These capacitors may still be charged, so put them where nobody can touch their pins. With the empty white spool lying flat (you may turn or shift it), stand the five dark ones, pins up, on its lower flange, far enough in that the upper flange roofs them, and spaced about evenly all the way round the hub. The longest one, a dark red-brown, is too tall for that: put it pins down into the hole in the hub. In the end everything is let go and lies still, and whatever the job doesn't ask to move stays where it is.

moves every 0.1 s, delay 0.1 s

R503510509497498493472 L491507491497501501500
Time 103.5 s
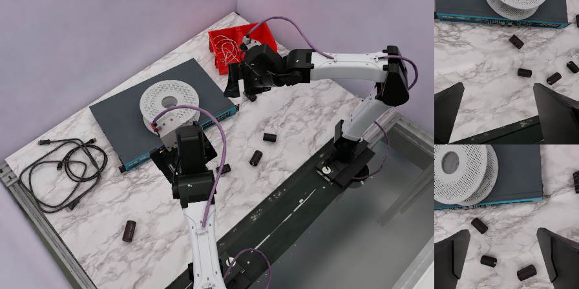C558 R515739446443563553581532549087 L479724381470557577584477549087

R506520518495495485472 L481514481494501502500
R508526524493494480480 L473520472492502503500
R507522523493492480500 L472521468491503505500
R506515517493490484500 L477519469491506505500
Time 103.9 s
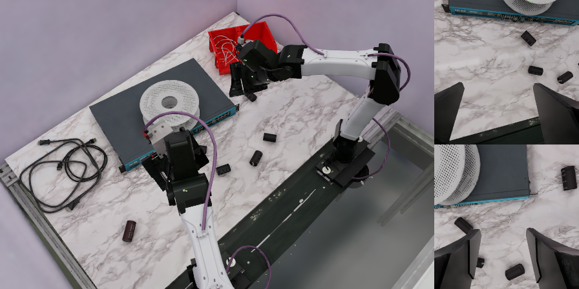C558 R518747452452573549585523548059 L472729376467561573582481553087

R507511515494490485500 L479520471490508505500
R508512516494490485500 L479521471490508505500
R507513517493490485500 L478523470490509505500
R506508511495492489500 L488516479493509504500
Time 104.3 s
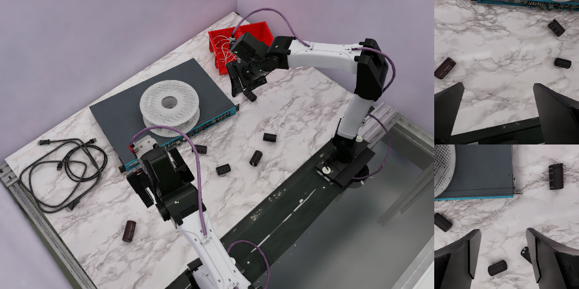C558 R520753458462583540584513552059 L463735366465566566583489555087

R507509512495492489500 L488515479493509504500
R507509512495491488500 L487515479494509504500
R507511518494491487500 L480520473492508504500
R506508515495493490500 L485515479494506503500
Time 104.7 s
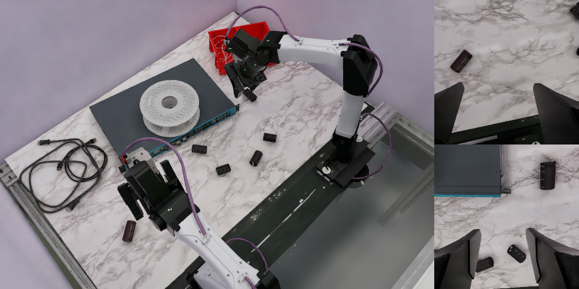C558 R522758462471590533582506557059 L456740358465570562584495553087

R511513517493492487500 L496508491497508503500
R513516520492490484500 L503503500499508501500
R509512519493492487500 L504501502500506501500
R513518519492491484500 L503500502500504500500
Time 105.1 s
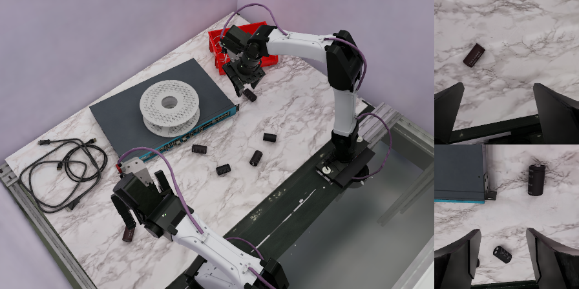C558 R524765469481595525579500561059 L453743354465572560586499551087

R515516515492491484500 L503500502500503500500
R513513517493491485500 L502500501
R513512516493492487500
R514509512494493488500
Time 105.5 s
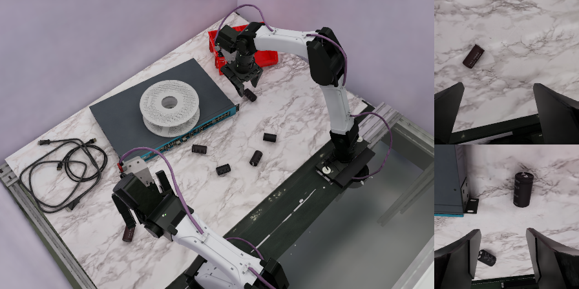C558 R527772475494598517575493566059 L454743354466572561587500549087

R512505510495493490500
R510502508496494492500
R510501508496495493500
R509500507497496494500
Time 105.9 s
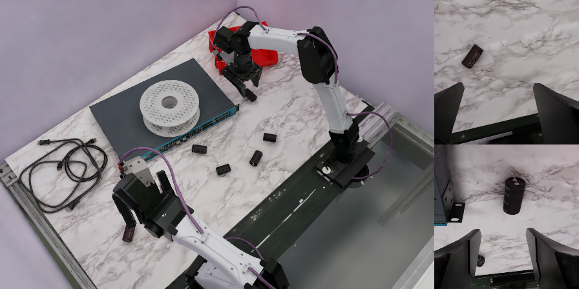C558 R529776478501599512570491570059 L454743354467572561588499548087

R509500508497497494500
R508500507497497494500
R508500507498497494500
R507499505498498495500
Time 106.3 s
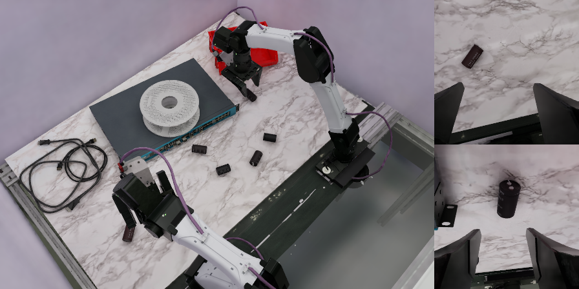C558 R530777479504599510568490572059 L454743354467572561588499548087

R507497503499499496500
R506494503500499497500
R505493503
R505493503
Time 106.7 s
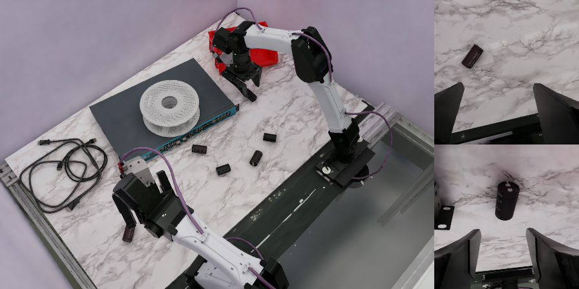C558 R531779480506599508567490573059 L454743354467572561588499548087

R505493503
R504495503
R504497502
R503499501
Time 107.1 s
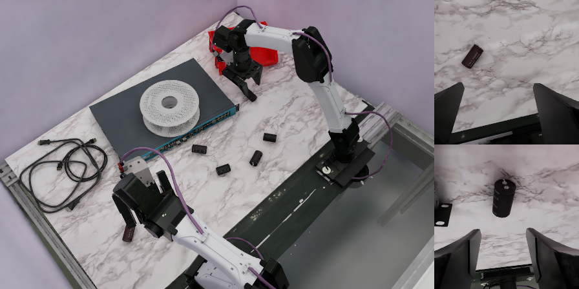C558 R531777481507599509567489574059 L454743354467572561588499548087

hold
hold
hold
hold
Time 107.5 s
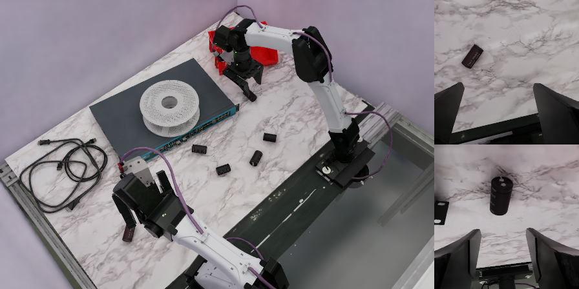C558 R532777481509599508566488574059 L454743354467572561588499548087

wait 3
R498511503
R497519505
R497524506
R499525504
R501524501
R502521499
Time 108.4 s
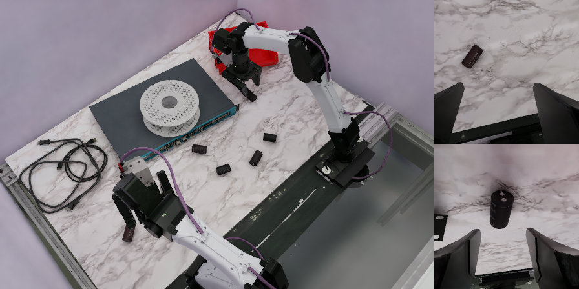C558 R531782482508599509567488574059 L454743354467572561588499548087

R502519499
R502518498
R502517498
R503518497
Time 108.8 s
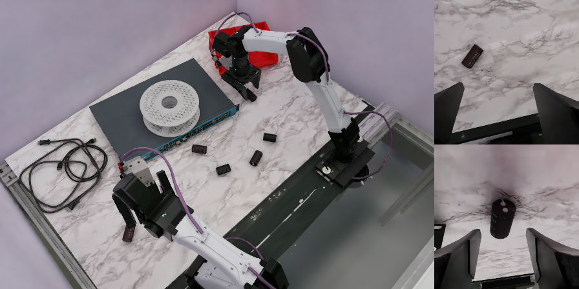C558 R531786483508599509567488574059 L454743354467572561588499548087

R503517497
R504515497
R503511497
R503509497
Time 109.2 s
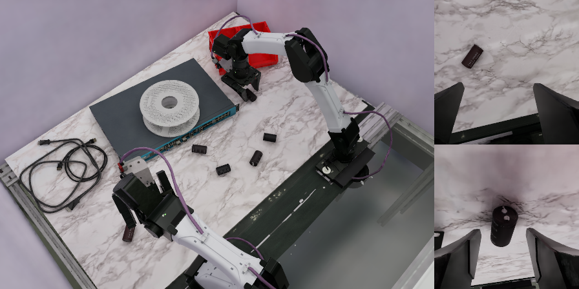C558 R531788483508599509567488574059 L454743354467572561588499548087

R504508497
R504507496
R504508496
R504506496
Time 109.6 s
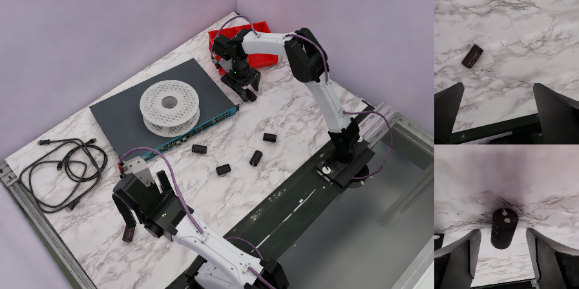C558 R531789483508599509567488574059 L454743354467572561588499548087

R502504498
hold
hold
hold
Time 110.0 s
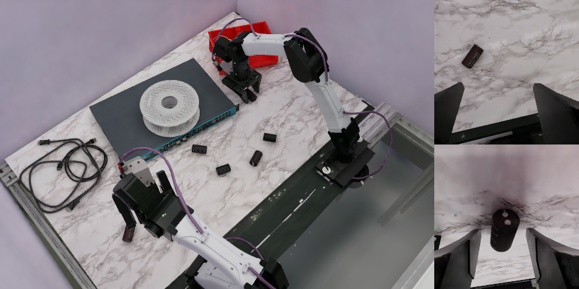C558 R532790482508599509567488574059 L454743354467572561588500548087

hold
hold
R500499499499500500460
R500499499499500500460
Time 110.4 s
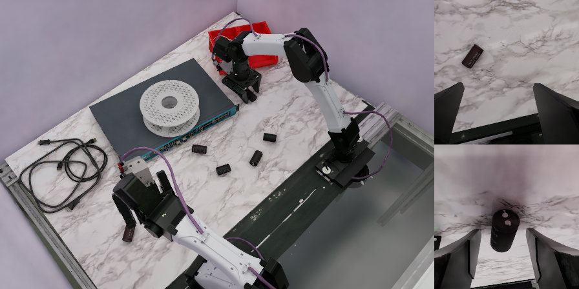C558 R532790482508599509567488574053 L454743354467572561587500548087

R500499499499500500460
R500499499499500500471
R500499499499500500471
R500499499499500500471
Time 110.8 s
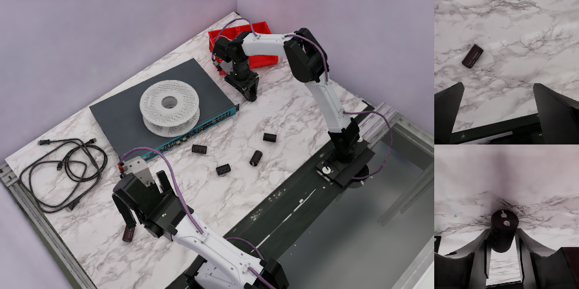C558 R532790482508599509567488574031 L454743354467572561587500548087

R500487499
R500475499
R496467498507500504490
R490462497516499509490
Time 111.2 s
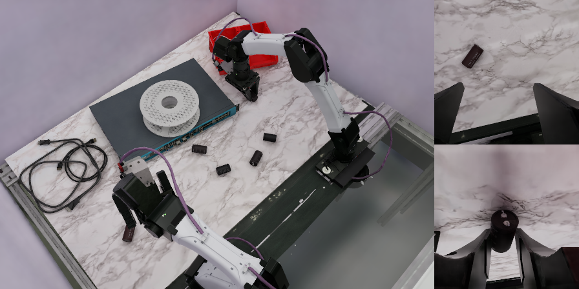C558 R532789481510599507566488574031 L454743354467572561587500548087

R487459493522499514490
R481452493528499518490
R470451495531499522490
R467456496532500524490
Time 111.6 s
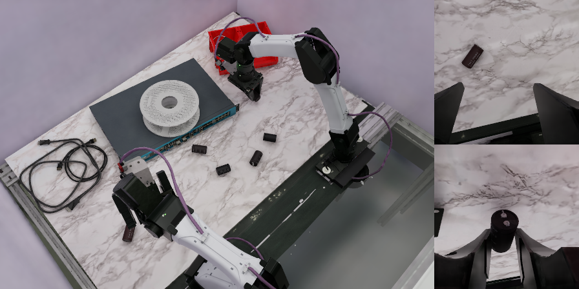C558 R533782477504598520564483575030 L454743354467572561587500548087

R466462494531501524490
R466465493530501524490
R461463491530501526490
R459462489530502528490
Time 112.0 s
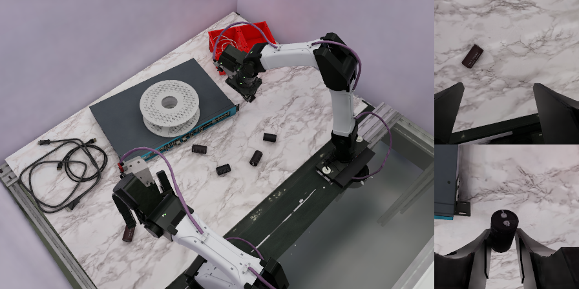C558 R528776471488590541563475573030 L454743354467572561587500548087

R457461486529502530490
R455461483528502531490
R454461481527502532490
R453461480526503533490
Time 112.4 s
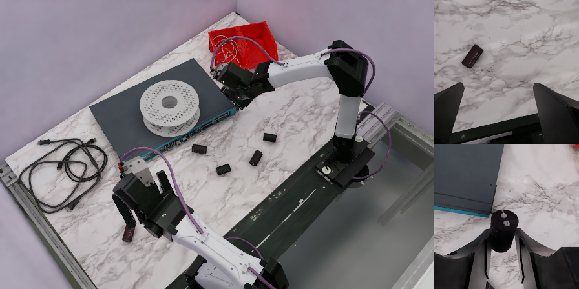C558 R519773462472576558563469571030 L454743354467572561587500548087

R463463488521504529490
R463462486519505529490
R463461484518506530490
R466464482517505528490
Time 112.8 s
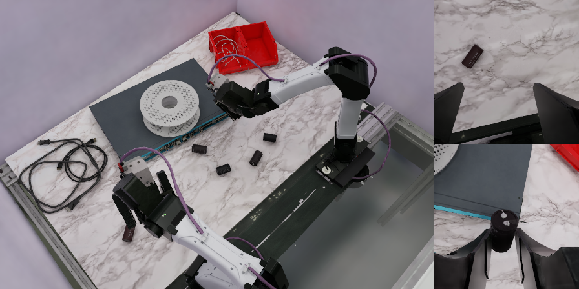C558 R510770455458559569566467568030 L454743354467572561587500548087

R465469474516504527490
R467476474515506525490
R468480473515506524490
R468481469514506524490
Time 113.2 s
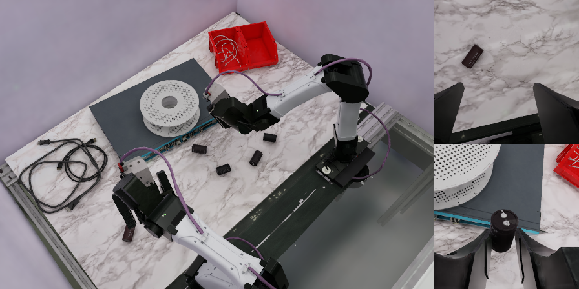C558 R500766446448541575570470565030 L454743354467572561587500548087

R468478469513507525490
R469476468512508526490
R475473478508508523490
R473470476505508525490
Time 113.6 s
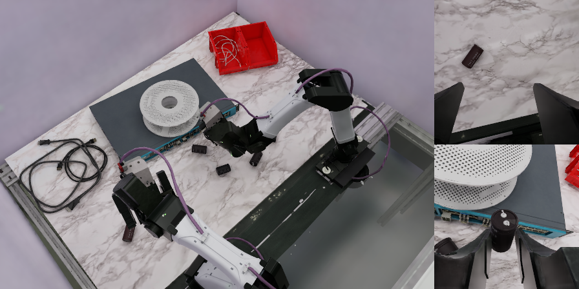C558 R493769437445527579573469562030 L454743354467572561587500548087

R471468474504509526490
R467472468504509527490
R467483466502510527490
R471488471500511527490
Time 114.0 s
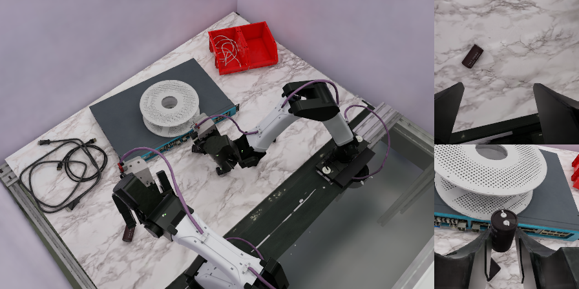C558 R485768430445514582579476557030 L454743354467572561587500548087

R477486480498511526490
R485487491497509522490
R492489498497506517490
R495490501497504514490
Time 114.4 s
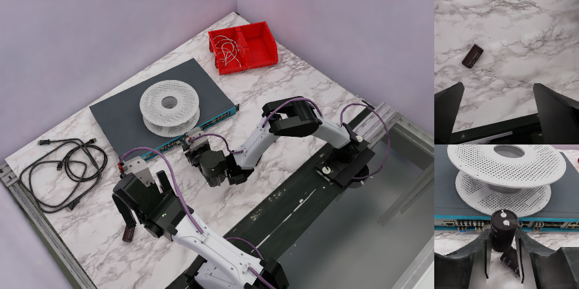C558 R477772423449503586585487550030 L454743354467572561587500548087

R494493502497503511490
R495491501497502510490
R494491501497502509490
R494491503497502509490
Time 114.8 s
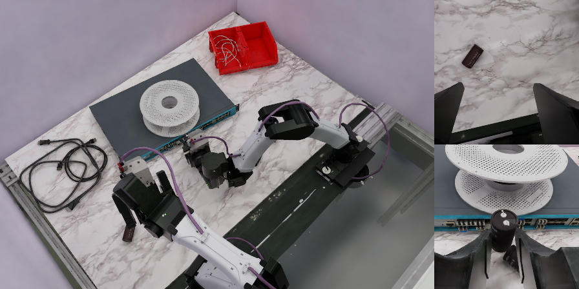C558 R476774423450501587586490550030 L454743354467572561587500548087

R493493504497502509490
R493495505497501508490
R492496504497501509490
R492493502497500509490
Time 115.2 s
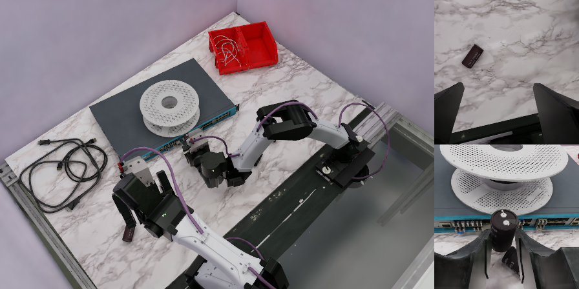C558 R476775425451501587587489549030 L454743354467572561587500548087

R492491499497500509490
R492488498497500509490
R492486497497500510490
R492486497497499510490
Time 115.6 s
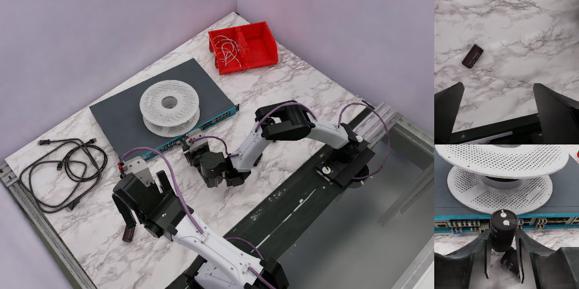C558 R476777426452502588587489548030 L454743354467572561587500548087

R492487497497499509490
R494489498497499508490
R495492498498500506490
R498494499499500504490
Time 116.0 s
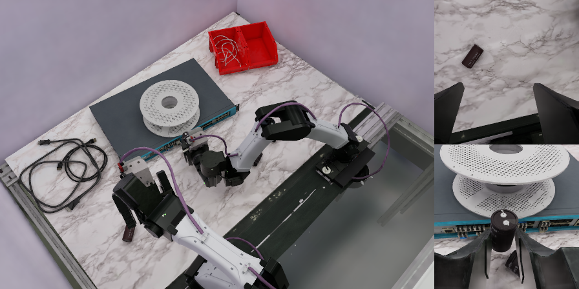C558 R475775425452500588588495548030 L454743354467572561587500548087

R498495499
hold
hold
hold
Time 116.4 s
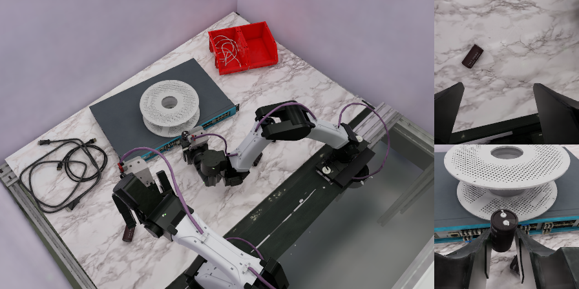C558 R474773425452500588588499548030 L454743354467572561587500548087

hold
R498501503
R496500506500498499490
R494501510501497499490
R495502510501497498490
R495501510501497498490
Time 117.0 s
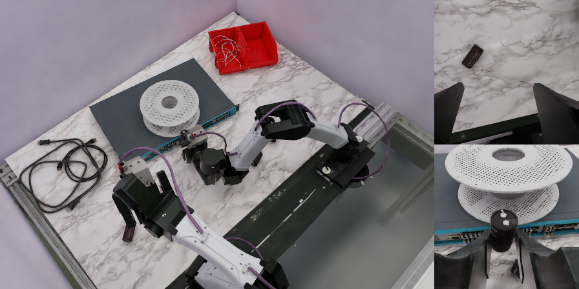C558 R473773427451499587587499549030 L454743354467572561587500548087

R495501509501497499490
R494501509501496499490
R495502508500497499490
R495501510500497499490
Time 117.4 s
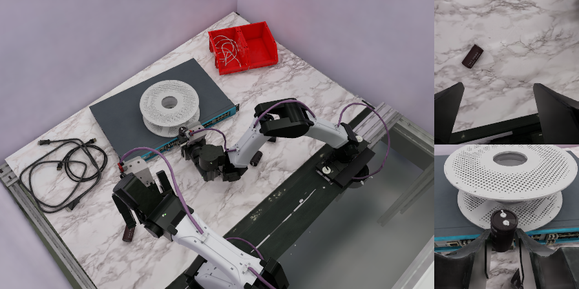C558 R471773429450499586586499550030 L454743354466572561587500548087

R495502510501497498490
R494501510501496499490
R495501508500497499490
R495502509500496499490
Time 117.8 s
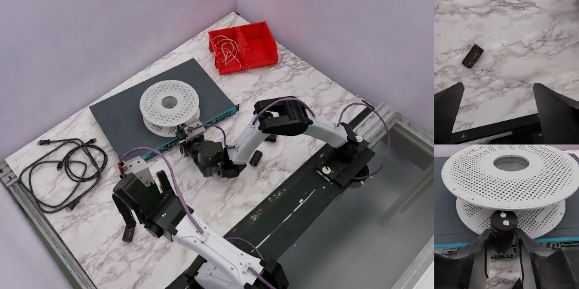C558 R470773433448499585585499552030 L454743354466572561587500548087

R494501509500496499490
R494501510500496499490
R495501509500497499490
R496503507500497499490
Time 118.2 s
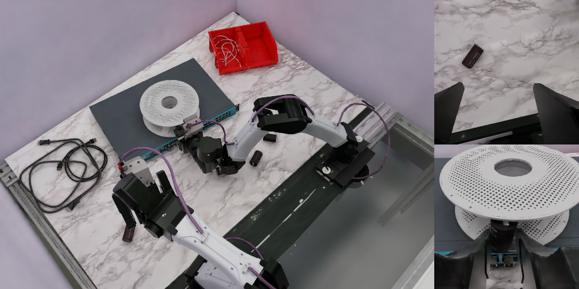C558 R468773435446499584584498554030 L454743354466572561587500548087

R495503506500496499490
R495504506500496499490
R495506508500496499490
R496506508500497499490
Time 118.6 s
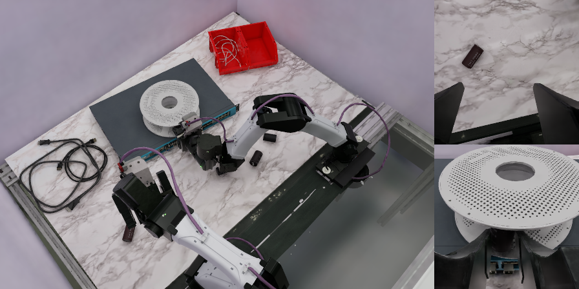C558 R467773437443498582582498557030 L454743354466572561587500548087

R497506505
R499506502
R499507500
R500507500
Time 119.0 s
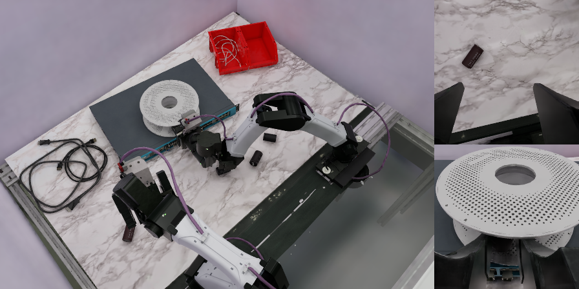C558 R466773439442498582582498558030 L454743354466572561587500548087

R500506500
R500506501
R501505501
R501504501
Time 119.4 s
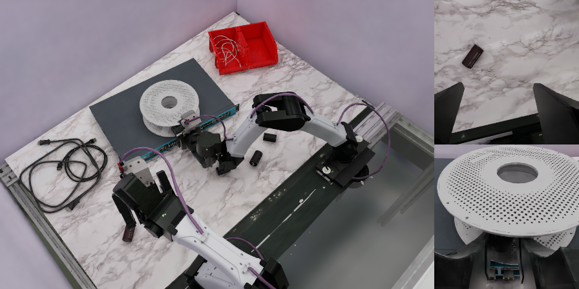C558 R466774439441499581581498559030 L454743354466572561587500548087

R501503501
R501502500
R501502500
R501502501
R501502500
R501501500
R501502500
R501502500
R501501501
hold
hold
R501501500
R501501500
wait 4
R501501500500500500522
R502501499500500500522
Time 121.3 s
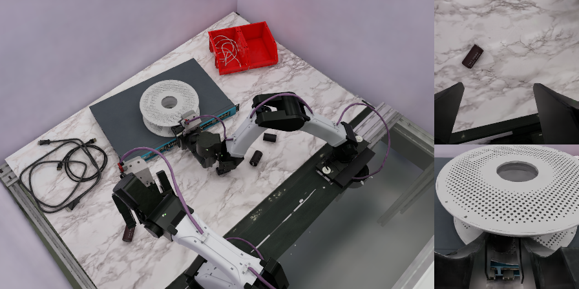C558 R466774439441499581581498559030 L454743354466572561587500548087

R503497497500500500524
R504493495500500500506
R508491488 L507504509496507500469
R511489482 L513508517492514501469
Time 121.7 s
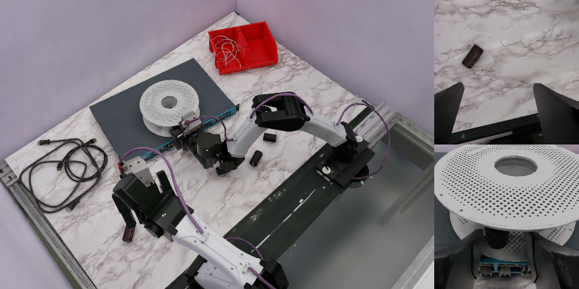C558 R467776439441500581581495559054 L454743354467572561588500548082

R517483473499500503500 L519511523488520501479
R522480464 L519514523486521502500
R530474467497498498500 L518515519485520503500
R535468475495496495500 L518515516485519504500
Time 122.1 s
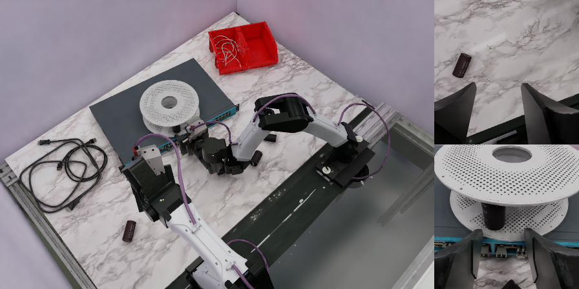C558 R472777433440502580580493559054 L460746362479577560596503529056

R529463488494497498500 L512510509489514504500
R527458501492497500500 L511509509489513505500
R528466508491495497500 L512510509489514505500
R529480510492493493500 L512510509489514504500
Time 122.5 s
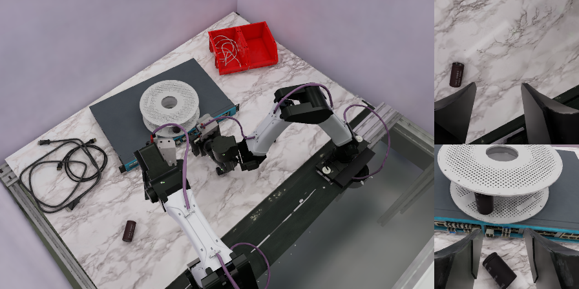C558 R481770429438508578578491562054 L465749367486582555599508513056

R529481517491493493500 L514511510489514503500
R527482522490493493500 L513511508488513504500
R529486523489492492500 L514510509488514504500
R528486525489492492500 L516511510488515504500
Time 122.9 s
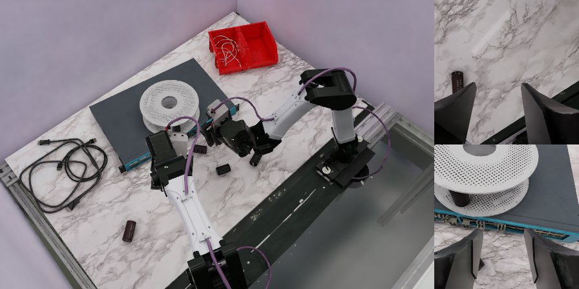C558 R493767436436522573573488567054 L470753373492587548599512495056

R527487525489492492500 L515512509488515504500
R526489524489492492500 L514512508488515505500
R527491524489492492500 L515512508488515505500
R527491524489491492500 L515511508488515505500
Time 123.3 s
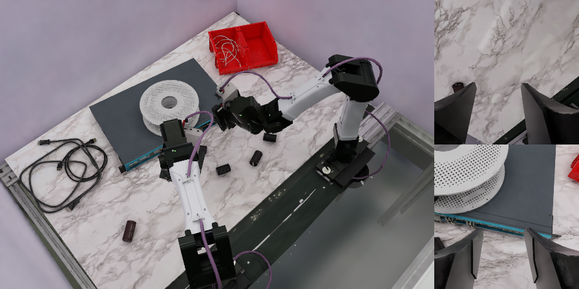C558 R502764447436536568569488571054 L475756379496591540596514478056

R526492523490491493500 L514511507488515505500
R526491524491491493500 L515512507488515505500
R526492523492490492500 L515512507487515505500
R525491522492490492500 L515512506487515505500
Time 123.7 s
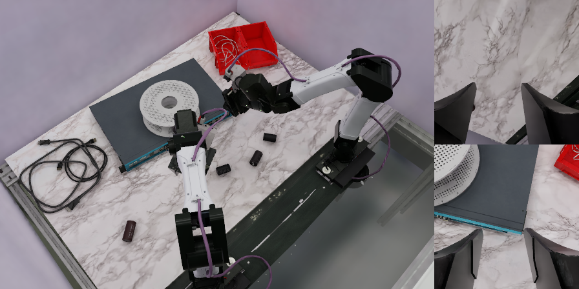C558 R511763456438547562567492574054 L480759383498594534592515464056

R525489523493489493500 L515512506487515505500
R523484524493489495500 L515513505487516505500
R519478525495489497500 L515512504487516505500
R516472526496489499500 L516513505487516505500
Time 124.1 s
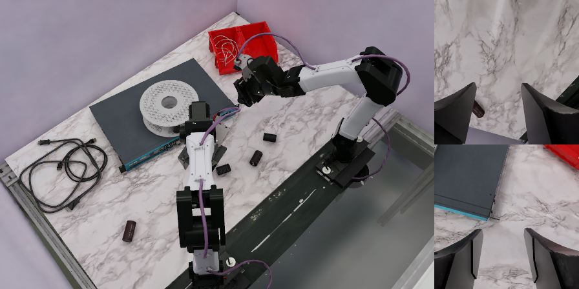C558 R524767467443563553564493577054 L486763389499597524584514447056

R515471527497488500500 L516513504487516506500
R516473527497488500500 L515513503487516506500
R517474528497488500500 L515513503486516506500
R518475528497487501500 L514513503486517506500
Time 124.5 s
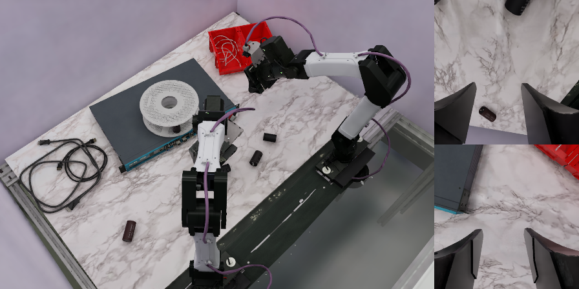C558 R534765476445570545561497579054 L493767394498599516573512433056

R517479527497487500500 L514512502486516506500
R508485517499488501500 L515514502486518507500
R498488506501489501500 L515513501486517507500
R491487499503491502500 L513512500486517507500
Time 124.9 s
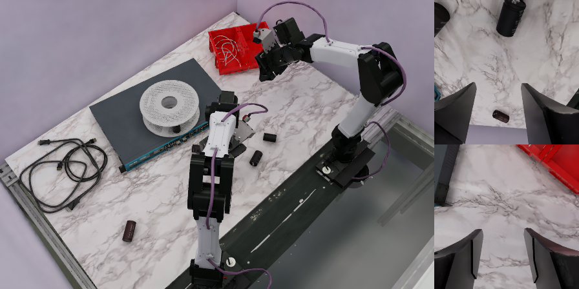C558 R542762485445574539559501581054 L499771400496600508561509422056

R488485501504493503500 L506508495488512505500
R488483504505494504500 L503506492489510505500
R488483505505495504500 L501504491490509505500
R489484505505496504500 L503505493490509505500
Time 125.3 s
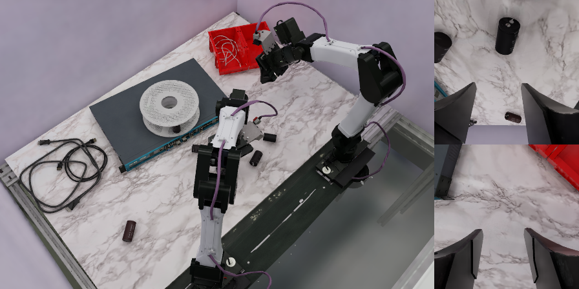C558 R542762484444575535555502583054 L503774403494600504551506415056

R492489504504497503500 L504506492490508504500
R495494502503498502500 L503506491490508504500
R496496502 L502505490491507504500
R497496502 L502504491491507504500
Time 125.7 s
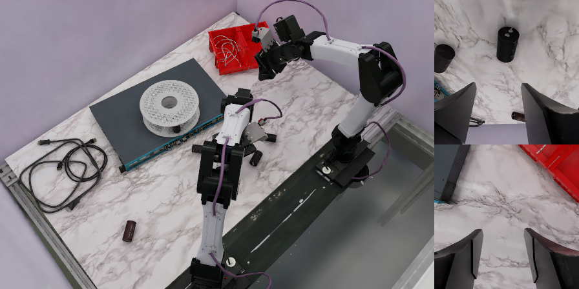C558 R540760484441573535552501585054 L505775405492600501545504411056

R498497502 L502504490491507504500
R500498501 L500503489492505504500
L497502487492503504500
L496501486493502504500
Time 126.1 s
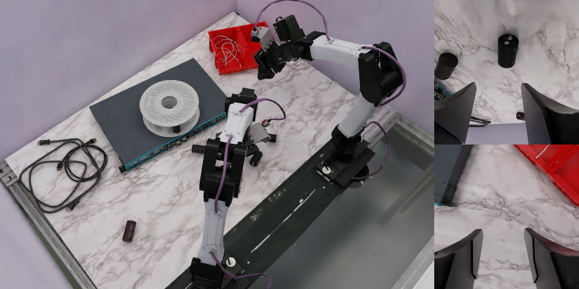C558 R540759485440572536552500586054 L507777406491600500541503409056

L495500487493502503500
L496501487493502503500
L496501487493502503500
L496501488494501503500
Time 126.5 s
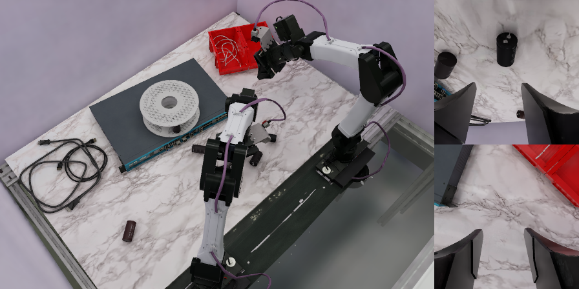C558 R540759485440571536552500586054 L507776406490600498541502409056

L498500491496501502500
L499499495
L499500497
hold
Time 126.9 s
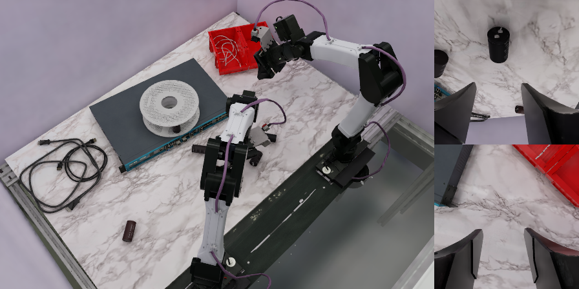C558 R540759485440571536552500586054 L506777403488599494540499408056

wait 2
R501502500
R501502500
R501502500
R501502500
R501502500
R501502500
hold
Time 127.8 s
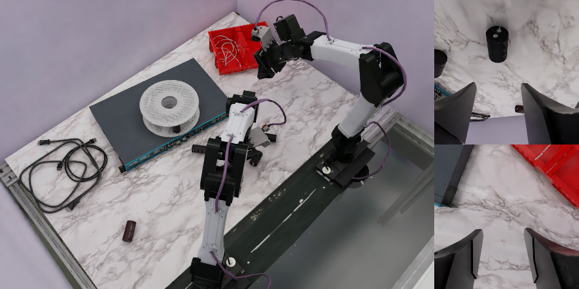C558 R540759485440571537552500586054 L506777403488599493539499408056

hold
L500499502
L501499502
L501499502
L501499501
L501510502501501500500
L502520503501503500500
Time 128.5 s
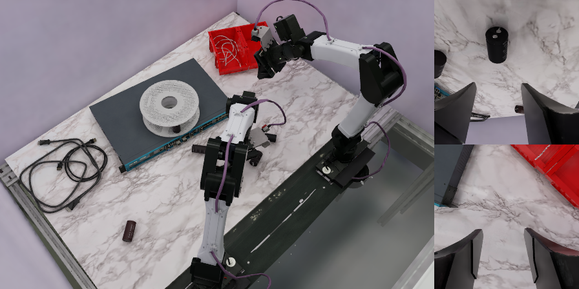C558 R540759485440571537552500585054 L506777403488599493539499408056

L502526503500504500500
L502521504500503500500
L502520505
L502522503
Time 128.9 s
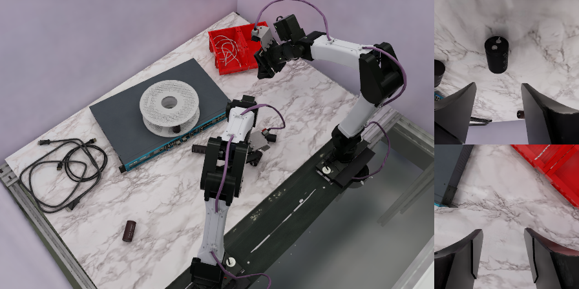C558 R540759485440571537552500585054 L506781403488599495538500407056

L501524500
L501523500
L501520500
L501519500
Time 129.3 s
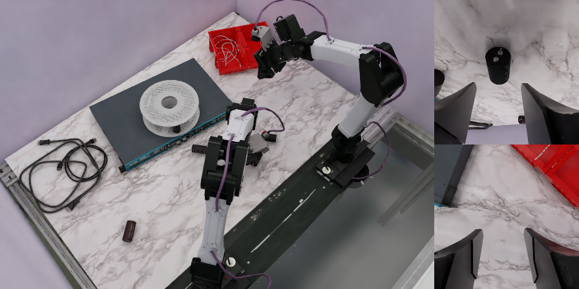C558 R540759485440571537552500585054 L506786404488599495537500407056

L501519499
L501519499
L501516499
L501513498
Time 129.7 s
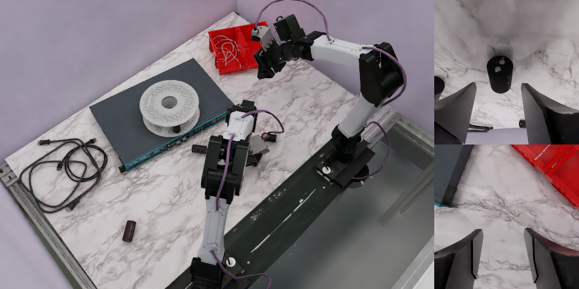C558 R540759485440571537552500585054 L506788404489599496537500407056

L501511498
L500510497
L500509497
L500509497497501501500
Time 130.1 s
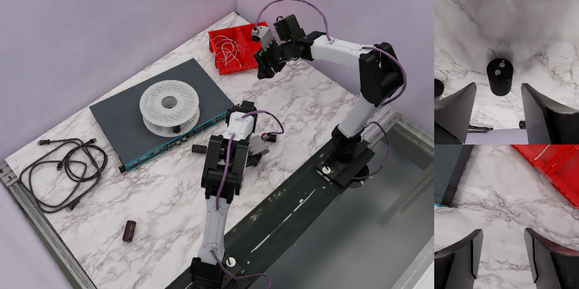C558 R540759485440571537552500585054 L506789404489599496537500407056

L500508497
L500505498
L501502499
hold
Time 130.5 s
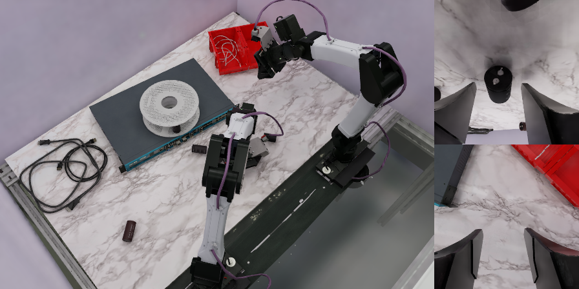C558 R540759485440571537552500585054 L506792404488599494537499407056

hold
hold
hold
hold
L499499500500500500460
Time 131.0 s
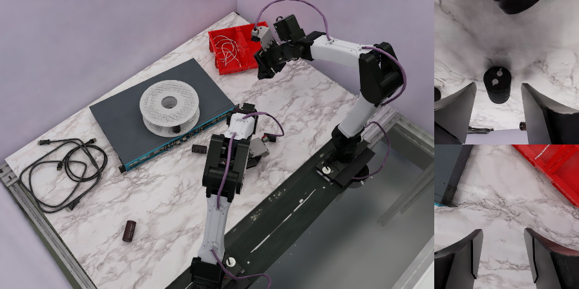C558 R540759485440571536552500585054 L507792404488599494536499407056

L499499500500500500460
L500499500500500500460
L500500500500500500473
L500500500500500500473
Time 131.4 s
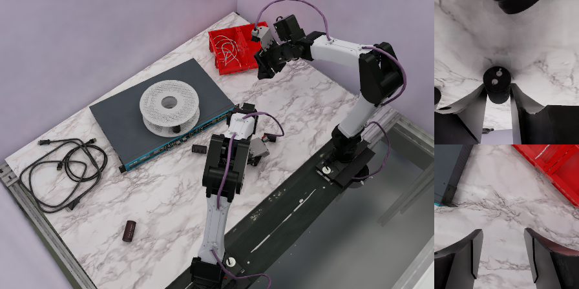C558 R540759485440571536552500585054 L507792404488599494536499407027

L500499500500500500473
L500488500
L500476500
L498471502506497494490
L496467506512494488490
L495466509518491483490
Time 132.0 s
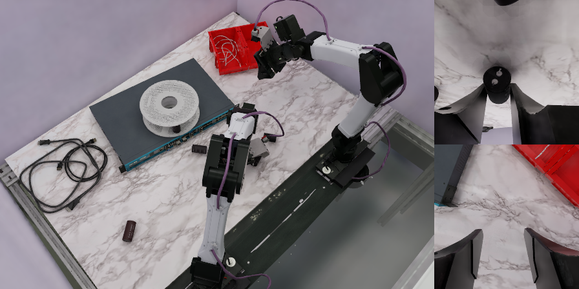C558 R540759485440571536552500585054 L506790403488599493536498407027

L494466511521490479490
L495470516523489478490
L498475518524490477490
L499477520525491477490
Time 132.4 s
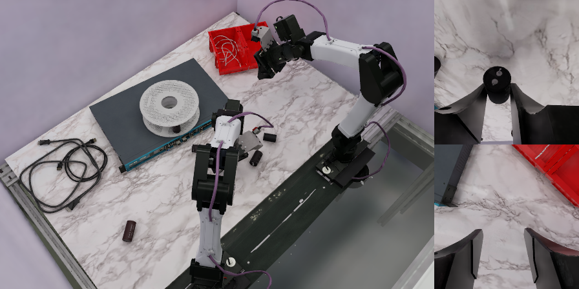C558 R540759485440571536552500585054 L502783402503600507546505411027

L498477522526491477490
L496475525527491476490
L495474527528491476490
L494473528528491476490
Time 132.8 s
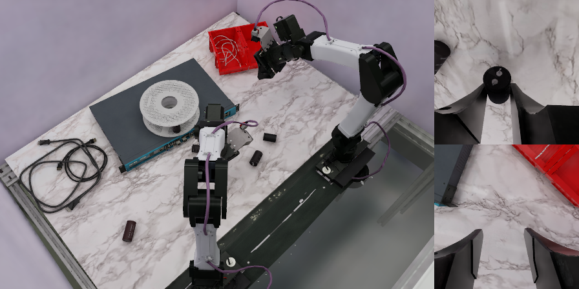C558 R540759485440571536552500585054 L499780403519595525556511418027

L493473529528491476490
L492471530529492476490
L490470530530492476490
L487468530531493476490
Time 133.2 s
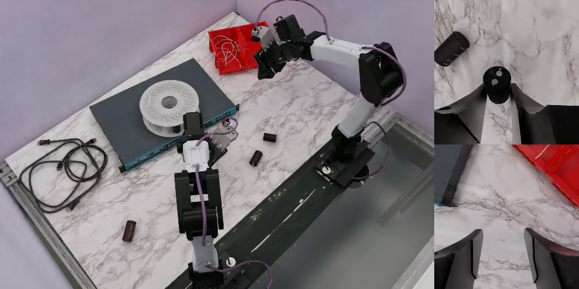C558 R540759485440571536552500585054 L493779405531584544567513427027

L485465530532494476490
L481463531532495476490
L478460530533496477490
L474458529533497478490
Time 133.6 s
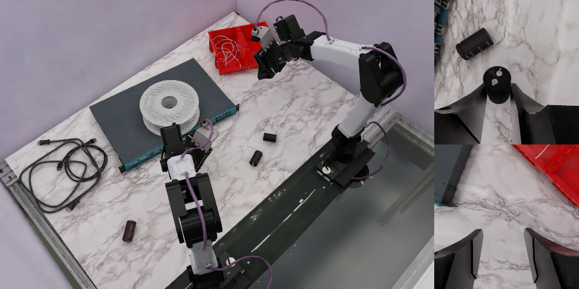C558 R540759485440571536552500585054 L486778409540567563578512438027

L470458526534499478490
L466459523531501480490
L464464519529502481490
L469466516525504484490
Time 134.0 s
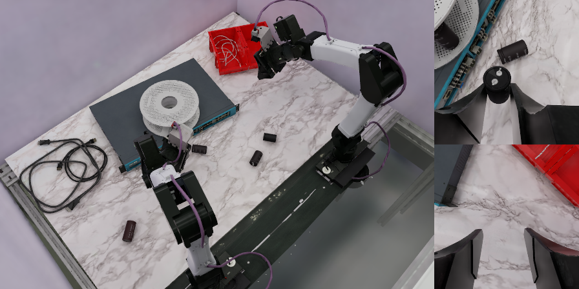C558 R540759485440571536552500585054 L473773413543542580585509449027

L469466514523505487490
L467466512521506489490
L461464513520506490490
L469464513517506494490
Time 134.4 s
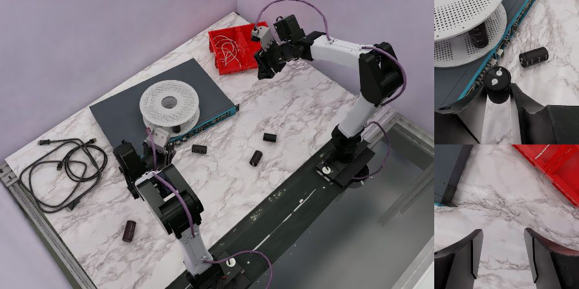C558 R540759485440571536552500585054 L462771416546524586588502452027

L468464514516506496490
L468467513514507496490
L459471514513506496490
L466477509510505497490
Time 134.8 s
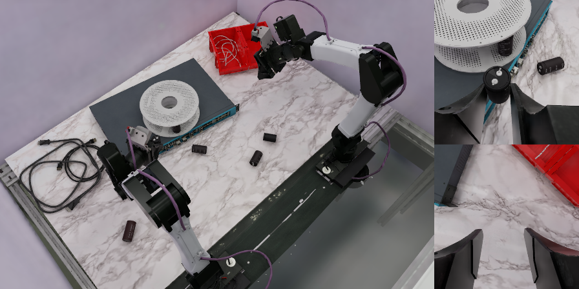C558 R540759485440571536552500585054 L452767420548512587588500452027

L468482511509506496490
L472485515508508496490
L468487519507509496490
L471489513506507497490
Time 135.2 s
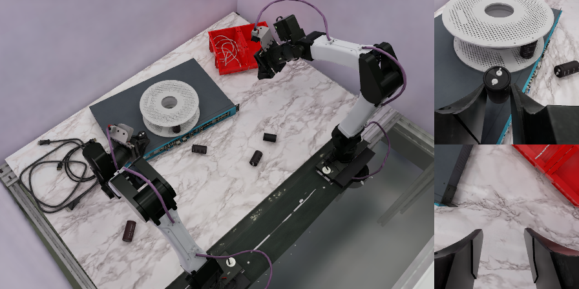C558 R540759485440571536552500585054 L442767424550505586587497450027

L484492508505506499490
L495495505505505501490
L501498505505504502490
L501498506505504503490
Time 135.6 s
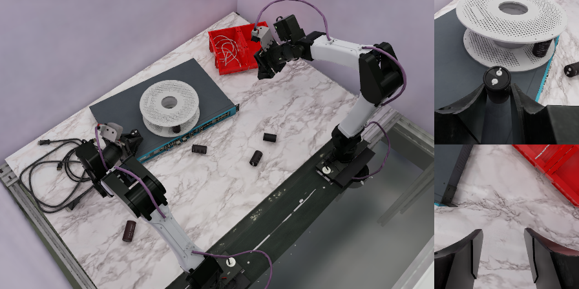C558 R540759485440571536552500585054 L437770427552501585585493448027

L499495505505503504490
L500492506505503504490
L501491508505503504490
L502493509505503504490
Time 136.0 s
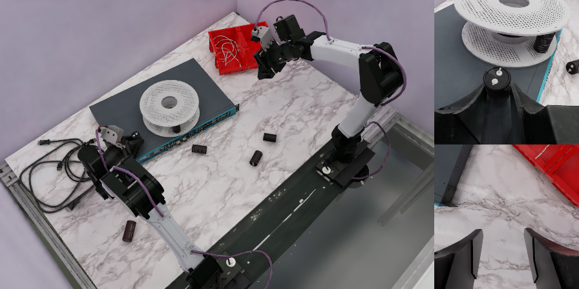C558 R540759485440571536552500585054 L437772427552501585585492448027

L502495510504503504490
L501496510504502504490
L499492509504502504490
L497491507504501504490
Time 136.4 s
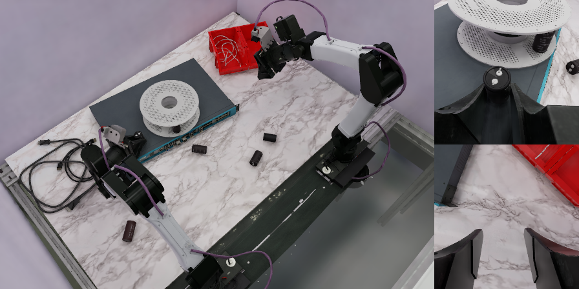C558 R540759485440571536552500585054 L439774428554501584584492446027

L496490506504501504490
L495490505504501504490
L496490505504501504490
L496490505504501504490
L496491505504500504490
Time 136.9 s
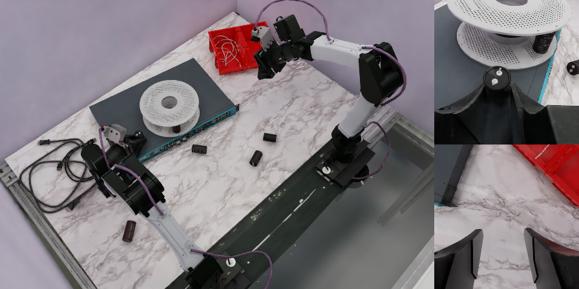C558 R540759485440571536552500585054 L438774429554501584584493446027

L498494503503500503490
L500497501
hold
hold
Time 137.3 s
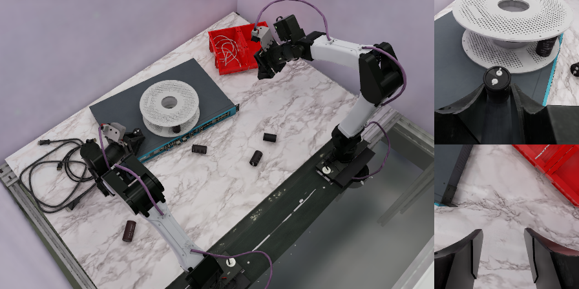C558 R540759485440571536552500585054 L438772430554500584584497446027

hold
hold
hold
L503502505
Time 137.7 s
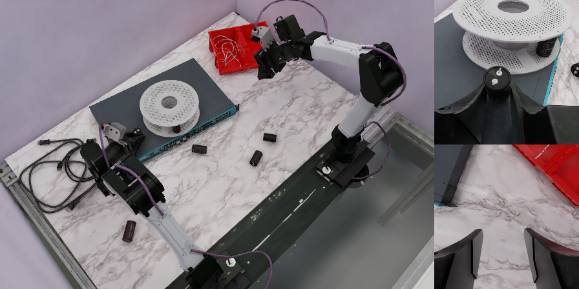C558 R540759485440571536552500585054 L438772430554500584584498446027

L506503509
L507504512
L505502509
L501501508
L499500507
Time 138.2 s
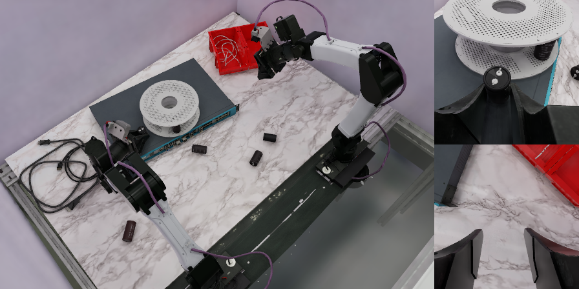C558 R540759485440571536552500585054 L441773433556500583583497444027

L499500509
L502501510
L503501510
L501501507
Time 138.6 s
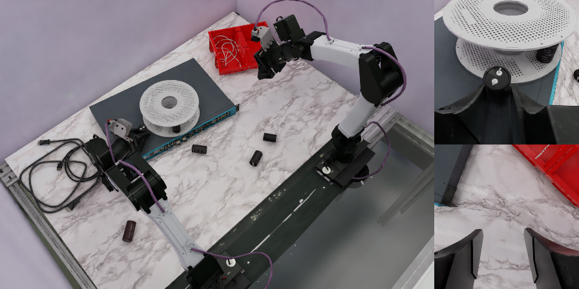C558 R540759485440571536552500585054 L442773435556500583583498444027

L498500504
L496499502
L496499502
L496499502
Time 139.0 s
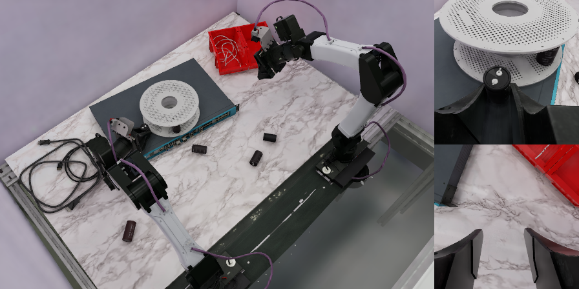C558 R540759485440571536552500585054 L443774436556500583583498444027

L497499501
L498500500
hold
hold
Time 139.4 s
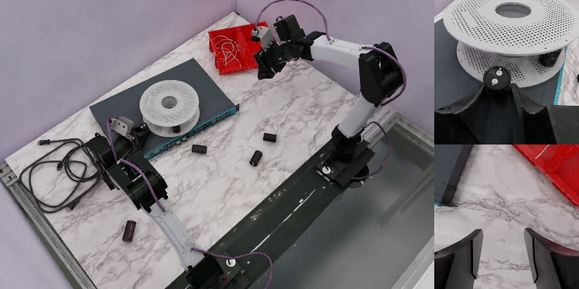C558 R540759485440571536552500585054 L442773436555500584584498445027

hold
L503501506499499499490
L506501512499497499490
L508501516499496499490
L511501517499496499490
L510501516499496499490
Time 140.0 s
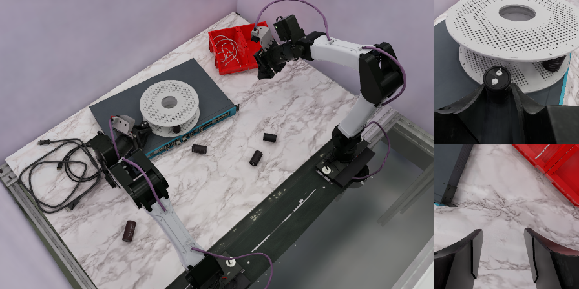C558 R540759485440571536552500585054 L442773438553500585585498447027

L505501510499497499490
L503502508499497499490
L503503507499497499490
L505504509
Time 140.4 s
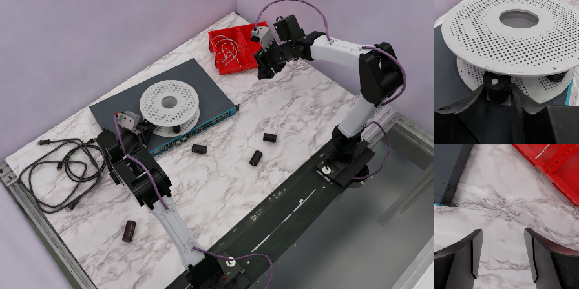C558 R540759485440571536552500585054 L445774442550500587587498450027

L507504510499498499490
L507503509500498500490
L505501506
L503501504
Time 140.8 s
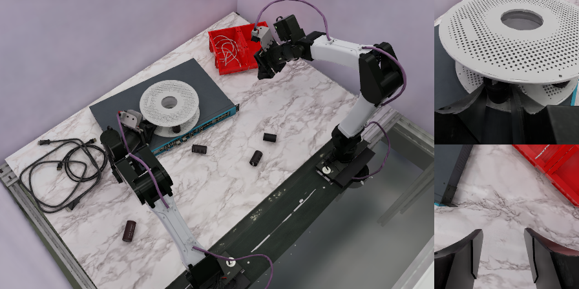C558 R540759485440571536552500585054 L446775444548500588588498452027

L502501502
L502501501
L502501501
L502501501
L502501501
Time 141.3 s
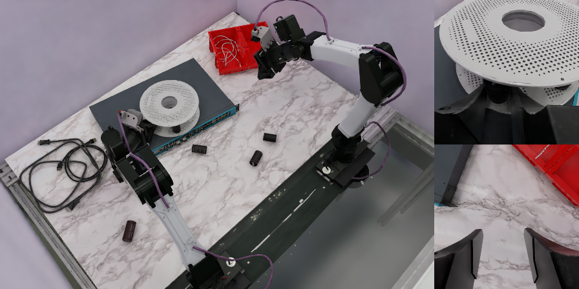C558 R540759485440571536552500585054 L446775445547500588588498453027

L502501501
L502501500
hold
hold
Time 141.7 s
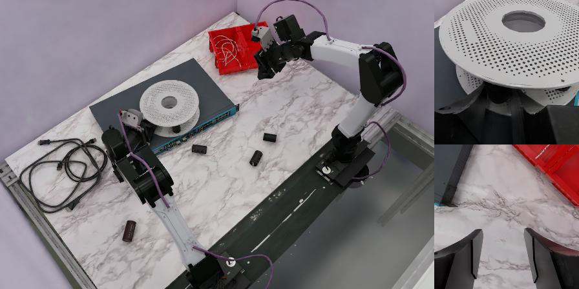C558 R540759485440571536552500585054 L447775445547500588588498453027

hold
R501506486497498493500 L501500499499500499523
R502511473494496487500 L501500498499500499523
R504516460492493480500 L499498496499500499526
R505517456491492477500 L498497494499500499506
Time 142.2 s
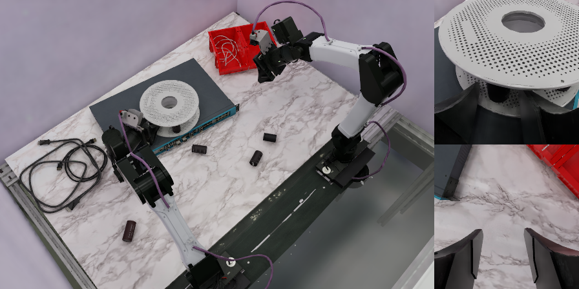C558 R540762480444576532550500587054 L447775445547500588588498453049

R506508471494495483500 L498497494
R509507472495495482500 L494496486
R510508469494494480500 L491495480
R506504476496495484500 L492495481
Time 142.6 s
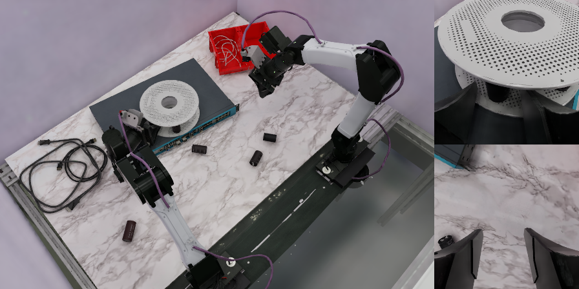C558 R541767469457588521543499590054 L447775445547501588588497453053

R506506470495494483500 L486487475
R511508468494495481500 L483483469
R511509462493494477500 L486483472
R510511456492492475500 L490483480
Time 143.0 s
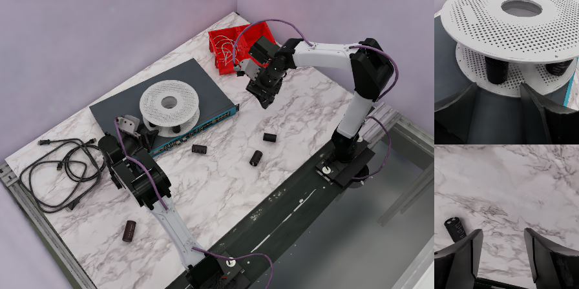C558 R542771459472595512534498594054 L444777439546501589588495454053

R513509458492494476500 L497482490502502502500
R515506464494496478500 L501482494502502502500
R514502470495497481500 L501482494502502502500
R510498482497499487500 L501482495502502503500
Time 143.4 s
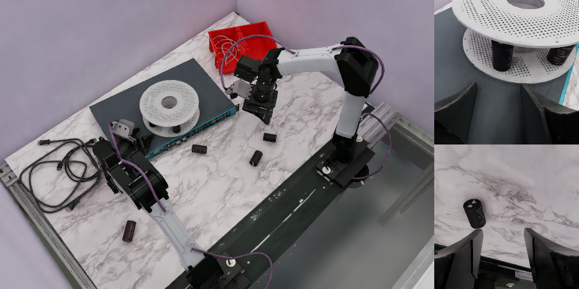C558 R543776446492600502524500597054 L441777436546501589589495454053

R509498485498500489500 L501484496501502502500
R508497487499500490500 L501490498
R506497486499499490500 L500499498
R505497487498499491500 L500506498
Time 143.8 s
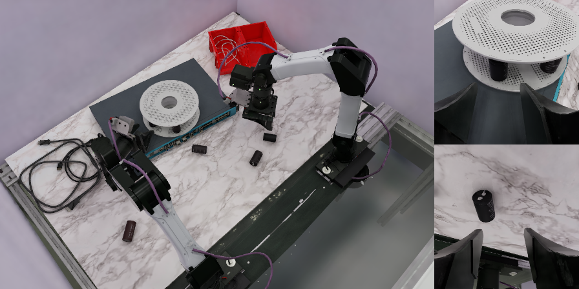C558 R545777441501600499522501598054 L442770436548500588588498452053

R505497489499499491500 L499507499
R505496490499500492500 L499506499
R505496489499499492500 L498504500
R505496489499499492500 L498503500
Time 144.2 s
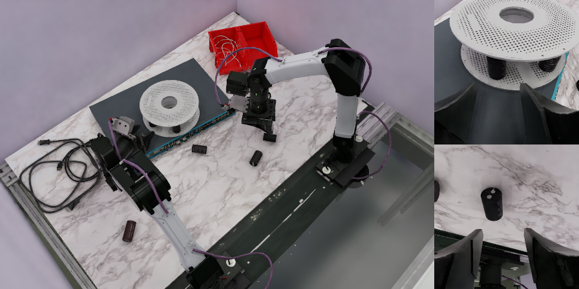C558 R545778438508600497520501598054 L442771435548501588588497452053

R505495492499500494500 L498503500
R505494495500501495500 L498503500
R504493498500501496500 L498503500
R504493498500501497500 L499503500
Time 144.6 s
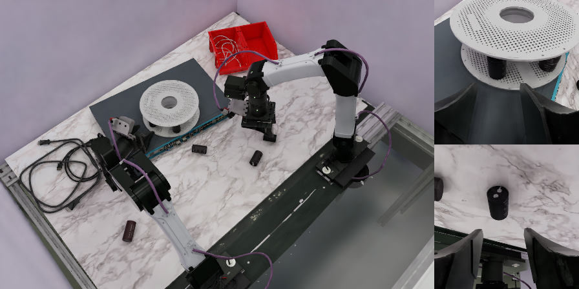C558 R546779436511599496519502598054 L442771435548501588588497452053

R503493498500501497500 L499503500
R503493498500501497500 L500503501
R503494499 L500502501
R503497499 L500503501
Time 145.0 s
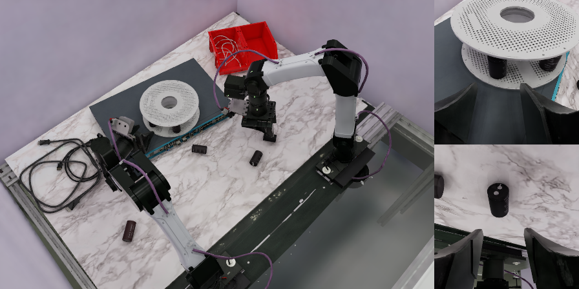C558 R546778436512599496520502598054 L442771435548501588588497452053

R503499499 L500502500
L500502500
L499502500
hold
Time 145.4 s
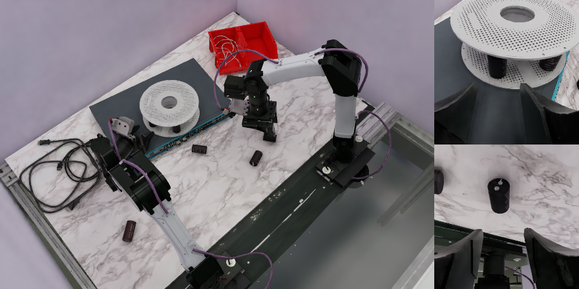C558 R547777435514599496520501598054 L442772435548501588588497452053

hold
hold
L500498501
L500498501
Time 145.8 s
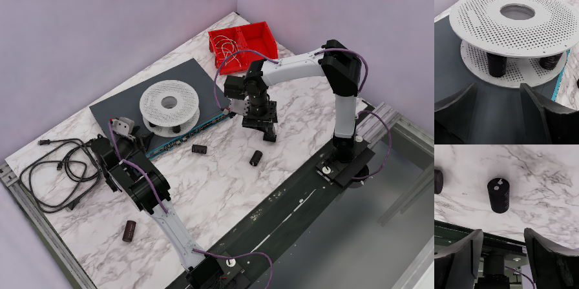C558 R547777435514599496520501598054 L442772435548501588588496452053

L500498501
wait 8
R498511498
R498520496500499500500
R499526494
R503528494
R506525495
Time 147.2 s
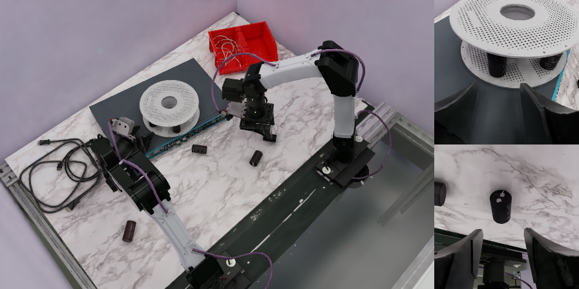C558 R545781435513599497518501598054 L442772435548501588588496452053

R506521497
R506518497
R507517497
R508516497
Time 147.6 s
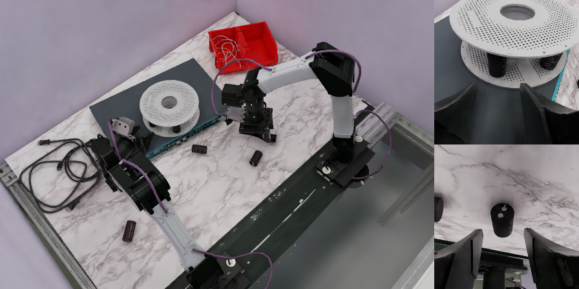C558 R544786435512599497519501598054 L442772435548501588588496452053

R508516497
R509515497
R509512496
R510509496
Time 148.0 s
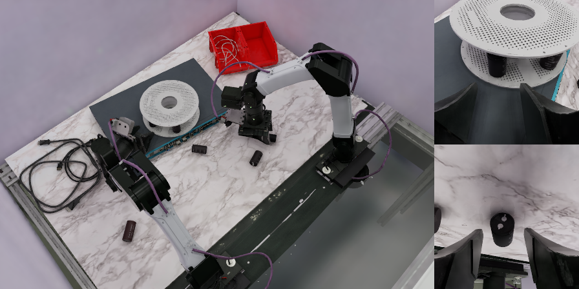C558 R544789435512599497519501598054 L442772435548501588588496452053

R510507496
R510506496
R511506496499500497500
R509505497
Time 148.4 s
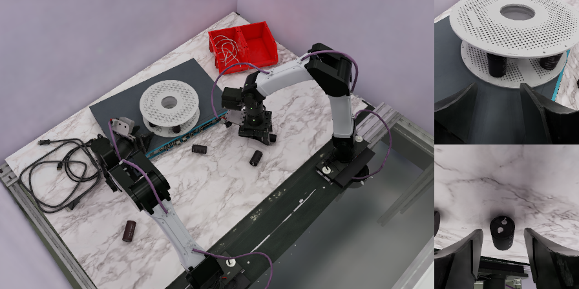C558 R545790435512599497519501598054 L442772435548501588588496452053

R505502498
hold
hold
hold
R501500500500500500460
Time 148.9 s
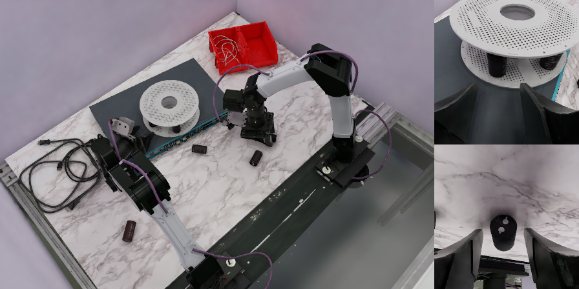C558 R546791434514599496519501598054 L442772435548501588588496452053

R500500500500500500460
R500500500500500500460
R500500500500500500474
R500500500500500500474
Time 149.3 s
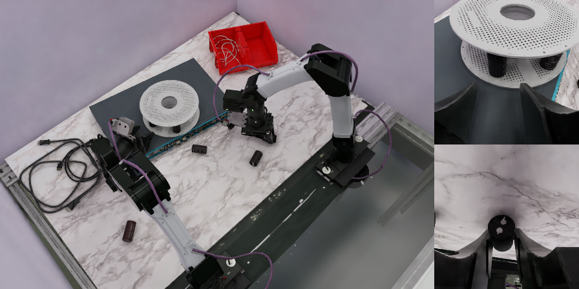C558 R547791434514599496519501598027 L442772435548501588588496452053

R500500500500500500474
R500488500
R500476500
R494472500496502507490
R486468500493505514490
R477468501490507522490
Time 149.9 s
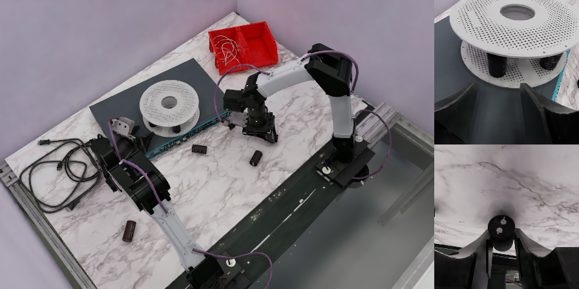C558 R547789433515599495519502598027 L442772435548501588588496452053

R473468502488508526490
R469472503487507527490
R467476501487506528490
R466478501487504529490
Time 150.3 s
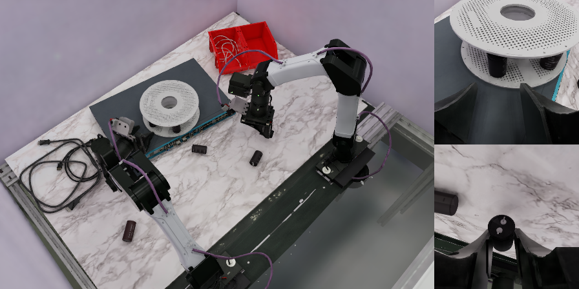C558 R542782434494599486527515595027 L442772435548501588588496452053

R464479500487503530490
R462478502488503532490
R458477503488502533490
R457475504489502534490
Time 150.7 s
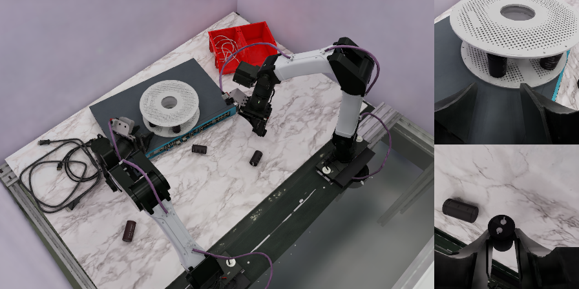C558 R535780435473593475529532590027 L442772435548501588588496452053

R455473506490501535490
R454471507491501536490
R453469508492501537490
R453466509493501538490
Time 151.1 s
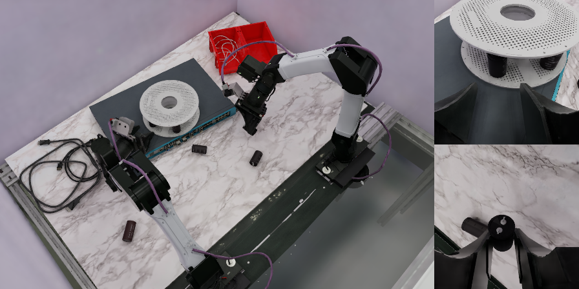C558 R526779436451581468523547585027 L442772435548501588588496452053

R453463511494501538490
R453460513496500539490
R454458516498499540490
R457458517500499539490
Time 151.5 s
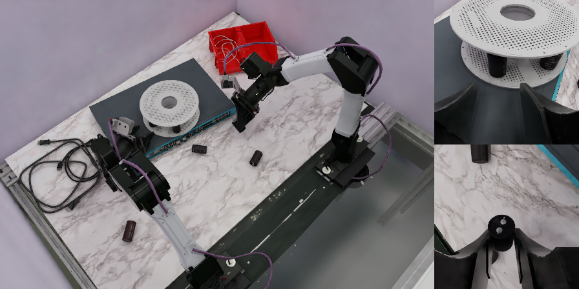C558 R516775438430563466512557581027 L442772435548501588588496452053

R461459518502498538490
R465462520504498536490
R469465521505498535490
R474467522508498534490
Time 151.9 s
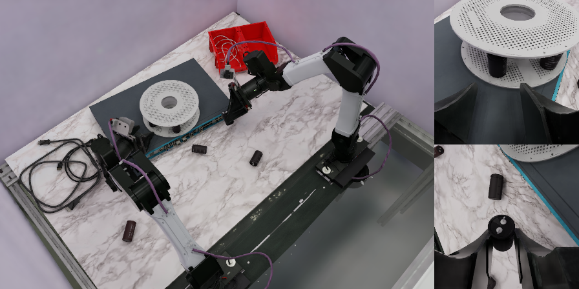C558 R508770441416544467499559581027 L442772435548501588588496452053

R477467523511498534490
R480468523516500533490
R482469524520502532490
R484472524524504529490
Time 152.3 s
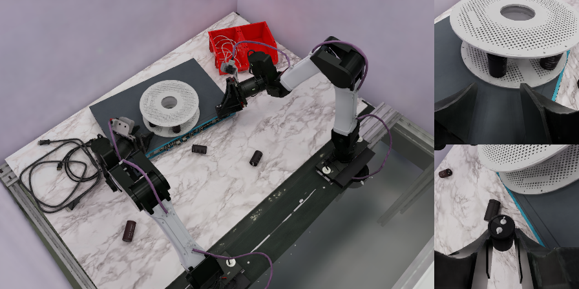C558 R501768447407523470486553584027 L442772435548501588588496452053

R484474525527506527490
R485479526529508524490
R485484525531510522490
R486488524533511519490
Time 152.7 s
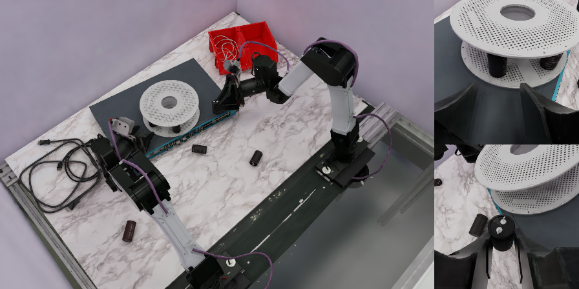C558 R498767452403511477482535592027 L442772435548501588588496452053

R487490523534512516490
R486493516528509514490
R486495512521506511490
R487497510514504510490
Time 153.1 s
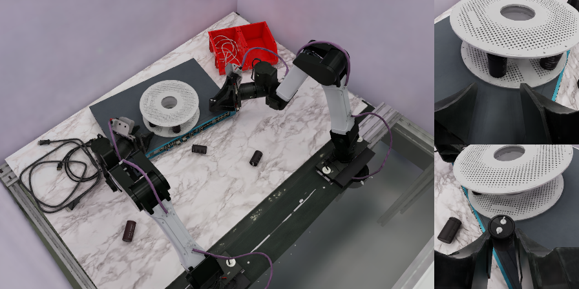C558 R495770456401507487488513598027 L442772435548501588588496452053

R489495509511503509490
R489486509510502509490
R488482508510501510490
R487482508510501509490
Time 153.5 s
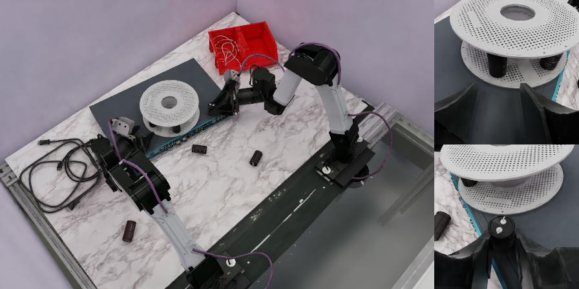C558 R494776456401508489490510599027 L442772435548501588588496452053

R486484508509501509490
R485486507509501509490
R486489507508501508490
R488488507507501507490
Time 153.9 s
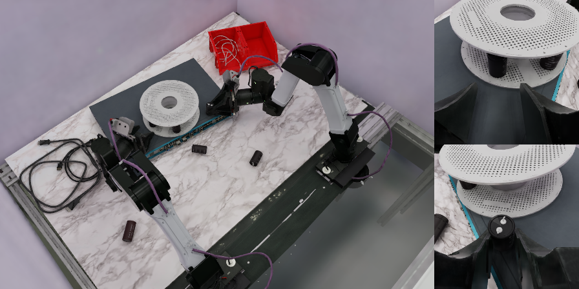C558 R493776456401506489490508599027 L442772435548501588588496452053

R490488507506501506490
R492489507506501505490
R492489507506501505490
R493489507506501505490
R493489507506501505490
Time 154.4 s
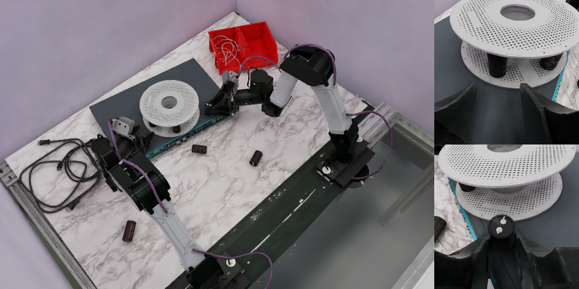C558 R491775456401505490490506599027 L442772435548501588588496452053

R494489506505501505490
R495489504504500504490
R497489502503500504490
R498490501503500503490
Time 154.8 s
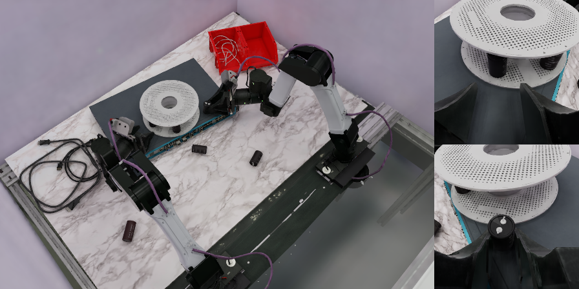C558 R490775458401503491491503600027 L442772435548501588588496452053

R499493500502500502490
R499495500
R500495500
R500496500
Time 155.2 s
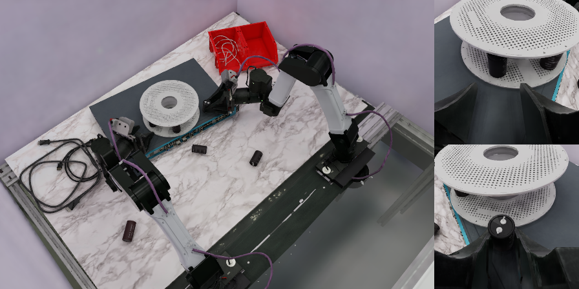C558 R490774458400502491491501600027 L442772435548501588588497452053

R500496500
R500496500
R500496500
R500496500
R500496500
R500496500
R500497500
R500497500
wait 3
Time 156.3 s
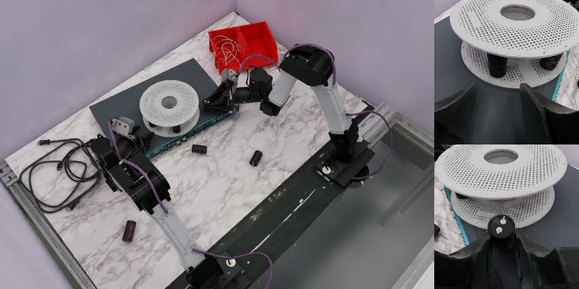C558 R489773458400501491491500600027 L442772435548501588588497452053

hold
R496501499
R492502499499500501490
R487502498
R484504499
R482510499498500500490
R483516499497501499490
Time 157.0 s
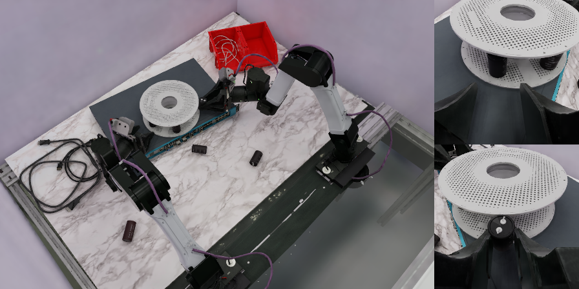C558 R486770457401498489490498599027 L442772435548501588588497452053

R485521499496501498490
R488523498496501497490
R491521499496501497490
R491519500496501497490
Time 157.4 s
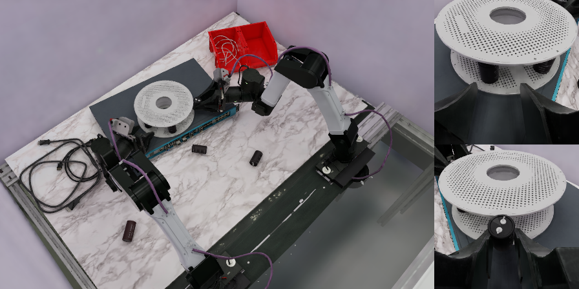C558 R481769457401496489489497599027 L442772435548501588588497452053

R491520500496501498490
R490520499496501497490
R491521499495501497490
R494520498496501497490
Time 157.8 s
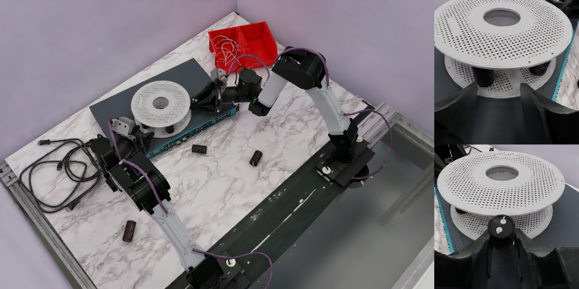C558 R479769457401495489490496599027 L442772435548501588588497452053

R497520499495501497490
R499521499496501496490
R499520499496501496490
R499520500496501497490
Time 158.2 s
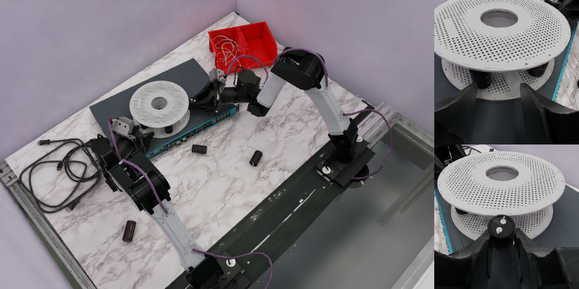C558 R478770457401495490490497599027 L442772435548501588588497452053

R500518500496500497490
R501511500497500498490
R500502501
R500497501
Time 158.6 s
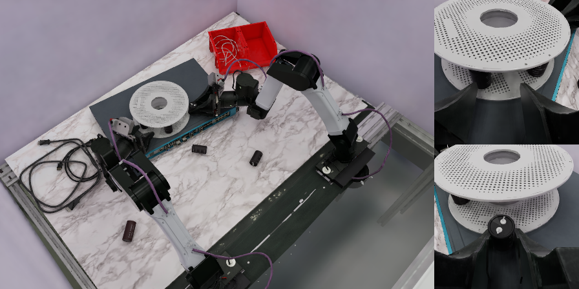C558 R478775456401498490490501600027 L442772435548501588588497452053

R500497501
R500497501
R500498501
R500498501
R500498501
R500498501
R500498501
R500498500
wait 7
R501495500
R500492500
R500492500
R500492500
R500492500
R500492500
R500492499
R500492499
R500493500
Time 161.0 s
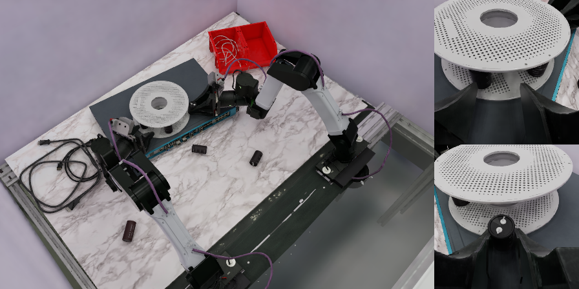C558 R477774457401497490490501600027 L442772435548501588588497452053

R501497500
R501502499
R501505499
R501505499
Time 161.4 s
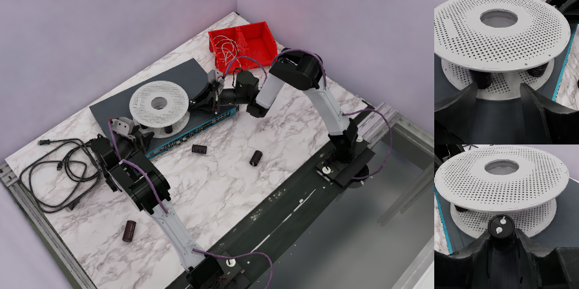C558 R477772457401496490490500600027 L442772435548501588588497452053

R501503500
R501503499
R501503499
R501503499
R501502500
R501503500
R501503500
R501503499
R501502499
R501502500
R501502500
R501502500
R501502499
R501502499
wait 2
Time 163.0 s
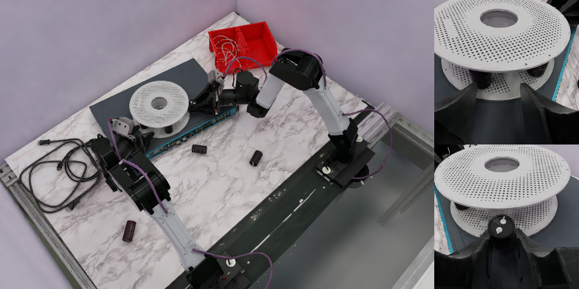C558 R477773456401497490490501600027 L442772435548501588588497452053

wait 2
R493502500
R488503499500500501490
R484504500
R482505500500500502490
R482506499
R484505499
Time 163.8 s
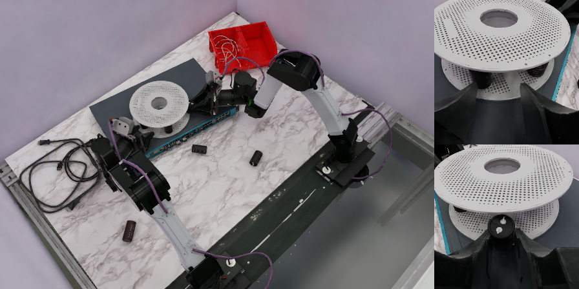C558 R475773456401497489489501599027 L442772435548501588588497452053

R484503500500501502490
R483501501500502503490
R484502501
R487502501
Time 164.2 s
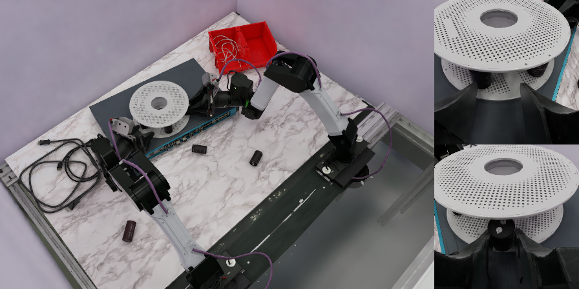C558 R472774456401496489489500599027 L442772435548501588588497452053

R491501501
R492502502
R493501502
R493502502
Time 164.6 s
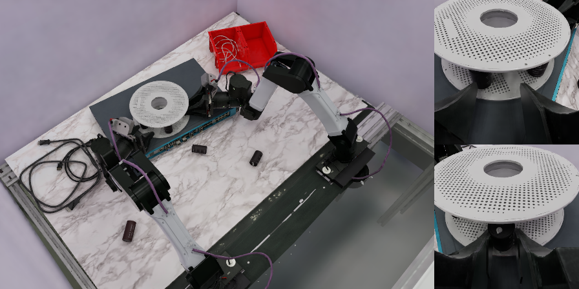C558 R471774456401495489489500599027 L442772435548501588588497452053

R494502501
R496502500
R499502500
hold
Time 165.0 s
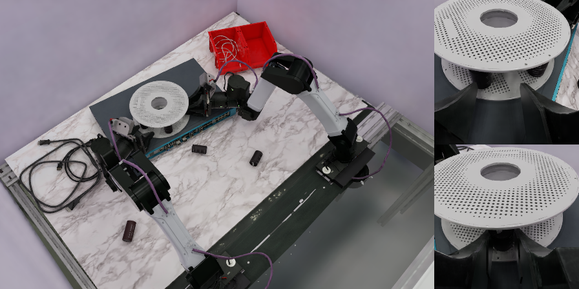C558 R469774456401494491491500600027 L442772435548501588588497452053

hold
hold
R500502500
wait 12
R501501500500499499524 L497500494
R502501500500499499524 L494500489
R505499500500499499527 L490499481
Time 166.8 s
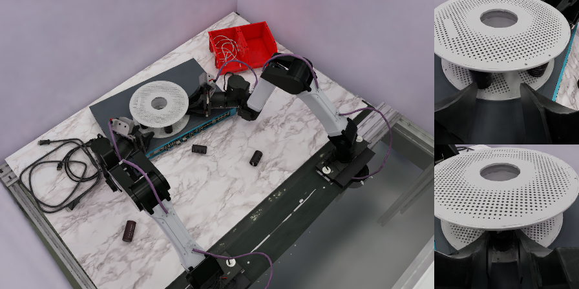C558 R469775456401494491491500600038 L442772435548501588588497452053

R507495501500500500506 L486498473
R515493502501500499500 L492493470502494506487
R523492501 L499487470504489512487
R534488502501500498500 L508483475505485517490
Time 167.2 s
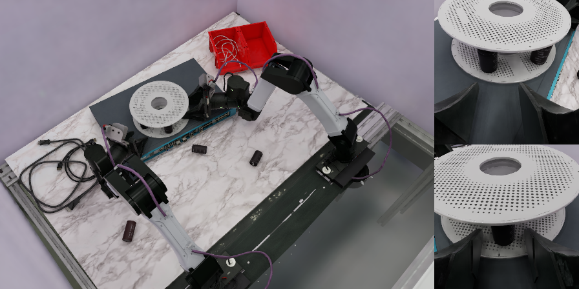C558 R470776456401496491491501600054 L437772430545502589589496455050

R541482505502500498500 L505481481506482522500
R542474504502501493500 L505486486505480524500
R539467500503501489500 L508493488503480524500
R538459494504500487500 L510498491501480524500
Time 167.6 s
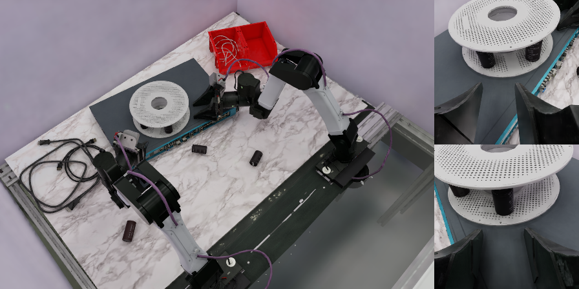C558 R481776457400504492492505600054 L441766421529505595594514470040

R539460490505500486500 L510499493500479525500
R545474488504501483500 L510499495500479526500
R549489487502502479500 L510499495499478526500
R539503491501502482500 L503499496499483520500
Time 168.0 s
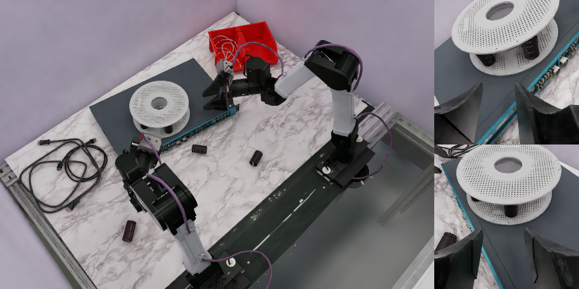C558 R490760453401514492492502600054 L448765420512510599593534485040

R540504491501502482500 L502499495499483519500
R544504490501503482500 L503498495499482520500
R540504491501503485500 L504501494498485516500
R542494489502503487500 L510498497498486517500
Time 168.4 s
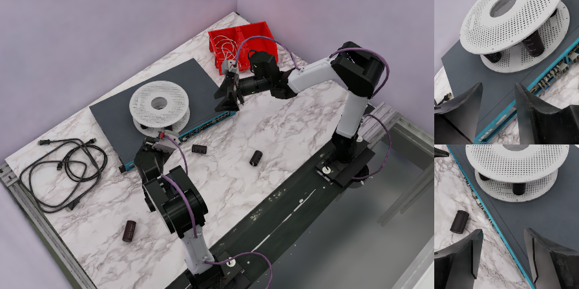C558 R500759450405529493494504600054 L451766419496513599586550496040

R543494488502502486500 L507496497498484519500
R540501489501502486500 L505498494498484516500
R543498487502502486500 L509498495498485517500
R544496486502502486500 L507496495498483518500
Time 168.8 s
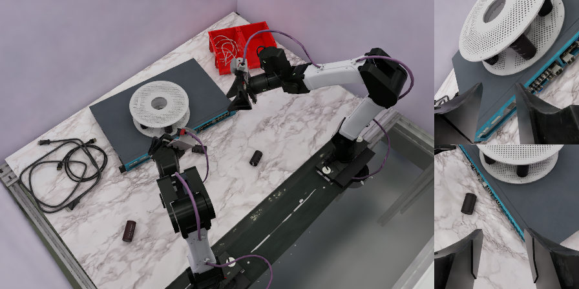C558 R510754447408539495497504600054 L457766421486515598578563501040

R541496487502502487500 L505495495498484517500
R542491487503501488500 L508495497498484517500
R543489486503501488500 L506497497497483517500
R540488486503501489500 L505497497497484516500
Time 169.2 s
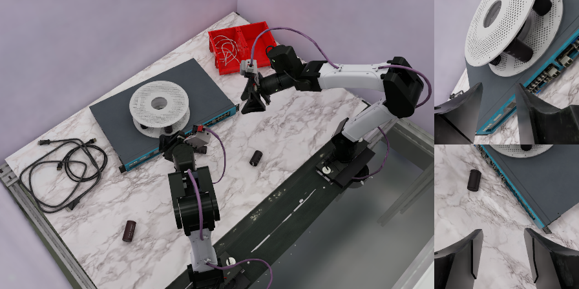C558 R521753443414551497500505600054 L462764422473515595566575507040

R542486485504500489500 L506499500496484516500
R543486483504500488500 L504498503496483516500
R544488483503500487500 L504497506497483516500
R546488482503500487500 L506497506497483515500
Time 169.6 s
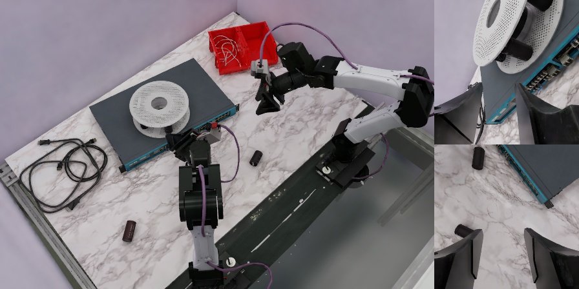C558 R532748438420560500502504600054 L467764423461514591553584510040

R548489482503500487500 L505498506497483515500
R550490481503500487500 L505498506496482515500
R538493486503499490500 L501498503498486511500
R525497492502499493500 L504499505496484512500
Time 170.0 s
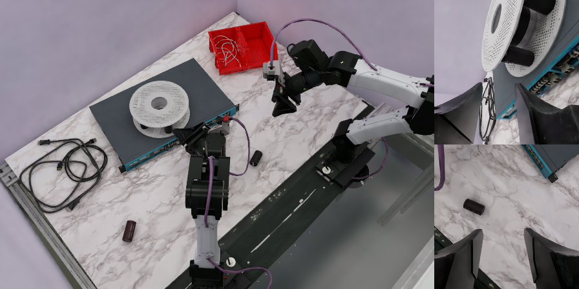C558 R545744433427568501504502600054 L471763426448511585539591511040

R513501497502499496500 L506500507495482514500
R507502499502499498500 L510501515493479517500
R503499500 L514505517490478518500
R501498500502498501500 L508506516489476517500
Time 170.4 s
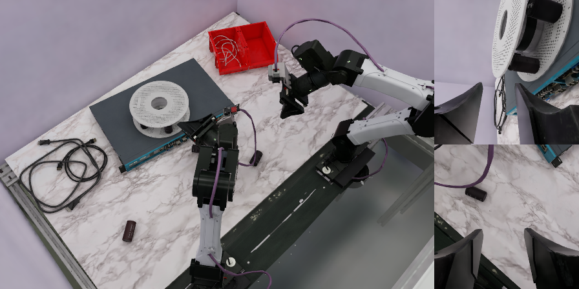C558 R549744432431572501505502600054 L475762432436506577525596512040

R500497500502498501500 L502506513490477515500
R500497499 L500507510490479513500
R500497499 L499510506489483510500
R499497499 L500511505491486508500
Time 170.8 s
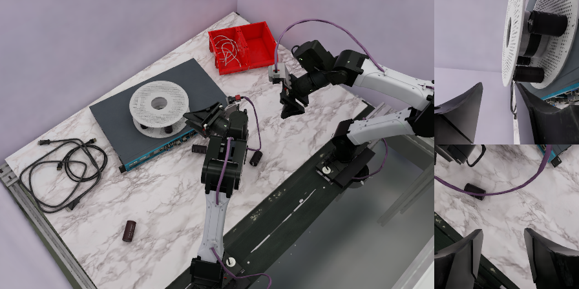C558 R549744432431572501503501600054 L477761439422501563509599509040

R499498500 L501511504492489506500
L502512504492491505500
L502514504492492504500
L503514505493493504500
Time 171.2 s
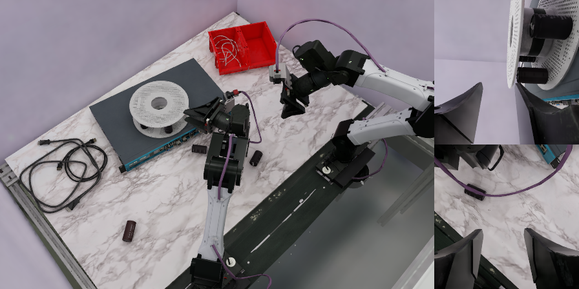C558 R549744432430572502503500600054 L476760442416499555502600506040

L503515506492493504500
L503516503492495504500
L503515500494497503500
L502514498495498502500
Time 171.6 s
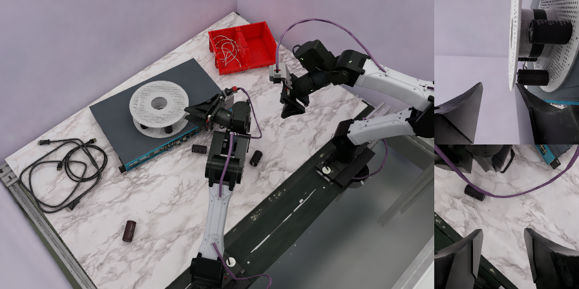C558 R549744432430572502503500600054 L476761444413498550499600502040

L503513499497499501500
L503512500
L503513500
L503511500
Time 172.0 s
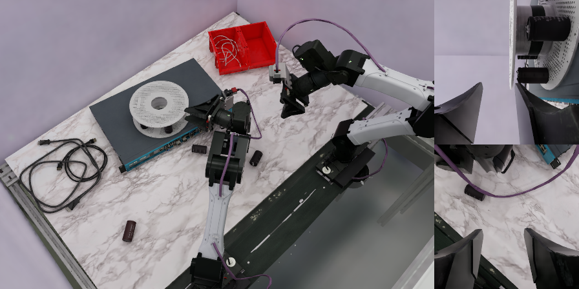C558 R549744432430572502503500600054 L477762444413498549498600500040

L502507500
hold
hold
hold
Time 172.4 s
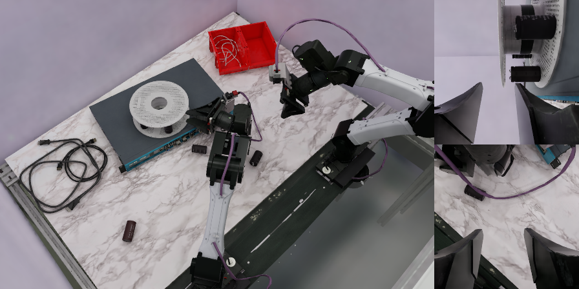C558 R549744432430572502503500600054 L477765443413499549497600498040

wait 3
L494501502
L489503503
L487504504500500499500
L486504505499500499488
L485504505499500499488
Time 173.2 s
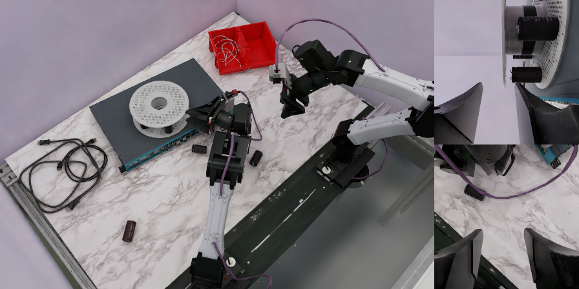C558 R549744432430572502503500600054 L477764444412498548498600499038

L485505507498501500491
L486505507
L487505508
L488506508
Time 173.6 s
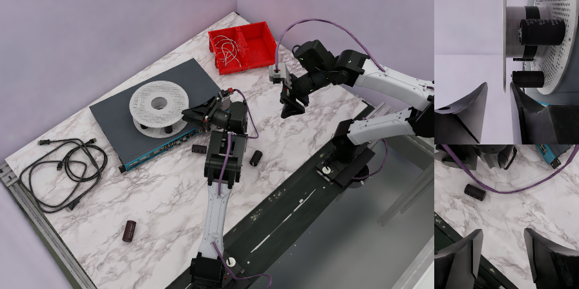C558 R549744432430572502503500600054 L474764445412498548498600500028

L490506506
L493506505
L494506504
L495506504
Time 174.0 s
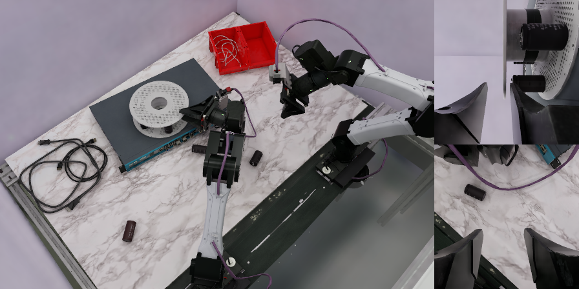C558 R549744432430572502503500600054 L472764445412498548498600500028

L495506503
L495506503
L495506502
L496505502
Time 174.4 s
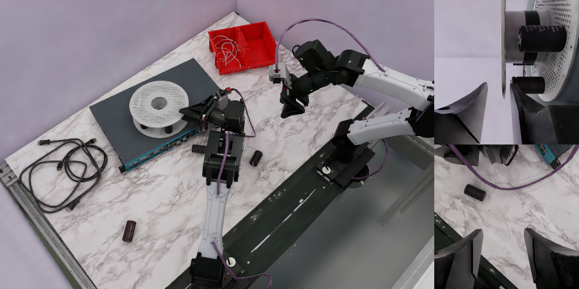C558 R549744432430572502503500600054 L472764446413499548498600499028

L499503501
hold
hold
hold
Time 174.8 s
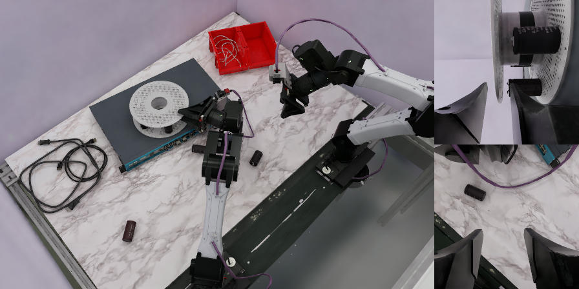C558 R549744432430572502503500600054 L470766446413500549498600497028

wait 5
L500499499501500500490
L499499500501500500490
L499499500501500500486
L499499500501500500492
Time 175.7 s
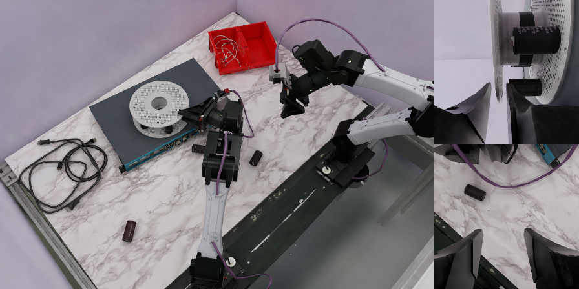C558 R549744432430572502503500600054 L471766446413500549498600497017

L499499500501500500492
hold
hold
L499499501
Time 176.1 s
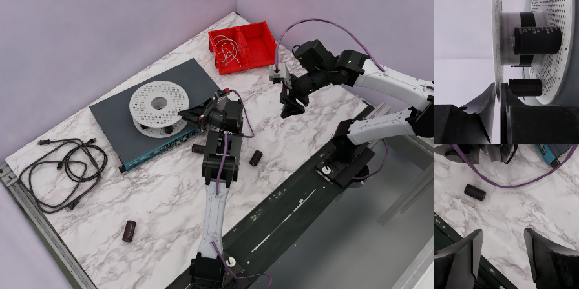C558 R549744432430572502503500600054 L470766446413499549498600498007

hold
L498500501
L498500501500500500493
L498500501500500500493
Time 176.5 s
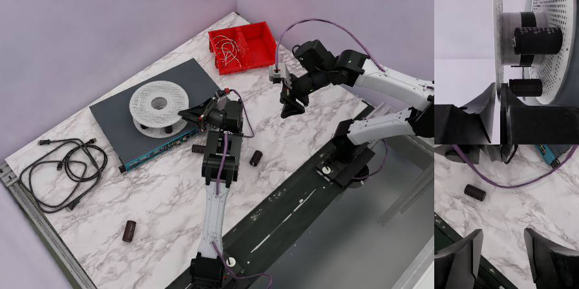C558 R549744432430572502503500600054 L471766446413499549498600499005

L498495501
L498491501500500502500
L498486501
L498480501
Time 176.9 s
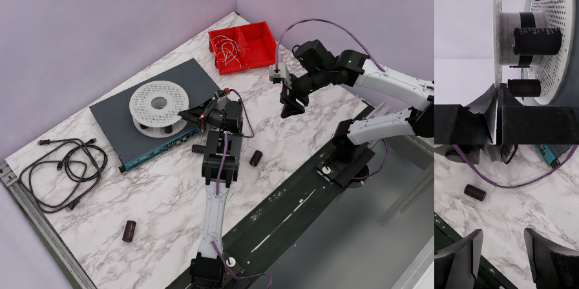C558 R549744432430572502503500600054 L470766447413499549499600499003

L498477501
L498473500
L498471500
L498469500
L498469500
L498469500
L498470500
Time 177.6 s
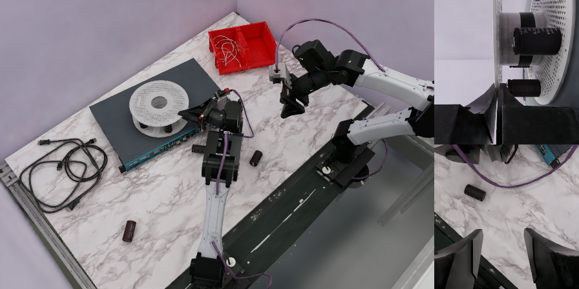C558 R549744432430572502503500600054 L471765447413499549498600498003

L498470500
L498471500503499501497
L498475500505499501497
L499481500506499500497
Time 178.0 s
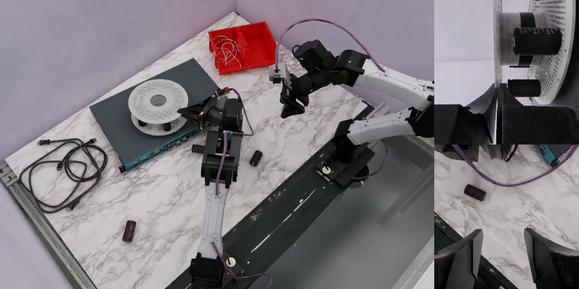C558 R549744432430572502503500600054 L470763447413500549496600494003

L500489500506500499497
L501494500505500499497
L501497499504500499497
L501499499504500499497
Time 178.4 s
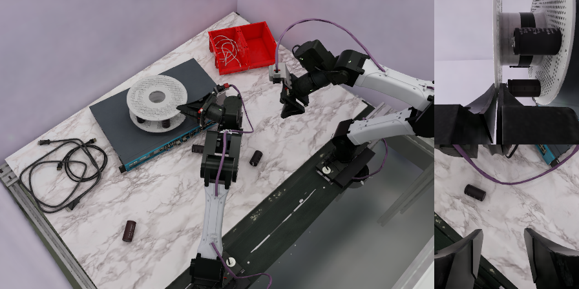C558 R549744432430572502503500600054 L470758447413498549496600497003

hold
hold
hold
hold
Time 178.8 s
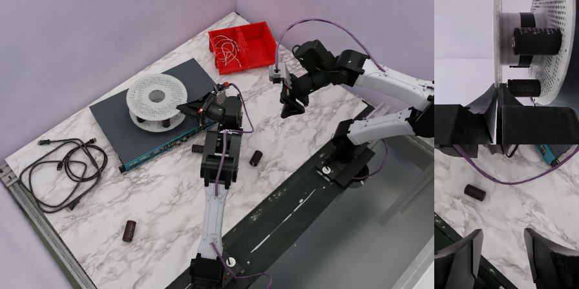C558 R549744432430572502503500600054 L470757447413497549496600499003

L501502500
L501502500
L501502500
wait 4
L499501500499501500497
L499501499499503500497
L498501497499506501497
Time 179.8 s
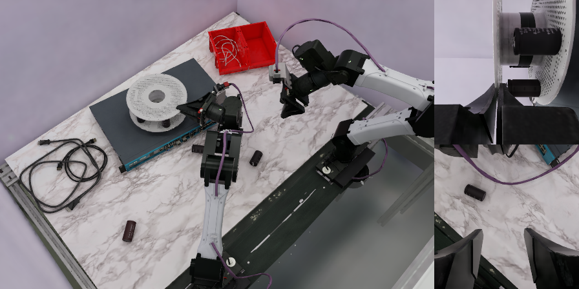C558 R549744432430572502503500600054 L470757447413497549497600501003

L498501496498509501497
L496500495498513501497
L494498496500516500497
L491497495501520500497
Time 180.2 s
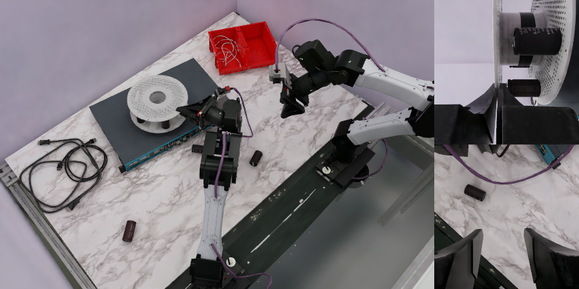C558 R549744432430572502503500600054 L470758445416498555496600498003

L489496495502524499497
L489496496503526499497
L490495498504528499497
L491494501505528499497
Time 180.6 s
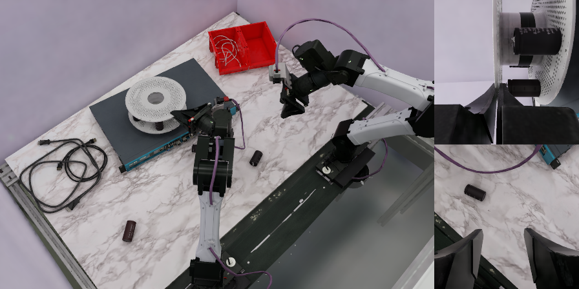C558 R549744432430572502503500600054 L465758441429501570497600495003

L492493502506529499497
L493492503506529499497
L493489503507530499497
L494487503508530499497
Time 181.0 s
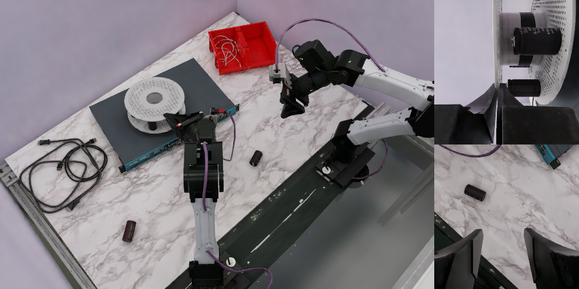C558 R549744432430572502503500600054 L460760440448505585499600493003

L494484504509530499497
L495483505509530500497
L496481506510531500497
L498481506510531501497
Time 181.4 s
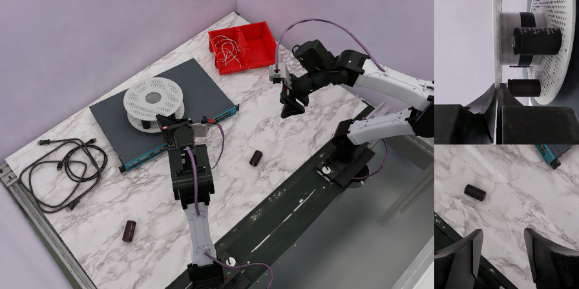C558 R549744432430572502503500600054 L455762441470508595502600492003

L499480506510532501497
L499480507510532502497
L499481509510532502497
L498482513510532502497
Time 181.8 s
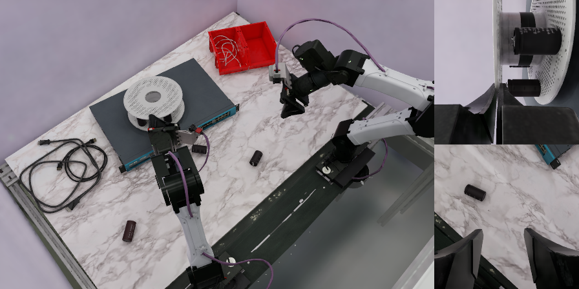C558 R549744432430572502503500600054 L450762440491507599504600493003

L498488515508532502497
L498501514505532502497
L498511512502532501497
L497516511500532500497
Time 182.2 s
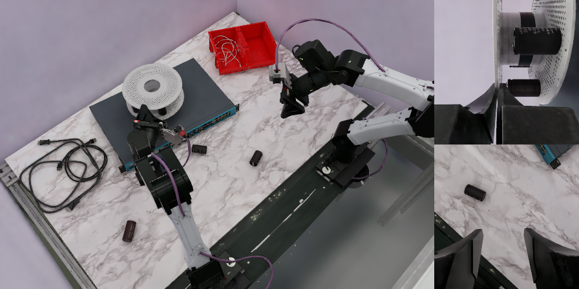C558 R549744432430572502503500600054 L445754444521498598502600502003

L497517510499531500497
L496518510499530499497
L496519509498530499497
L497524508497527498497
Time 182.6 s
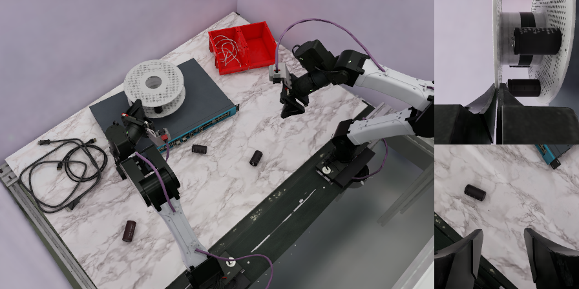C558 R549744432430572502503500600054 L441752448547495588502600505003

L498528505495523498497
L499533502494517497497
L500536501493513496497
L499538501493508496497
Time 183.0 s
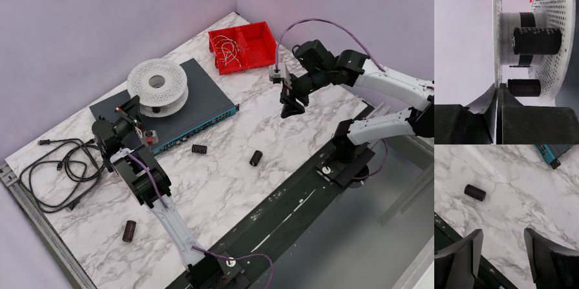C558 R549744432430572502503500600054 L440753450565495576501600506003

L497539501494504496497
L496535500495501496497
L494534501495500497497
L493532501495499498497
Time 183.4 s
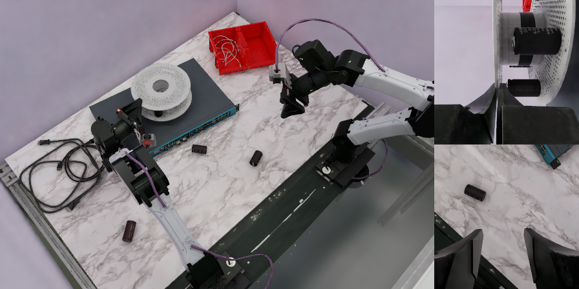C558 R549744432430572502503500600054 L441756450570496572502600504003

L493530501495498498497
L492532501495498498497
L493533501495498498497
L493531501495498498497
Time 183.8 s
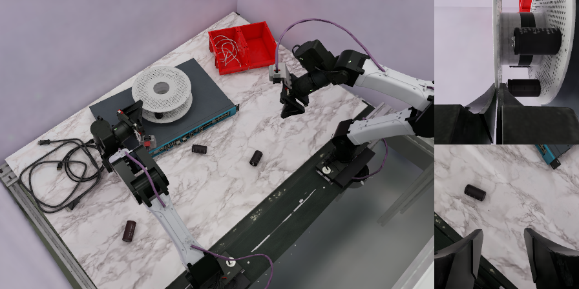C558 R549744432430572502503500600054 L441759450570497571501600502003

L493529501496498498497
L493527501496498498497
L493525500496498498497
L493525500496498497497
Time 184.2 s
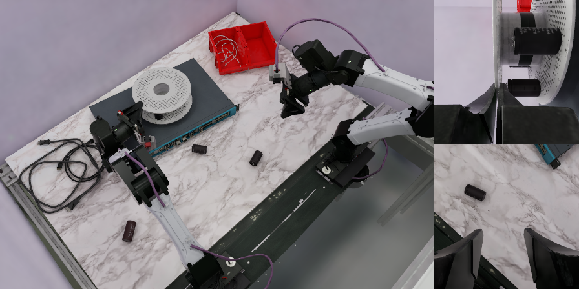C558 R549744432430572502503500600054 L441760450570498571501600502003

L494524500496498497497
L494522500497498497497
L496517501497498498497
L498508501
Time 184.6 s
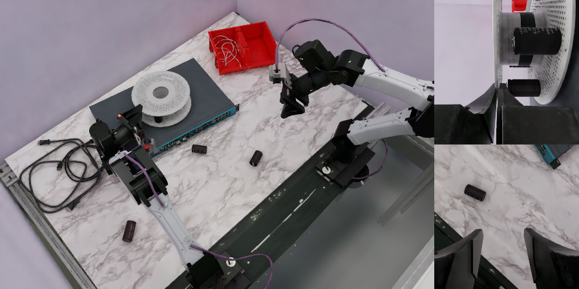C558 R549744432430572502503500600054 L440765450570499572502600500003

L499503501
L499502501
L500502501
L500502500
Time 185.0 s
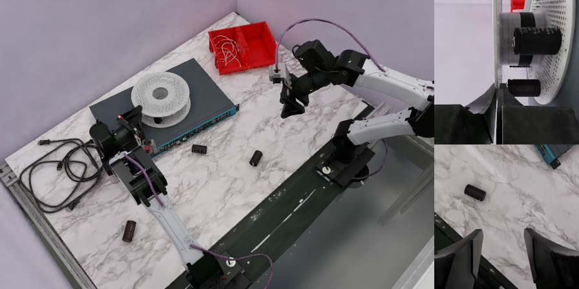C558 R549744432430572502503500600054 L440766450569499572501600500003

L500502500
L500502500
L500502500
L500502500
L500502500
L500502500
L500502500
L500502500
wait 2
R497506497503494495500 L500501500499500499514
R493512494506488491500 L500501500499500499505
R490518491508483486500 L501501500499500499512
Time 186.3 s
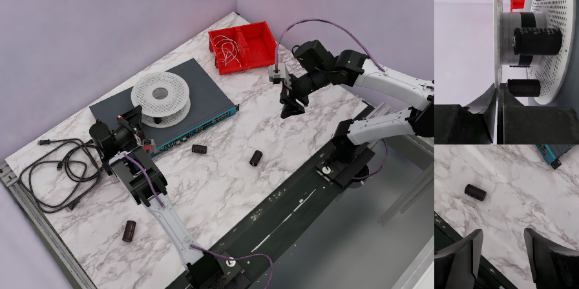C558 R549744431431572500500500600054 L439766451568499573502600499008

R490519492511481484500 L503498499
R493519494512481484500 L503499498501502501524
R495517495513480484500 L503498497502503501518
R495517496514480485500 L498498492502503501517
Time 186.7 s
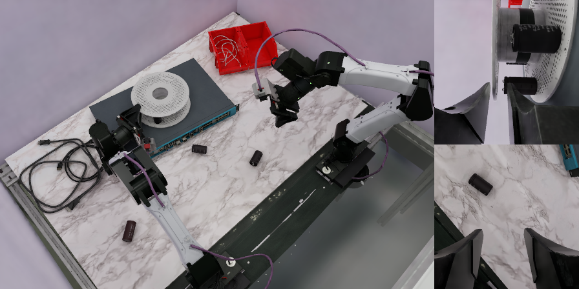C558 R544751427444582492480496598054 L439767451567500574504600497027

R495519496514480484500 L493498487502502502505
R497520495514480483500 L485496479503502502500
R497519496514480483500 L480495472503502502500
R497518496514479483500 L487495476503503502500
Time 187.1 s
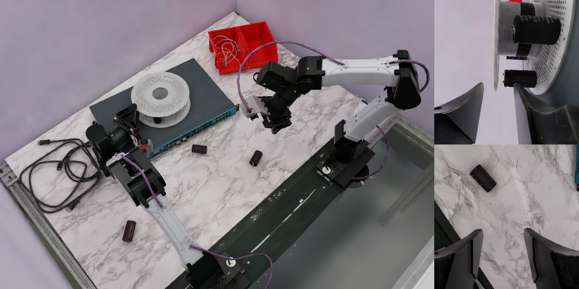C558 R540757423459591490459491591054 L435766449566499575505600497037

R498518496514479483500 L496496483503504502500
R499519496514479482500 L506497492503505502500
R499518496514479482500 L509498496502504502500
R499518497514478482500 L510501497502504502500
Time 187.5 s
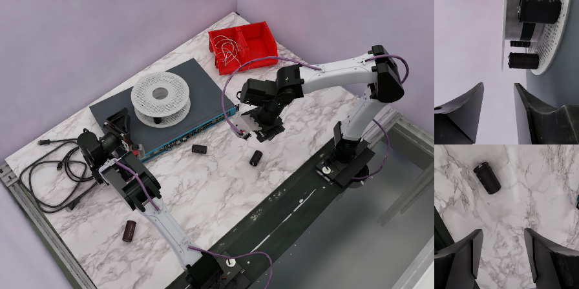C558 R536763420475597492439490579054 L430764444566498576505600498037

R500518497514478482500 L509504497501504502500
R501516498514479483500 L508503498501503502500
R502514499513481484500 L506503499
R504511501512484486500 L504502500
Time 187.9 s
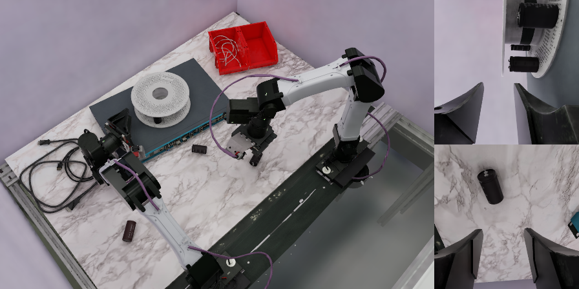C558 R533770416490599498423493563054 L431765443567498574504600499037

R507505504509489489500 L502500501
R508503505508491490500
R508502504508491491500
R507503503508490490500
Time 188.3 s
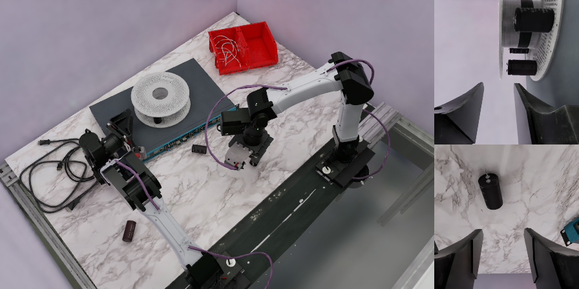C558 R531773415497600503416495555054 L432765443568498573503600499037

R508506501508490489500 L499498500
R508505502508490489500 L499497500
R509503503507492490500 L499497500
R510500505506494492500 L500497500
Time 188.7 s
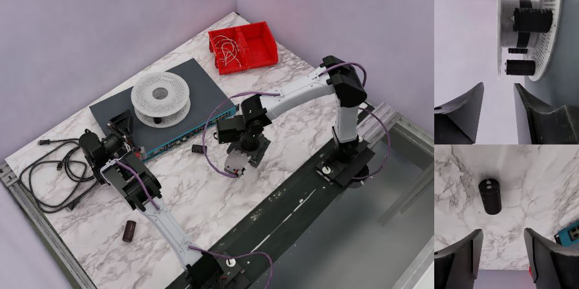C558 R530775414501600507412498548054 L432766443568499573504600499037

R511498506505496493500 L500497500
R511497507505497494500 L500497500
R511497506505498494500 L500497500
R511497506504498494500 L500498500
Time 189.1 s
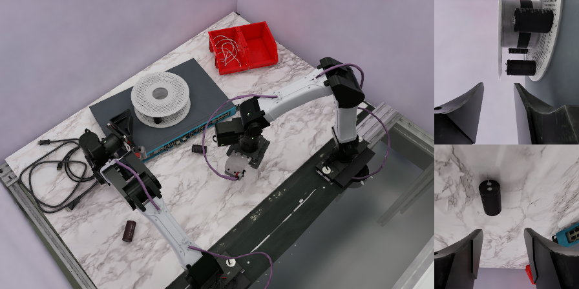C558 R530776414503600508411499545054 L432766443568499573504600499037

R510497505504498495500
R508498503503498496500
R505499502
R502500501
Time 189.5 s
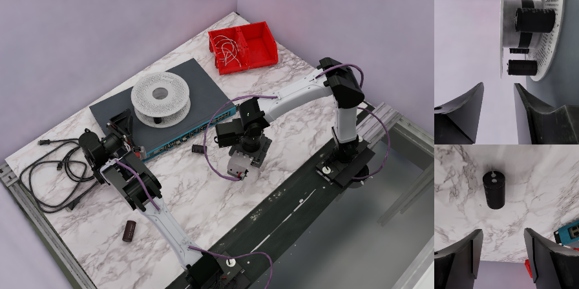C558 R532775415506599512410501544054 L432765443568498573503600499037

hold
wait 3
R503513496499501501500
R506522493499502501500
R507524493
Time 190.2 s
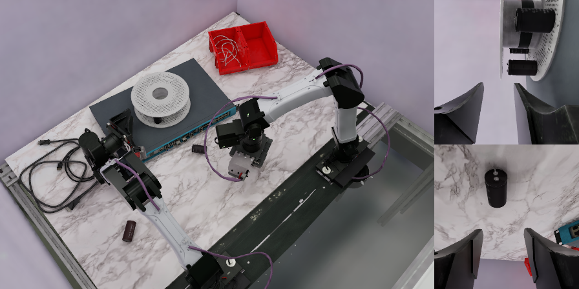C558 R533775415507599513410501543054 L432765443568498573503600499037

R507528494
R503526496499503501500
R502526497499503501500
R503521498499503501500
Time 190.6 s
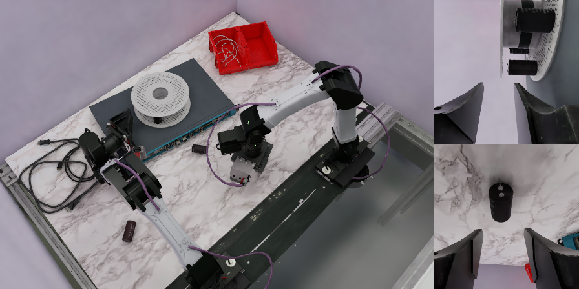C558 R534782414508599513409502542054 L432765443568498573503600499037

R503518498499503501500
R503516498499503501500
R504516498
R505517498
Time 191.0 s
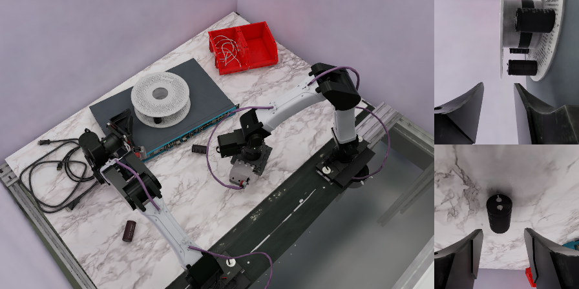C558 R533785414507599513409501542054 L432765443568498573503600499037

R505517498
R505517498
R505515498
R506511499
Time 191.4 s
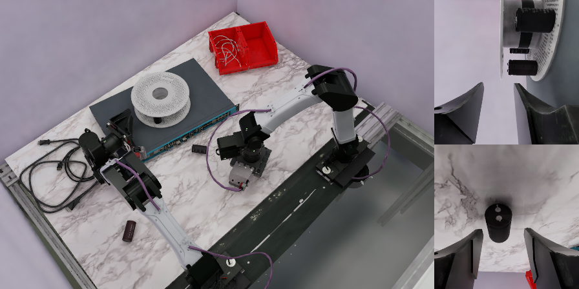C558 R533788414507599513409501542054 L432765443568498573503600499037

R506508499
R506507499
R507507499
R507507499
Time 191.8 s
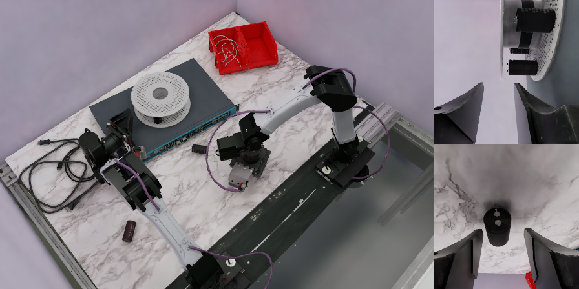C558 R533789414506599513410500543054 L432765443568498573503600499037

R507505499
R503503498
hold
hold
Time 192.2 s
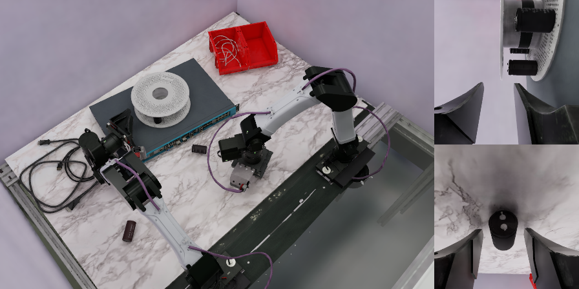C558 R534791414507599513410501544054 L432765443568498573503600499037

hold
hold
hold
R501499500500499500460
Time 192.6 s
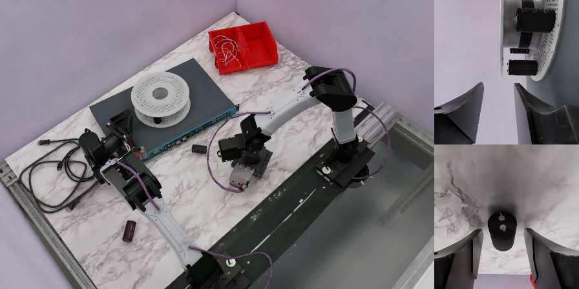C558 R534791414507599513411501545054 L432765443568498573503600499037

R501499500500499500460
R500499500500499500460
R500499500500500500474
R500499500500500500474
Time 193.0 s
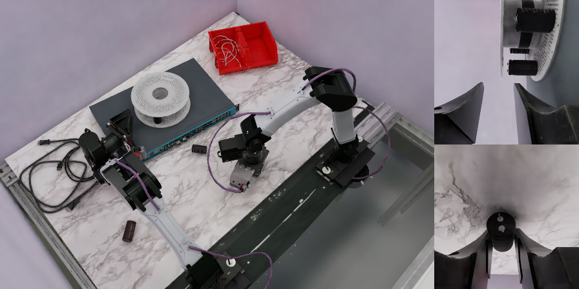C558 R535791414507599513411501545028 L432765443568498573503600499037

R500499500500500500474
R500487500
R500475500
R495470501494503505490
R488466501489508512490
R480466502484511518490
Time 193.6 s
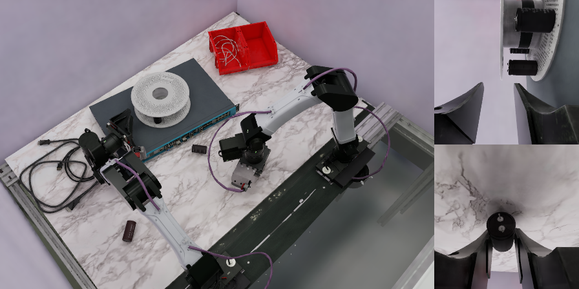C558 R536789414509599511411503545028 L432765443568498573503600499037

R478468505482513520490
R477474505481513520490
R478479503480513520490
R476482503480512521490
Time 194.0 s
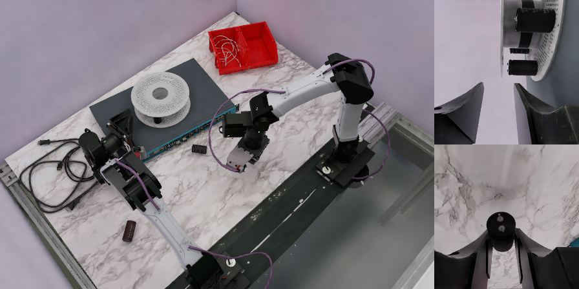C558 R531780416492600495417496556028 L432765443568498573503600499037

R473482503479512522490
R468481504479512523490
R464480505479512524490
R461480507478512525490
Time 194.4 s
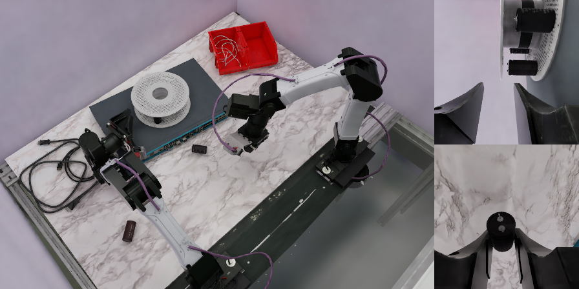C558 R527777418475595480426494567028 L432765443568498573503600499037

R460480508478511525490
R457478512478511526490
R455476513478510527490
R454474516477509528490
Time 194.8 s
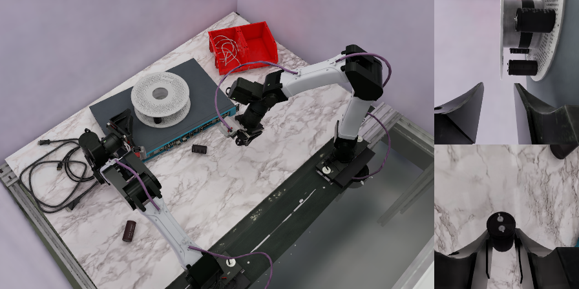C558 R520776422456584468436496577028 L432765443568498573503600499037

R453474519477507528490
R452475524477506527490
R452477527477504526490
R463481519482502520490
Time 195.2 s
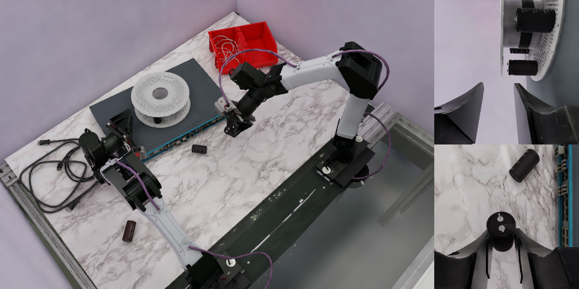C558 R510772429436565459446500584028 L432765443568498573503600499037

R464477523483500520490
R463471527484499521490
R462471530485499521490
R463470539486499520490
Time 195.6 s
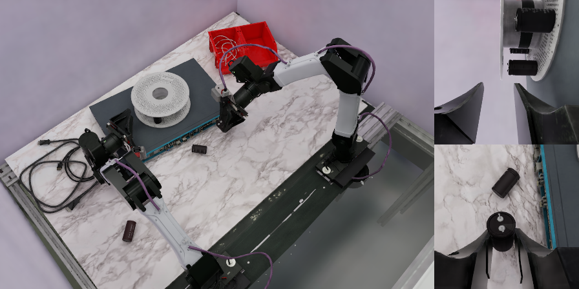C558 R504772434429552452449509585028 L432765443568498573503600499037

R465468540487497520490
R465467543486496521490
R473471533490496517490
R479474533491495516490
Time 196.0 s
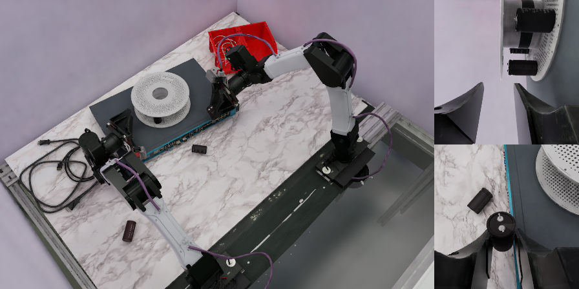C558 R494770447422533448450516585028 L432765443568498573503600499037

R481474535492494516490
R478473545492494517490
R485478539494495514490
R489481539496495514490
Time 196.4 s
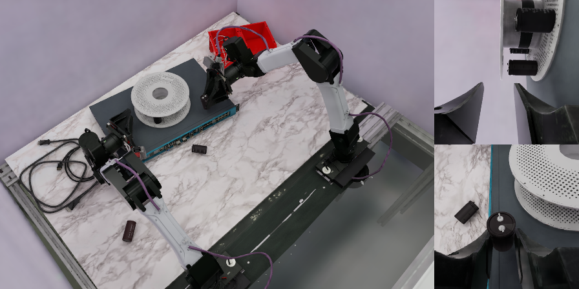C558 R489767457420520444447519582028 L432765443568498573503600499037

R491480538497494514490
R488480546499494516490
R492483539500496513490
R495488540503500513490
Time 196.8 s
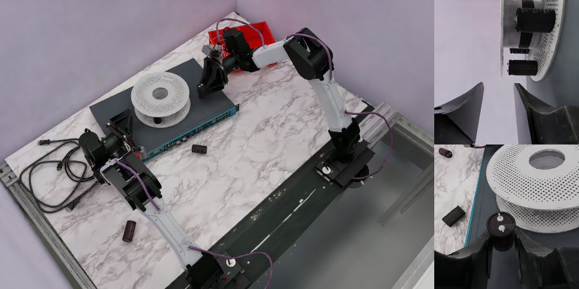C558 R485766468420510441443519580028 L432765443568498573503600499037

R494490540507503513490
R492489538509504513490
R490494540510511513490
R490496538510517512490
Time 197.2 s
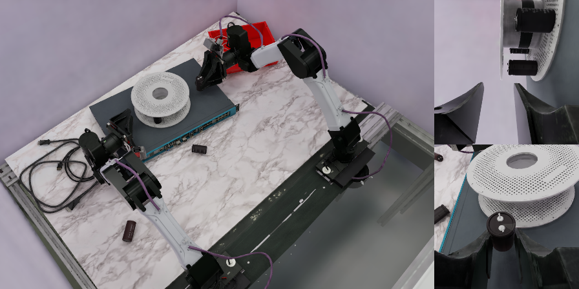C558 R484767476418505443444514581028 L432765443568498573503600499037

R490495532509516511490
R491502523506512508490
R492509516504508505490
R493514511503506504490
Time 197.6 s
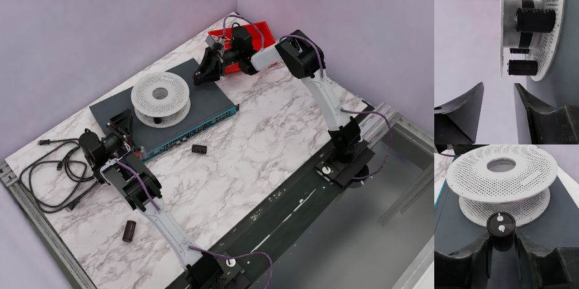C558 R482767482413501451451504587028 L432765443568498573503600499037

R493513509502505503490
R494506510503505503490
R493502508503504503490
R492500506504503504490
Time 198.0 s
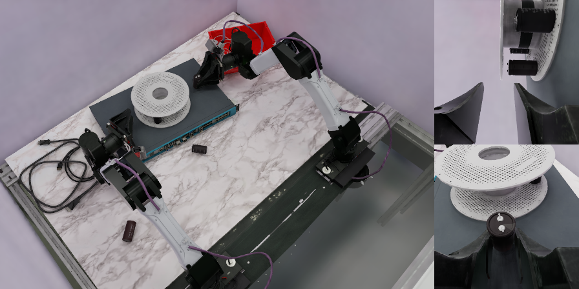C558 R481772483411501454454506589028 L432765443568498573503600499037

R491503505504503504490
R490505504504502504490
R490504505503502504490
R491500506504502504490
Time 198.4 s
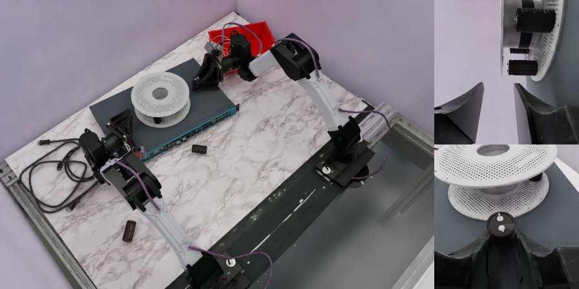C558 R480775482411502454454506589028 L432765443568498573503600499037

R492495508504503504490
R493495508504503504490
R493495508504503503490
R494495508504503503490
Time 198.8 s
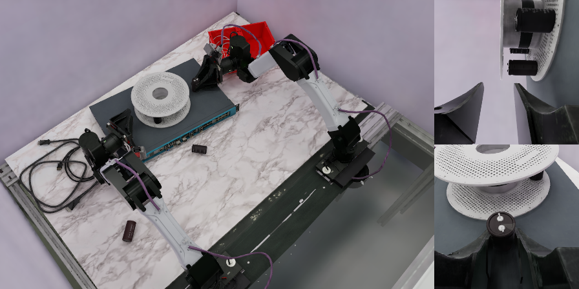C558 R479776482411501454454505589028 L432765443568498573503600499037

R494495508503502503490
R495495507503502503490
R496496506503501503490
R498497503502501502490
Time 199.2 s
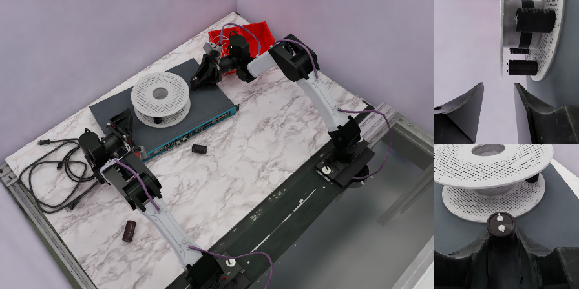C558 R478775483410501455455504589028 L432765443568498573503600499037

R499498502
R500498501
hold
hold
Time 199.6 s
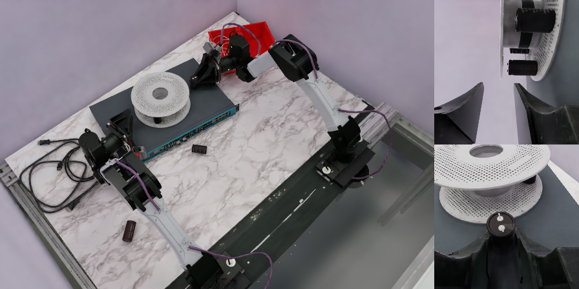C558 R478775484410500456456502590028 L432765443568498573503600499037

hold
hold
hold
R493500499500503500490
R485500497500505500490
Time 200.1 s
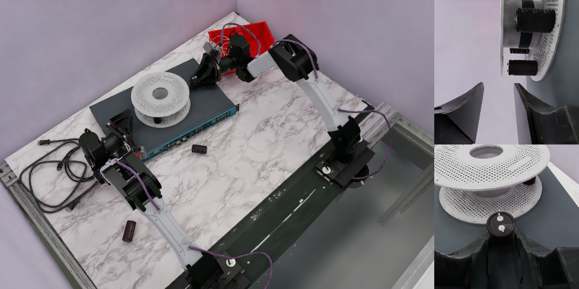C558 R478774484410500456456501590028 L432765443568498573503600499037

R479499494500507500490
R476499490500507500490
R478501491499508500490
R481501494499508500490
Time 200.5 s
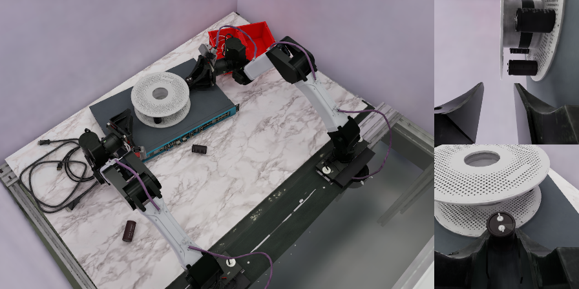C558 R472774481408500460460501592028 L432765443568498573503600499037

R485501498499508500490
R491501501499506500490
R493502500499505500490
R493502499499504500490
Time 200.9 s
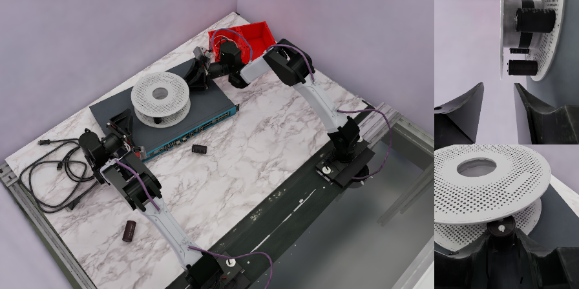C558 R468774480406500466466501594028 L432765443568498573503600499037

R492502497499504500490
R491502495499504500490
R490502495499504500490
R493501497499503500490
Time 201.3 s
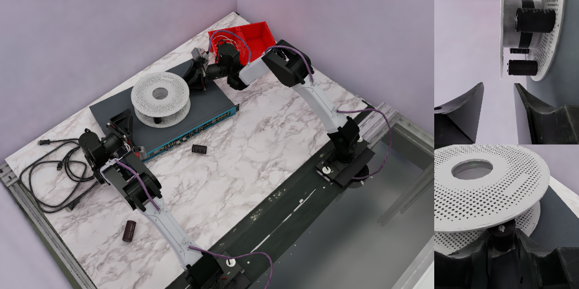C558 R466774479405500469469501595028 L432765443568498573503600499037

R496501499
hold
hold
hold
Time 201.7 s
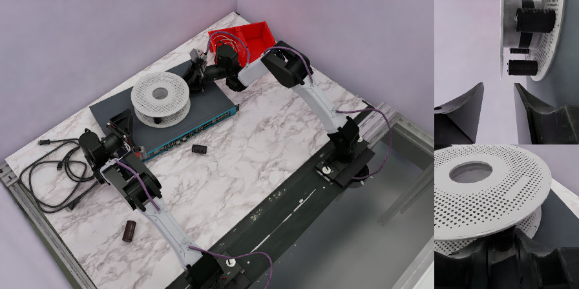C558 R464775479404500470470501596028 L432765443568498573503600499037

hold
hold
hold
R501501500500500500523 L498498498495496494518
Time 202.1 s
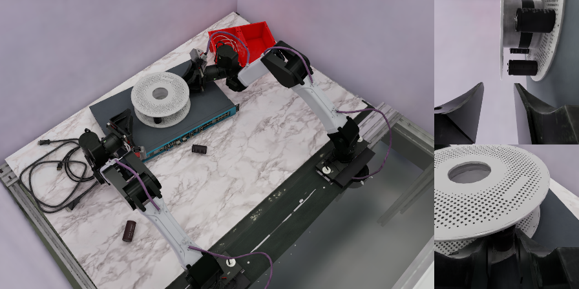C558 R464775479404499471471501596028 L432765443568498573503600499037

R501500500500500500523 L496496496490493489518
R504498500500500499526 L495495493486489484513
R507496501500500499507 L493487493485487483500
R515496504 L491484493484485483500
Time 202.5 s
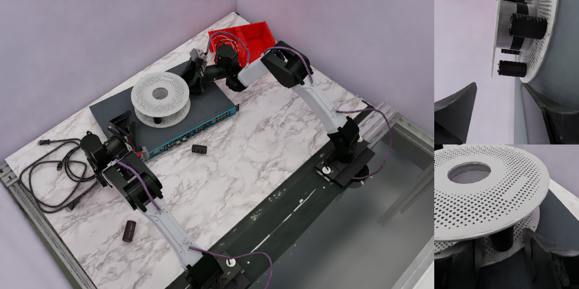C558 R464774479404499471471500596052 L433767441565499576514598489055

R523496506500500498500 L491488493483484482500
R531492507 L492494493482483480500
R537482512502499499500 L493499493481483480500
R543473510502506496500 L494500494481482479500
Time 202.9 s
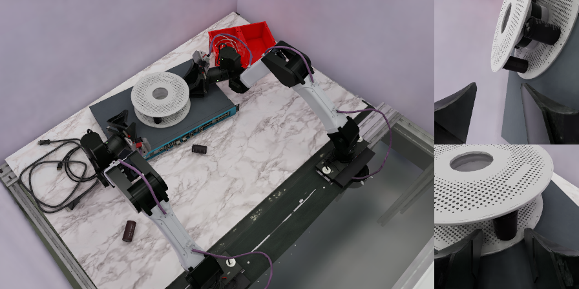C558 R468777479404501472472503596054 L432763439554502584531592478055

R544463506503512495500 L496499495481483480500
R532462500504510497500 L498498497486487485500
R530459503505512498500 L500498497487488486500
R534468505504515497500 L500500496487487486500
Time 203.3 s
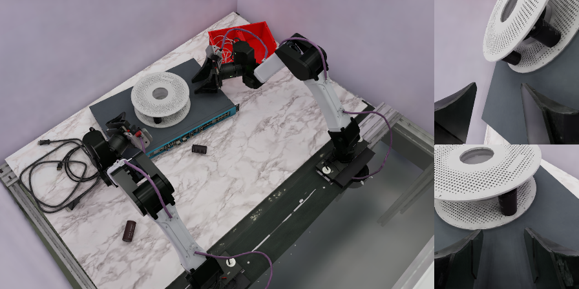C558 R479770480402505480480504598054 L432763438543508590549581469055

R537485502501515493500 L501502496488488487500
R542483505501516493500 L502498496488488487500
R544480510502518494500 L502496497488488487500
R545484509502517494500 L502497496489488488500
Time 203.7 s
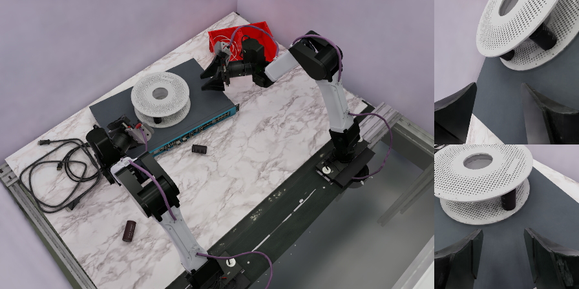C558 R488765479401510492493505600054 L432764437535514593562571466055

R548485509502517495500 L503497496489488488500
R549487509502517494500 L504498495489487487500
R549492508501516494500 L504499495489488488500
R551492508501517494500 L504499495489487487500
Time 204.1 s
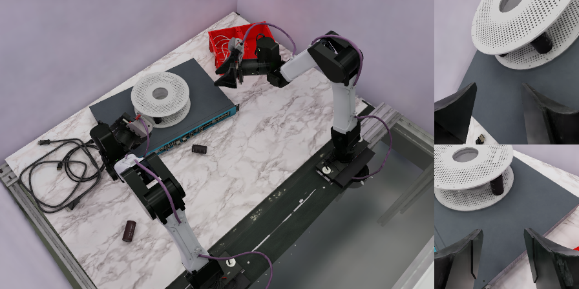C558 R501761481402515509510505599054 L434763436527521594573559466055

R552494507501517494500 L504498495489487487500
R551497505500516494500 L504499494489487488500
R552498505500516494500 L506499494489487487500
R552499505500517494500 L506499494489487487500
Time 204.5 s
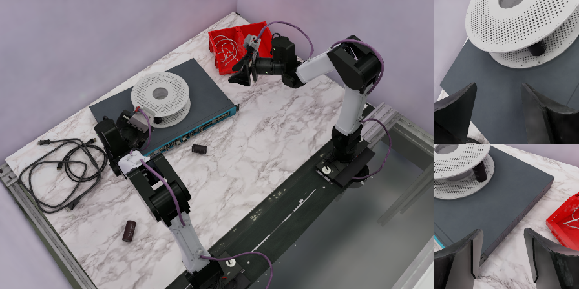C558 R514758483405519525526504597054 L436763435520529594583546469055

R551502504500516494500 L506499494490487488500
R552503503500516494500 L506499494490487488500
R553504503500517494500 L506497495490486488500
R551506502500516494500 L506496495490487489500
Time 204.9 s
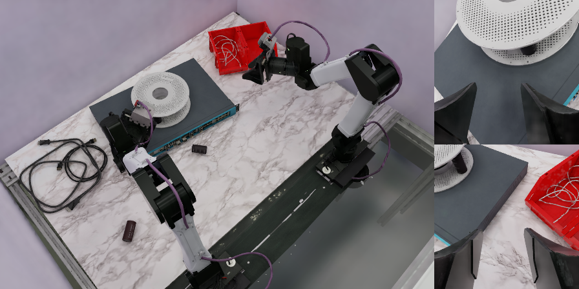C558 R527757485411522540541503591054 L439765434513537592591532474055

R537506500500511495500 L508494496490485487500
R523507499500506495500 L508491497489483486500
R513510497499502496500 L509488498489481485500
R511511496499501496500 L509485499489480486500
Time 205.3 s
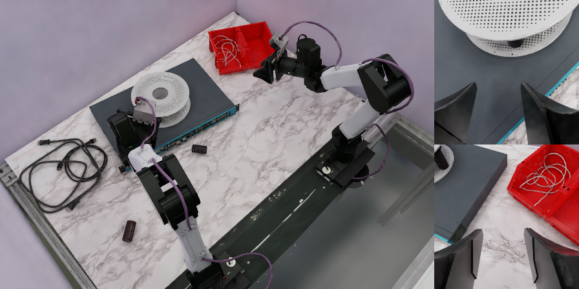C558 R536756486416524549551501586054 L443768431508549587597515483055

R509508496 L509485499489479486500
R509507497 L509486498489478485500
R508505497 L510487498489478485500
R505501498 L511488497488478485500
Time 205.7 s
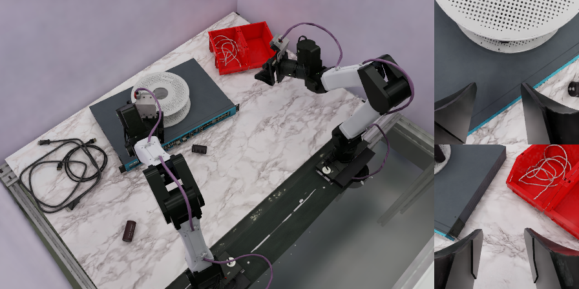C558 R538758485417527549552501586054 L448768430502561579600499499055

R502499499 L512489497488478485500
L513490497488478485500
L515494497488477485500
L516498496487477485500
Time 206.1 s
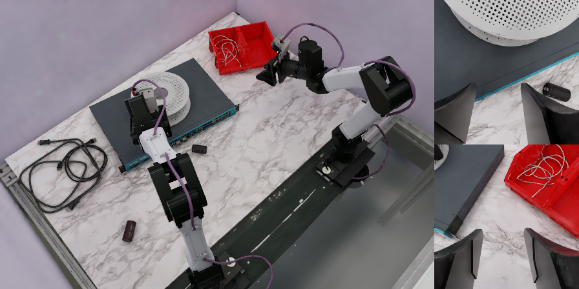C558 R539758485418527550552500585054 L453767429497571570597485519055

L517502497486477485500
L517506497486477484500
L517511497485477484500
L518513495484477484500
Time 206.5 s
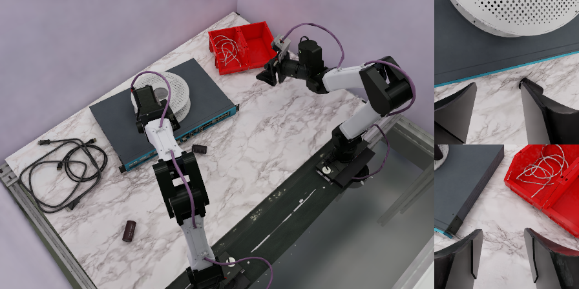C558 R539758485418527550552500585054 L460765428496579561588474540055

L518513496484477485500
L519511497484477485500
L520511497484477485500
L520512497484477485500
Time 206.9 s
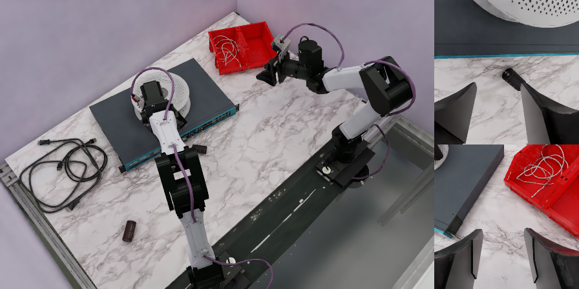C558 R539758485418527550552500585054 L466768427497587549575470558055

L521513496483477486500
L521513496483477486500
L522513496483477486500
L522513496483477486500
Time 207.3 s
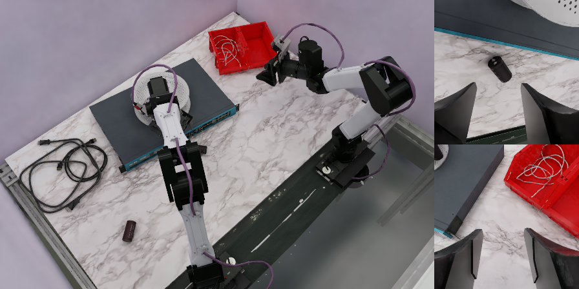C558 R539758485418527550552500585054 L474771426503594534555470578055

L515510497487483490500
L515510498487484491500
L514509498488486492500
L515508499489486492500
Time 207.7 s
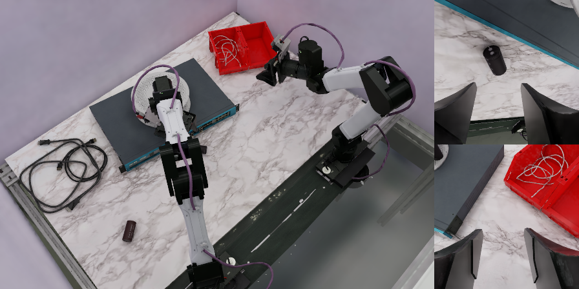C558 R539758485418527550552500585054 L478773425506597522537477590055

L512508498491490493500
L511508498492491494500
L509506499492492494500
L510507501492492494500
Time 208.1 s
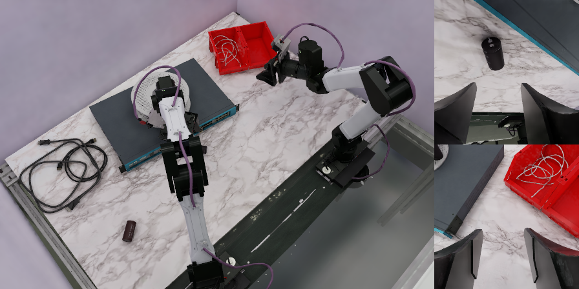C558 R539758485418527550552500585054 L481774424510598516527482595055

L511507500492492494500
L512508499491492494500
L510507498493494495500
L506505500495496497500
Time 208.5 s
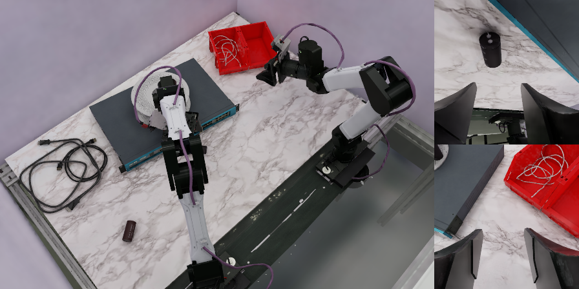C558 R539758485418527550552500585054 L483775425513598512519486597055

L504505499496498498500
L502504499497499498500
L502504500
L502505500
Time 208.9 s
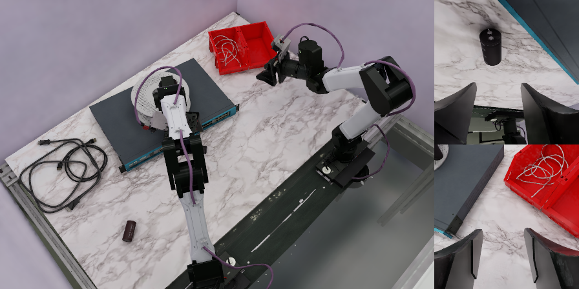C558 R539758485418527550552500585054 L485775425514599510515488598055

L501504500
L501503499
hold
hold
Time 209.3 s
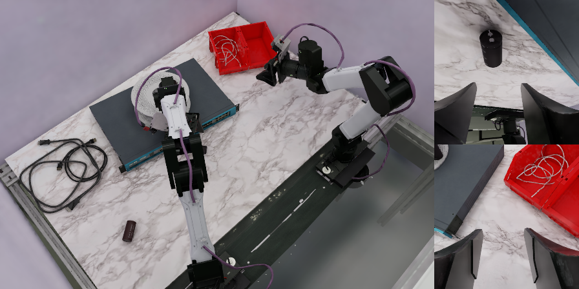C558 R539758485418527550552500585054 L485777425515599508514490598055

hold
hold
L501504500497499503500
L502509498494498505500
L503514497491496507500
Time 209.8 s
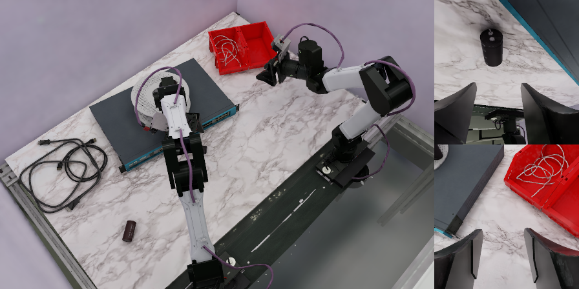C558 R539758485418527550552500585054 L486777425515599507514490599055

L503519494488495508500
L499524493490495507500
L495524494493496506500
L493523494496497505500
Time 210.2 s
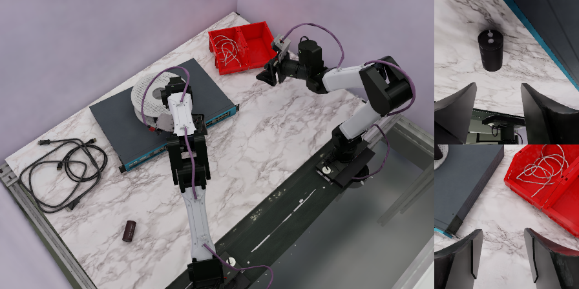C558 R539758485418527550552500585054 L488781425512599500512498599055

L493520494497498504500
L494521494497499503500
L494519497499499503500
L495520497499499503500
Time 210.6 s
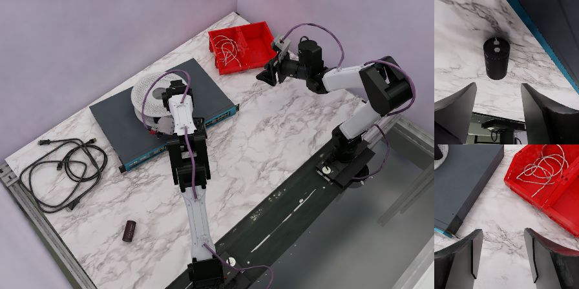C558 R539758485418527550552500585054 L488784424510599498511501599055

L495522496498499503500
L494520497498499503500
L494520498499499503500
L495519496498500503500
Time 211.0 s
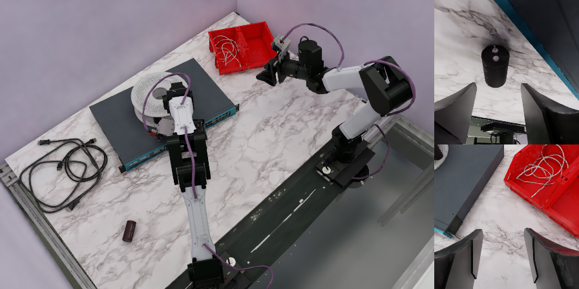C558 R539758485418527550552500585054 L488787424510599498511501599055

L495517495498500502500
L495513496498500503500
L495512496498500502500
L495512495498499502500
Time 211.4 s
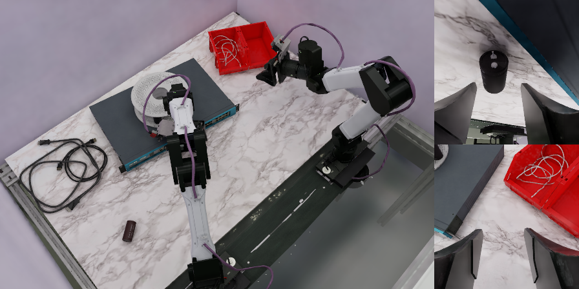C558 R539758485418527550552500585054 L488789424510599499511500599055

L495511495498500502500
L495510495498500502500
L496506497
L498503499
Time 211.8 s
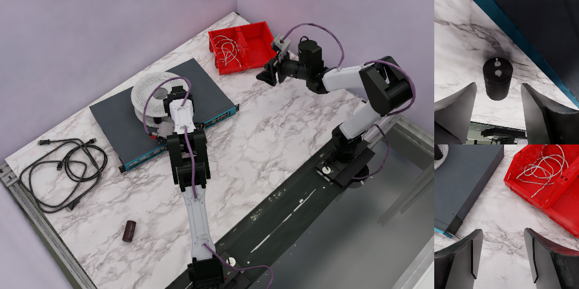C558 R539758485418527550552500585054 L487791423509600497511502599055

hold
hold
hold
hold
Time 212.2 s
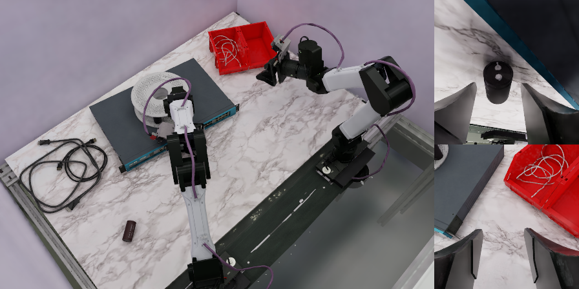C558 R539758485418527550552500585054 L487792423508600497511502599055

L500499499500500500460
L500499499500500500460
L500499499500500500460
L500499500500500500472
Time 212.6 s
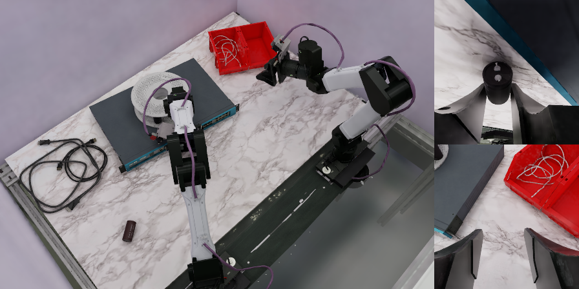C558 R539758485418527550552500585054 L487792423508600497511502599028

L500499500500500500472
L500499500500500500472
L500487500
L500475501
L506462502502503507490
L512450503504506515490
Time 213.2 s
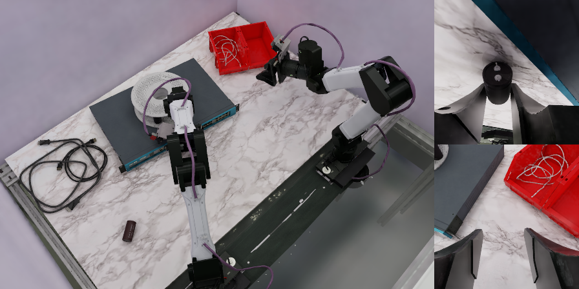C558 R539758485418527550552500585054 L487791423508600496511503599028

L513447511509510518490
L515442519514513519490
L507442532519514517490
L498446538522515515490
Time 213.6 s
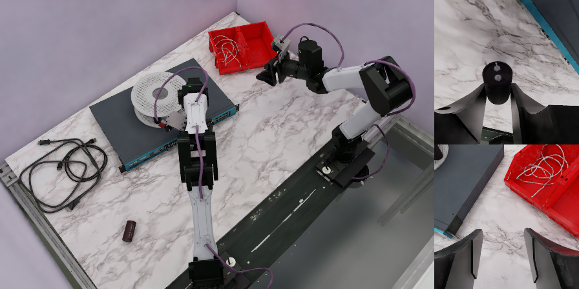C558 R539758485418527550552500585054 L493783425493600500522502598028

L494453540523516515490
L493457541524516514490
L493456545527516515490
L496454547529517515490
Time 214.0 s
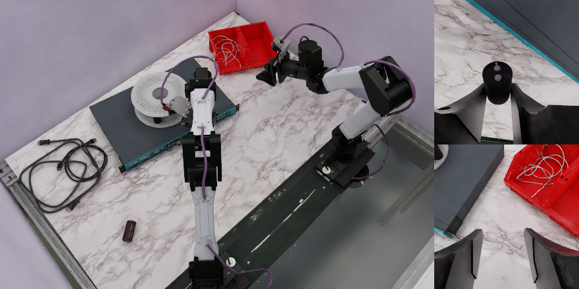C558 R539758485418527550552500585054 L492777433483597515536492593028

L497455545530517516490
L496457543530516517490
L494458543530515518490
L494457544531514519490
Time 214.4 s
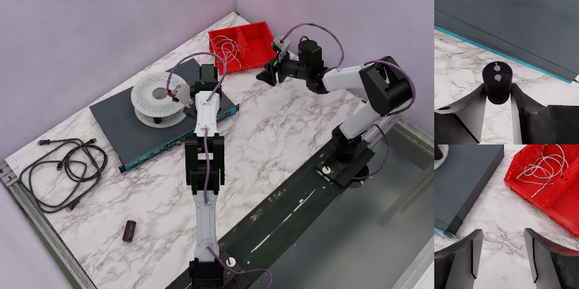C558 R539758485418527550552500585054 L492774441476590535552481583028

L494454544532513520490
L494452542532512521490
L494449540533510522490
L494446539533508523490
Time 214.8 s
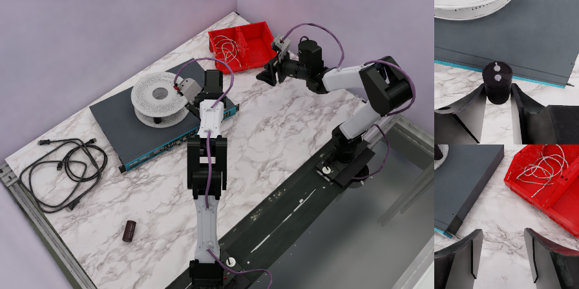C558 R539758485418527550552500585054 L491773447469578554566478572028

L494445535533506524490
L494443533533504525490
L494442529532501526490
L493441526532499526490
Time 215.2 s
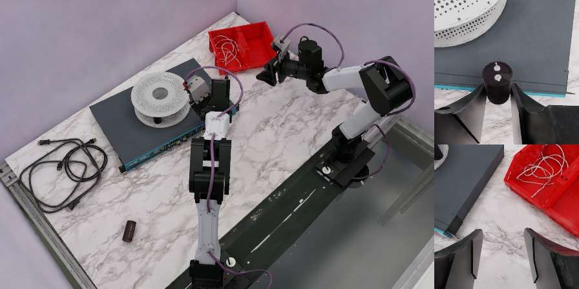C558 R539758485418527550552500585054 L490773451460561569577482561028

L492440521531495526490
L492441516530492526490
L491445511528488525490
L491452507525485524490
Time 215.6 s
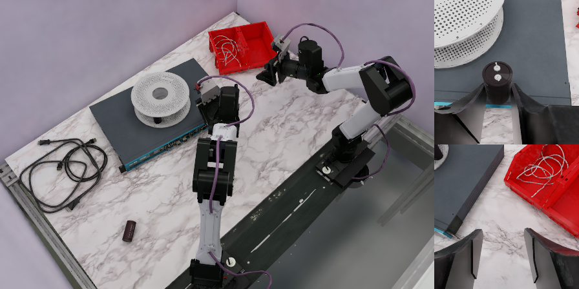C558 R539758485418527550552500585054 L489769454448537577581492559028

L490466500521480521490
L488481494516477519490
L488492489512473515490
L488495487510472512490
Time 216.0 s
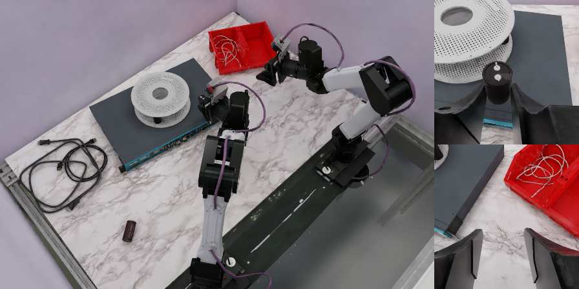C558 R539758485418527550552500585054 L488765454432513572572501569028

L490497487509470508490
L492495489509470506490
L493494495510477502490
L493496498509485500490
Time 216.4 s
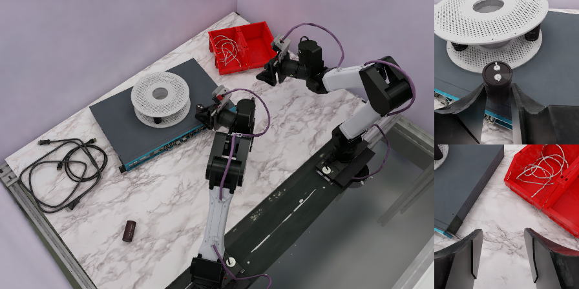C558 R539758485418527550552500585054 L484771450415503552552509585028

L493497501508492499490
L494495506508496499490
L497492508508498499490
L497492510508499498490
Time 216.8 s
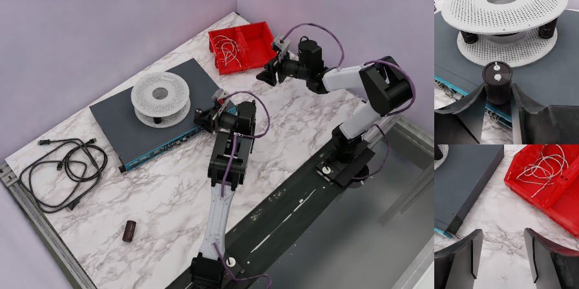C558 R539758485418527550552500585054 L483774448411501545545509589028

L495491510508499498490
L494492511508499498490
L493495511508500498490
L492497511507500498490
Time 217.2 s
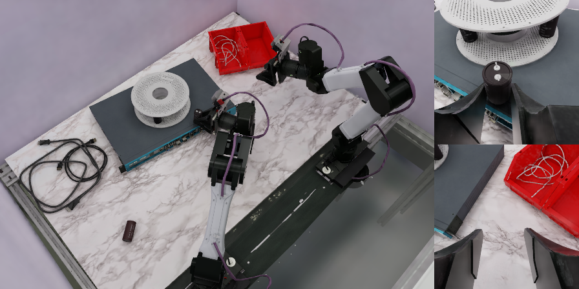C558 R539758485418527550552500585054 L482775448410501544544509589028

L494494511507500498490
L497492511507501498490
L498492511507501498490
L499492511507501499490
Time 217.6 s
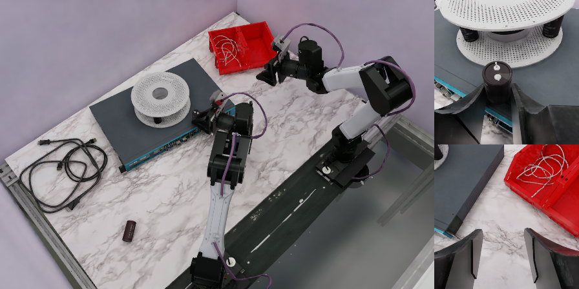C558 R539758485418527550552500585054 L481776448410501543543508590028

L499492511507501499490
L499492511507501499490
L499492508505501499490
L499492505503501499490
L500493504
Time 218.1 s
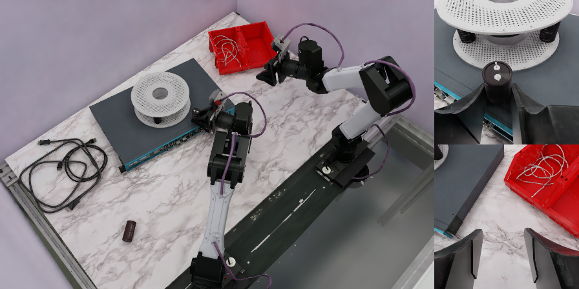C558 R539758485418527550552500585054 L481776450410500543543504590028

L501495503
L501495502
L501496501
L500496500
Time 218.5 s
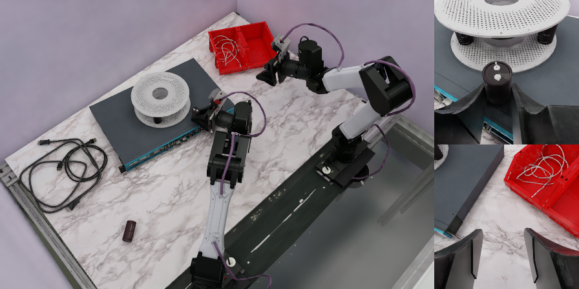C558 R539758485418527550552500585054 L481775451410500544544503590028

L500496500
L500496500
L500496500
L500496500
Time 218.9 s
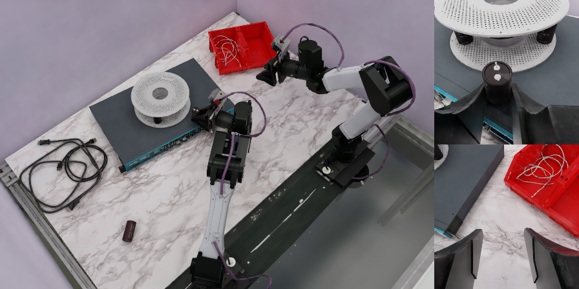C558 R539758485418527550552500585054 L481776451410500544544503590028

L500495500
L500495500
L500495500
L500495500
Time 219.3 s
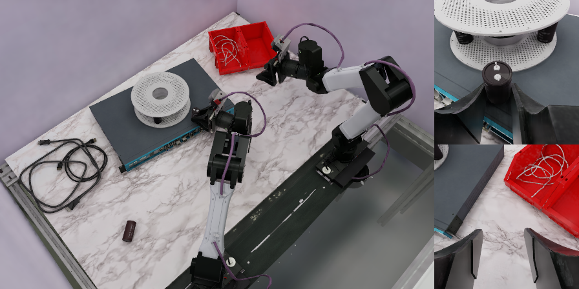C558 R539758485418527550552500585054 L481776451410500544544504590028

L500496500
L500497500
hold
hold
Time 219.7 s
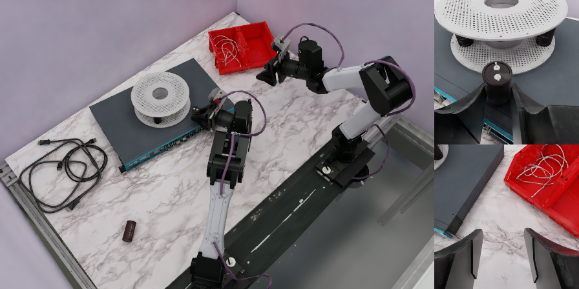C558 R539758485418527550552500585054 L481774451410500544544503590028

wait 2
L494501504500502500490
L488501509500504501490
L481501512500505501490
L477501513501506501490
L479501513501506501490
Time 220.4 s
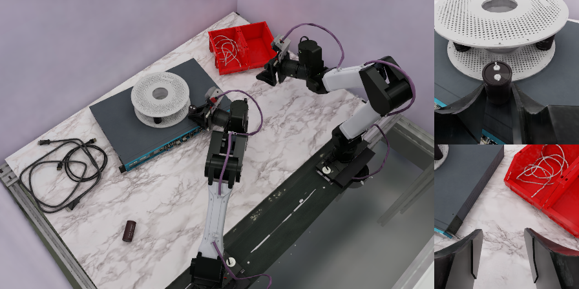C558 R539758485418527550552500585054 L477774453411500546546502589028

L484501512501507501490
L490501511501506501490
L496501508501505500490
L497502507501504500490
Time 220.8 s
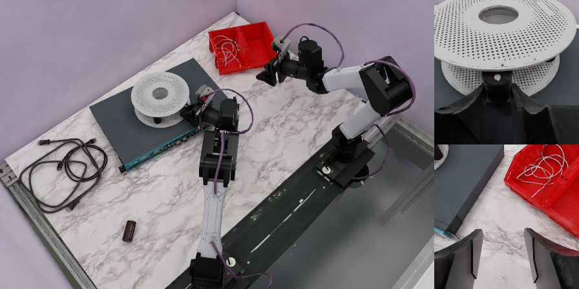C558 R539758485418527550552500585054 L471774456413500549549502587028

L496502506500504500490
L493503506500504501490
L491504506500504501490
L491504506500503501490
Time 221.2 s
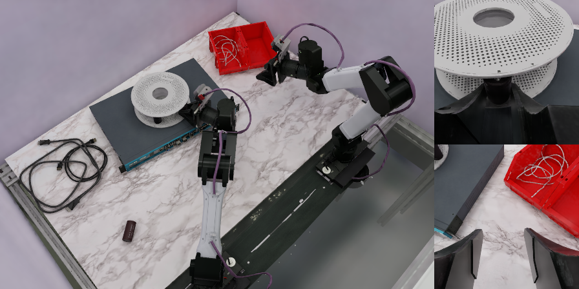C558 R539758485418527550552500585054 L470774457415500552552502585028

L494504505
L498505503
L501505503
L501504502
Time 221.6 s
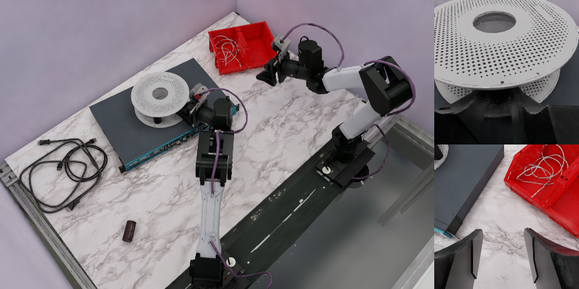C558 R539758485418527550552500585054 L467774458415500553553502585028

L501505502
L501505502
L501505501
L501505501
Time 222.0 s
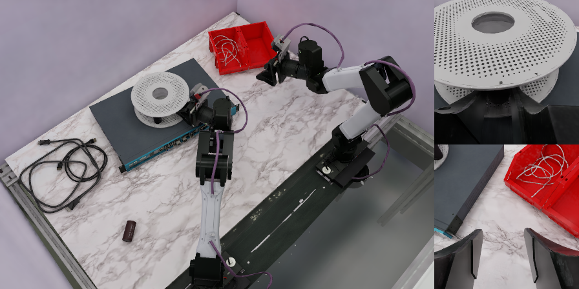C558 R539758485418527550552500585054 L467774458416500554554502584028

L501505501
L501505501
L501504501
L501504500
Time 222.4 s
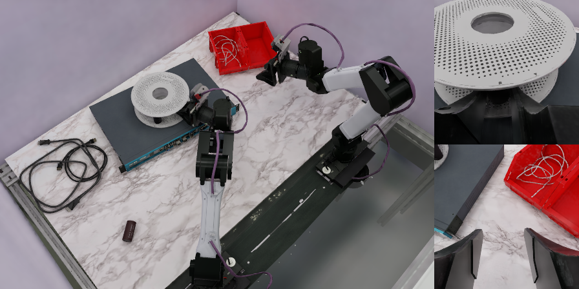C558 R539758485418527550552500585054 L467774459416499554554502584028

L500504499
L500504499
L500504499
L500504499
L500504499
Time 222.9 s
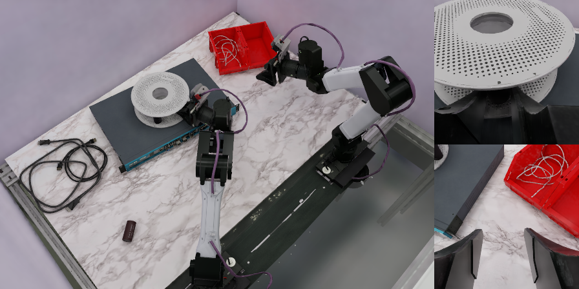C558 R539758485418527550552500585054 L467774459416499554554501584028

L500503499
L500502499
L500502499
L500502499
L500502499
L500502499
L500502499
L500502499
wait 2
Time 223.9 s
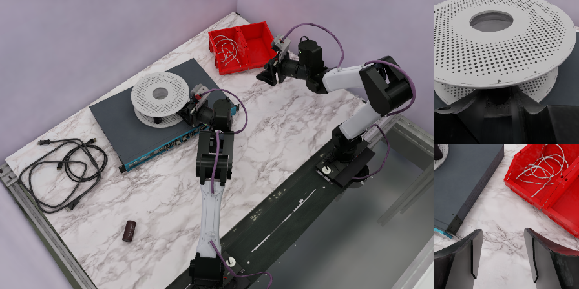C558 R539758485418527550552500585054 L467775459416499554554502584028

hold
hold
L501500499500500500523
L501500499500500500523
L503498497500500499526
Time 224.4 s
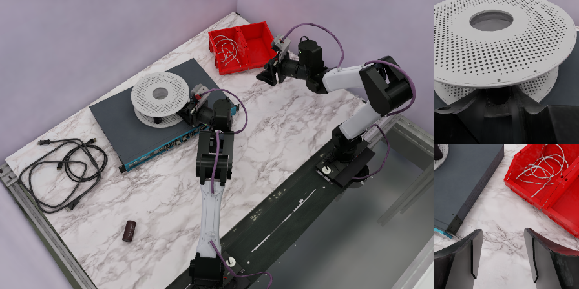C558 R539758485418527550552500585054 L467775459416499554554502584038

L505496496500500499506
L512496491
L517492487
L527487483501500498500
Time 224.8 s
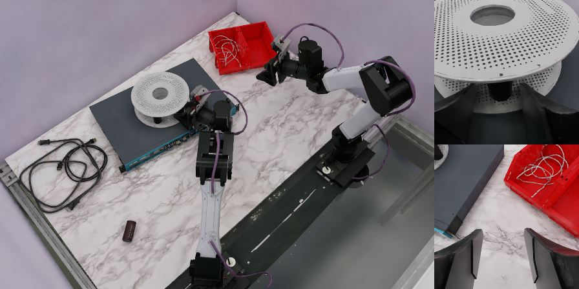C558 R539758485418527550552500585054 L468776458416500554554503584053

L536485478
L530477474503499493500
L519469472506497487500
L504461468511494482500
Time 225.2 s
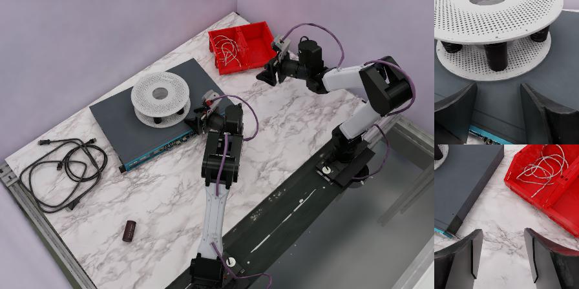C558 R539758485418527550552500585054 L478777452418503557557504582053

L496459465513492480500
L490469460513490479500
L486483457511489479500
L479493453510487478500
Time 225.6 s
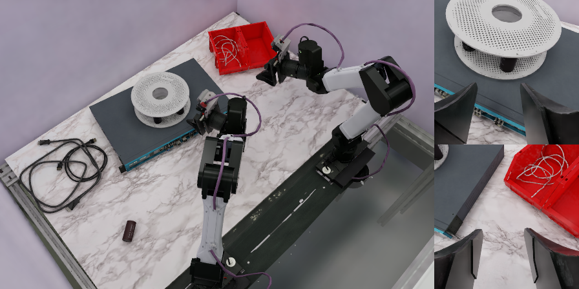C558 R539758485418527550552500585054 L479765443418513555553484583053

L474497451510486478500
L472498450510485477500
L473498450510485477500
L481499462507488482500
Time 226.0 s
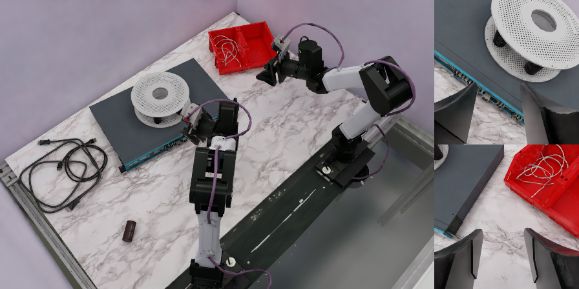C558 R539758485418527550552500585054 L472763431415526547538467587053

L482502461506488483500
L482505459506487482500
L484504464504489486500
L481500461505487485500
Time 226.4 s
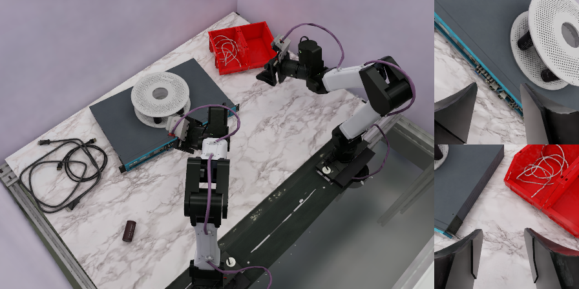C558 R539758485418527550552500585054 L466765421417539539521457588053

L481500461506486483500
L478503454505484480500
L476504450505482479500
L478505450504481479500
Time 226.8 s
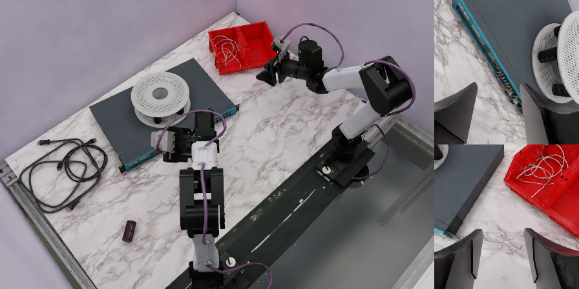C558 R539758485418527550552500585054 L460765411420551530501450587053

L481507451503482479500
L483509452503481479500
L484509451502481479500
L486509451502481479500
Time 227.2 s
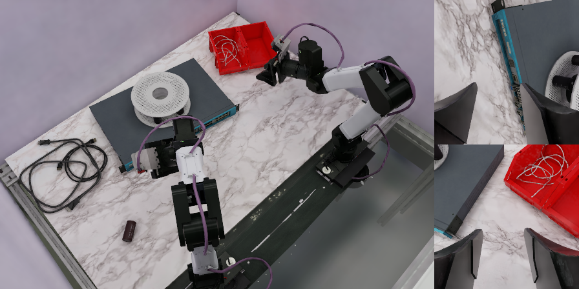C558 R539758485418527550552500585054 L452767398427566519475449582053

L487508452502481480500
L489509452502481480500
L490509453501481480500
L491510454501481479500
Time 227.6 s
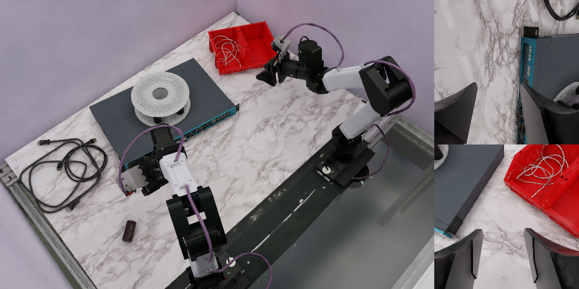C558 R539758485418527550552500585054 L446769386439579508449454573053

L492509454501481479500
L493508455502481479500
L495506456502482480500
L496506457503482480500
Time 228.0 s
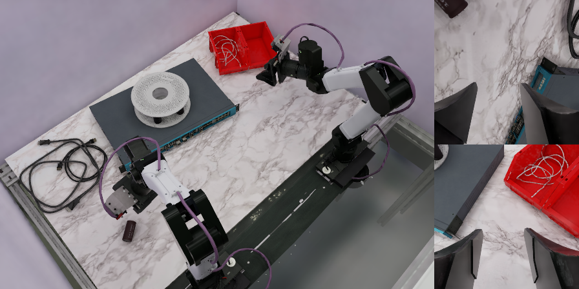C558 R539758485418527550552500585054 L440772373455589498427465559053

L496505458503482480500
L497505458503482480500
L497505460503482480500
L501503473502488486500
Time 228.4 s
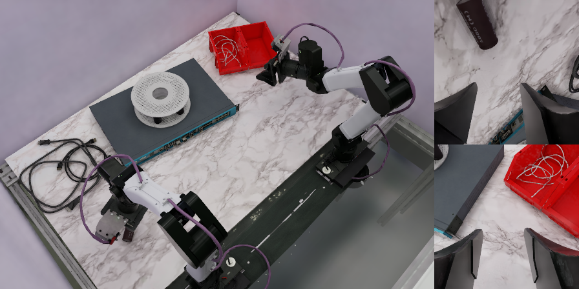C558 R539758485418527550552500585054 L436774360474596494411478540053

L501502477502490486500
L500501480502491488500
L498501479503491488500
L499500482501493491500
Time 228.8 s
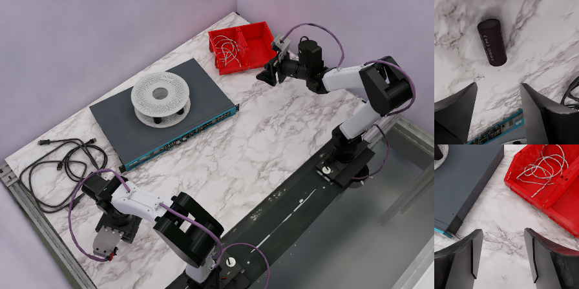C558 R539758485418527550552500585054 L434776353486599495404488527053

L501499487501495492500
L501498489501496493500
L499498488502496493500
L500498487501496493500
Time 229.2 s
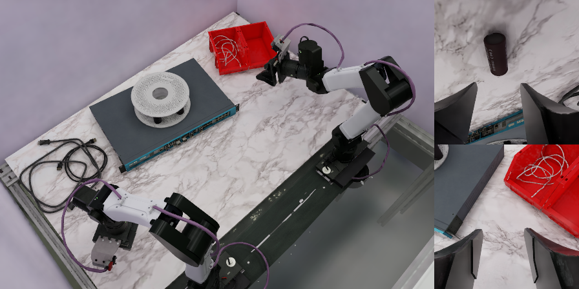C558 R539758485418527550552500585054 L434777349492600497402493520053

L501498489501497493500
L501498490501497494500
L501498489501497494500
L501497491500497495500
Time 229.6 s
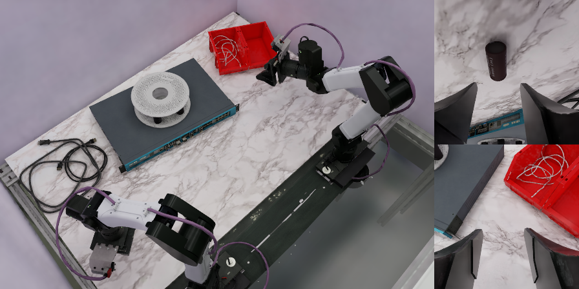C558 R539758485418527550552500585054 L432778346498600499401498514053

L502497494500499496500
L503496496499500497500
L503496497
L503497496
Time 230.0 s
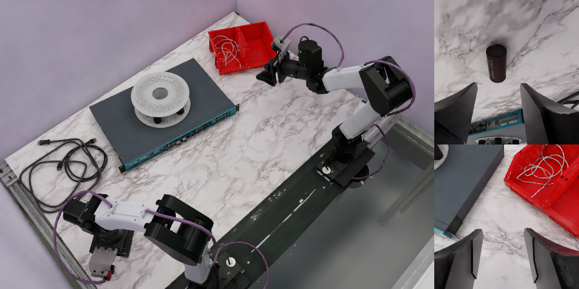C558 R539758485418527550552500585054 L432778345500600500401500512053

L502497496
L502497497
L502498497
L502500498
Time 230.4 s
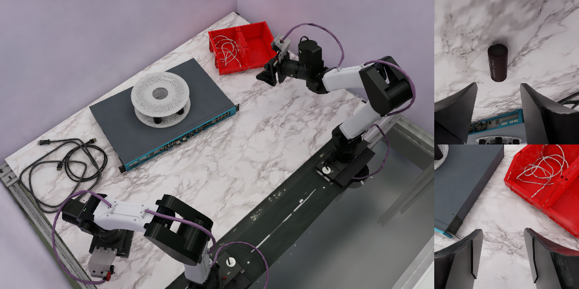C558 R539758485418527550552500585054 L433777344501600500401501512053

hold
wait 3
L499512498
L498522496500501500500
L498529495
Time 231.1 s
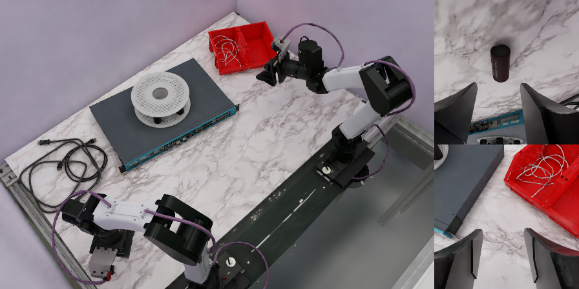C558 R539758485418527550552500585054 L433777344502600499401503513053

L500527496
L499523499
L499519501
L499519501
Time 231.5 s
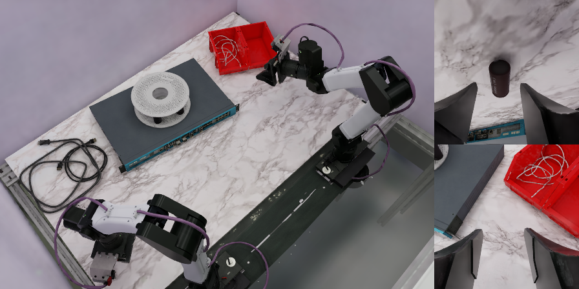C558 R539758485418527550552500585054 L433784343503600499401503513053

L501518500
L501516500
L501515500
L502515500
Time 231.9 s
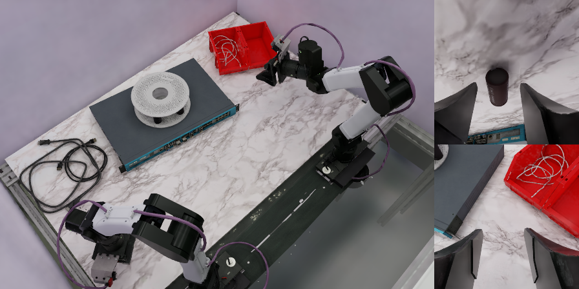C558 R539758485418527550552500585054 L432787343503600499401503513053

L502516499
L502513499
L502510499
L502507500
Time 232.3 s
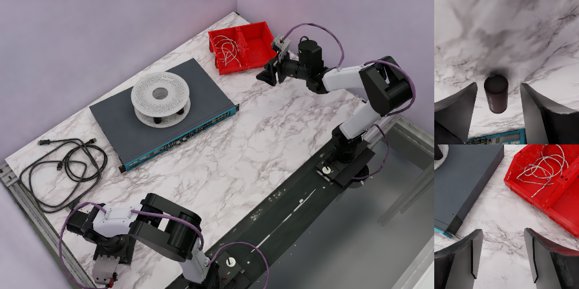C558 R539758485418527550552500585054 L432790343502600499401503513053

L503506499
L504506499
L504505499
L502503500
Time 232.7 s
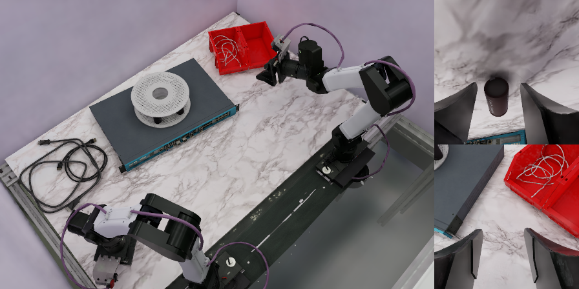C558 R539758485418527550552500585054 L433791342502600499401503513053

hold
hold
hold
hold
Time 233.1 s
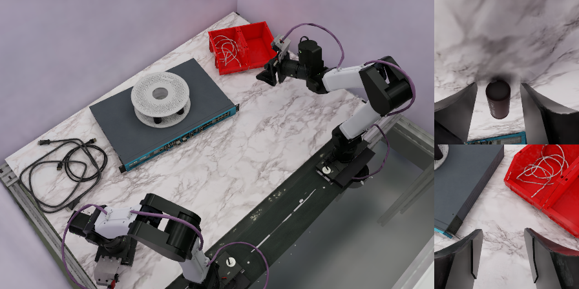C558 R539758485418527550552500585054 L433792342502600500401502513053

hold
hold
L501499500500501500460
L501499500500501500460
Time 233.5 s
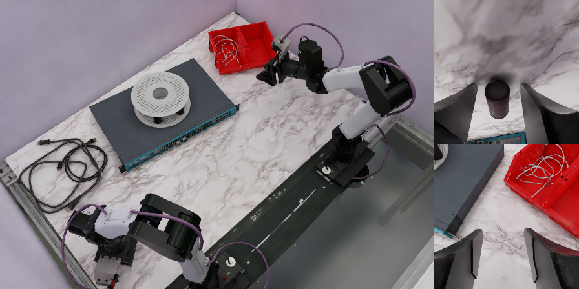C558 R539758485418527550552500585054 L433792342502600500401502513048

L500499500500501500460
L500499500500500500472
L500499500500500500472
L500499500500500500472
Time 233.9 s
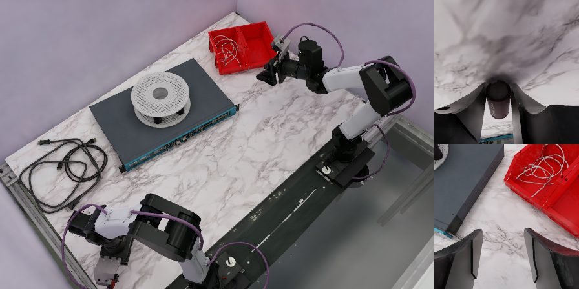C558 R539758485418527550552500585054 L433792342502600500401502514029

L500487500
L500475500
L494466505496506504490
L484457511493511510490
L476456516490516515490
L477458518488518517490
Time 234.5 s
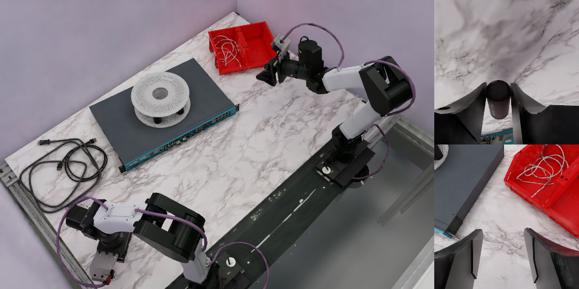C558 R539758485418527550552500585054 L432786343501600497401501517029

L477462516486518517490
L475463516485517518490
L472465518485517519490
L470467519485516519490
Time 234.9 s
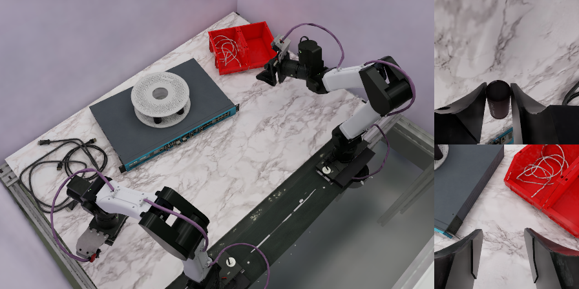C558 R539758485418527550552500585054 L427777350485598488407490536029

L470472520484516519490
L470476522483516519490
L471477524483515519490
L470474526484515521490
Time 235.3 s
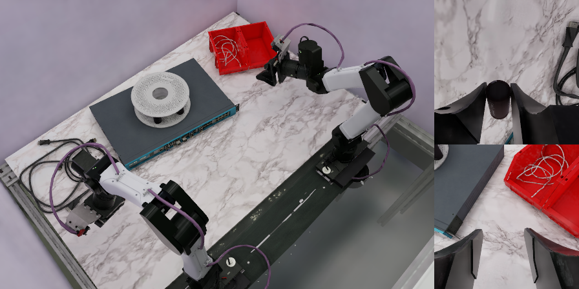C558 R539758485418527550552500585054 L421769358466592481418482554029

L469471529485515522490
L469470531485515523490
L469468537486515525490
L471467541487514525490
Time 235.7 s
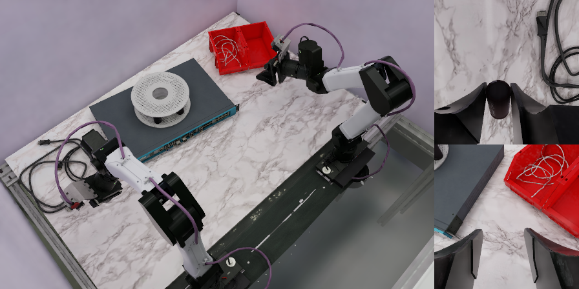C558 R539758485418527550552500585054 L416764367447581475434480573029

L475472530491509521490
L477470532492509521490
L479468534492509521490
L480470532494508519490
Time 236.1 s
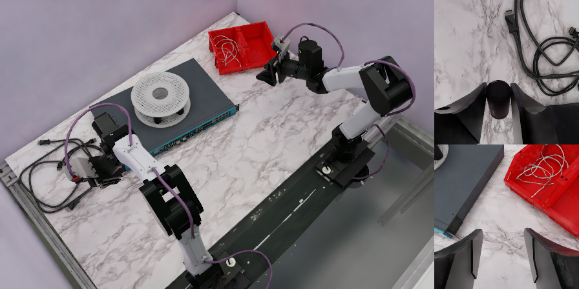C558 R539758485418527550552500585054 L413760377433570476449480584029

L484468540494509520490
L487468541494509520490
L486468539494508520490
L490467543495508520490
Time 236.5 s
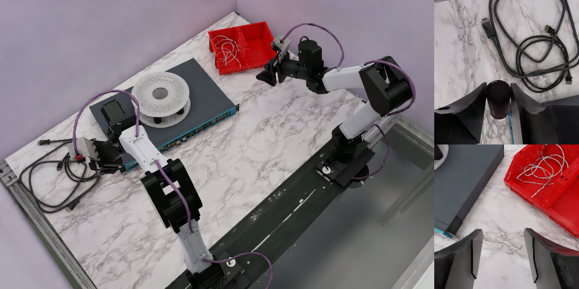C558 R539758485418527550552500585054 L411755387422560480462481591029

L493466543494508520490
L494465543495507520490
L499465546496507520490
L502465546496507519490
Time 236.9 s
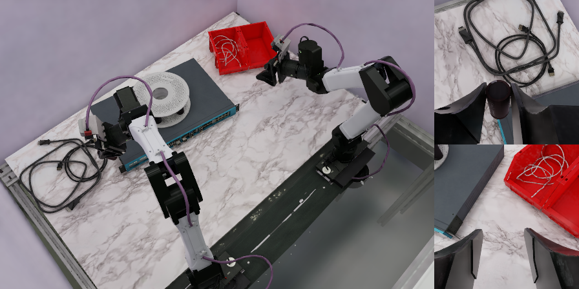C558 R539758485418527550552500585054 L412751399414548486476485596029

L503464546497507519490
L506465546498506518490
L509466545499506517490
L511466546500506517490
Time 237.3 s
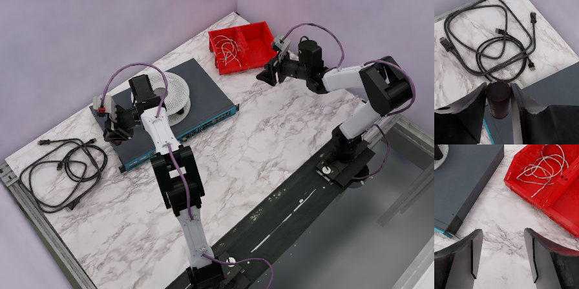C558 R539758485418527550552500585054 L416746412407537493489490599029

L514467545500506515490
L516467545501505514490
L517467544502505514490
L520469542502505513490
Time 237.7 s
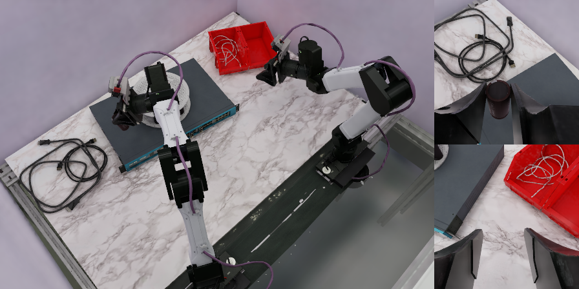C558 R539758485418527550552500585054 L422741426404528502500494600029

L523472540502506512490
L524471541503506511490
L525473541504507510490
L526473541504507509490
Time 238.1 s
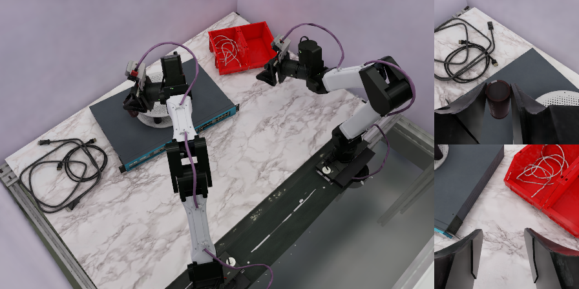C558 R539758485418527550552500585054 L430739436403522510510499599029

L528475540504508508490
L529477540505509508490
L531479539505510507490
L532480540506511507490
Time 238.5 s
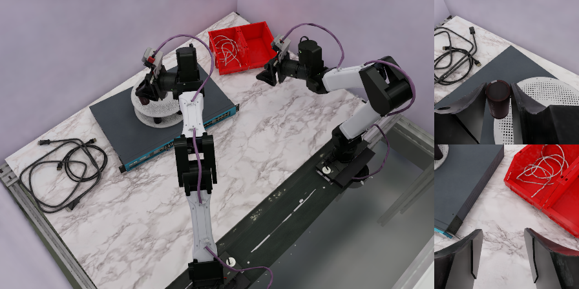C558 R539758485418527550552500585054 L440736448404516522523503597029

L533479541507512506490
L535479541507514506490
L537478541507515506490
L519488535508512505490
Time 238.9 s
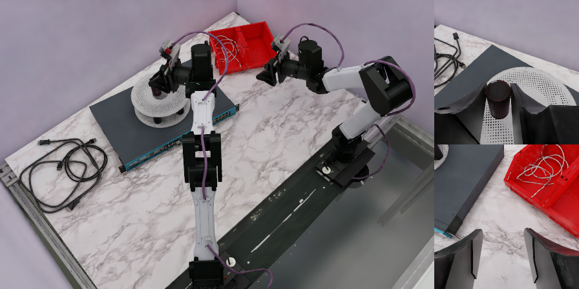C558 R539758485418527550552500585054 L450736458406511533534507594029

L503497528509508503490
L490503521509504501490
L487501515509502501490
L487502511508501500490
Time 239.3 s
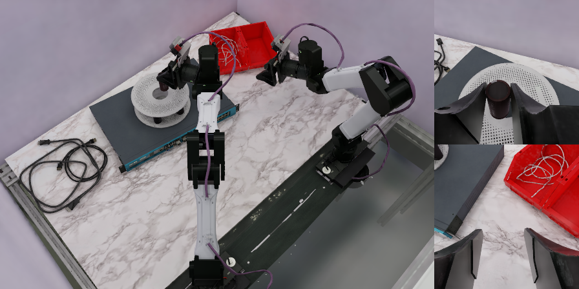C558 R539758485418527550552500585054 L454739465409509541541509591029

L491500510509501500490
L495501509509501500490
L496504508508501500490
L496507508506501500490
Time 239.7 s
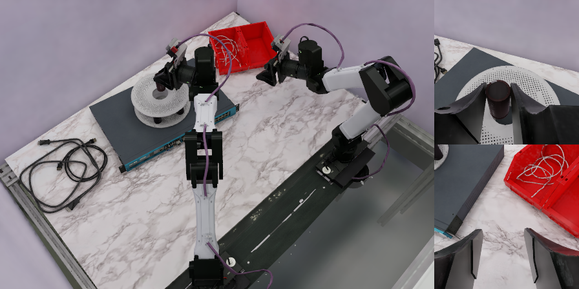C558 R539758485418527550552500585054 L452740466409508541541507591029

L496508507506501500490
L495508507506501500490
L495507506506501500490
L495503506506501500490
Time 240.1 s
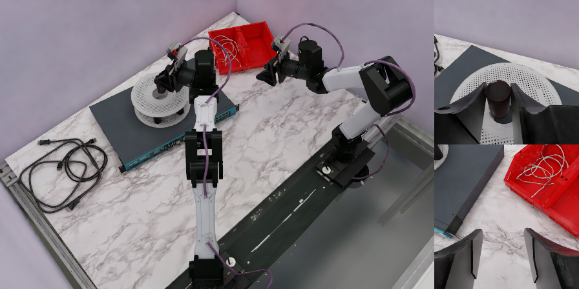C558 R539758485418527550552500585054 L452744466409508541542507591029

L496500506506501500490
L496498506506501500490
L496498506506501500490
L496498505506500500490
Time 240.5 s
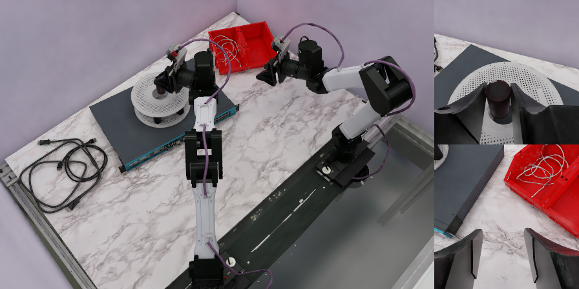C558 R539758485418527550552500585054 L451745466409508541542507591029

L497498505506500500490
L497498504505500500490
L498497503504500500490
L499496502503501500490
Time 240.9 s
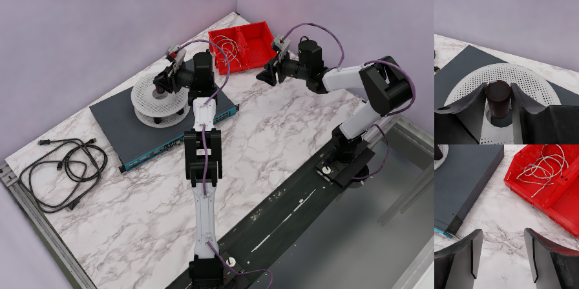C558 R539758485418527550552500585054 L451745467409507541542504591029

L500496502
L501498501
hold
hold
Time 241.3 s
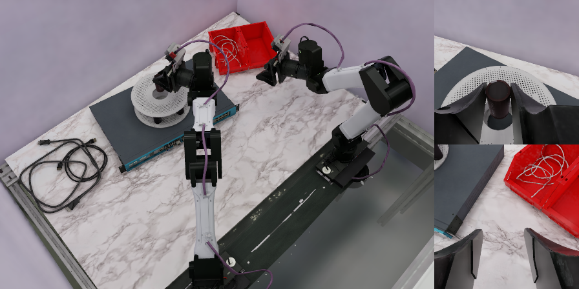C558 R539758485418527550552500585054 L450744468409505542542501591029

hold
L497503499
L495506498
L495507498
L496506498
L498513499
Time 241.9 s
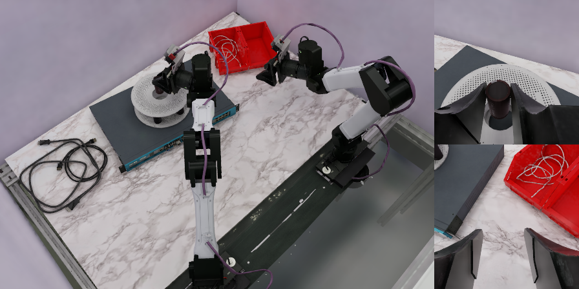C558 R539758485418527550552500585054 L449746467410506542542503590029

L500520500
L500526500
L500526501
L500524501
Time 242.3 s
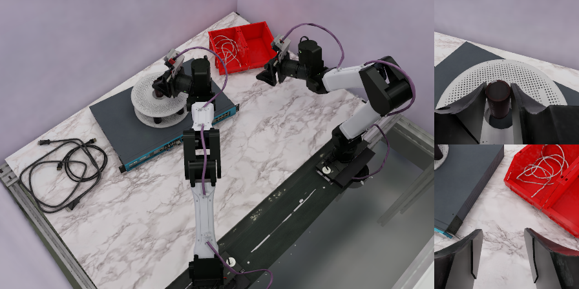C558 R539758485418527550552500585054 L449750467410506542542502591029

L500518501
L500514501
L500511501
L500512501
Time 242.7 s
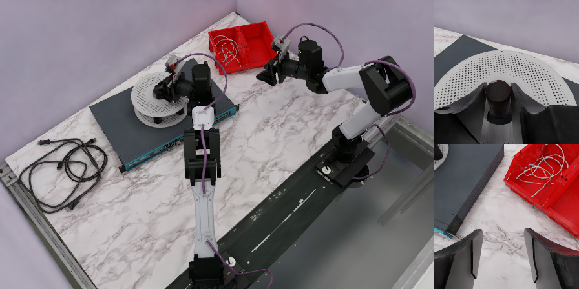C558 R539758485418527550552500585054 L449756467410506542543502590029

L500514500
L500515500
L500512499
L500509500
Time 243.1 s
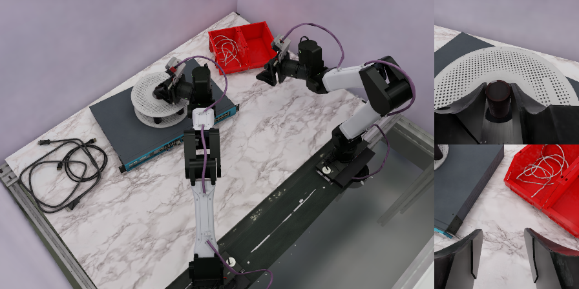C558 R539758485418527550552500585054 L449759467410505542543502590029

L500505500
L500504500
L499504500
L500504500
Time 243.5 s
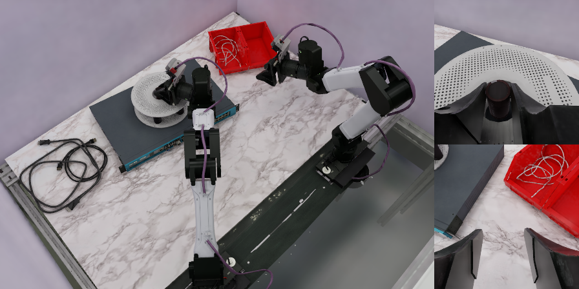C558 R539758485418527550552500585054 L449760467410505542543501590029

L500504500
L500504500
L500502500
hold
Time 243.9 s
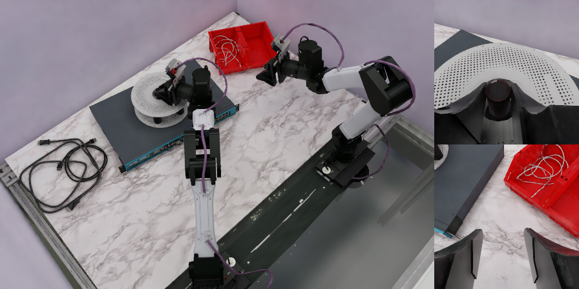C558 R539758485418527550552500585054 L449761467410505542543502590029

hold
hold
L499499500500499500514
L500499500500499500514
L500499500500499500513
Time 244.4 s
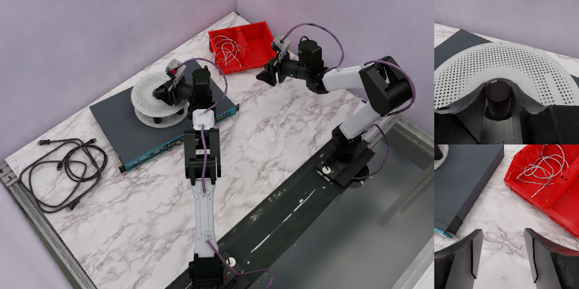C558 R539758485418527550552500585054 L449761467410506542543502590029

hold
hold
hold
hold
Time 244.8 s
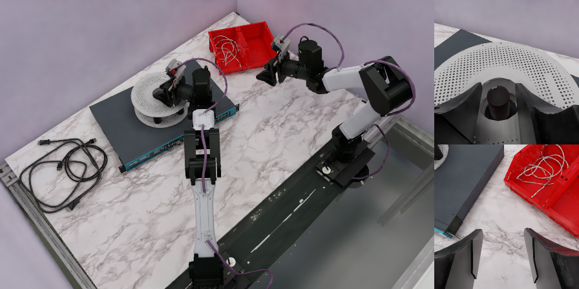C558 R539758485418527550552500585054 L449761467410506542543502590042

L500490499
L501481499
L509468496
L516455493
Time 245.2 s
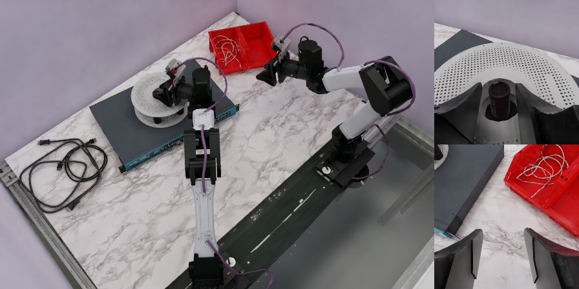C558 R539758485418527550552500585054 L449761467409506542542503591042

L525447488
L533437485503501500500
L529443488505501500500
L520459489504501499500
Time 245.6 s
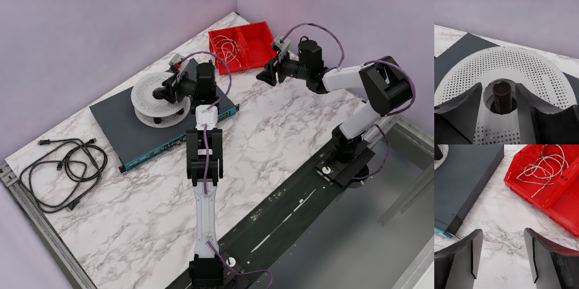C558 R539758485418527550552500585054 L454753465409506541541505591042

L508480491
L502493492
L501494492
L501492493
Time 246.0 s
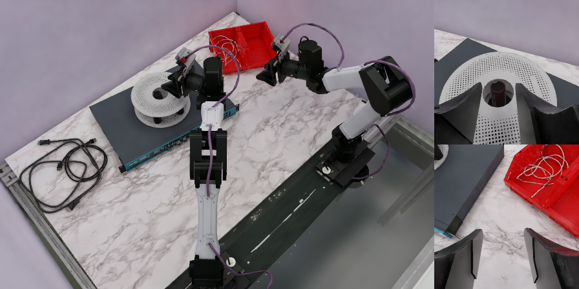C558 R539758485418527550552500585054 L458747465409505542542503591042

L501490494
L501486496
L501486498503500500500
L501492499
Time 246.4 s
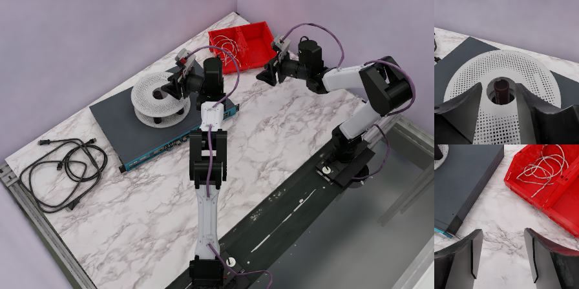C558 R539758485418527550552500585054 L458746463409506542542503591042

hold
L501506501
L501506502
L500505502
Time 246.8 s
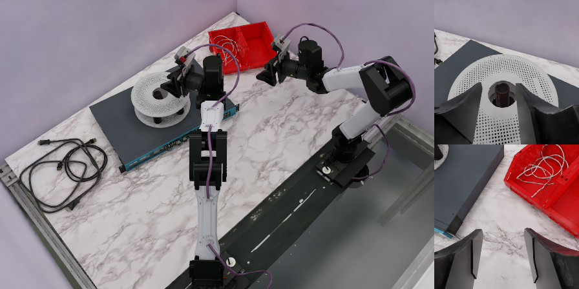C558 R539758485418527550552500585054 L458744463409506542542502591042

L500504502
L500504502
L500504502
L500504502
L500504502
L500504501
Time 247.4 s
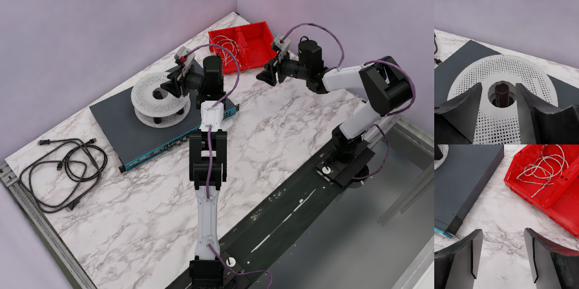C558 R539758485418527550552500585054 L458744463409506542542501591042

L500504501
L500505501
L500505501
L500505501
L500504501
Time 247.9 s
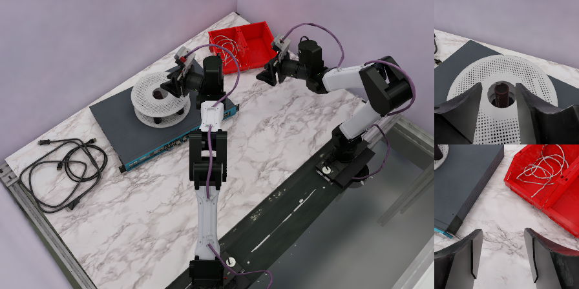C558 R539758485418527550552500585054 L458744463409505542542501591042

hold
hold
hold
hold
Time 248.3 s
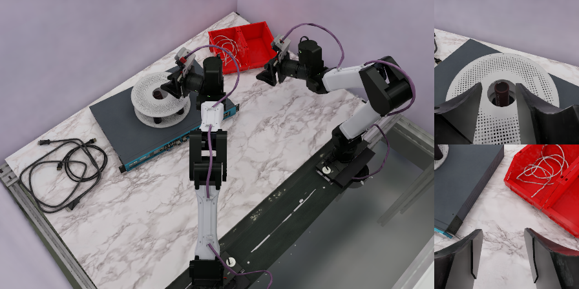C558 R539758485418527550552500585054 L458745463409506542542502591042

hold
hold
hold
hold
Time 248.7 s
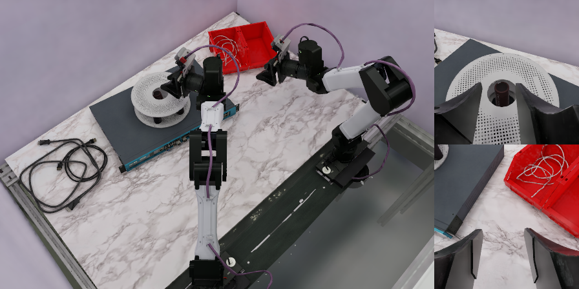C558 R539758485418527550552500585054 L458745463409506542542502591042

hold
hold
hold
hold
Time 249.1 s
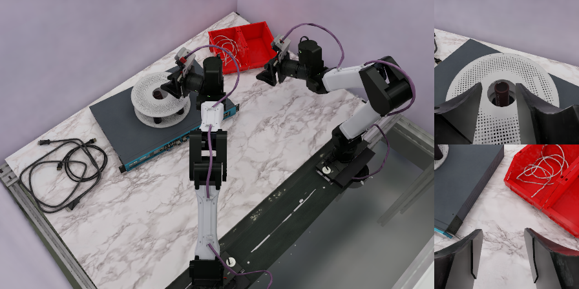C558 R539758485418527550552500585054 L458745463409506542542502591042

hold
hold
hold
hold
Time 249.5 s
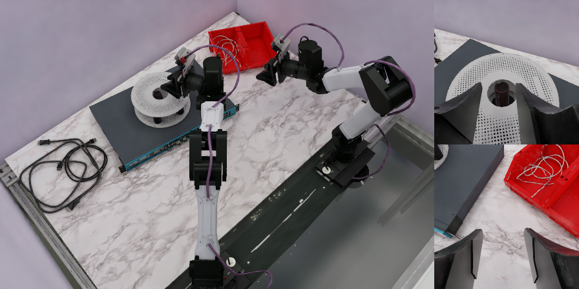C558 R539758485418527550552500585054 L458745463409506542542502591042

done
